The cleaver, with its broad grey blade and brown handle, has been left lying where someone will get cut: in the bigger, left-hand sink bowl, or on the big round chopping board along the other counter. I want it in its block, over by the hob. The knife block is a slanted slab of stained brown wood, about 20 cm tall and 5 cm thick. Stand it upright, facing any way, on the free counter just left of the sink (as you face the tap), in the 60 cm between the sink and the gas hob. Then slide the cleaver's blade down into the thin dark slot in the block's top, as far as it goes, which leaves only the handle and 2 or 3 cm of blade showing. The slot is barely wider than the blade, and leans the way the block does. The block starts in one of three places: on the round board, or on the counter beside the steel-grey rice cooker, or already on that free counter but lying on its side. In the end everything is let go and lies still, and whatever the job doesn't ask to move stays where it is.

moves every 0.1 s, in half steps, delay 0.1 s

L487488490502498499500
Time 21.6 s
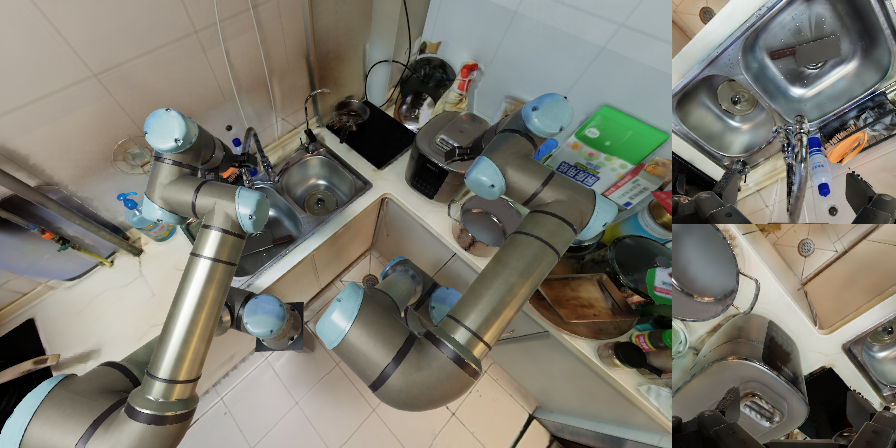C561 R589654382498590544400499497087 L428651378498588548400500496088

L454454462509494501500
L408406417516488502500
L374364361526482507500
L364342303530476509500
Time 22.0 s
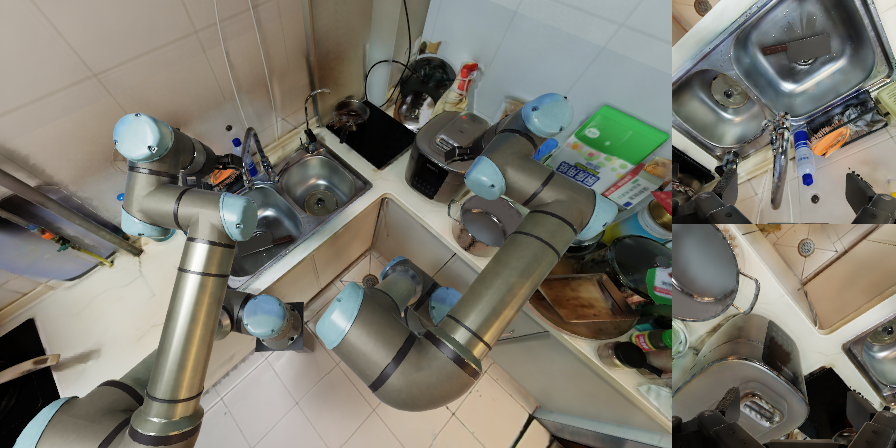C561 R589654382498590544400499497087 L412634361492582557401499488088

L378336249535472516500
L428394324522480511500
L457406304521480515500
L486414275521476520500
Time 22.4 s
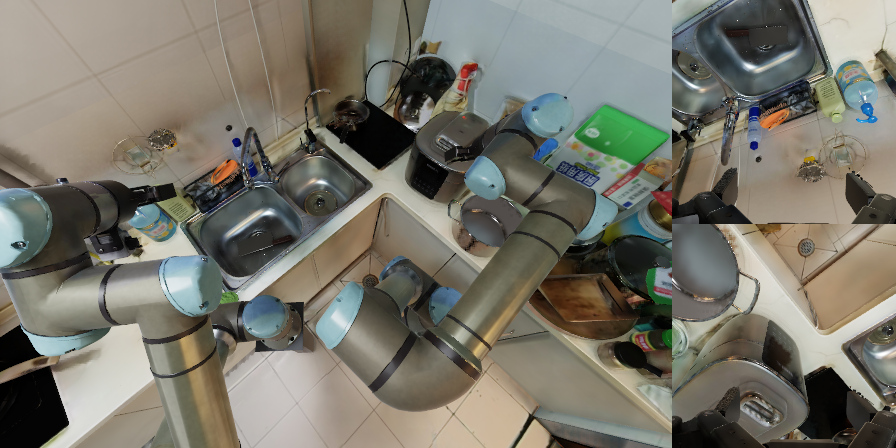C561 R589654382498590544400499497087 L399616332480573565403495476088

L488422295521478520500
L519444313516480519500
L540458324514482518500
L557452291516478524500
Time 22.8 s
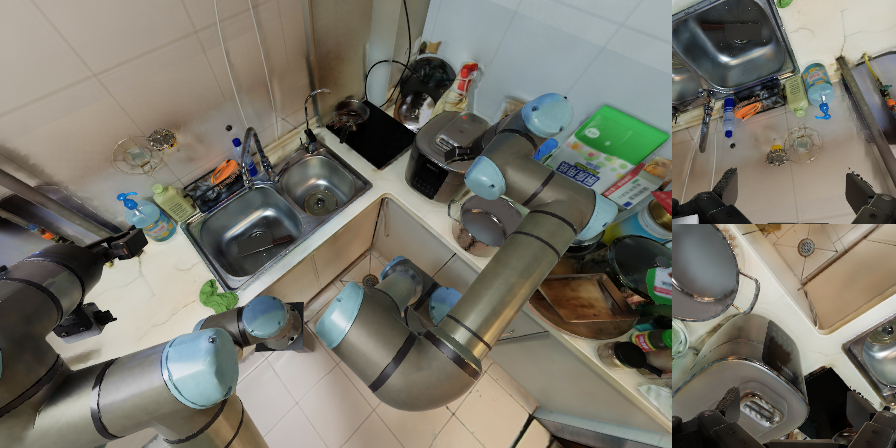C561 R589654382498590544400499497087 L402601287459559570410485460088

L549476370510484515500
L524490443505494507500
L507498486
hold
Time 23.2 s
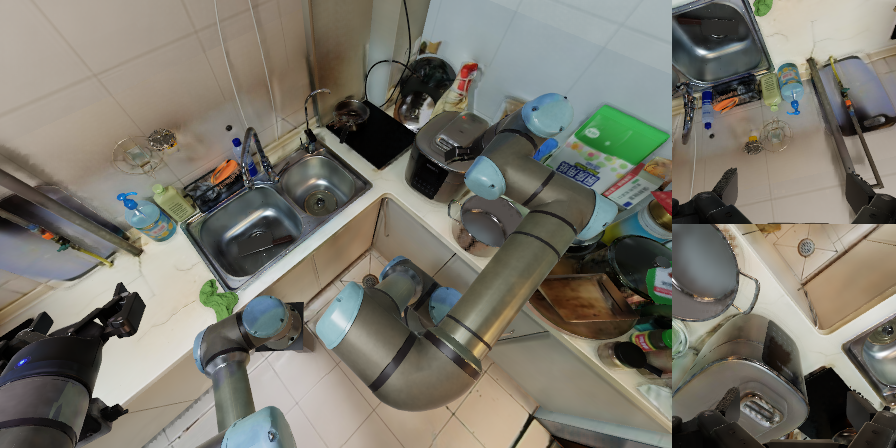C561 R589654382498590544400499497087 L407599275453554570412482455088

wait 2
R513504499497500499500
R546516496493500492500
R597532489483500485500
R648546476475498476500
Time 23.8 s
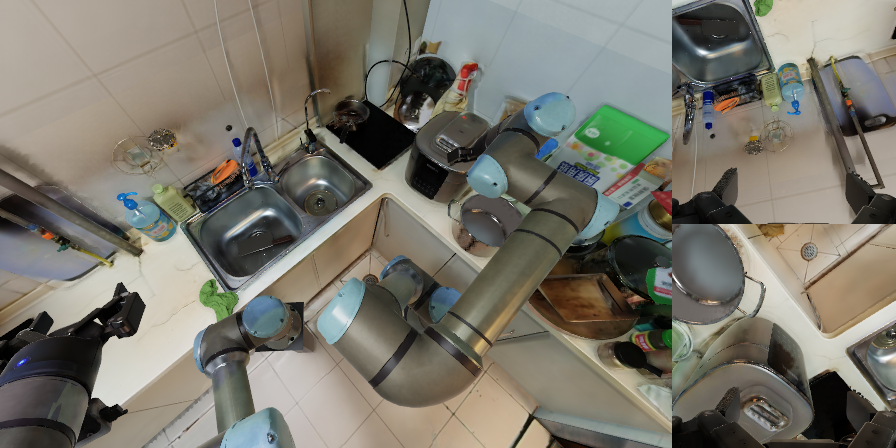C561 R596656382502591541400503497087 L407599275453554570412482455088

R689560455463496474500
R715568430456494472500
R729574400448492478500
R732578369444490484500
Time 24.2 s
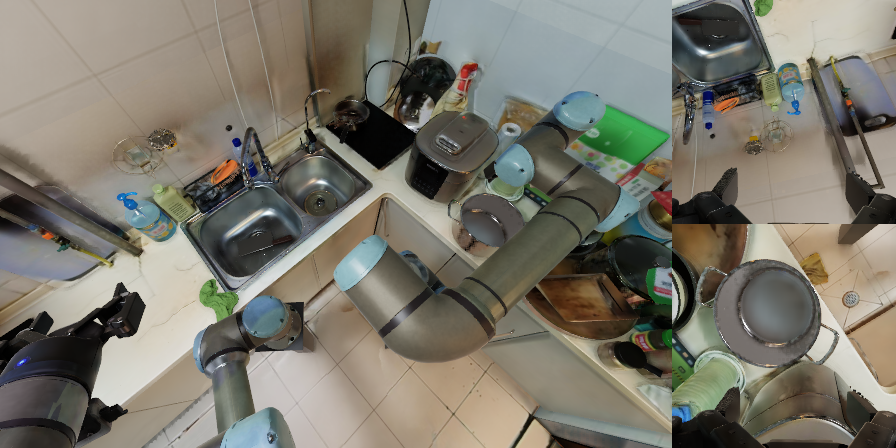C561 R638671367517598512402518489087 L407599275453554570412482455088

R723576342438486491500
R704572322437486500500
R679566313440484507500
R651560313445486514500
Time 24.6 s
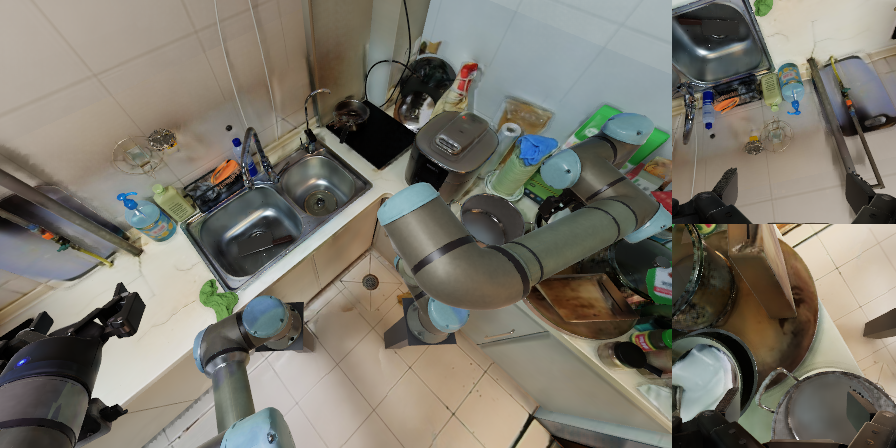C561 R674684336517596476404511474087 L407599275453554570412482455088

R618550324453486517500
R589540347459490517500
R561528380469492515500
R536518425480496510500
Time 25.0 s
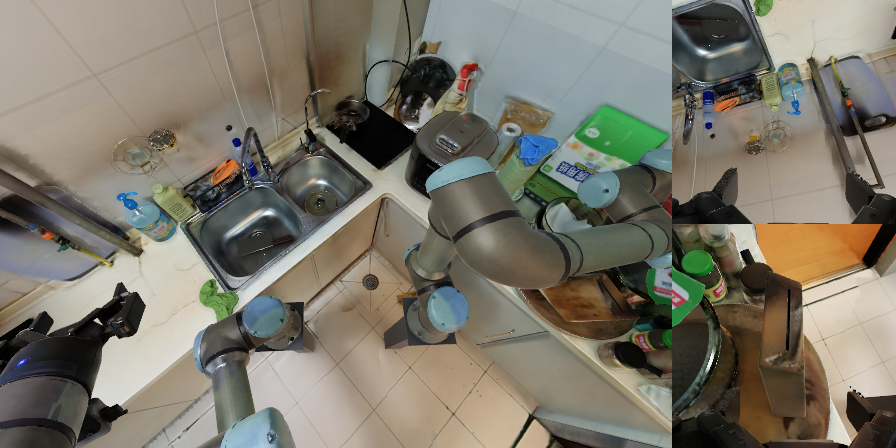C561 R688690311511589456405496468087 L407599275453554570412482455088

R516506465491498506500
R505500491
hold
hold
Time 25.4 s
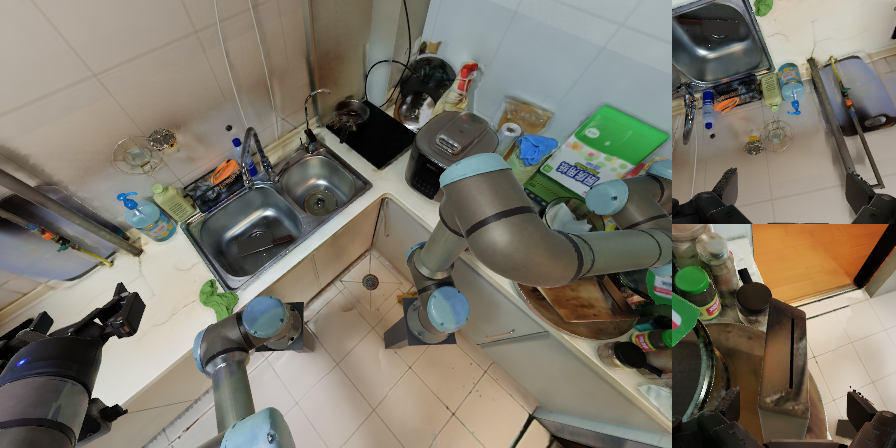C561 R690691307509588453406492467087 L407599275453554570412482455088

hold
R503510497500500500494
R505522491500500500494
R506532489500500500495
R504532488
R504532488
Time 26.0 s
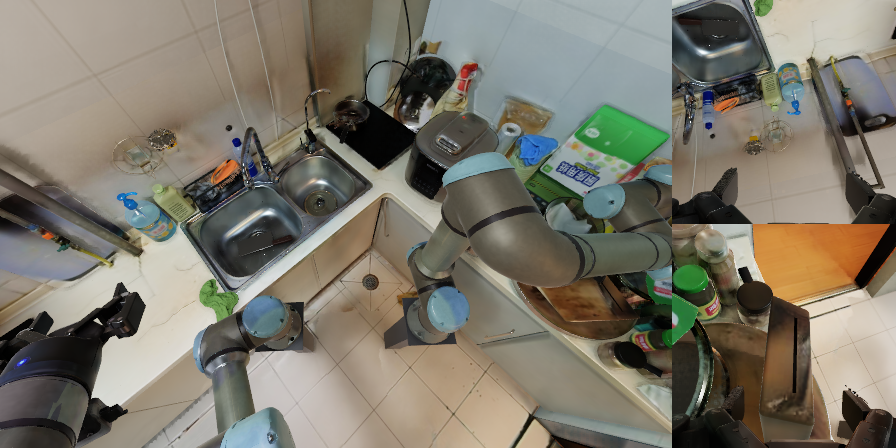C561 R691695305509588453406492467081 L407599275453554570412482455088

R503530486
R504528488
R502524488
R503522490
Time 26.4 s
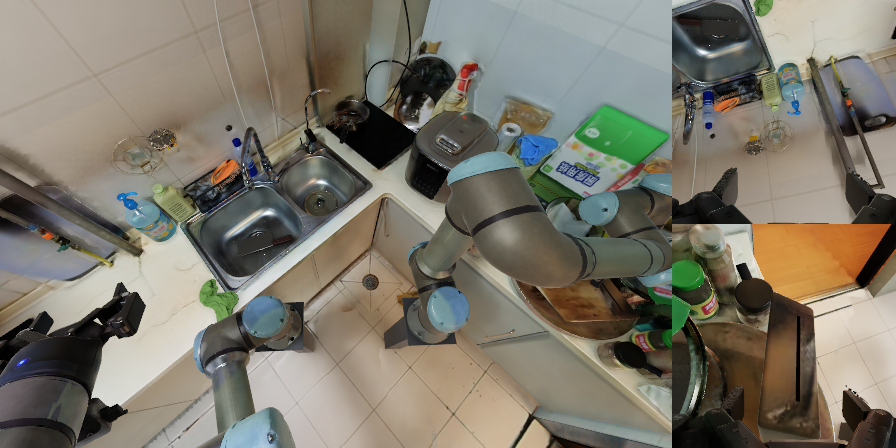C561 R692700303509588453406492467082 L407599275453554570412482455088

R501520491
R501520491
R501518491
R501518491
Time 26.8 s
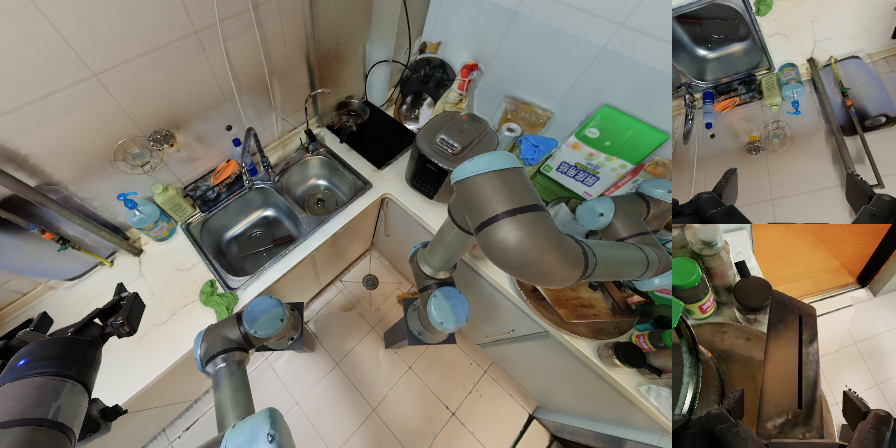C561 R692703301509587452406492467082 L407599275453554570412482455088

R500516494
R500514494
R500512496
R500512496
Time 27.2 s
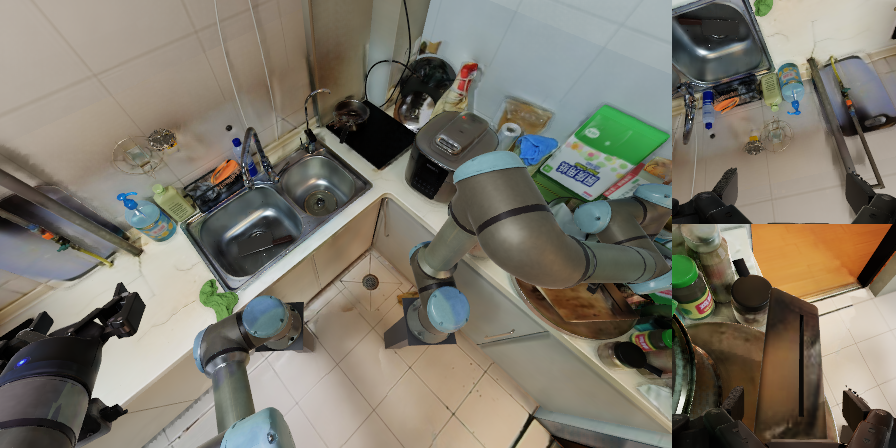C561 R692705300509587452406492467082 L407599275453554570412482455088

R498510496
R498508496
R498508496
R501508497
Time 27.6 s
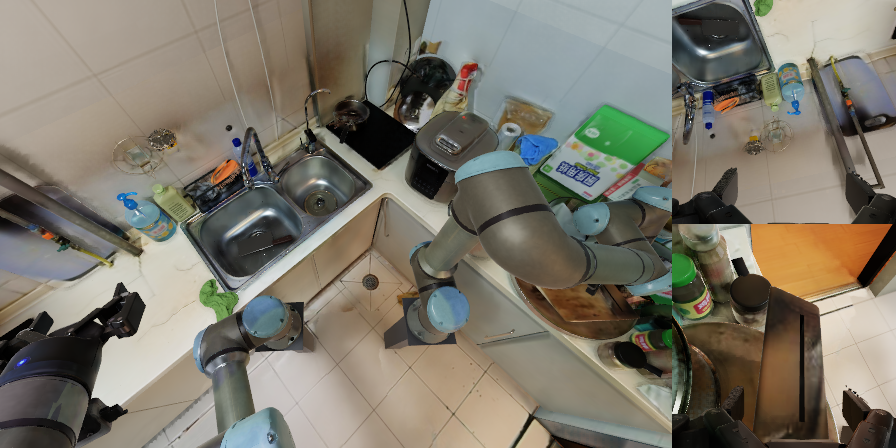C561 R692707300509587452406492467082 L407599275453554570412482455088

R501510497
R499508498
R498508496
R498506496
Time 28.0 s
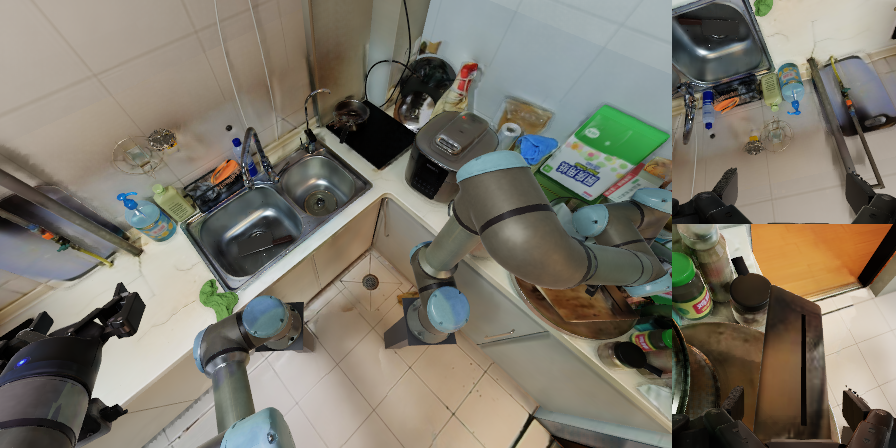C561 R693708299509587452406492467082 L407599275453554570412482455088

R499506498
R499508498
R499508498
R499508498
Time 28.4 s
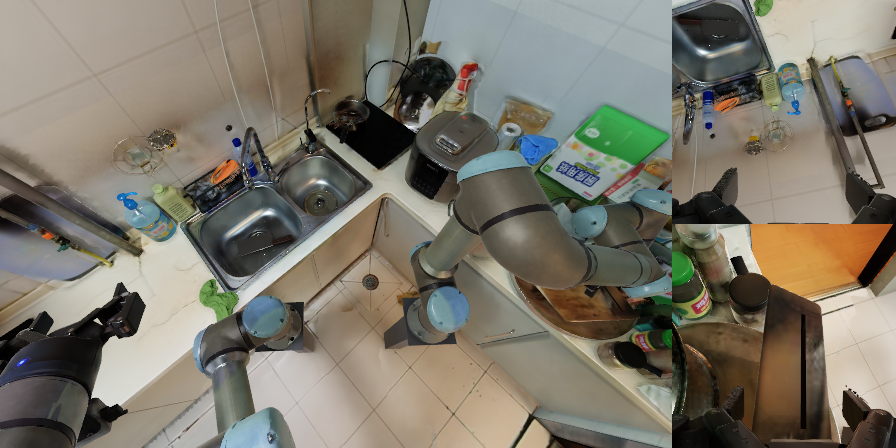C561 R693708299509587452406492467082 L407599275453554570412482455088

R499508498
R499508498
R498508496
R499504498
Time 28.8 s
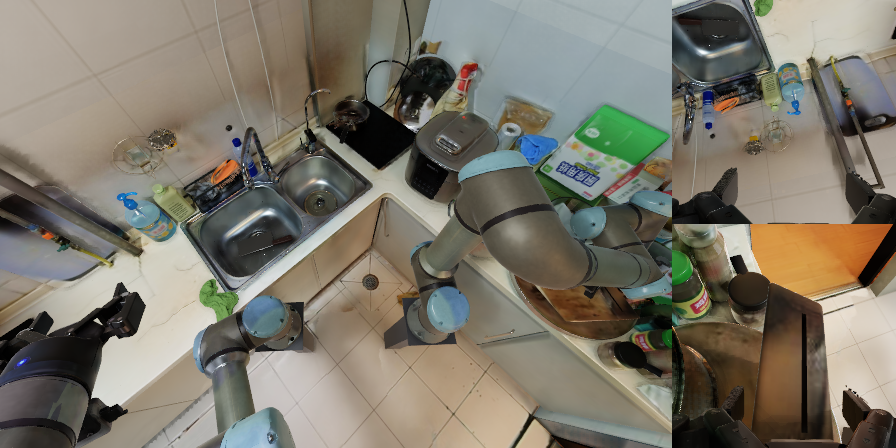C561 R693709298509587452406492467082 L407599275453554570412482455088

hold
hold
hold
R500502500500502500460
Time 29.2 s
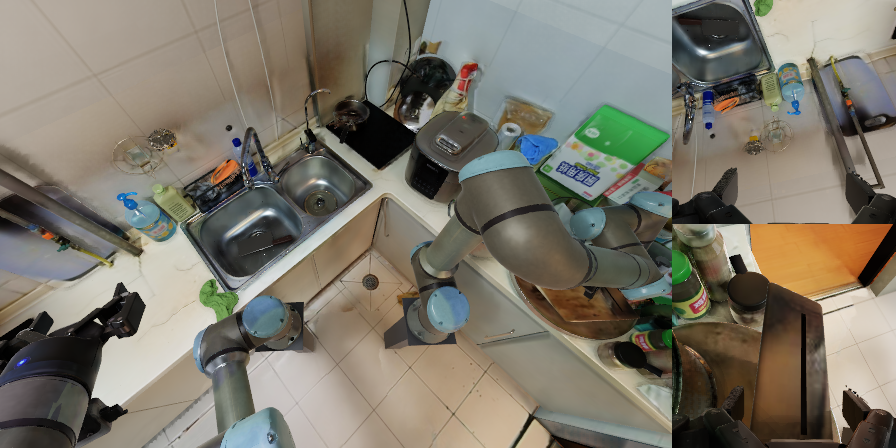C561 R693710298509588452406492467081 L407599275453554570412482455088

R500502500500502500460
R500500500500502500460
R500500500500500500460
R498502501500500500460
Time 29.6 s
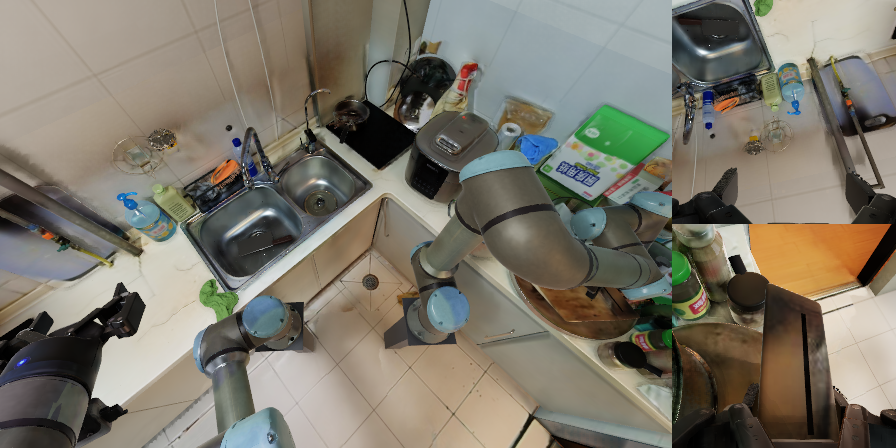C561 R693709298509587452406492468058 L407599275453554570412482455088

R498502501500500500460
R498502501500500500460
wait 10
R498490501
R498478501
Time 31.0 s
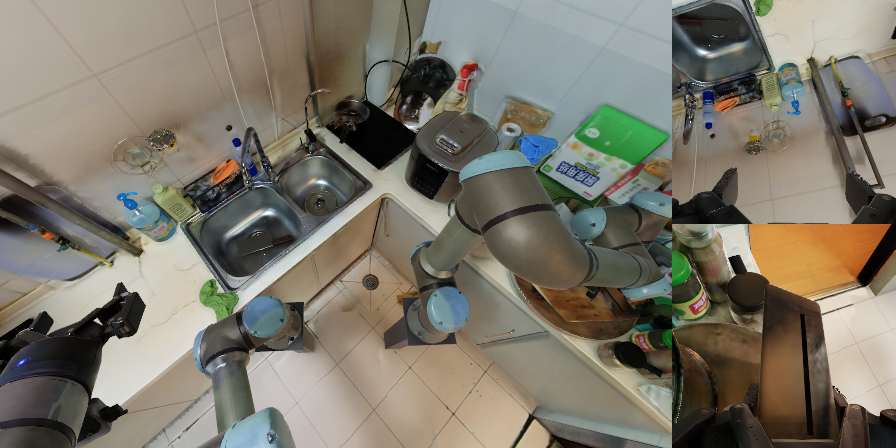C561 R693709298509587452406492468058 L407599275453554570412482455088

R497444503
R497418503499500498460
R488400513499500498460
R478406520499500498460
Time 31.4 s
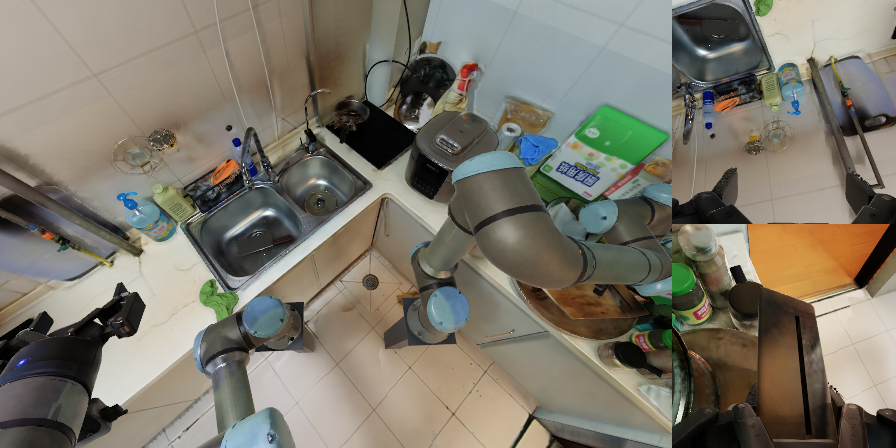C561 R691696299508588452406491468054 L407599275453554570412482455088

R467410531
R463414532
R460416536
R460416534
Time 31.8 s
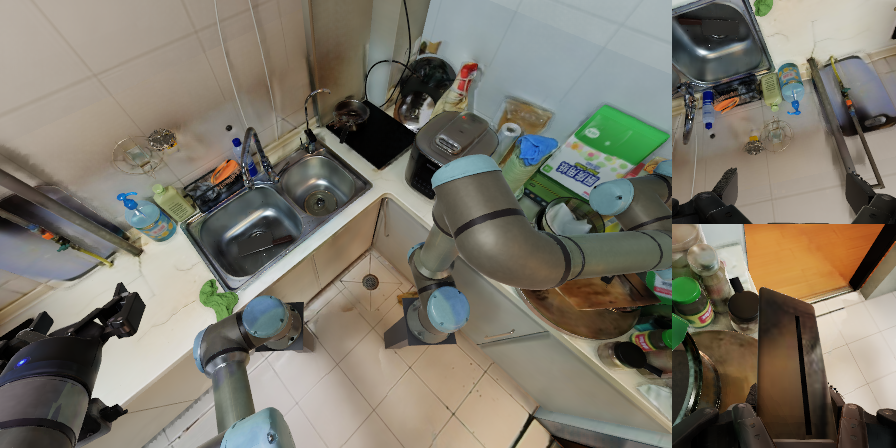C561 R684681305508588452406491468054 L407599275453554570412482455088

R465428530
R469440525
R484466515
R494482507
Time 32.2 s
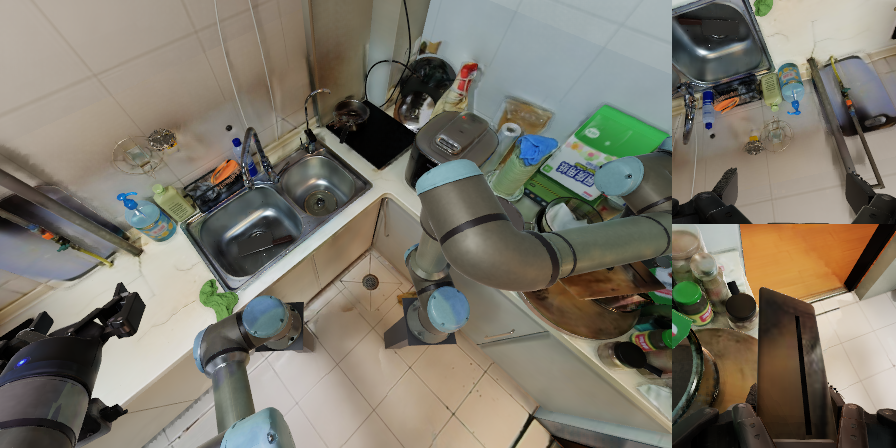C561 R679672310508587452406492468054 L407599275453554570412482455088

R502496499
R502496499
R502496499
R502496499
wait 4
R498498505500498500490
R493498520500492500490
R483494544500484500490
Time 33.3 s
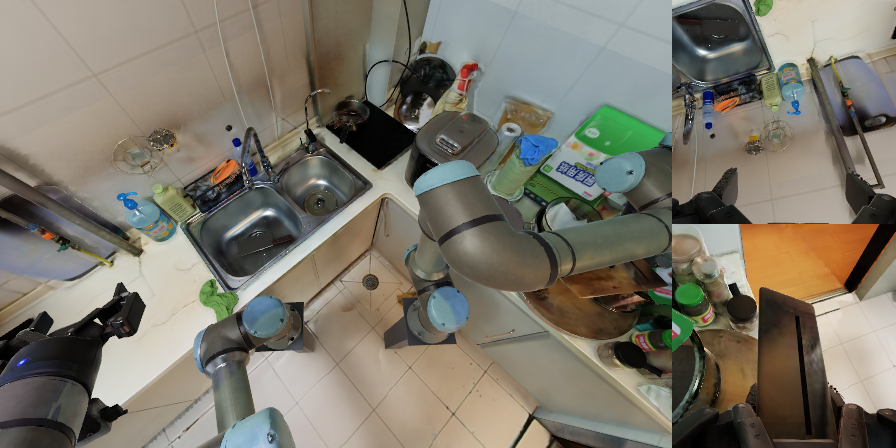C561 R679672310510587452406492467054 L407599275453554570412482455088

R473492567501474502490
R461492589501468502490
R446492606501460502490
R429488622503452501490
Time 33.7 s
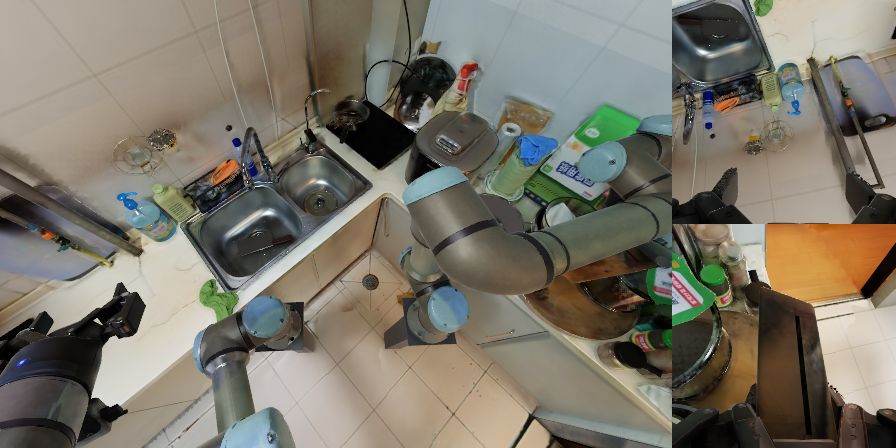C561 R673669325518588455413492450054 L407599275453554570412482455088

R413486631501446502490
R396484637501440502490
R378484636501436502490
R359482631501430502490
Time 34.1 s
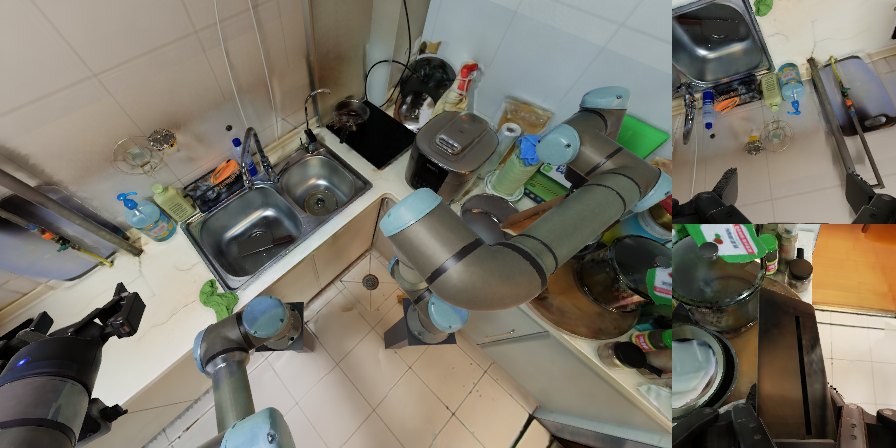C561 R656666349532588465437492423054 L407599275453554570412482455088

R343482624501428502490
R328482613501426502490
R315482597499424503490
R305482577499422503490
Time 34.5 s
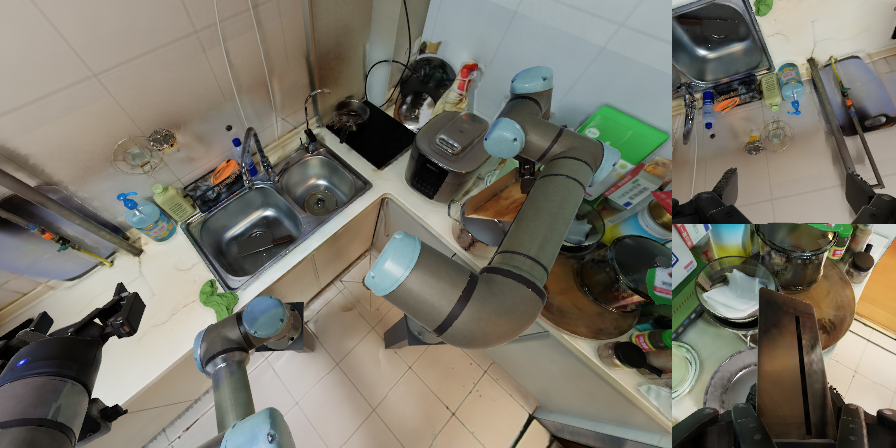C561 R627662370544588484478493403054 L407599275453554570412482455088

R298484556498420501490
R296484535500420500490
R297484516500422500490
R302484496500424500490
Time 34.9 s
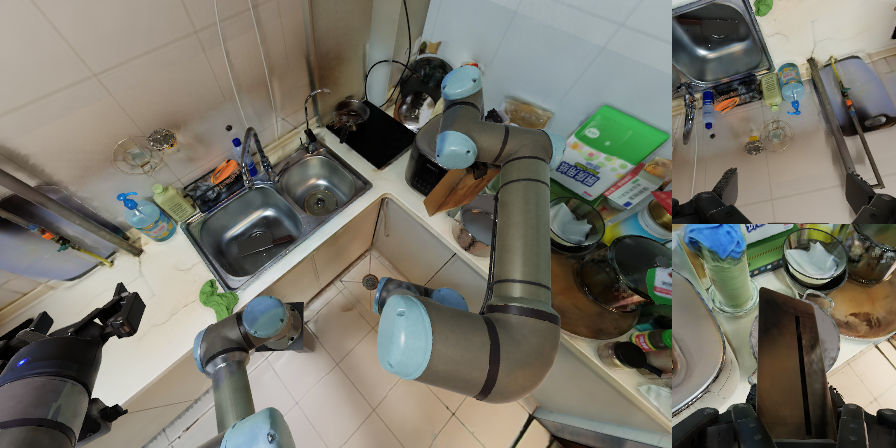C561 R590658378547588506527493404054 L407599275453554570412482455088

R312486477498426501490
R324488461498428501490
R340488451500432500490
R355490440500436500490
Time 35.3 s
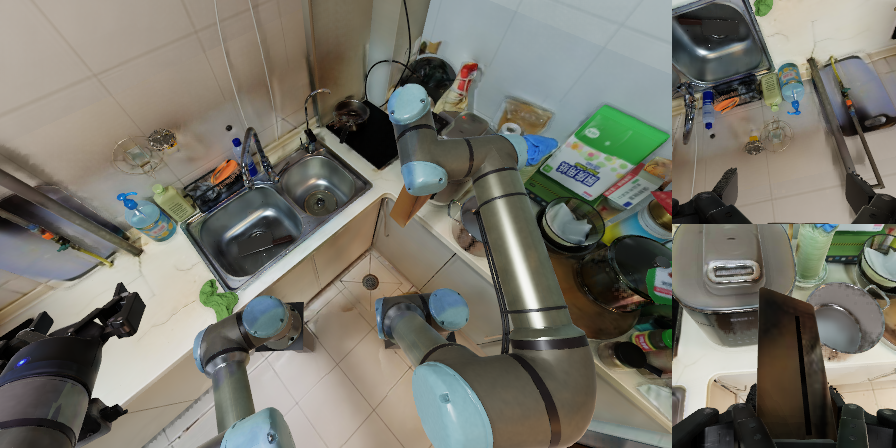C561 R558655372539588526566493425054 L407599275453554570412482455088

R371490438500440500490
R389492435499446498490
R407496436499452498490
R425496442499460498490
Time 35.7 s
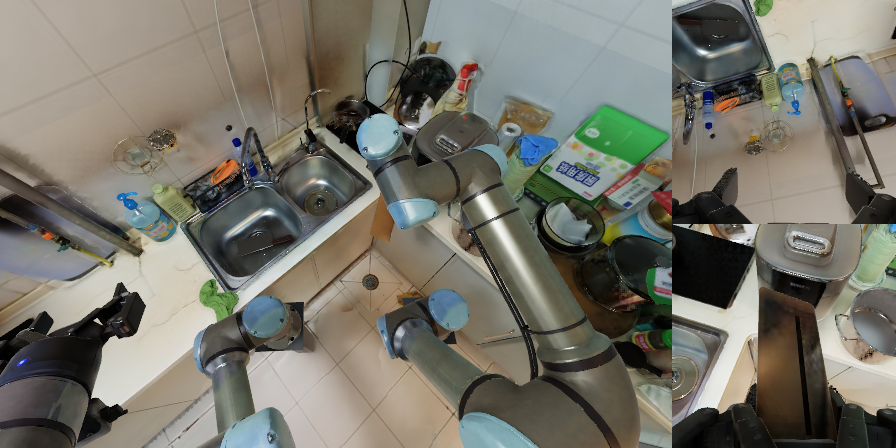C561 R536653360527588539589493455054 L407599275453554570412482455088

R444498452500468500490
R459500463500478500490
R475502476500486500490
R487502490499494498490
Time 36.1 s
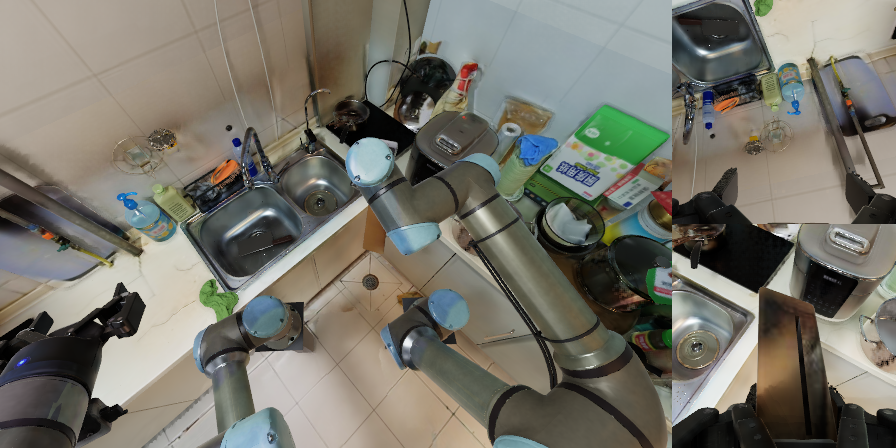C561 R529652354522588543594493467054 L407599275453554570412482455088

R497502497
hold
hold
hold
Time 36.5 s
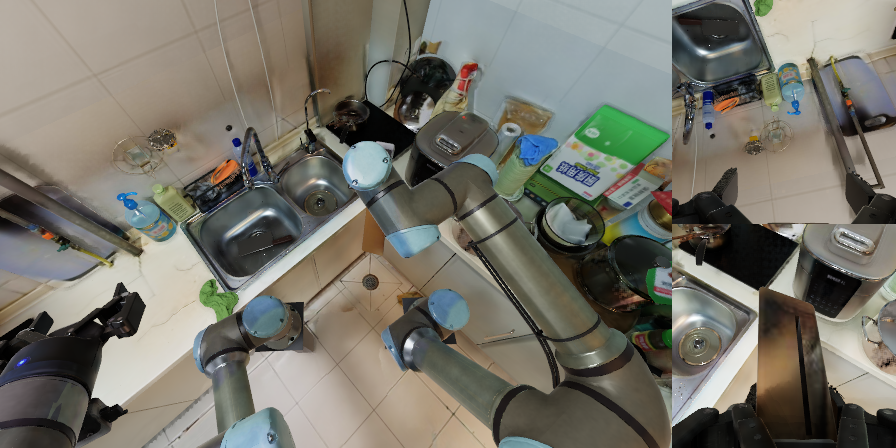C561 R528652354522588543594492468054 L407599275453554570412482455088

R493500503498498501490
R472496511498492501490
R437488526498482501490
R397482540500472500490
R360480548498464501490
R326486549498458501490
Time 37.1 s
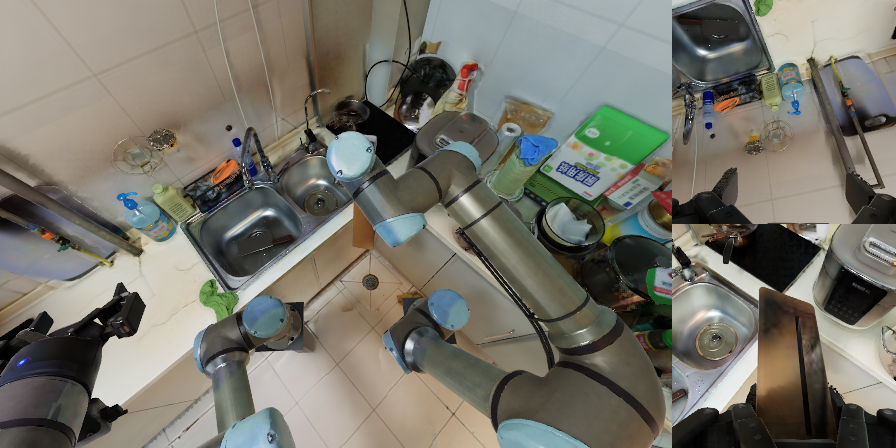C561 R513650360516588545598492482054 L407599275453554570412482455088

R291494544498452501490
R258508532498446501490
R228524511497442499490
R204544484497440499490
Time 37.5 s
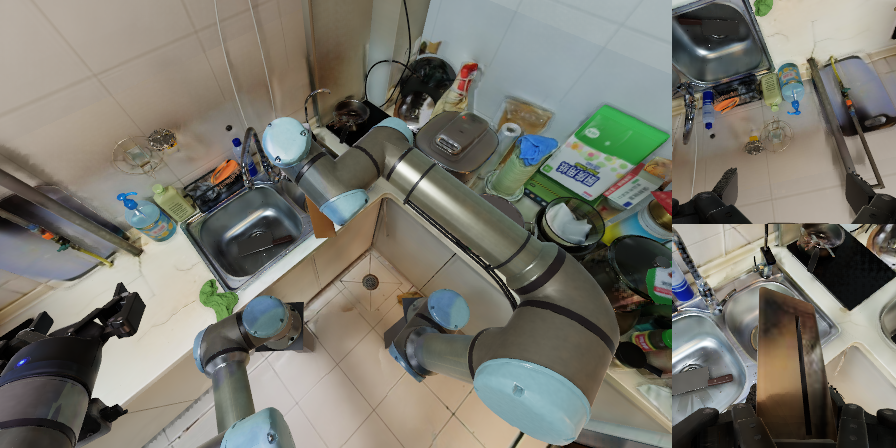C561 R465651366499589546598492518055 L407599275453554570412482455088

R191564451497438499490
R300548459498458501490
R299562435498458501490
R283580407500454500490
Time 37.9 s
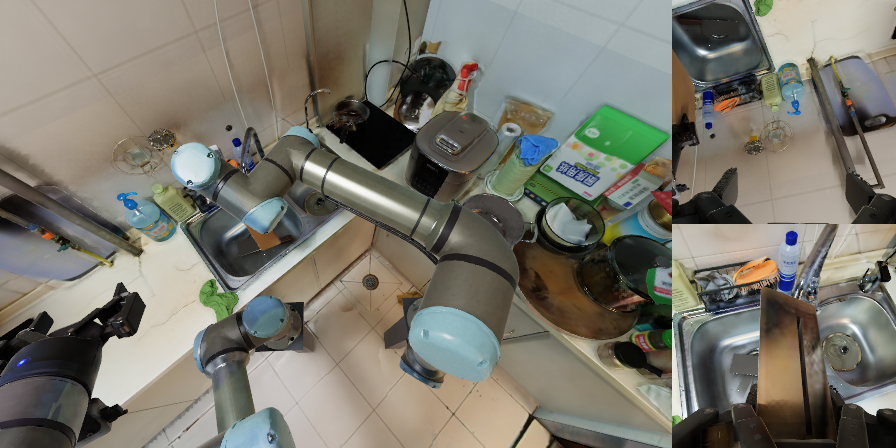C561 R431659360488589544590492542054 L407599275453554570412482455088

R300574411500458500490
R319586395500460500490
R315600370500458500490
R331590377500462500490
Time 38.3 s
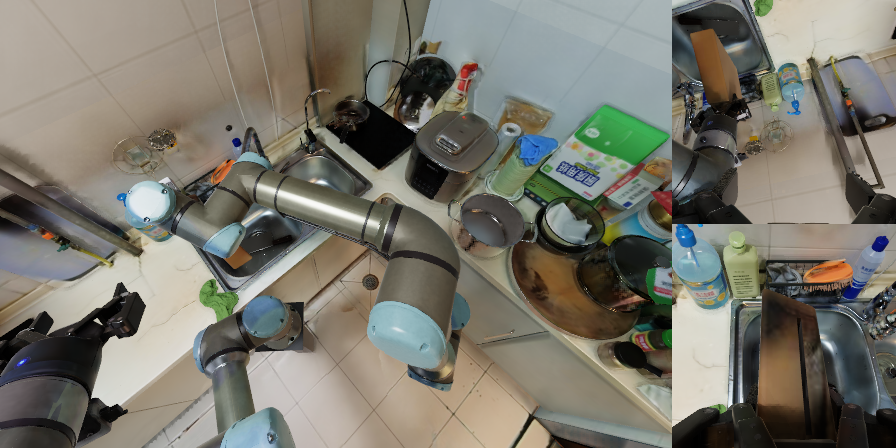C561 R390675339475589538574493566054 L407599275453554570412482455088

R357596371502464499490
R365602359503462501490
R378592364499466503490
R405588372500470500490
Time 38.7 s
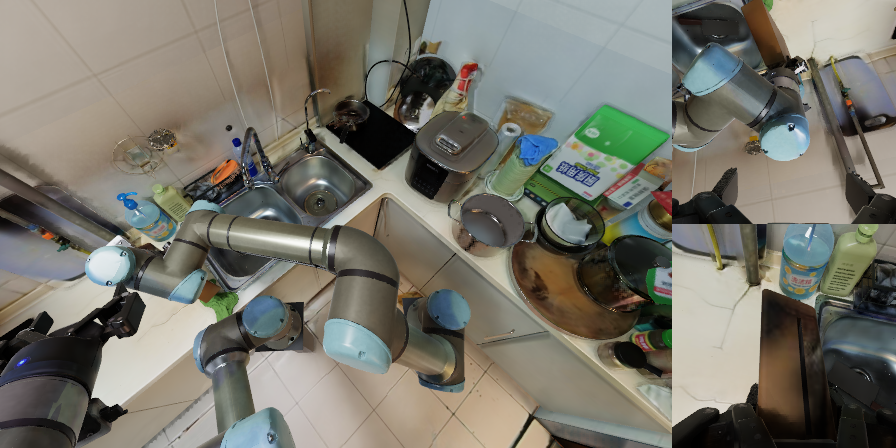C561 R365694313467589531557492582054 L407599275453554570412482455088

R417584376500472500490
R400606340500466500490
R433584378500474500490
R461550425501486502490
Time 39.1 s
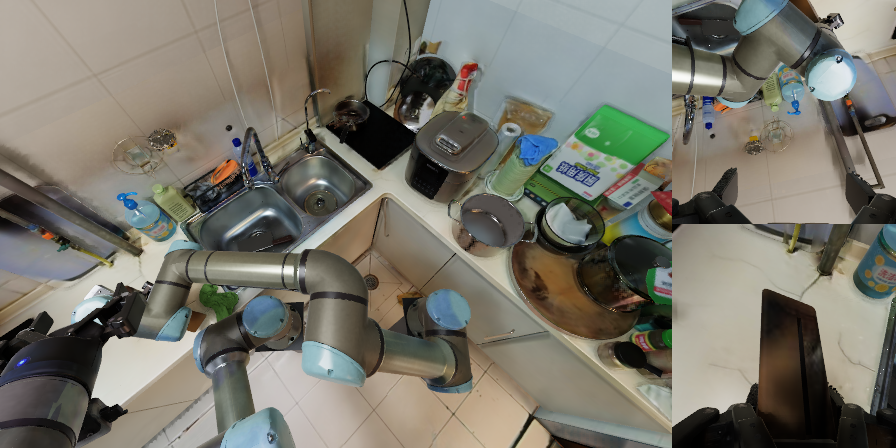C561 R351709291462589526543492590054 L407599275453554570412482455088

R482524466500492500490
R494506491
hold
hold
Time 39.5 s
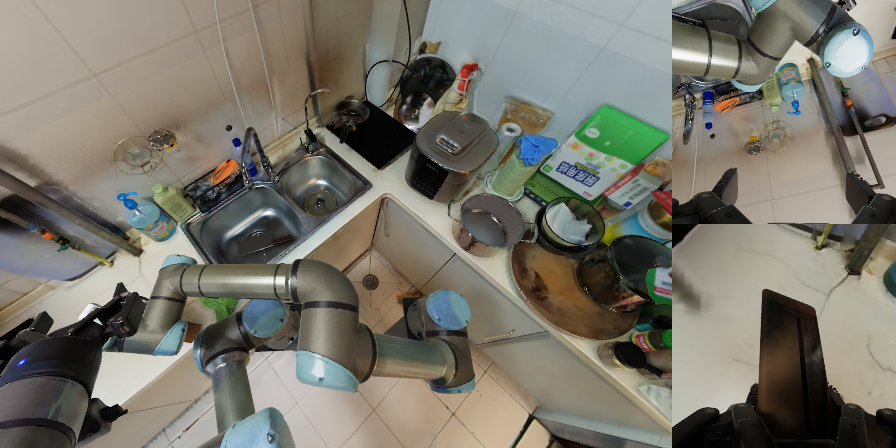C561 R349712287462589525540492591054 L407599275453554570412482455088

hold
R501502502
R500504500
R500506500
R500506500
R502506499
R502508499
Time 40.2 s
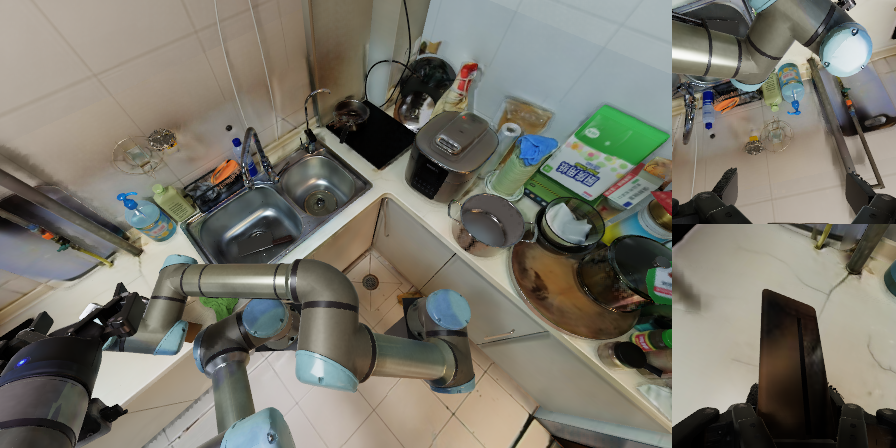C561 R349712287461589525539492592054 L407599275453554570412482455088

R502508499
R500506500
R500508500
R500508500
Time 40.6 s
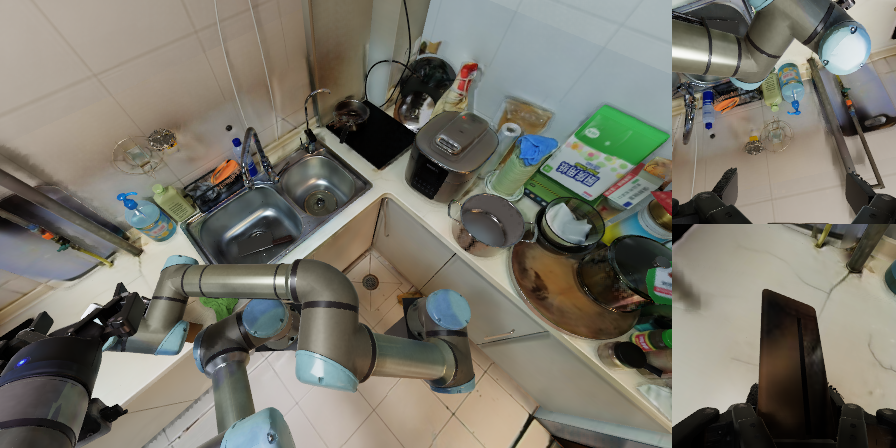C561 R349713287461589525539492592054 L407599275453554570412482455088

R500508500
R502508499
R500508500
R502508499
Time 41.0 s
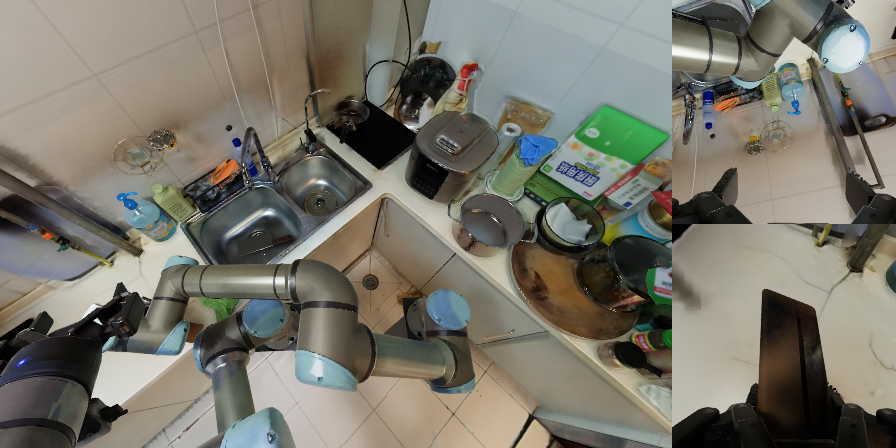C561 R349715287462589525539492592054 L407599275453554570412482455088

R500506500
R500506500
R502506499
R502508499
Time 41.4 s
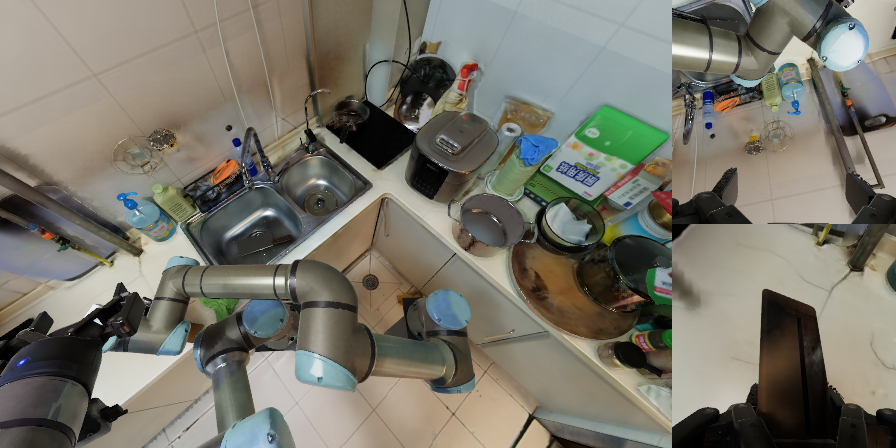C561 R348715287461589525540492592054 L407599275453554570412482455088

R502510499
R500500500
hold
hold
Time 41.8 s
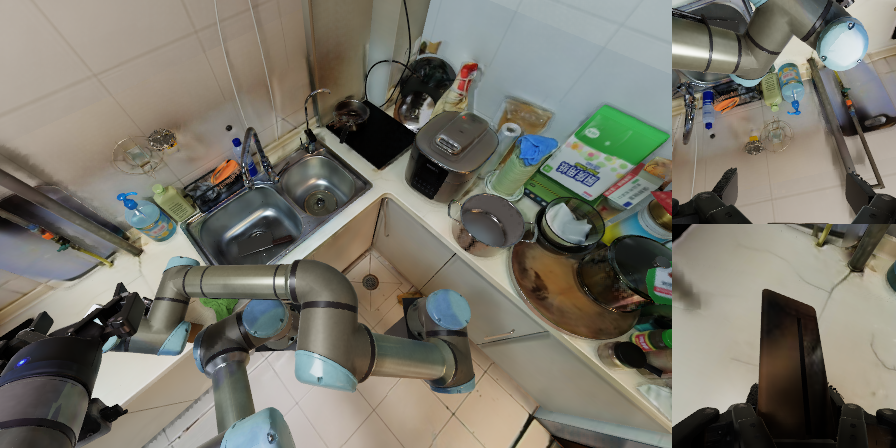C561 R348715287461589525539492592054 L407599275453554570412482455088

hold
hold
R500500500501500502533
R500500500501500502533
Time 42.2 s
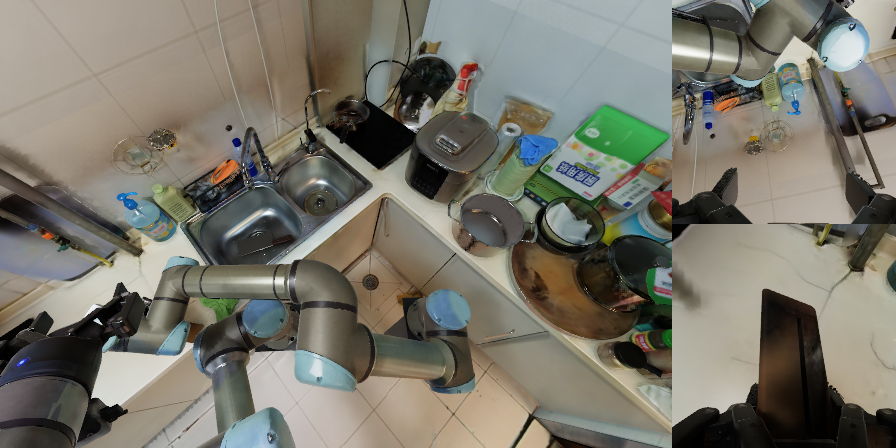C561 R348715287461589525540492591057 L407599275453554570412482455088

R500500500501500502533
R502500499500500500526
R502502499499500498514
hold
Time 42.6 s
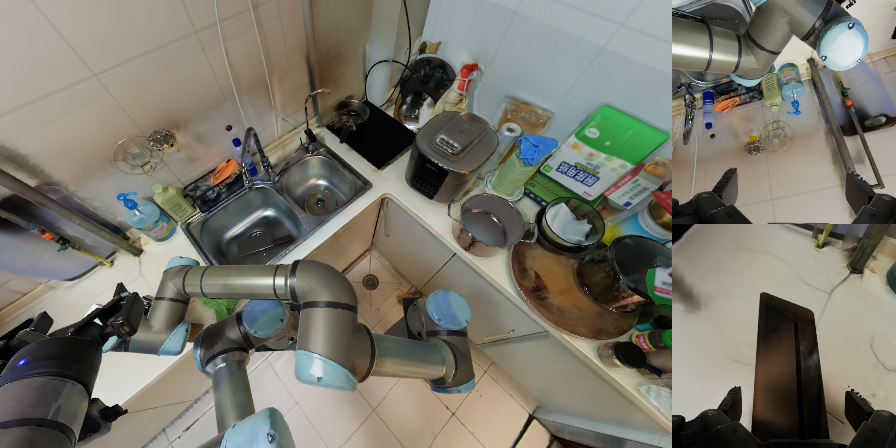C561 R348715287461588525540492591087 L407599275453554570412482455088

hold
R502506499
R502506499
R502504499
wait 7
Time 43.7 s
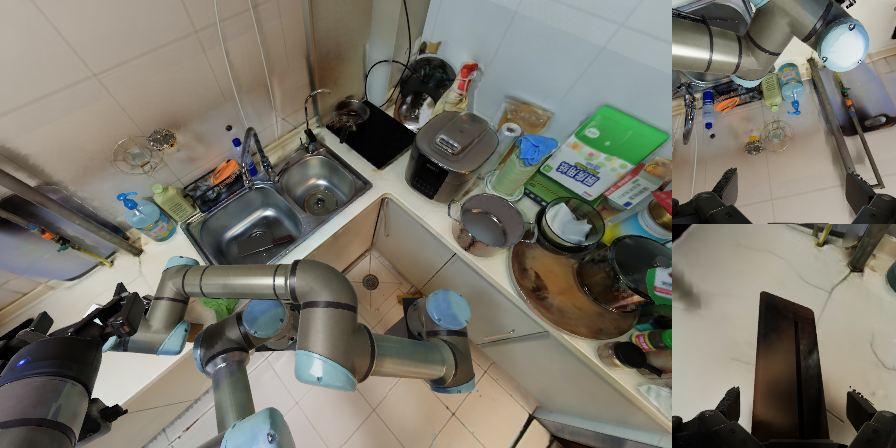C561 R348715287461589525540492591087 L407599275453554570412482455088

R512472493
R523442486
R533414480
R530408479
R520440485
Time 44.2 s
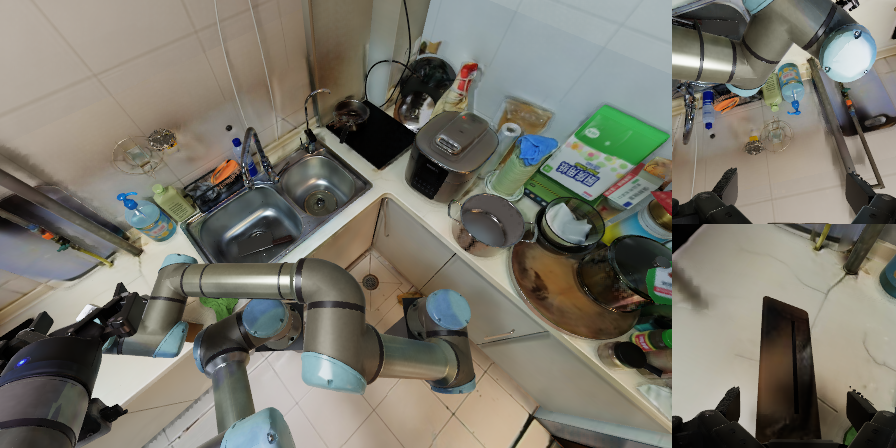C561 R353704285462589524540492592087 L407599275453554570412482455088

R508470493
R500492500
R498492501
R498494501
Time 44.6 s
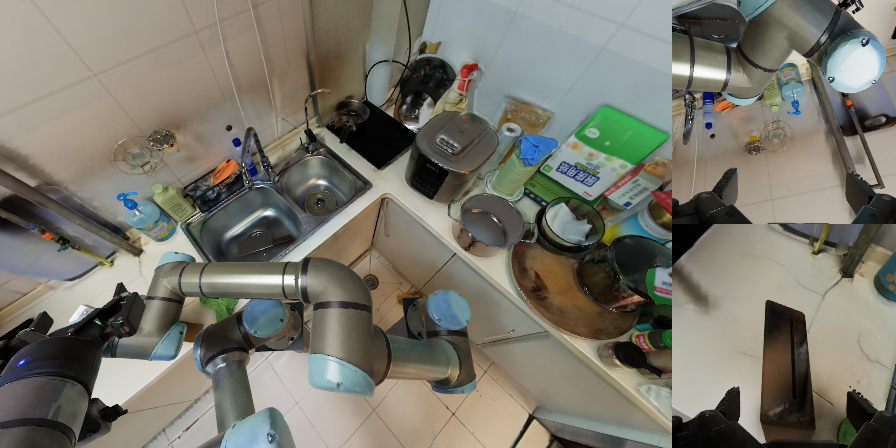C561 R354701284462589524540492592087 L407599275453554570412482455088

R500496500
hold
hold
R498494501
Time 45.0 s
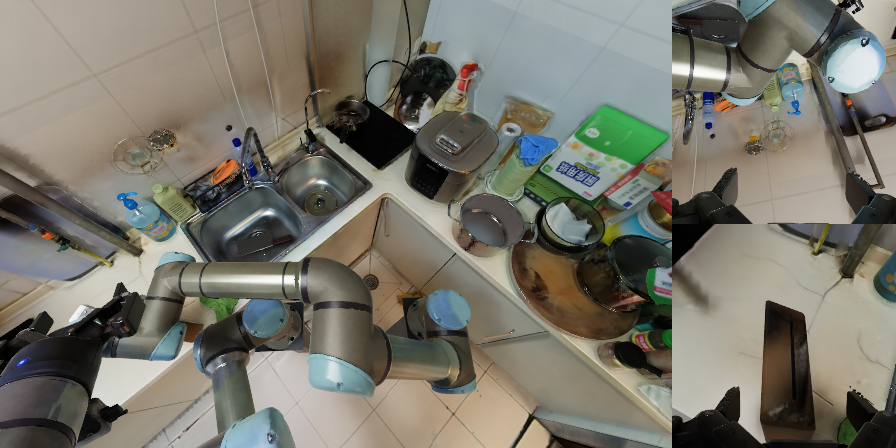C561 R354701284462589524540492592087 L407599275453554570412482455088

R498494501
R500496500
hold
R504494509501502502500
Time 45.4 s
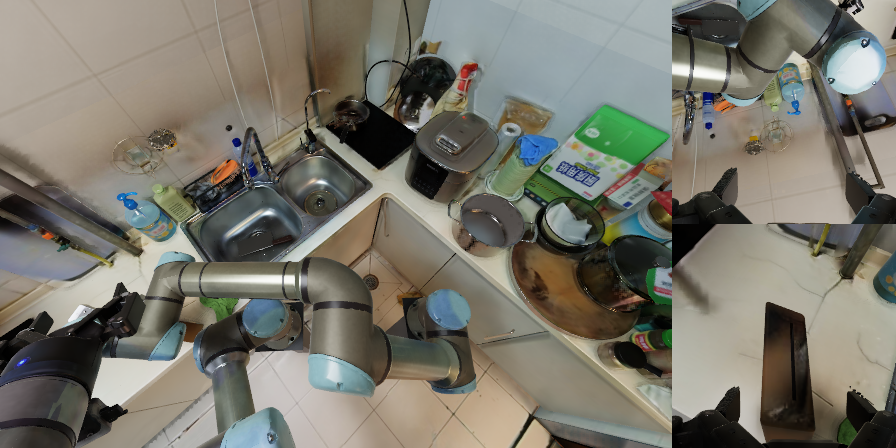C561 R354701284461589524540492591087 L407599275453554570412482455088

R514480535500508504500
R530460574497520508500
R554440616493530509500
R577424648490540513500
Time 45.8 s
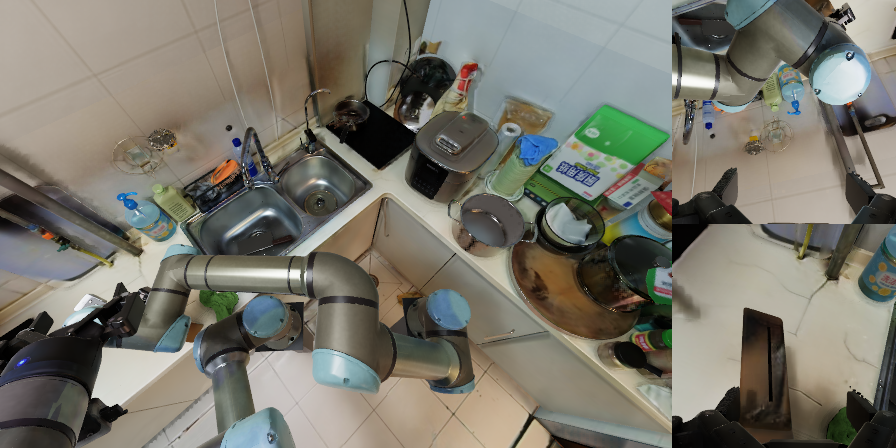C561 R359695294461588527549495587087 L407599275453554570412482455088

R604414671489548515500
R632406686489556520500
R660406692489562522500
R689410689489566526500
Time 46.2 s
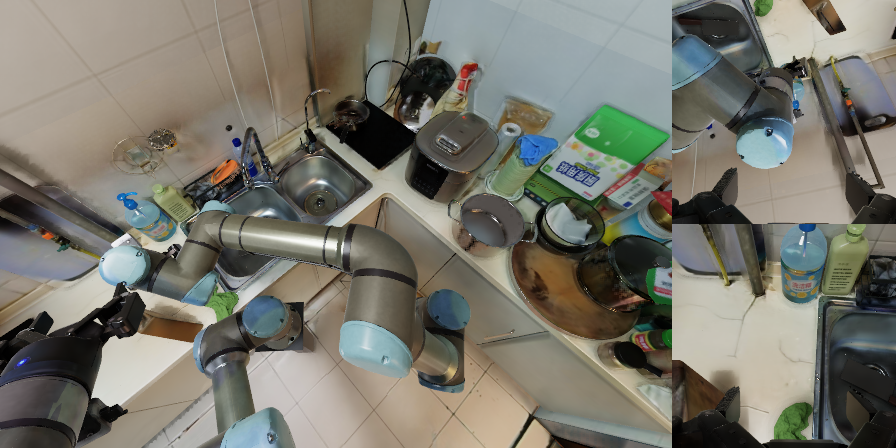C561 R385678331462585535578509563087 L407599275453554570412482455088

R713418679487570527500
R737430663489572531500
R751444640489574531500
R759462611491574532500
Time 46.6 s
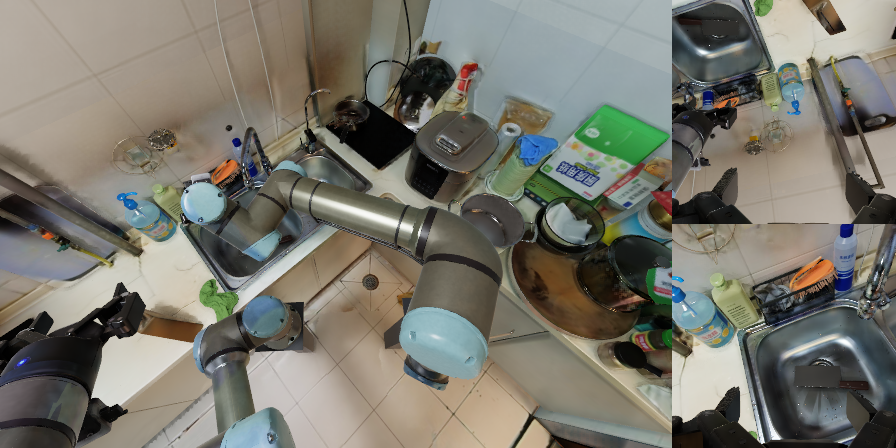C561 R428666359465581546593528521087 L407599275453554570412482455088

R756480583491574532500
R750498558494572533500
R737514535496570534500
R720528514498566533500
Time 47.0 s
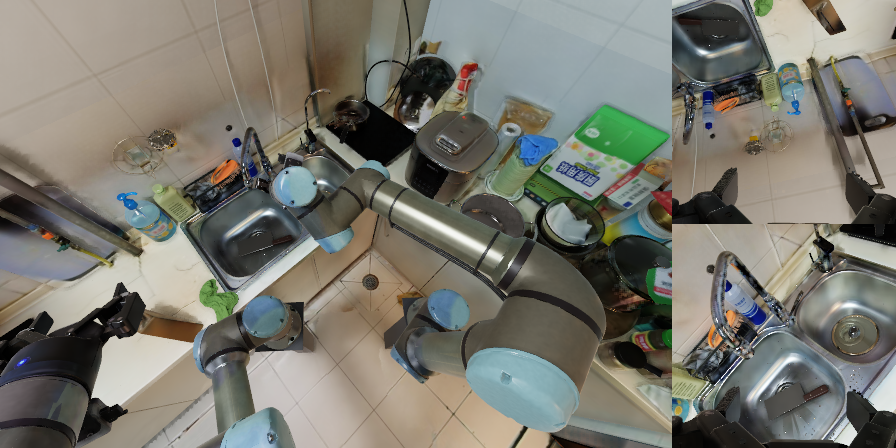C561 R472666369472577558586547479087 L407599275453554570412482455088

R696540498498562531500
R672548488499556529500
R644552482500550526500
R619550480502542521500
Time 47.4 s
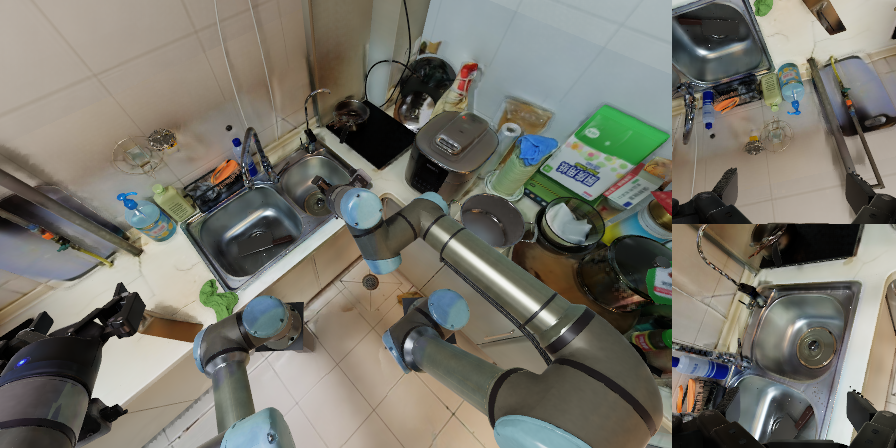C561 R500674367479573565567559454087 L407599275453554570412482455088

R591544480500534517500
R567534484501526513500
R539522490501516508500
R516510496502506504500
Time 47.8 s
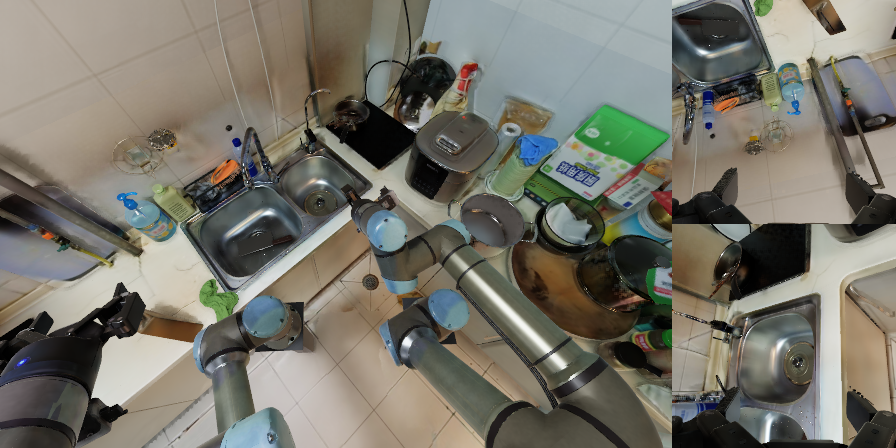C561 R513681364485571568552565444087 L407599275453554570412482455088

R504502500
hold
hold
hold
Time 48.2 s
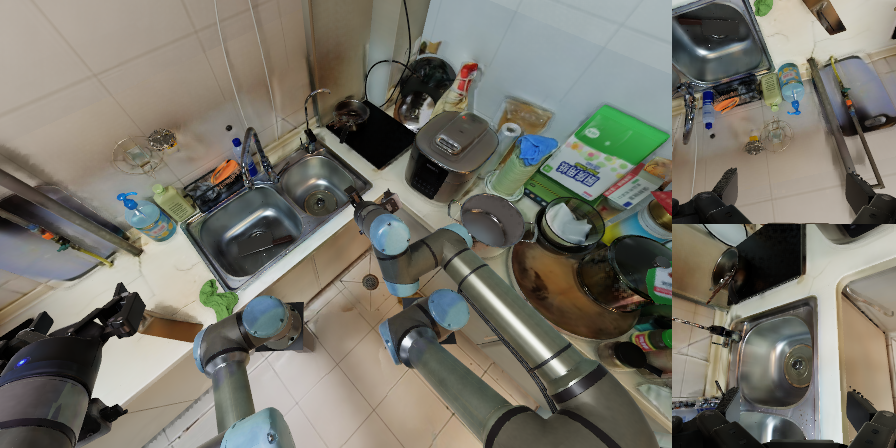C561 R514681364485571569551565444087 L407599275453554570413482455088

hold
L499502507498500501500
L497508529494506500500
L493520563487512501500
L488534598480520499500
L482550626474526500500
L478568647471534499500
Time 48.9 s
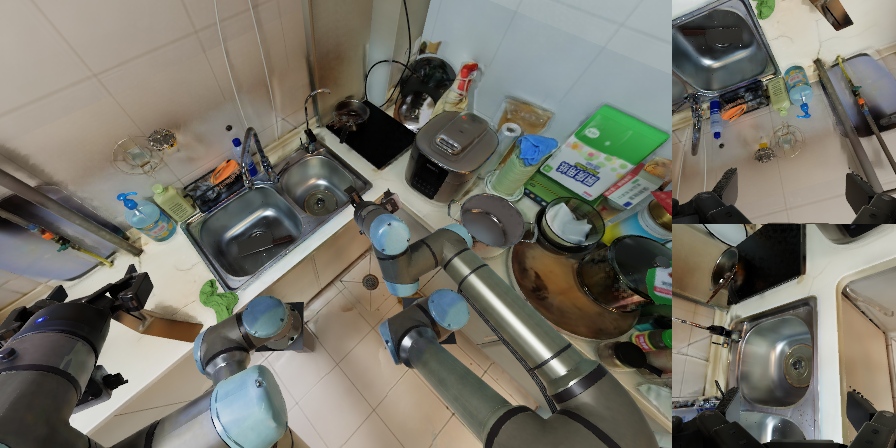C561 R514681364485571569552565444087 L405606294462563568408477470088

L474590659470540495500
L472612665471544492500
L471632663472548490500
L470652655476550488500
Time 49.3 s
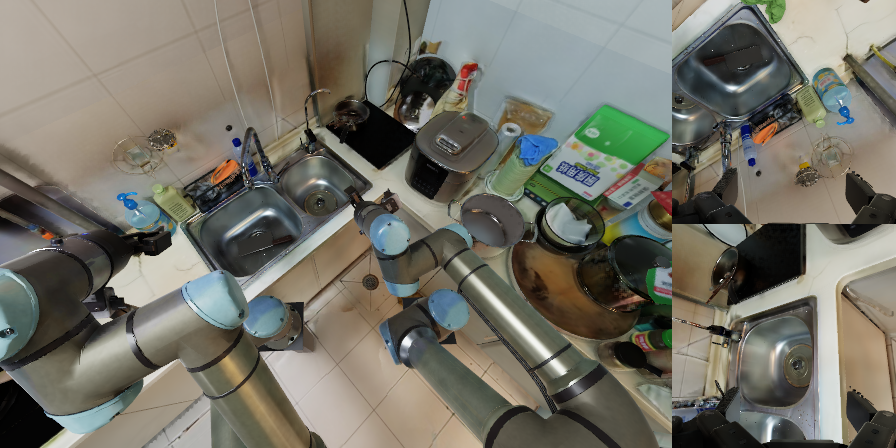C561 R514681364485571569552565444087 L401623320480575563403477496088

L470666639481552484500
L477678624486552482500
L481686603494550479500
L490686582500548478500
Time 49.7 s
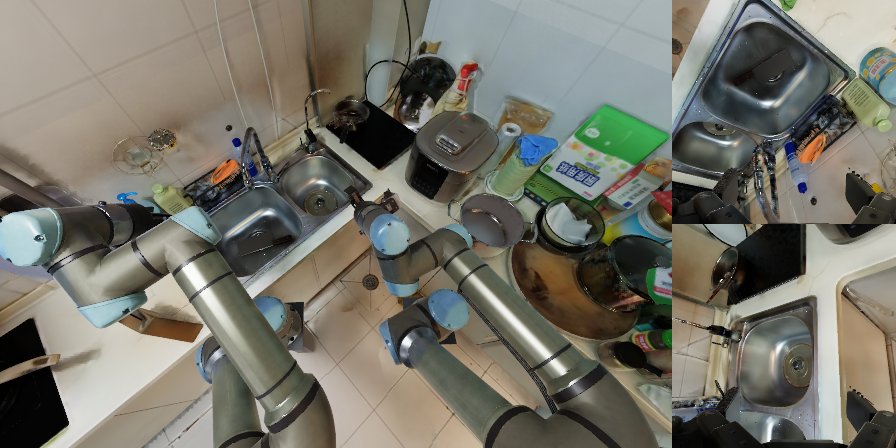C561 R514681364485571569552565444087 L396658345512581558406491533088

L502680562506544478500
L509670544512540478500
L517658526516536476500
L522640512519530477500
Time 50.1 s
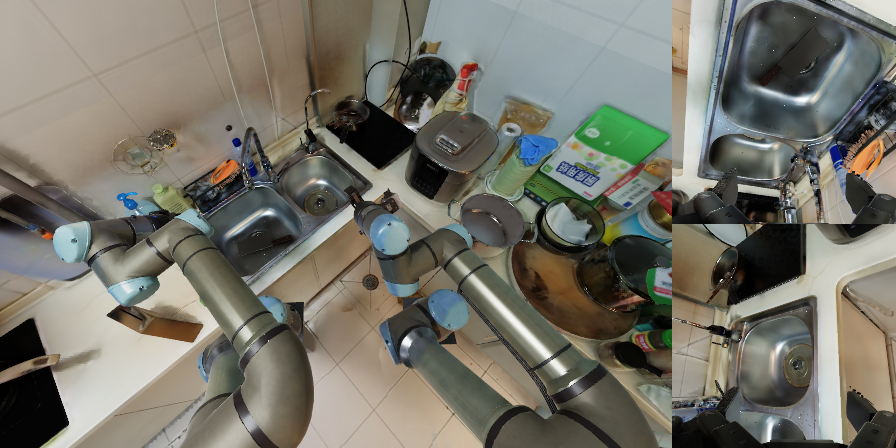C561 R514681364485571569552565444087 L397685352535574557415499553088

L527620502520524481500
L529600497521518483500
L527582491520514485500
L524562490516510487500
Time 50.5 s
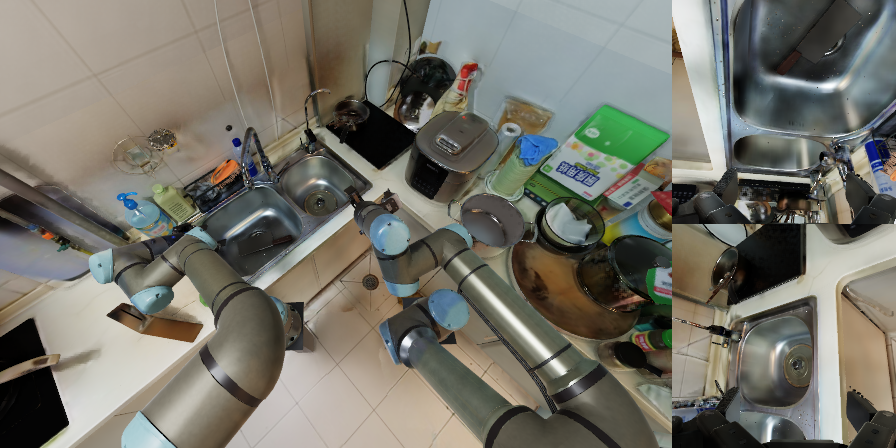C561 R514681364485571569552565444087 L402706352551561561423501564088

L520544492514506492500
L513526495509502494500
L506512498
hold
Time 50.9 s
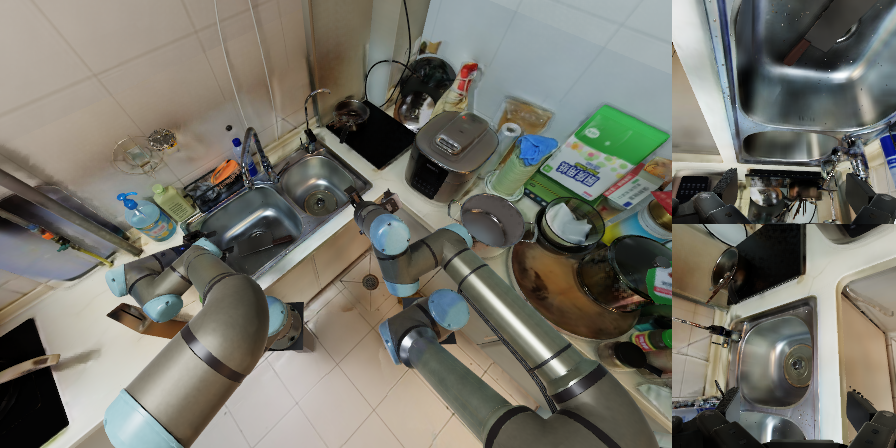C561 R514681364485571569552565444087 L404710351554556563424500565088

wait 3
L502508504498504501500
L502530521491510504500
L505566543482518509500
L508602568474524515500
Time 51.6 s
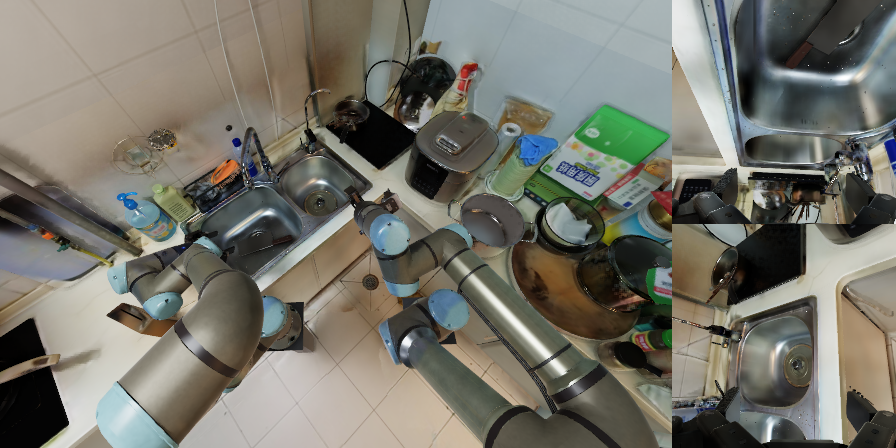C561 R514681364485571569552565444087 L405715354556560557428502569088

L518634586469530519500
L531658602467534524500
L545680611467536531500
L561694613470536538500
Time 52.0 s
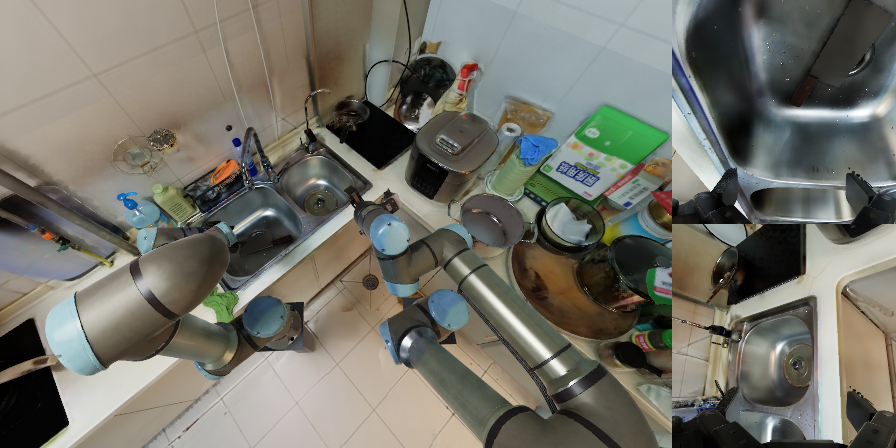C561 R514681364485571569552565444087 L409742371555577532442507581088

L575698610474536541500
L586694599481532542500
L590682584487530542500
L589662565494524537500
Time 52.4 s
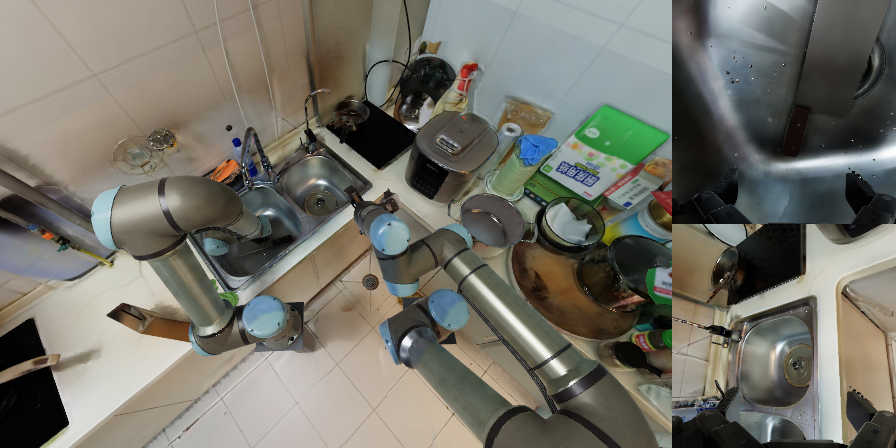C561 R514681364485571569552565444087 L424777389537592511458506591088

L582634549498520531500
L565602532501514523500
L542564518502510516500
L518528508501504508500
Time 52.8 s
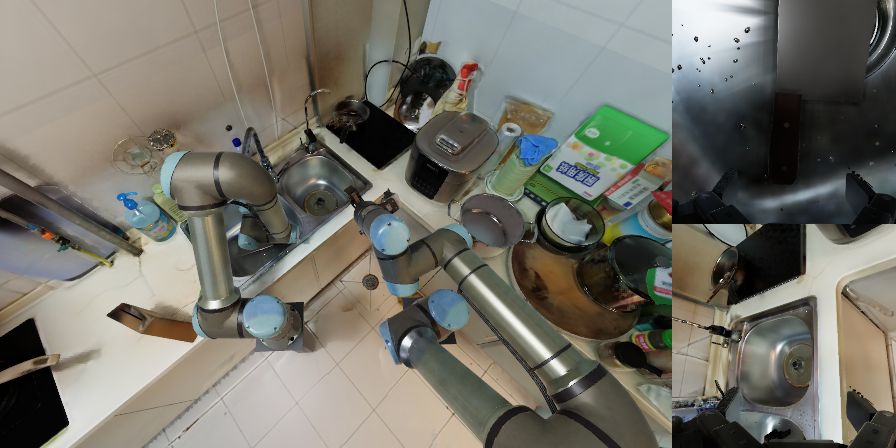C561 R514681364485571569552565444087 L436798396522597508468500595088

L505506502
hold
hold
hold
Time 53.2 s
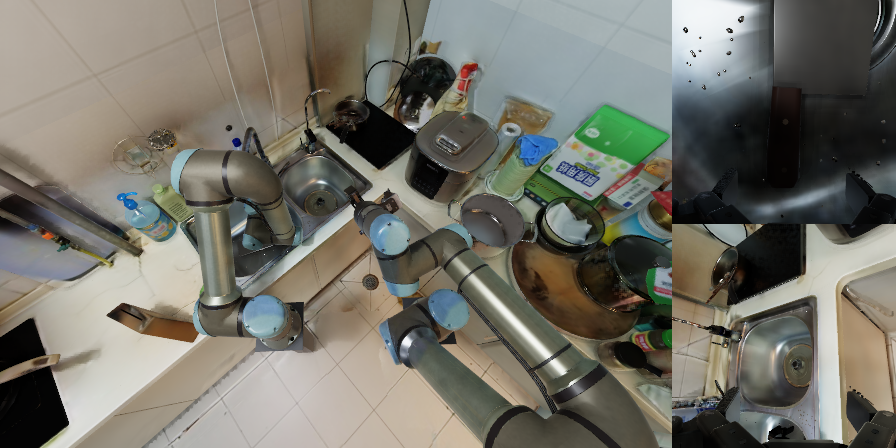C561 R514681364485571569552565444087 L436798396521597507468500595088

L501502502500500500469
L500504500500500500469
L499506498500502500471
L498506496500502500488
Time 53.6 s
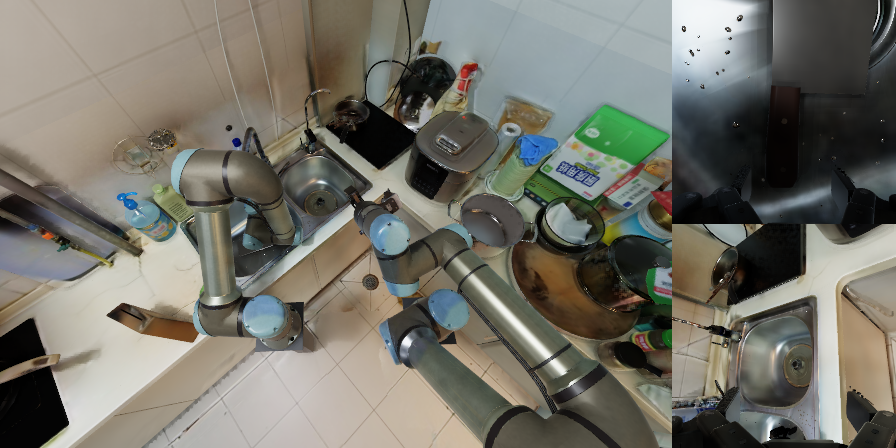C561 R514681364485571569552565444087 L437798396521597507468500595057

L500506496
L498506496
L500506496
L498506496
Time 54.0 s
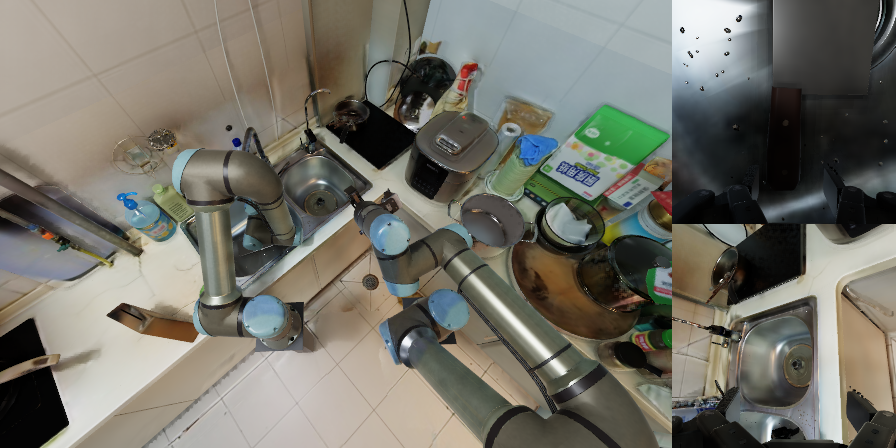C561 R514681364485571569552565444087 L436799396521597507469499595057

L498506496
L498508496
L498508496
L498508496
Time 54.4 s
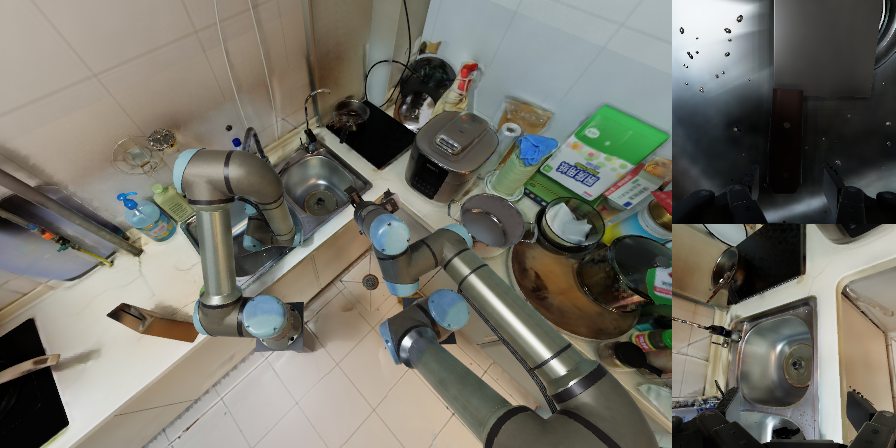C561 R514681364485571569552565444087 L436800395521597507469500595057

L499506498
L501506497
L501506497
L501508497
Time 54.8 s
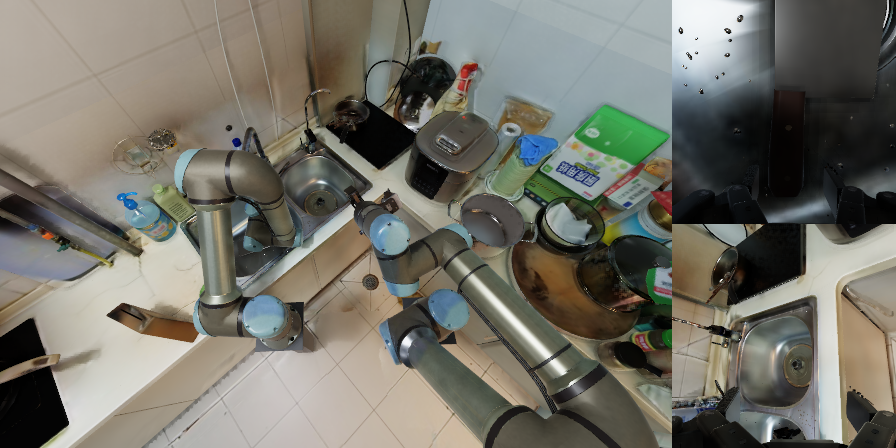C561 R514681364485571569552565444087 L436801395521597508469499595057

L501508497
L501508497
L501506497
L499506498
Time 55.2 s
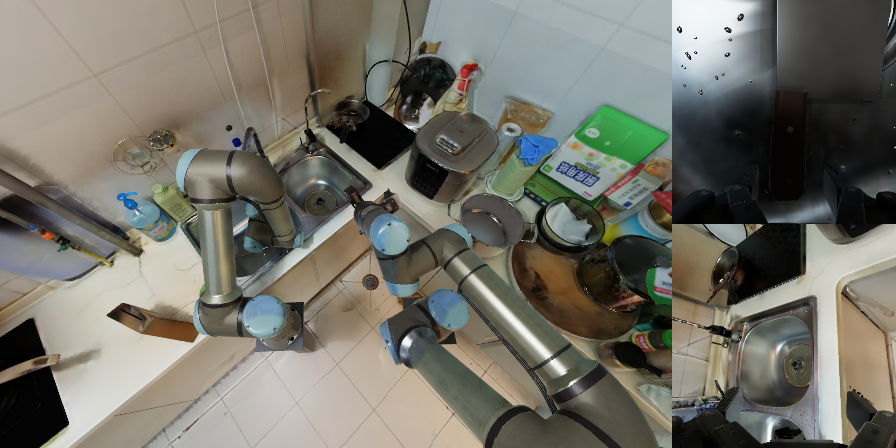C561 R514681364485571569552565444087 L437802395521597507469500595057

L500506500
L502506499
L502506499
L502506499
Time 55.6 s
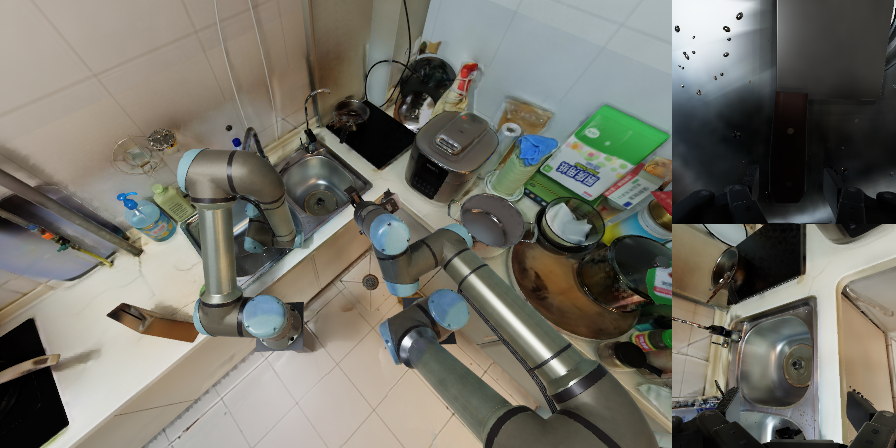C561 R514681364485571569552565444087 L437803395521597507469499595057

L502508499
L502508499
L502508499
L502506499
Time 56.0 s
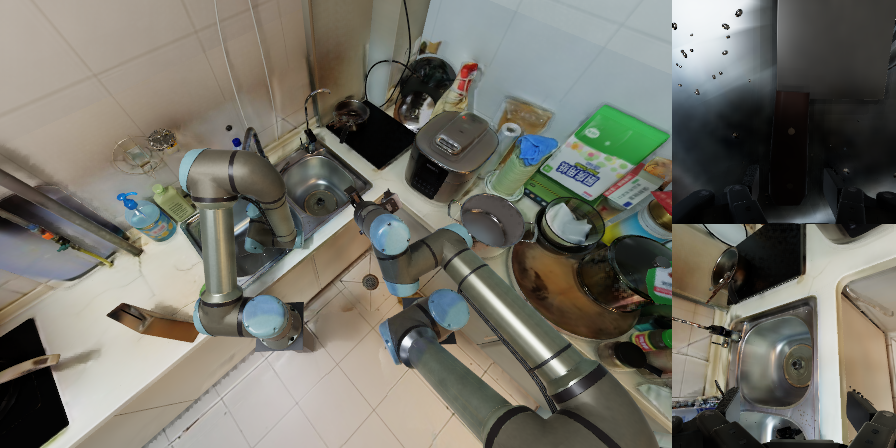C561 R514681364485571569552565444087 L437804395521597507469500595057

L502506499
L502506499
L500506500
L500506500
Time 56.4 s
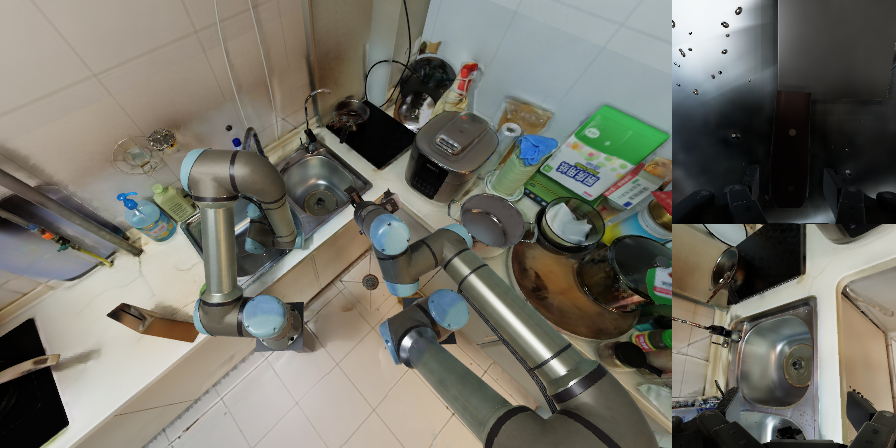C561 R514681364485571569552565444087 L437805395521597507469500595057

L500504500
L500504500
L500504500
L499504498
hold
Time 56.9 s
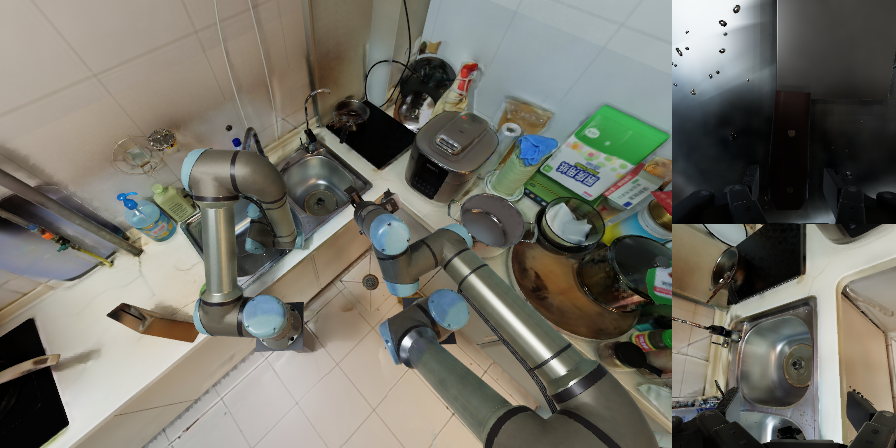C561 R514681364485571569552565444087 L437805395521597507469500595057

hold
hold
hold
L500502500500502500460
L500502500500500500460
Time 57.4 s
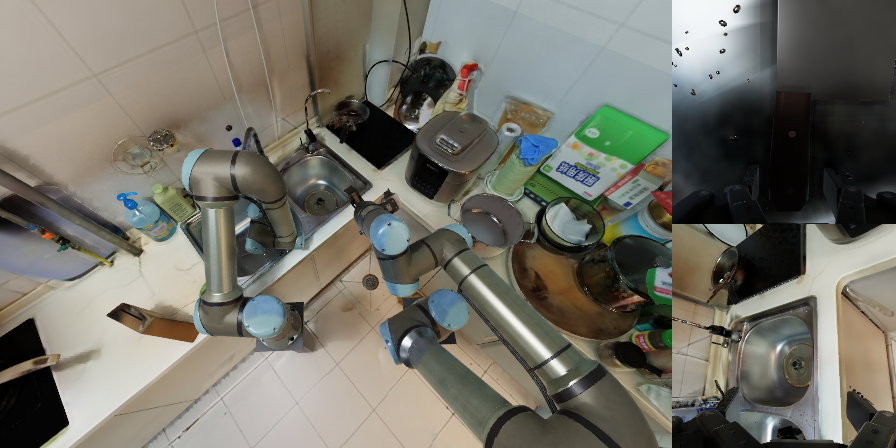C561 R514681364485571569552565444087 L437805395521597507469500595054

L500500500500500500460
L500500500500500500463
L500500500
L500500500
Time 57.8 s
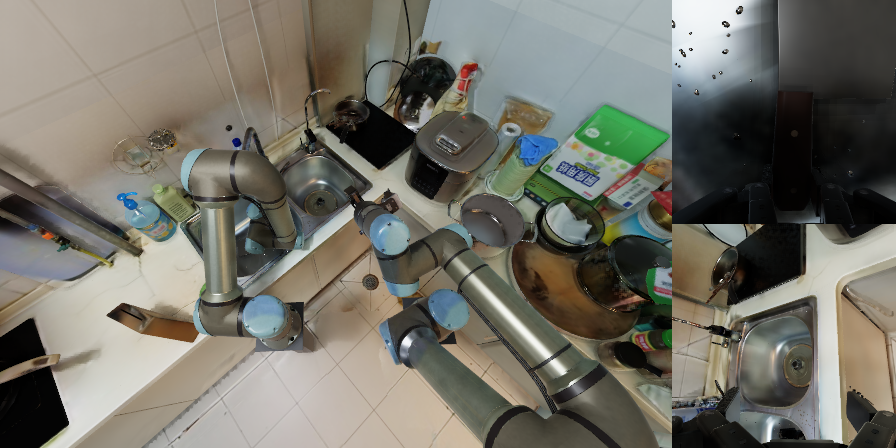C561 R514681364485571569552565444087 L437805395521597507469500595032

L500494496
L500496500500500500514
L501496502
L502496504
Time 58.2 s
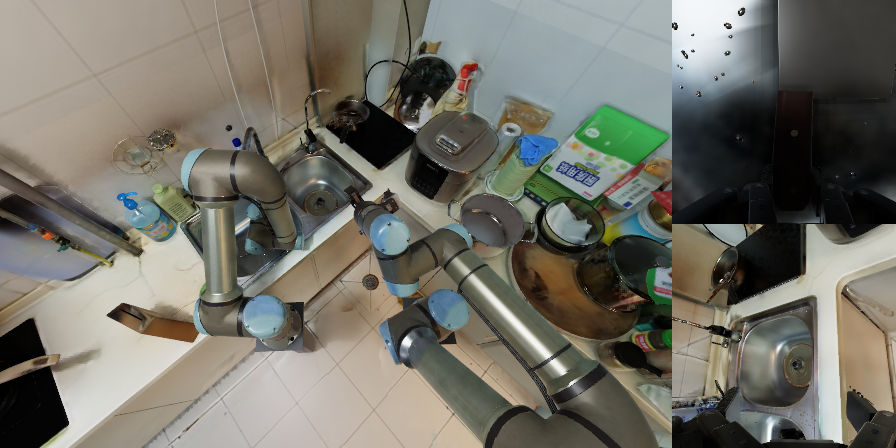C561 R514681364485571569552565444087 L437805394521597507469500595038

L501498502500500500493
L501498502500500500486
L501498502500500500488
hold
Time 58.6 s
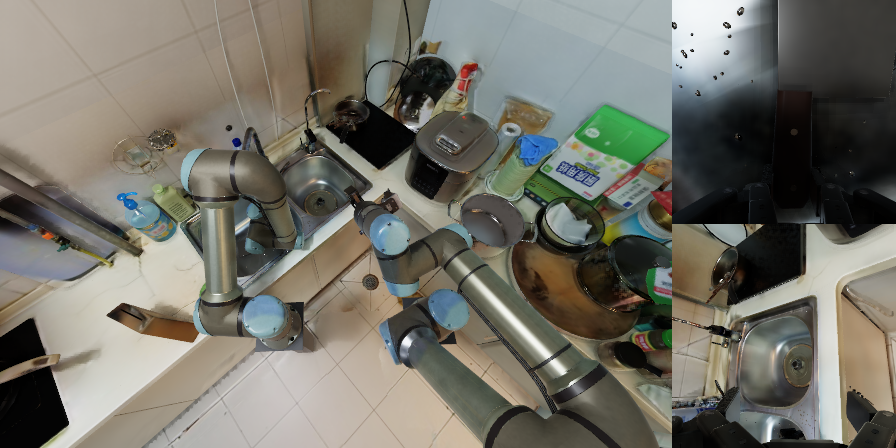C561 R514681364485571569552565444087 L437805394521597507469500595032

hold
L501492502500500500469
L501486502500500500469
L498476501503500503469
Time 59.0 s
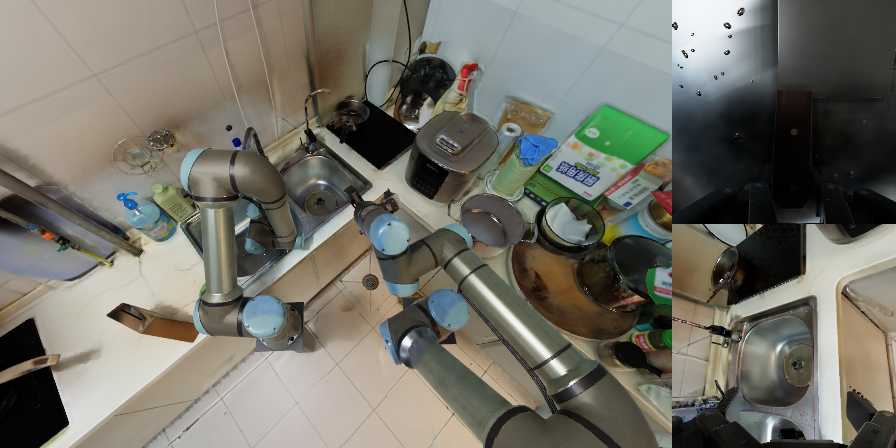C561 R514681364485571569552565444087 L437804395521597507469500595032

L496470500504498505490
L493466499509498511490
L491468499510498515490
L490466496515498520490
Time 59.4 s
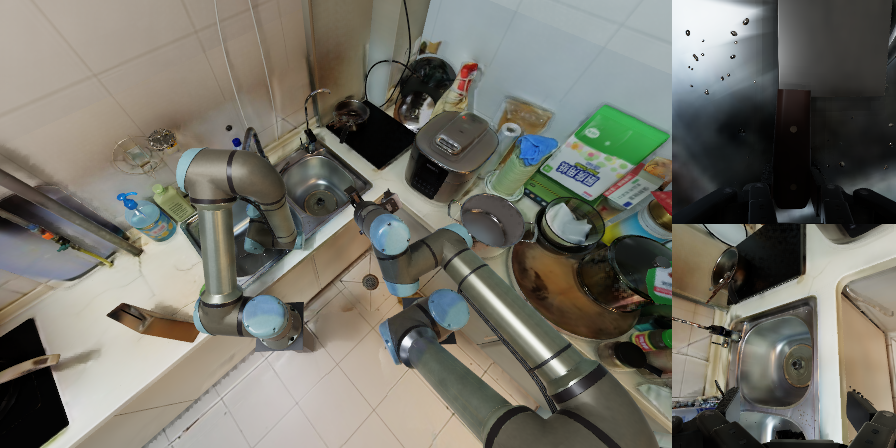C561 R514681364485571569552565444087 L436798394514598512469493595032

L488464498515498522490
L483448494517496526490
L480434493518496527490
L476410488516498524490
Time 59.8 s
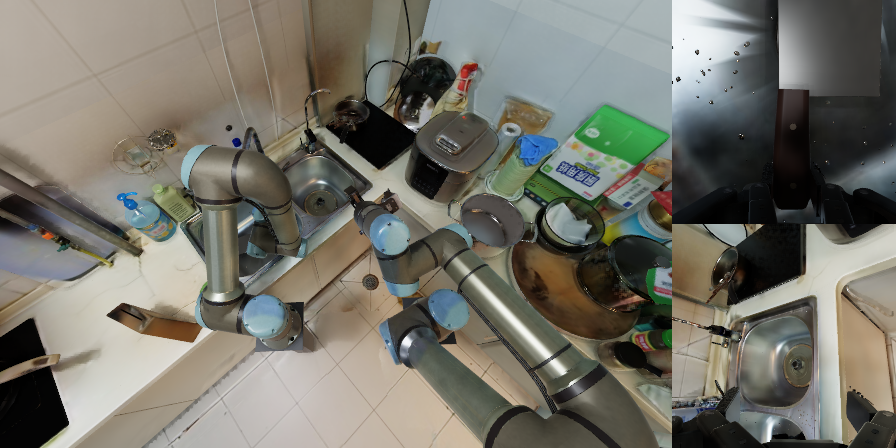C561 R514681364485571569552565444087 L433788392498597522469478593032

L478398488514500518490
L477388486507500508490
L480390482
L485390478500498500490
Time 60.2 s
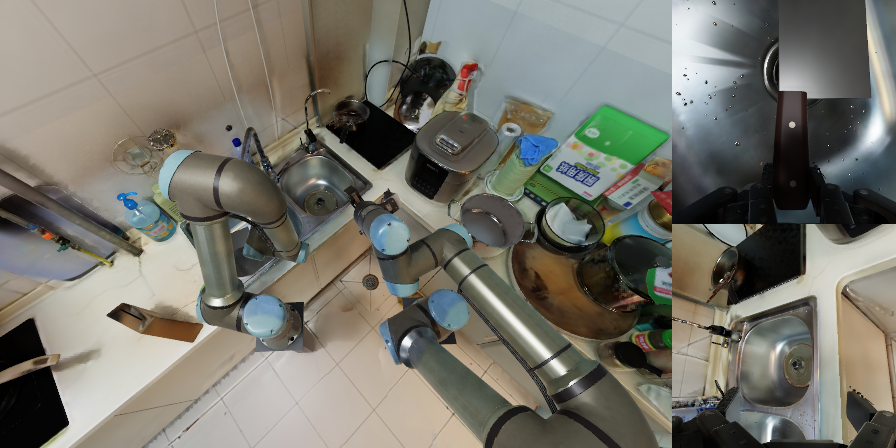C561 R514681364485571569552565444087 L429771390493596526470473591032

L489392472499498503490
L495392465498498505490
L501394461
L509396453497498503490
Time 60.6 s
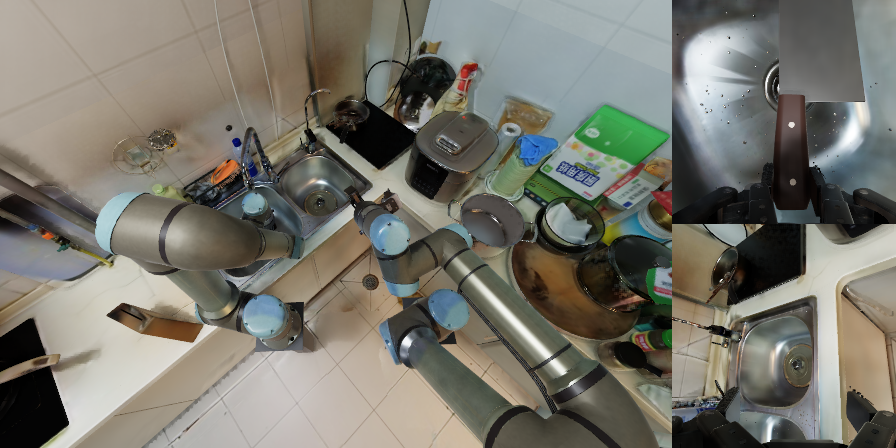C561 R514681364485571569552565444087 L428750383490596525470473592032

L512398450497496503490
L514400449496496506490
L515400451496496506490
L515398453495496504490
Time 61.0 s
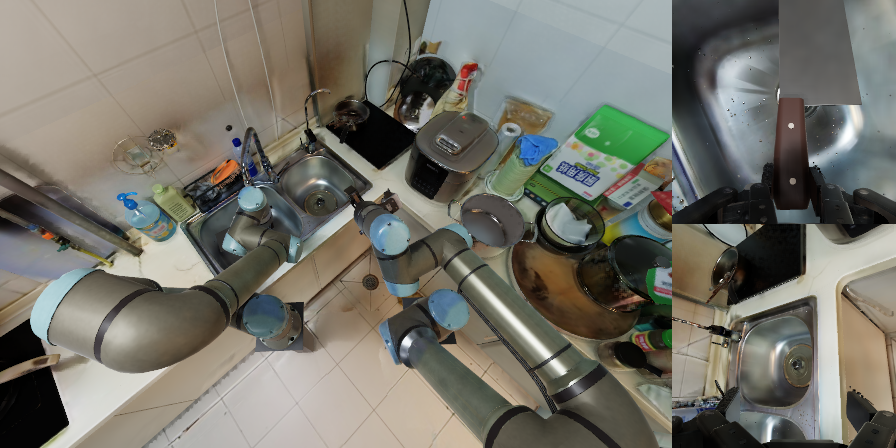C561 R514681364485571569552565444087 L430734375487597522469475592032

L515396453493496505490
L512396454491498504490
L510396455486498503490
L508396456484498502490
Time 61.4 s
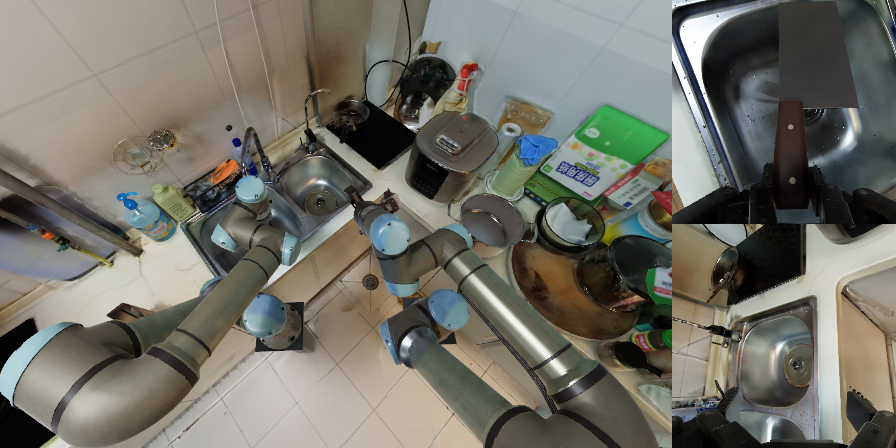C561 R514681364485571569552565444087 L432716366484597516467480592032

L511396457482496503490
L509394458482498503490
L509394458482496503490
L507394458481498501490
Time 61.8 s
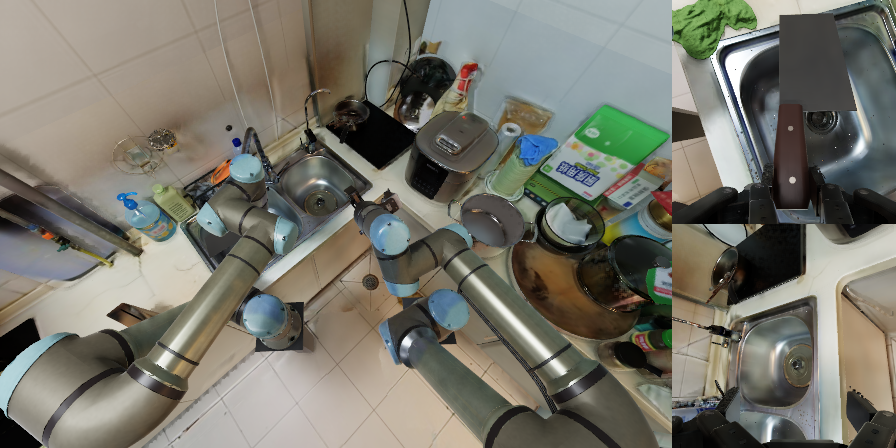C561 R514681364485571569552565444087 L434695357482598503466491594032

L509396458481496501490
L506414467486498502490
L506434472488498503490
L503468486
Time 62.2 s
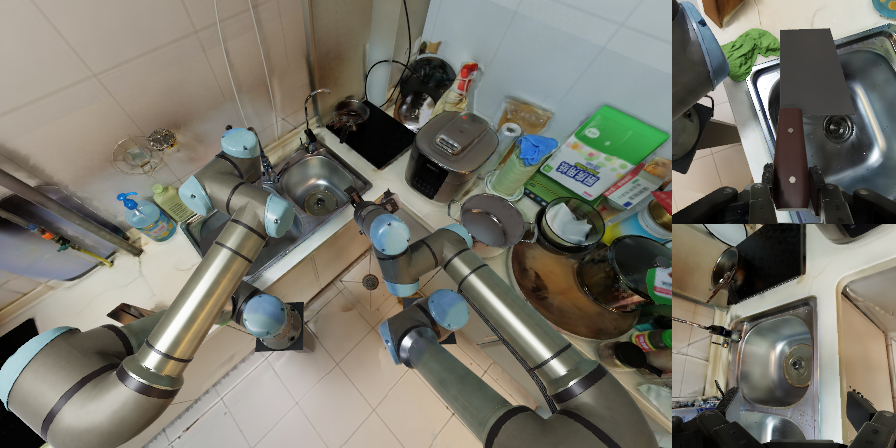C561 R514681364485571569552565444087 L435681352481598494465499593032

L502486495
hold
hold
hold
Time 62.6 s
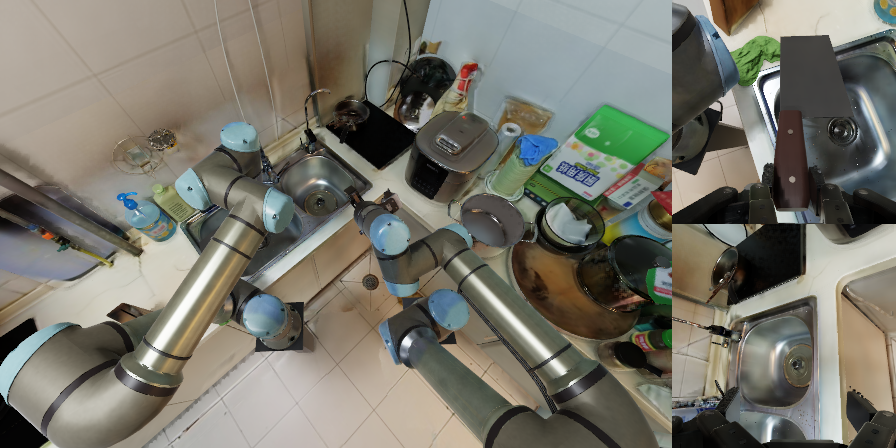C561 R514681364485571569552565444087 L435679351481598493465500594032

hold
hold
hold
hold
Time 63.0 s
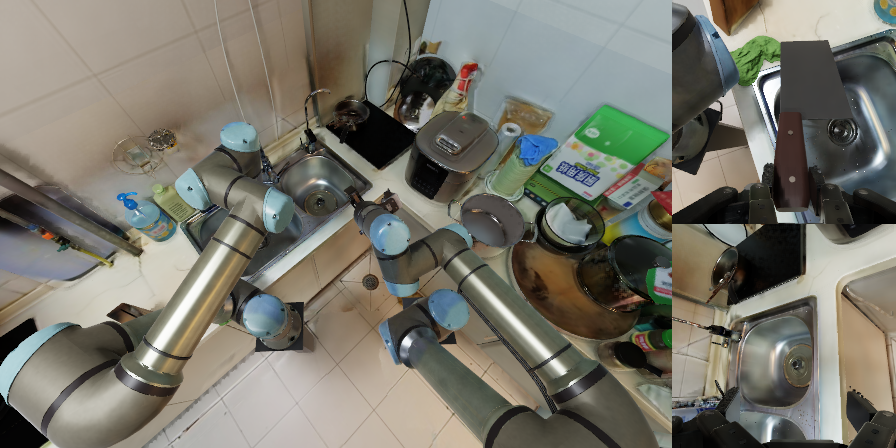C561 R514681364485571569552565444087 L435679351481598493464500593032

hold
L497498499
L493494499499498498490
L487488499495496498490
L480480498491494495490
L472474496489492494490
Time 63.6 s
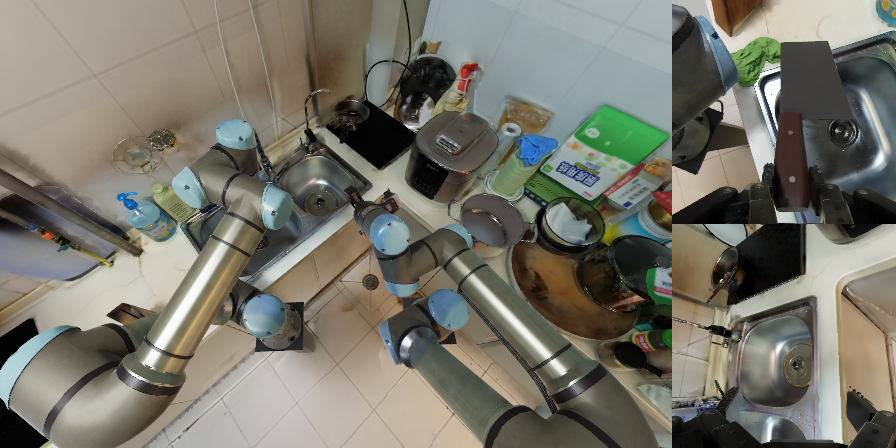C561 R514681364485571569552565444087 L433678351482598490463503593032

L465470495487488490490
L458466493485486489490
L452462494483484485490
L446458494484484483490
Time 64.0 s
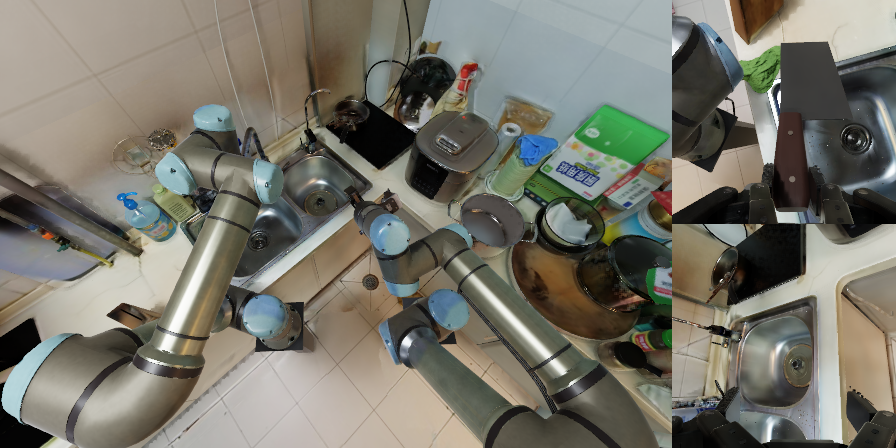C561 R514681364485571569552565444087 L426671350490598480456513589032

L439454494486482477490
L434452492488480475490
L427450491491476471490
L420452489492476471490
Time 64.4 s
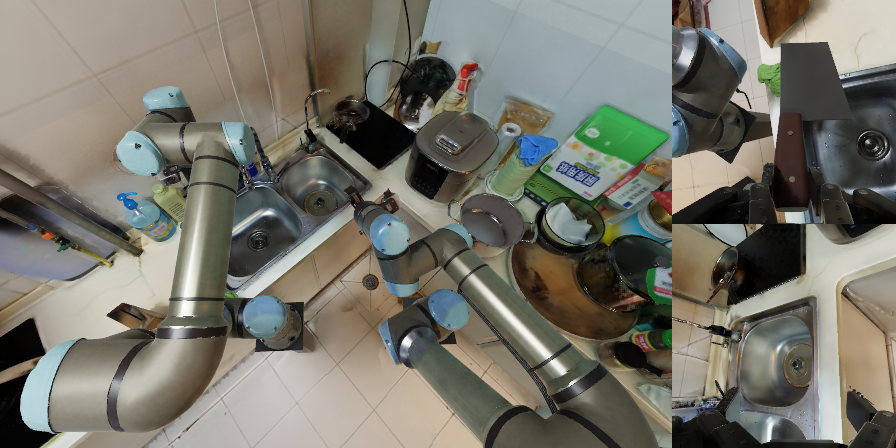C561 R514681364485571569552565444087 L412662349510596472447529580032

L410452487496474469490
L403452484500474468490
L396452478505472465490
L390454469510470466490
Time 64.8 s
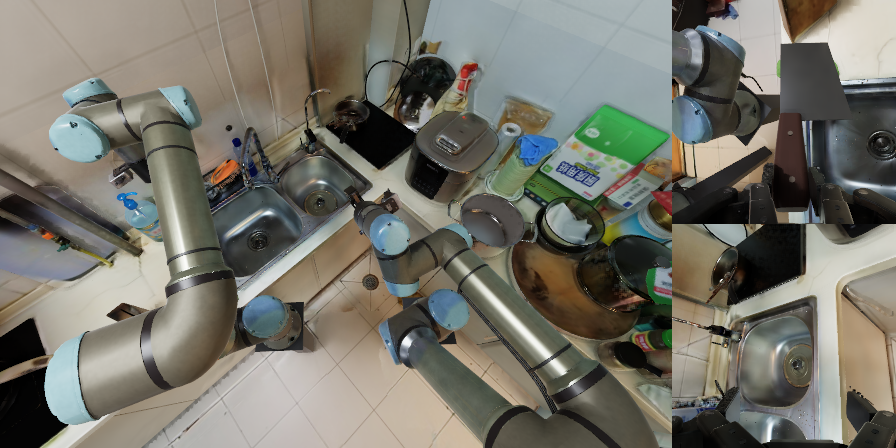C561 R514681364485571569552565444087 L397654346531592475443539572032

L384456459515468468490
L380460449518468471490
L378462439524468473490
L379466431526468474490
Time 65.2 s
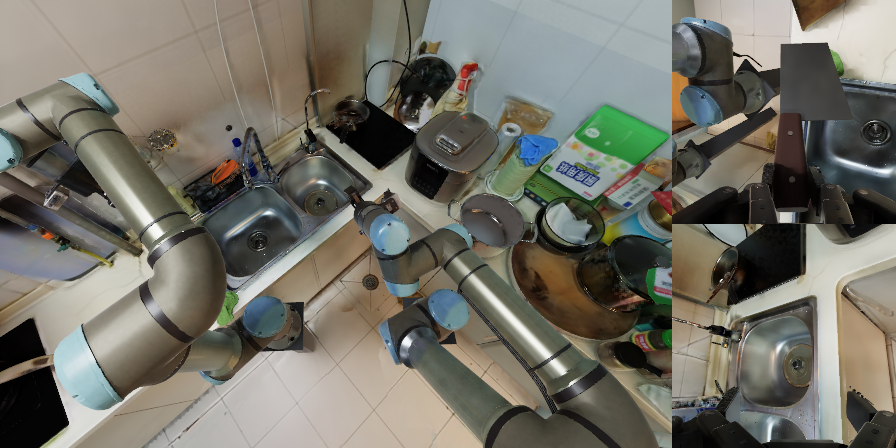C561 R514681364485571569552565444087 L373646336553585497436542564032

L381468419528466478490
L385472409530468483490
L393476401530468488490
L401480396529468492490
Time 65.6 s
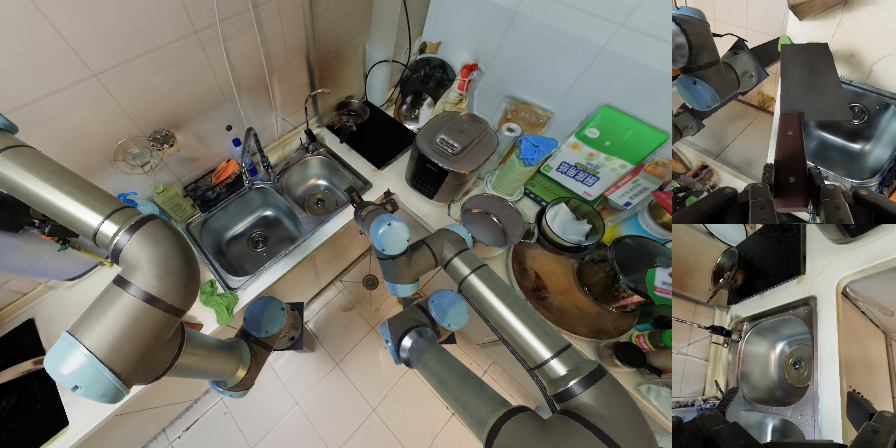C561 R514681364485571569552565444087 L354641322559578520429539559032

L411482394527470493490
L421484392526472496490
L433488398525474498490
L444490406522476500490
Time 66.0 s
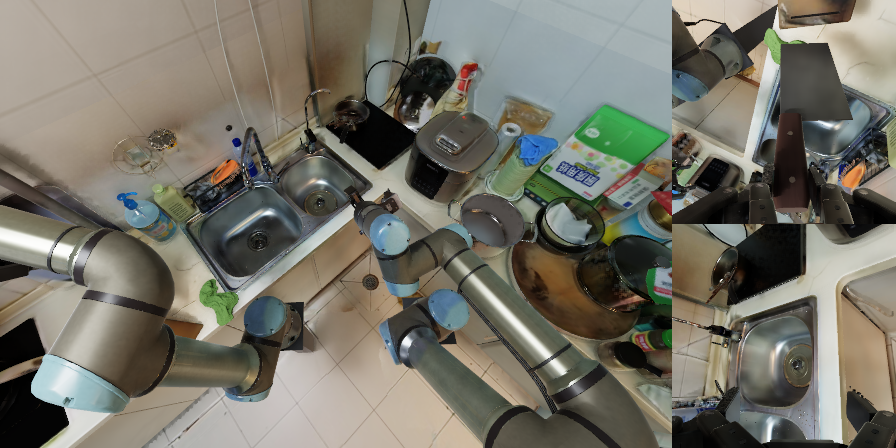C561 R514681364485571569552565444087 L338638301554571545419531550032

L457492416518480501490
L467494429514484503490
L479496448510488503490
L488498470507492501490
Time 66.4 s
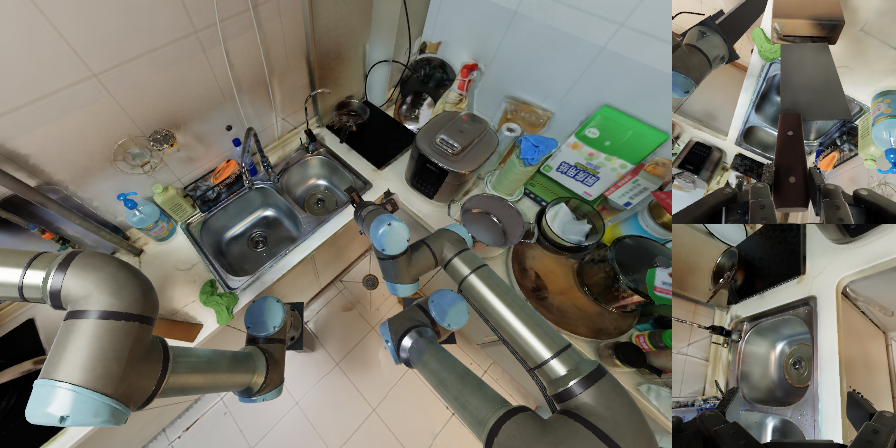C561 R514681364485571569552565444087 L333637289549567556414525544032

L495498487
hold
hold
hold
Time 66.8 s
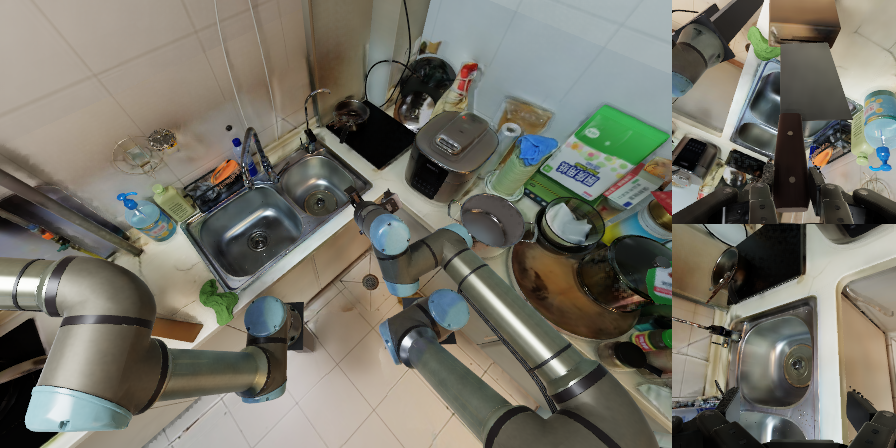C561 R514681364485571569552565444087 L332637288548567557413525543032

hold
L503506503
L505510507
L507512508501498497490
L507506508
L507506506
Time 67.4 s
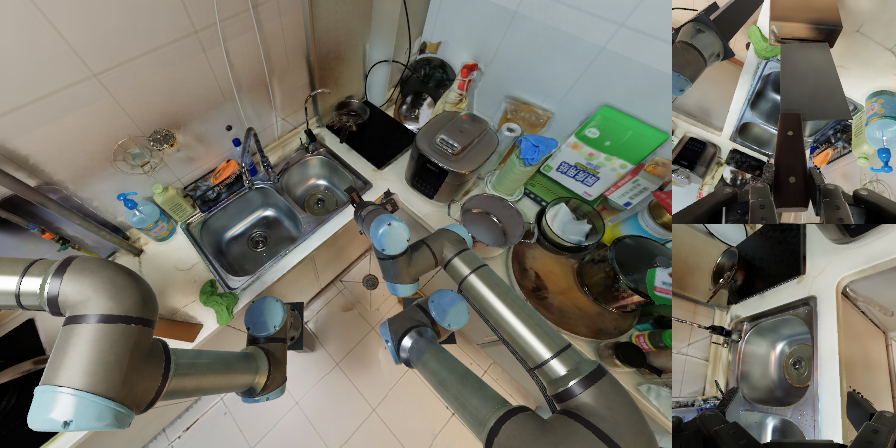C561 R514681364485571569552565444087 L333639288548566558413526543031

L506506504502500499490
L506508504
L506506504
L505506502
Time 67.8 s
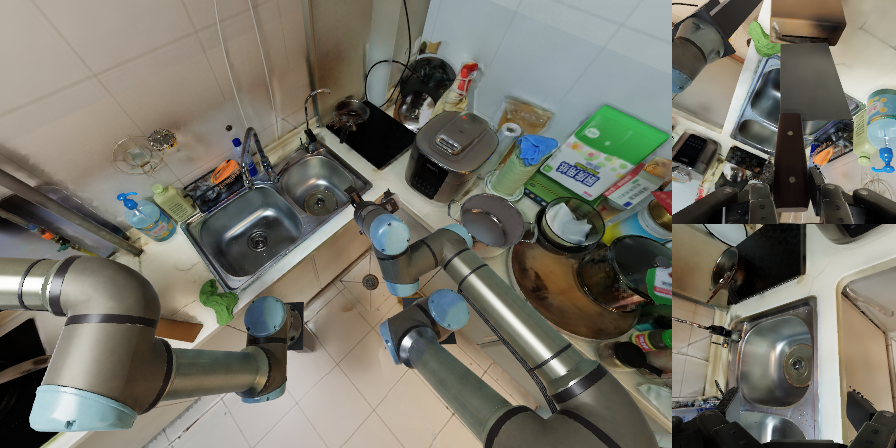C561 R514681364485571569552565444087 L333640289548565559413526543031

L503504503
L503504503
L503502503
L503504503
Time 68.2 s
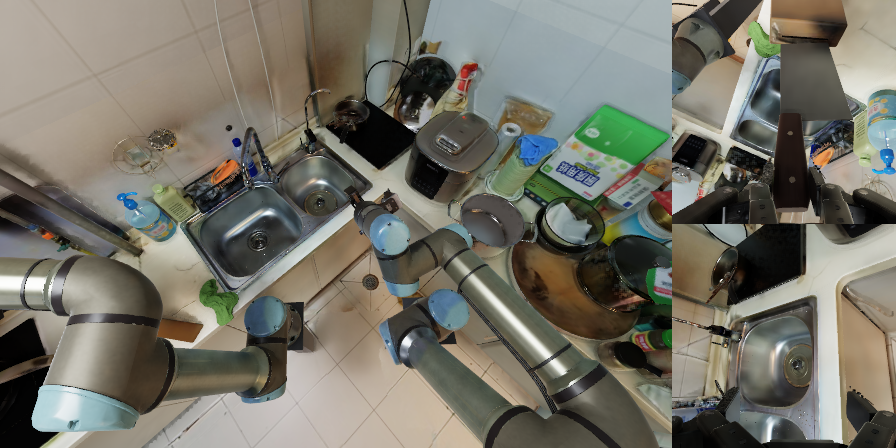C561 R514681364485571569552565444087 L334641289548565559413526543031

L503504503
L503504503
L503502501
L503504501
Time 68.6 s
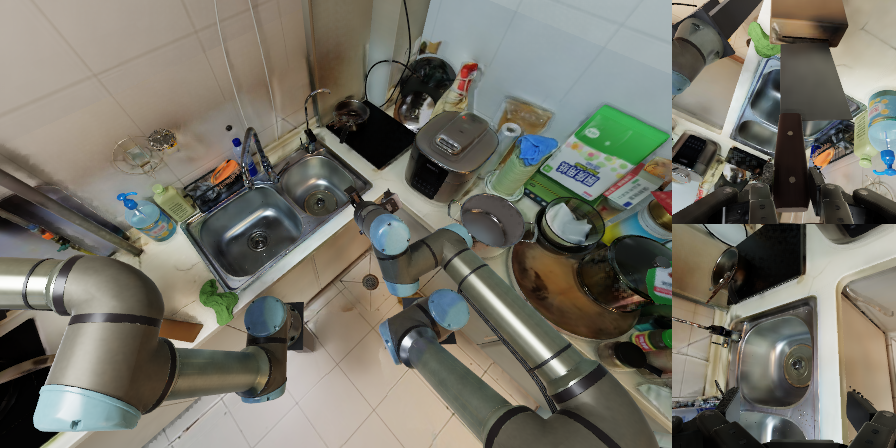C561 R514681364485571569552565444087 L334642289548565559413526543031

L503504501
L503504501502500499490
L503504501
L503504501
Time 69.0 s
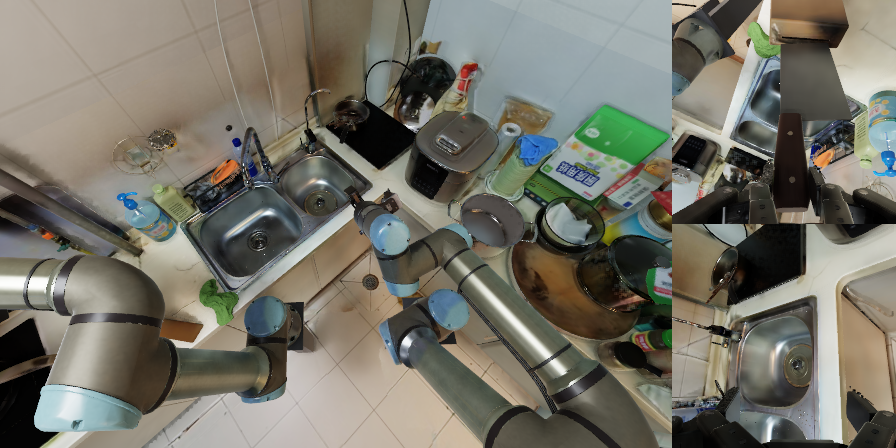C561 R514681364485571569552565444087 L334643289549564559413526543031

L503504501
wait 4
L500500500
L497502499
L495504498
L497506499
L497506499
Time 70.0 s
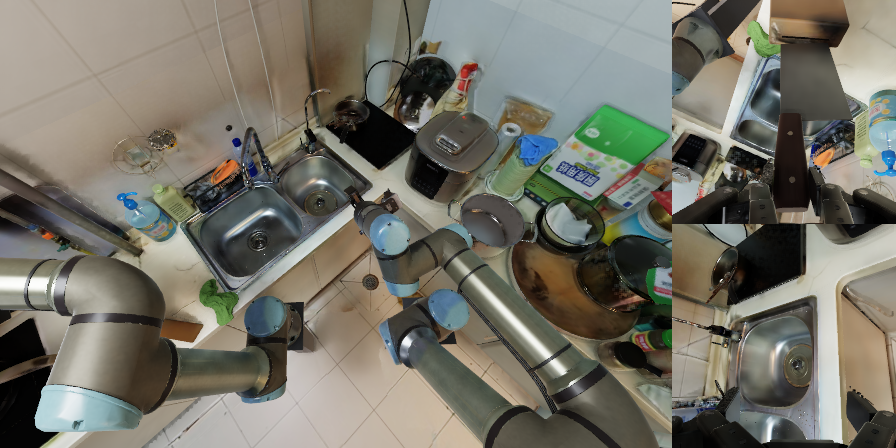C561 R514681364485571569552565444087 L334643289549564559413526543031

L501506497
L502504499
L502506499
L502506499
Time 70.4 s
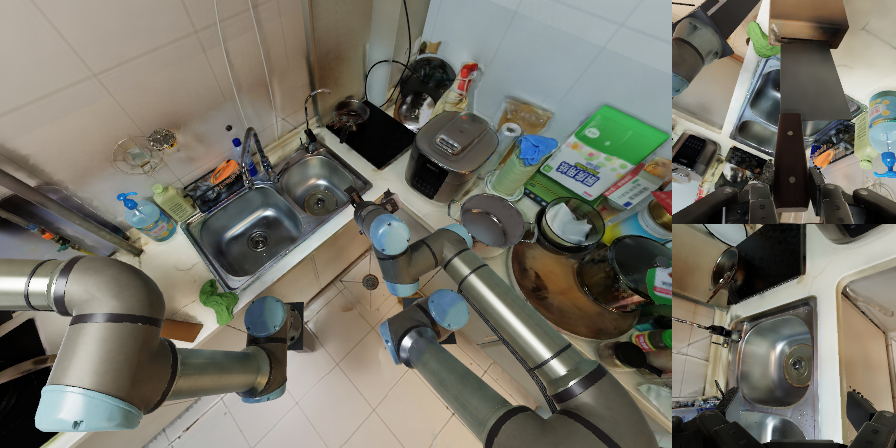C561 R514681364485571569552565444087 L335644289549564559413526543031

L502506499
L502506499
L500500500
hold
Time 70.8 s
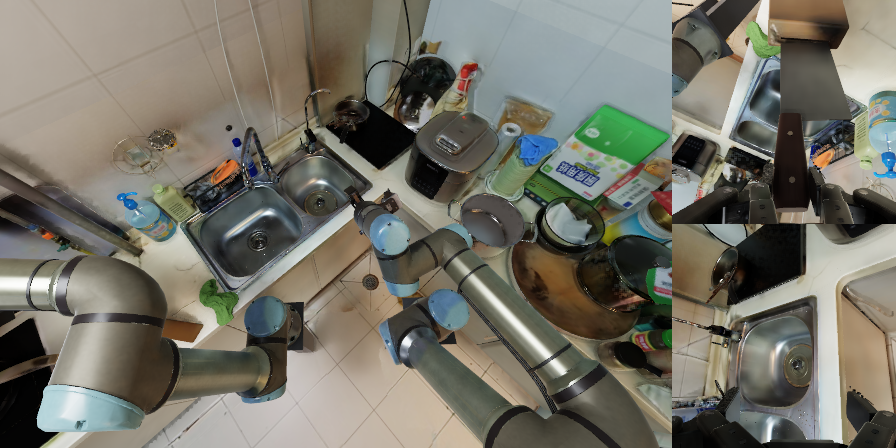C561 R514681364485571569552565444087 L335645289548564559413525543032

hold
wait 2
L500504500
L503504501
L503506501
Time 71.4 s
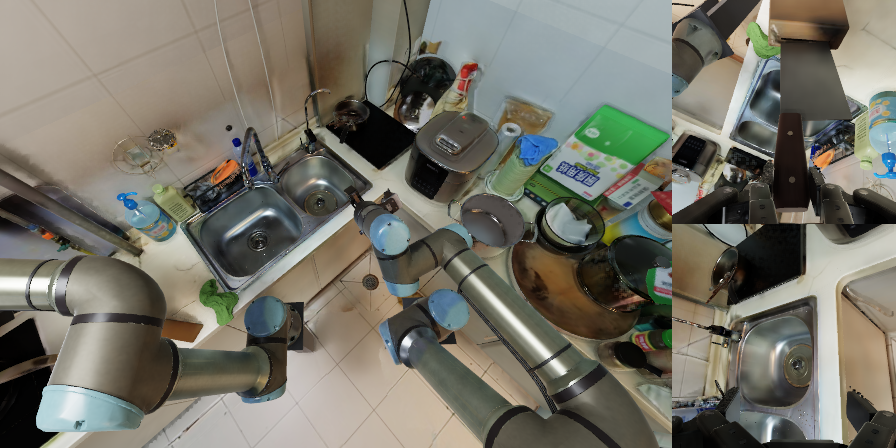C561 R514681364485571569552565444087 L335645289549564559414526543032

L503504501
hold
L503504501
L503504501
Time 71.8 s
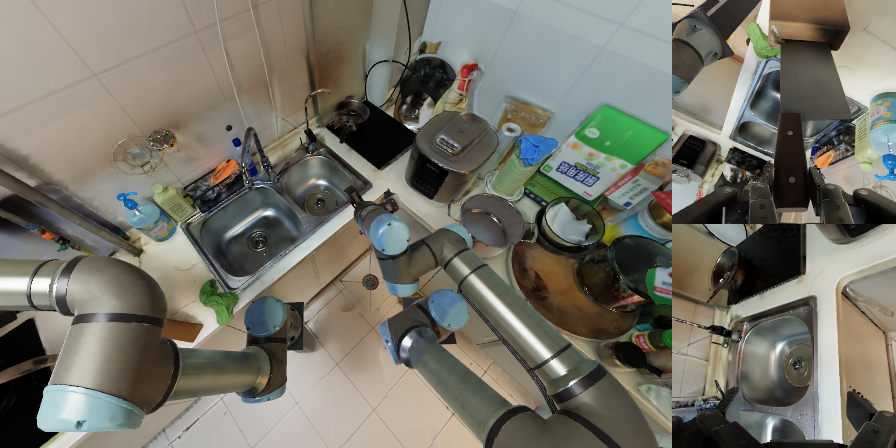C561 R514681364485571569552565444087 L335646289549564559414526543032

L503506501
L503504501
L503504501
hold
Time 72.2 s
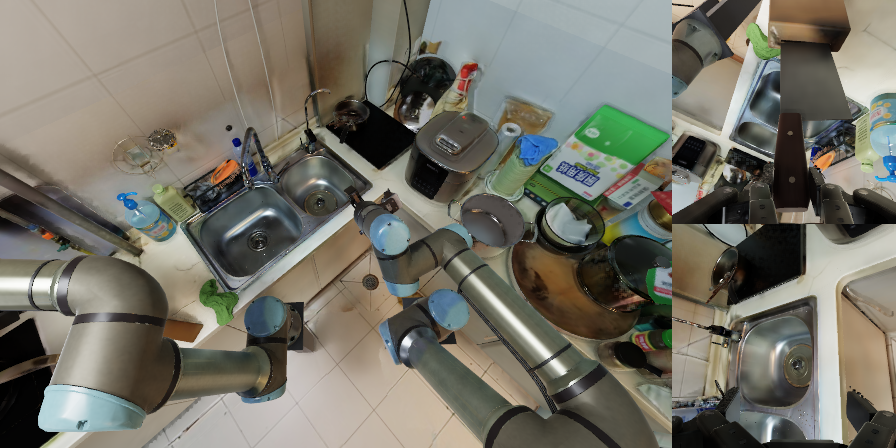C561 R514681364485571569552565444087 L335647289549564559414526543032

L501504502
L501504502
L501506502
L503504501
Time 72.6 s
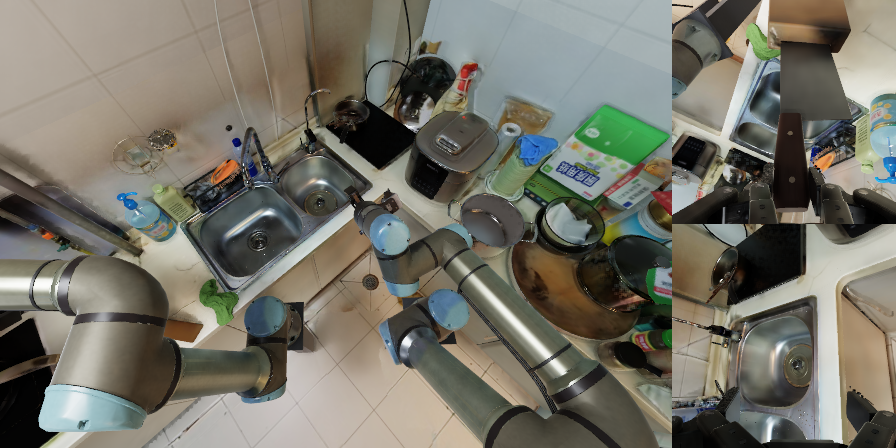C561 R514681364485571569552565444087 L335648289549564559414526543032

L503504501
L503504501
hold
L500504500
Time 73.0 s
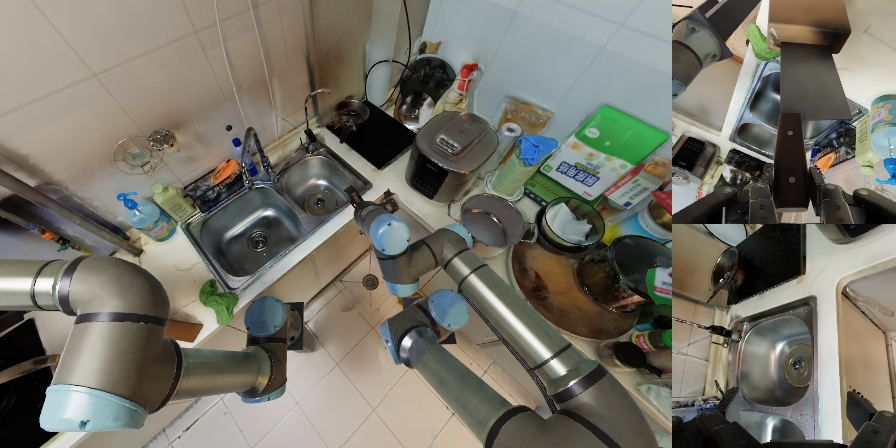C561 R514681364485571569552565444087 L335649289549564559414526543032

L502504499
L502504499
L503504501
L503504501
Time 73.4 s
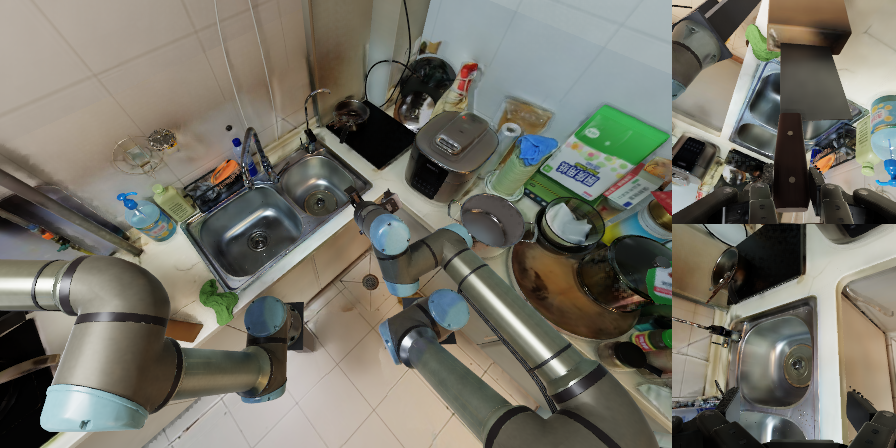C561 R514681364485571569552565444087 L336650289549564559414526543032

L503506501
L502504499
L502504499
hold
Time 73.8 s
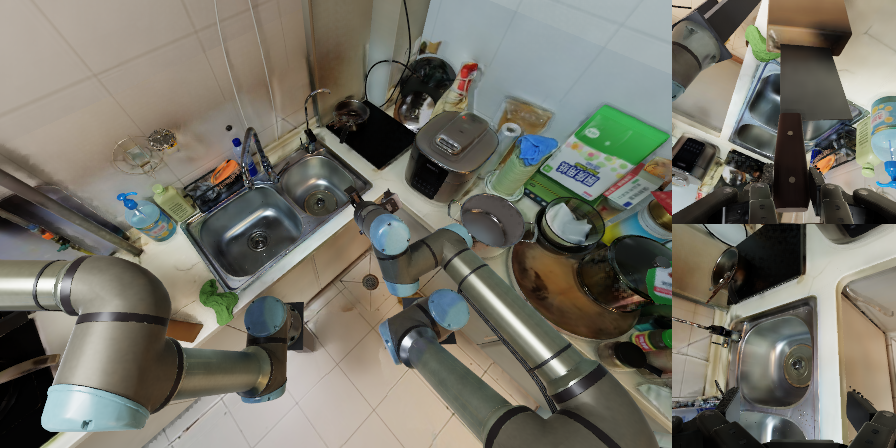C561 R514681364485571569552565444087 L336651289549564559414526543032

L503504501
L502504499
L502506499
L502504499
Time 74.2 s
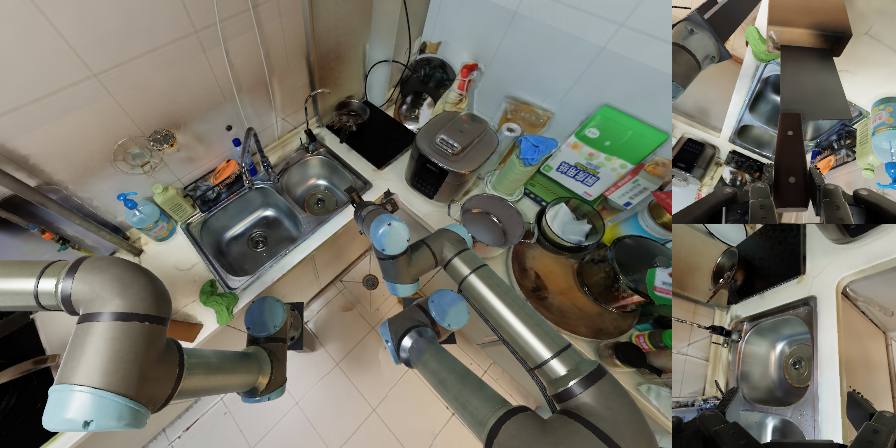C561 R514681364485571569552565444087 L336652289549564559414526543032

L504504498
hold
hold
hold
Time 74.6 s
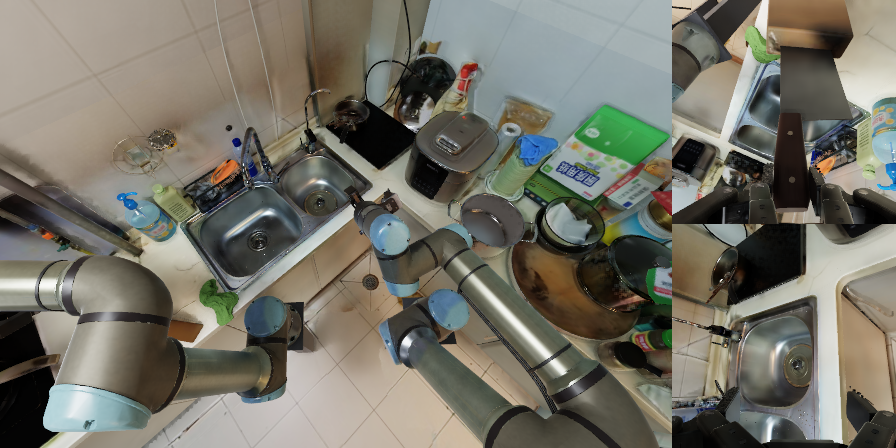C561 R514681364485571569552565444087 L336652289549564559414526543032

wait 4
L503512501
L506522500
L508532499
L508528499
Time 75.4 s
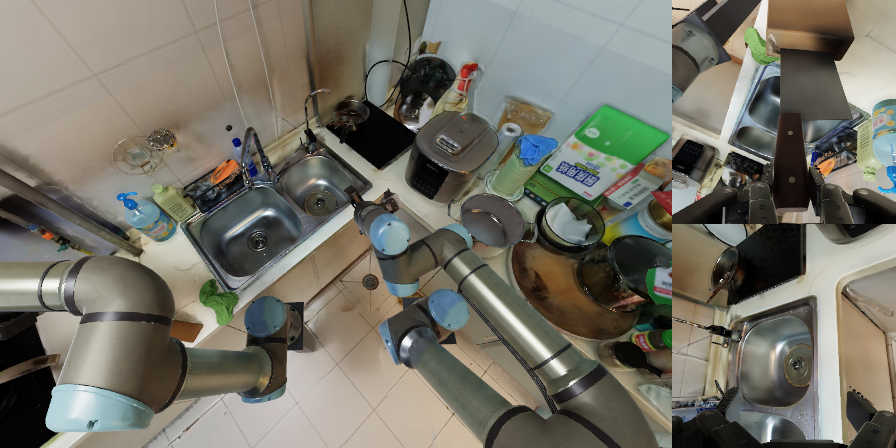C561 R514681364485571569552565444087 L337655289549564559414526543032

L508528499
L508528499
L508532499
L508532499
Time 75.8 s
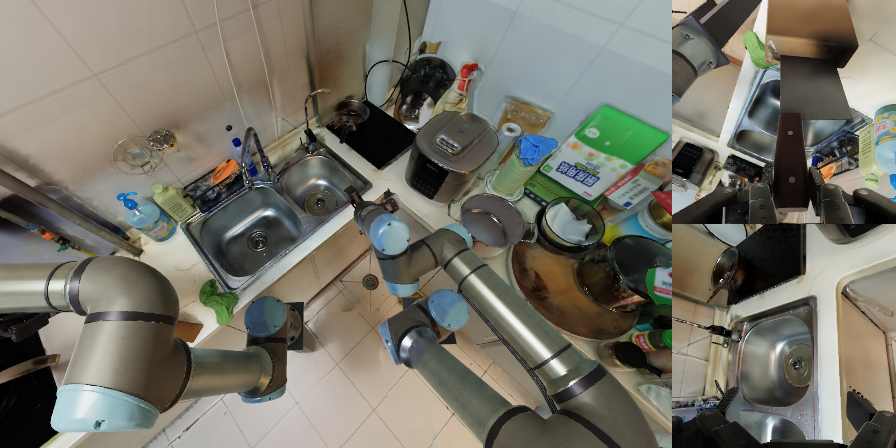C561 R514681364485571569552565444087 L339661289549564559414526543032

L510532498
L510532498
L506522500
L506522500
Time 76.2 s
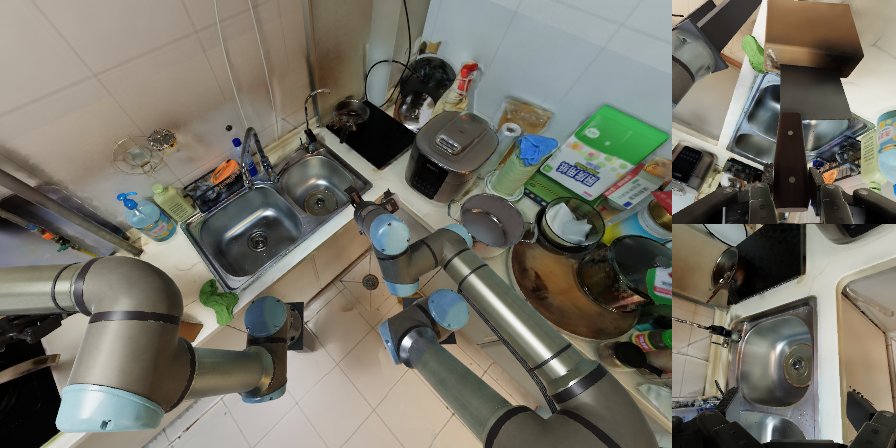C561 R514681364485571569552565444087 L340666289549564559414526543032

L506522500
L508528499
L506524500
L506522500
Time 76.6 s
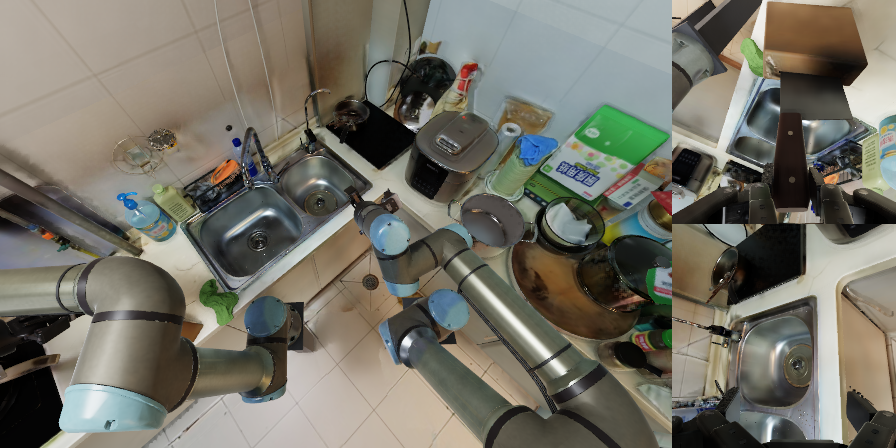C561 R514681364485571569552565444087 L341670288549564559414526543032

L506520500
L504518498
L504518498
L504516498
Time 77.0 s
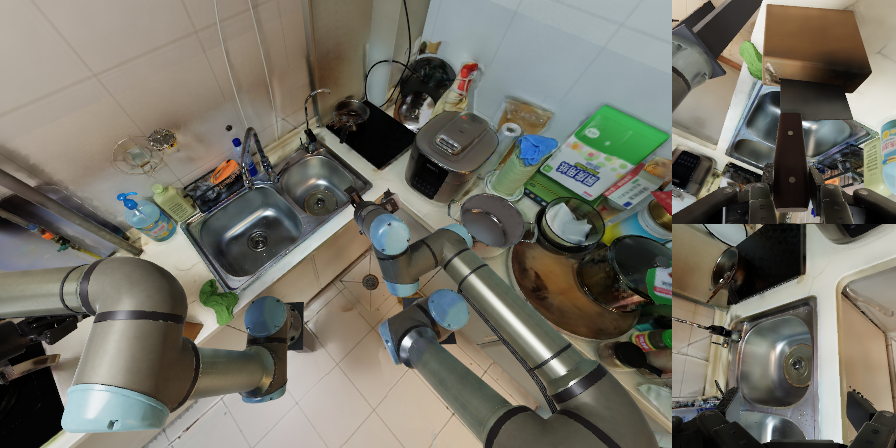C561 R514681364485571569552565444087 L342674288549564559414526543032

L503512501
L503508501
L503508501
L502510499
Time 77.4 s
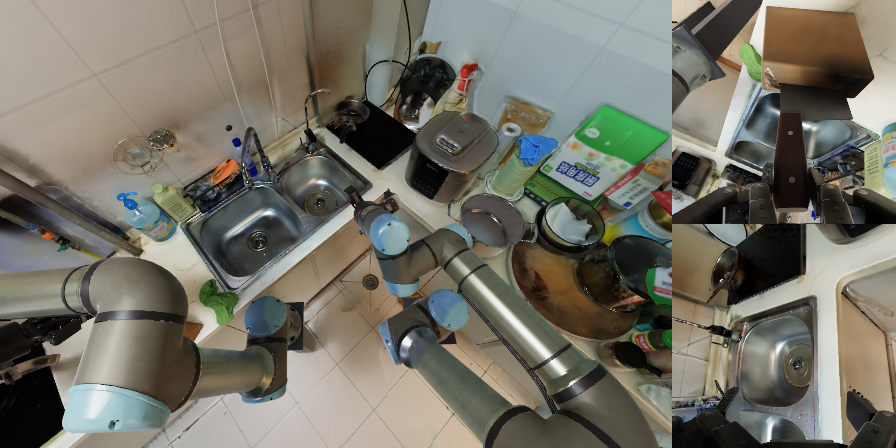C561 R514681364485571569552565444087 L343676288549564559413526543032

L502510499
L502510499
L503508501
L503506501
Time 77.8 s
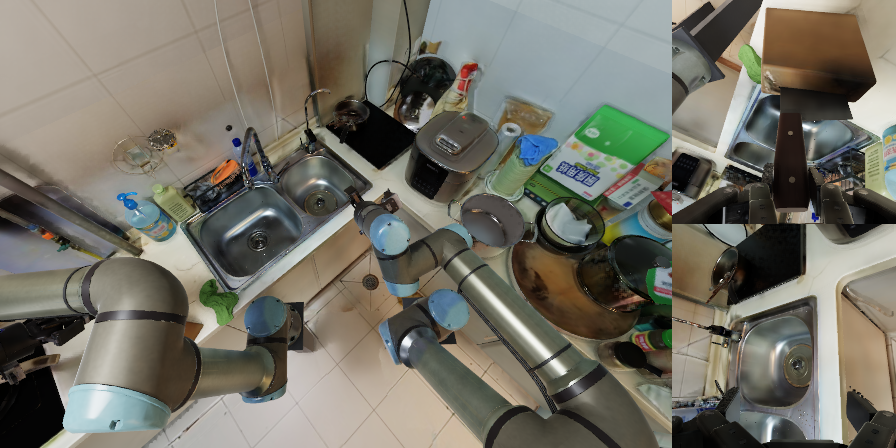C561 R514681364485571569552565444087 L343677288549564559414526543032

L502506499
L502506499
L500506500
L501506502
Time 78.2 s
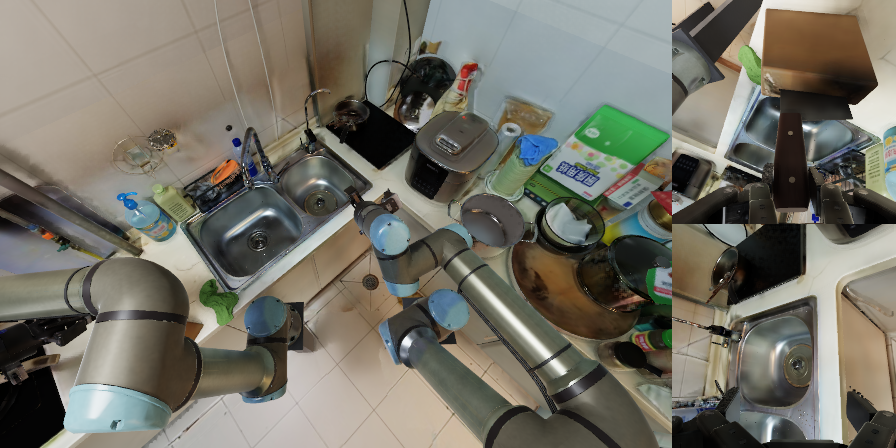C561 R514681364485571569552565444087 L344678288549564559413526543032

L501506502
L503506501
L502506499
L502506499
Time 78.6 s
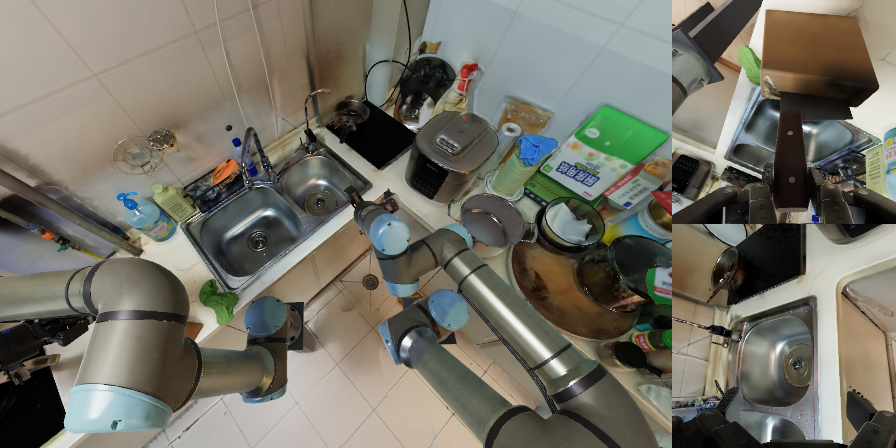C561 R514681364485571569552565444087 L344679288549564559413526543032

L500506500
L501506502
L501504502
hold
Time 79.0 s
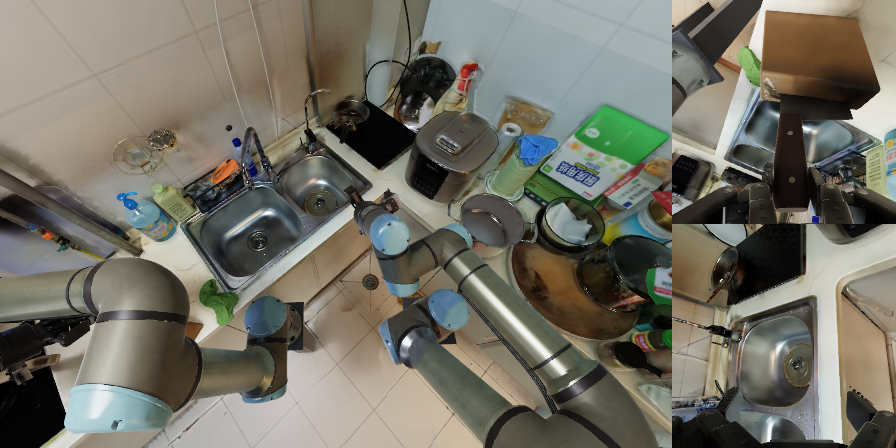C561 R514681364485571569552565444087 L344680288549564559413526543032

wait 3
L500502500
L500504500
L502506499
L502506499
L502506499
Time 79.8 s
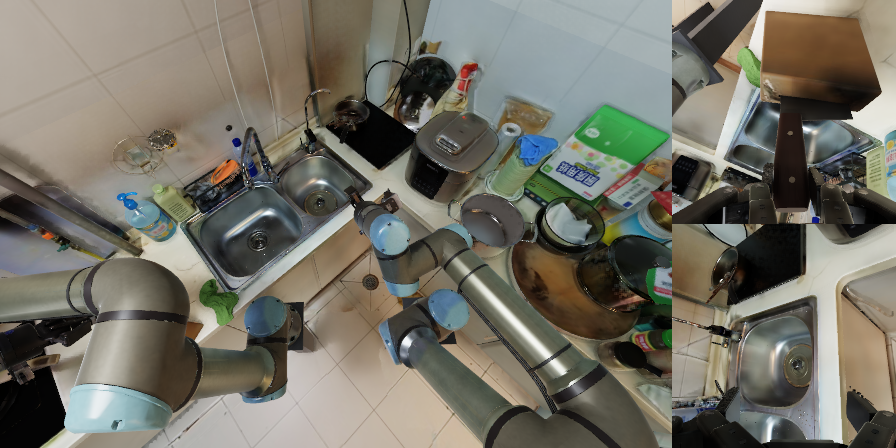C561 R514681364485571569552565444087 L344681288549564559414526543032

L502504499
L502504499
L502504499
L500500500
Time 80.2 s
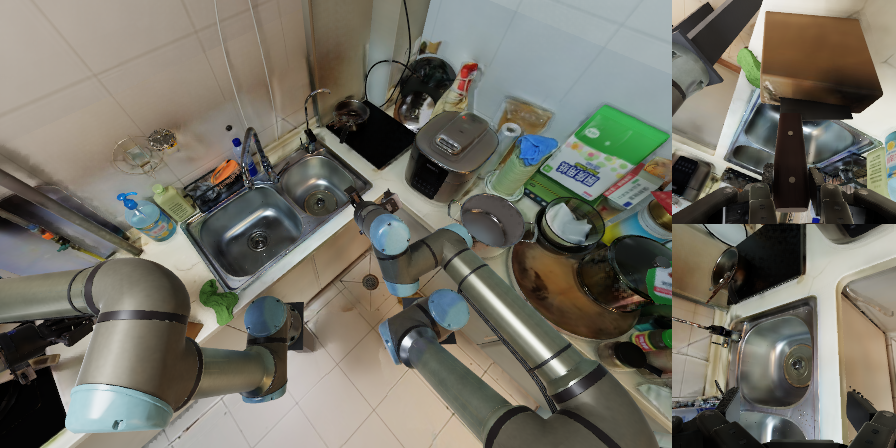C561 R514681364485571569552565444087 L345682288548564559413526543032

hold
hold
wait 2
L500500500500500500532
L500500500500500500532
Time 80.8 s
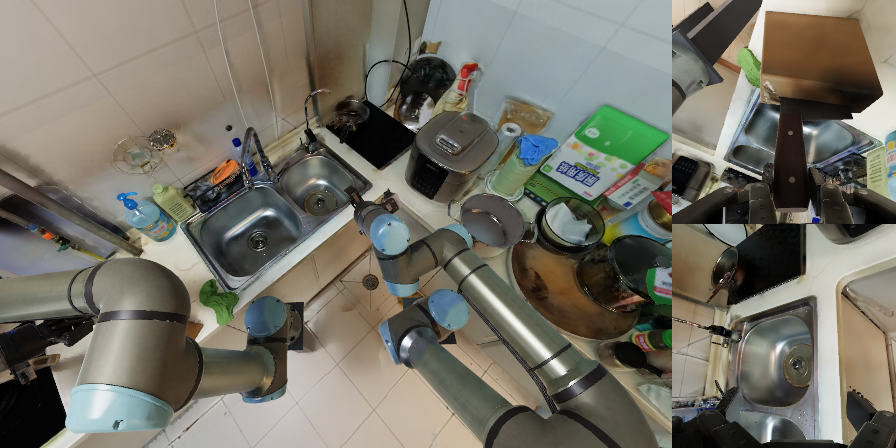C561 R514681364485571569552565444087 L345682288549564559413526543032

L500500500500500500532
L500500500500500500522
L500500500500500500508
hold
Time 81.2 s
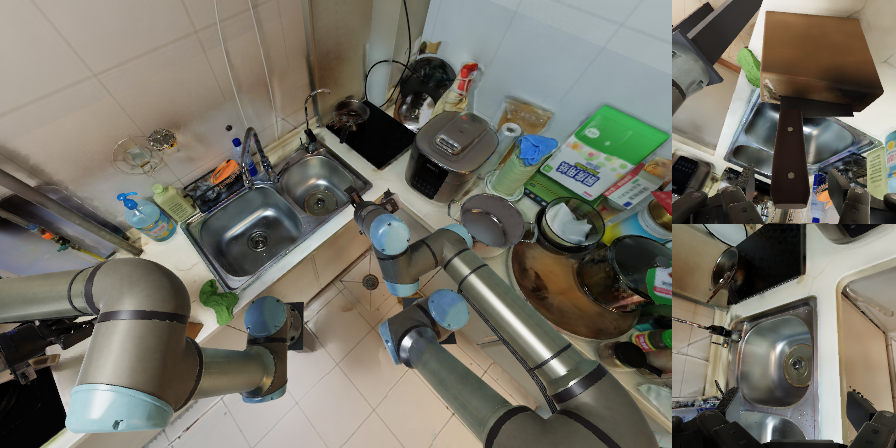C561 R514681364485571569552565444087 L345682288549564559413526543063

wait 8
L482476477
L463452457
L448434437
L450436436
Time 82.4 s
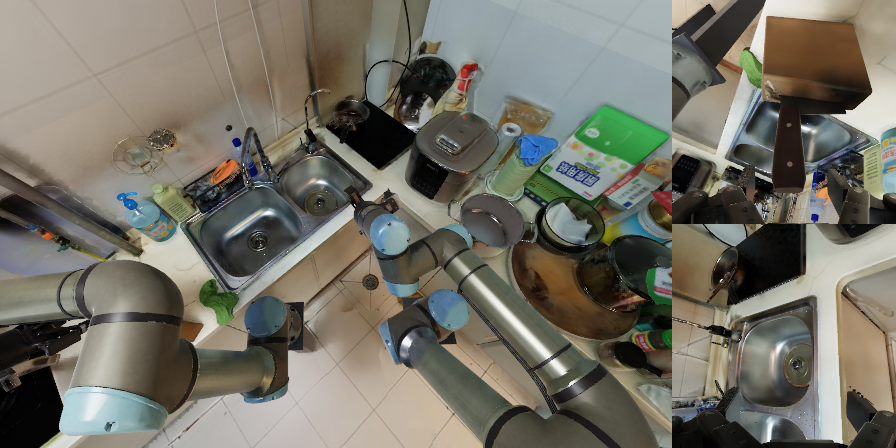C561 R514681364485571569552565444087 L340675282549564559413526543063

L468460459
L486484482
hold
hold
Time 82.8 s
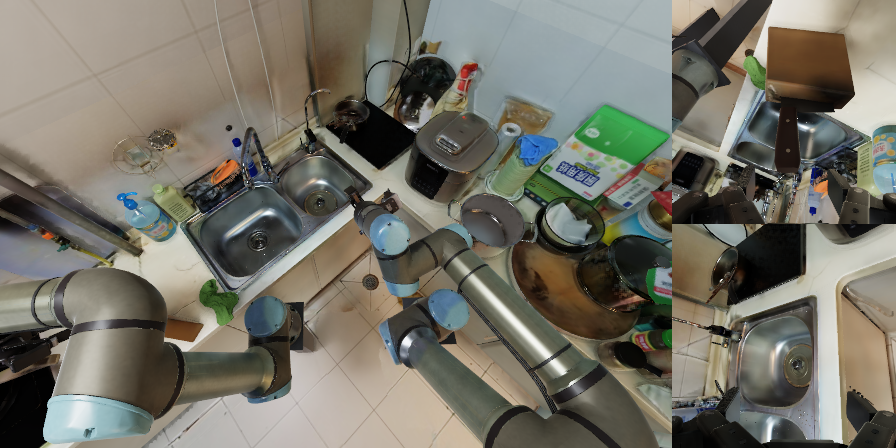C561 R514681364485571569552565444087 L336670277549564559413526543063

hold
hold
hold
hold
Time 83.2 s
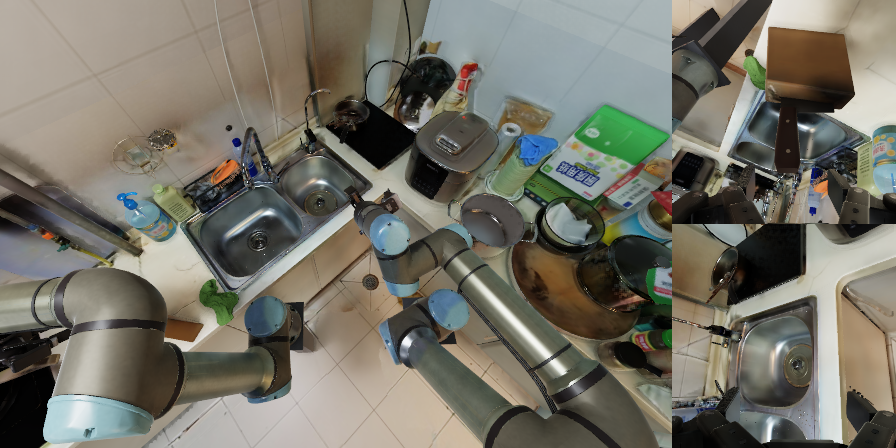C561 R514681364485571569552565444087 L336670277549564559413526543063

hold
hold
hold
hold
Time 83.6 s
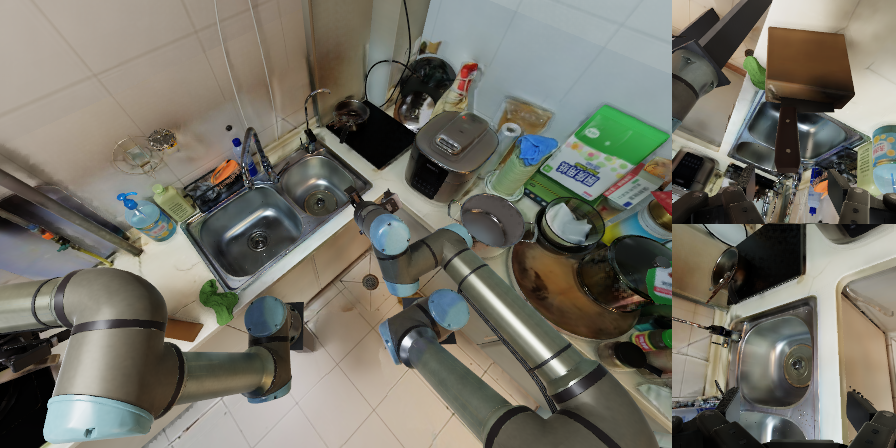C561 R514681364485571569552565444087 L336670277549564559413526543063

hold
hold
hold
hold
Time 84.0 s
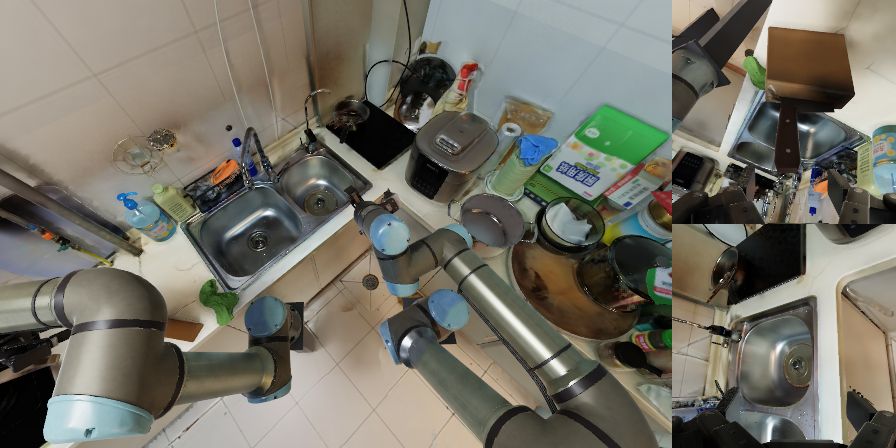C561 R514681364485571569552565444087 L336670277549564559413526543063

done
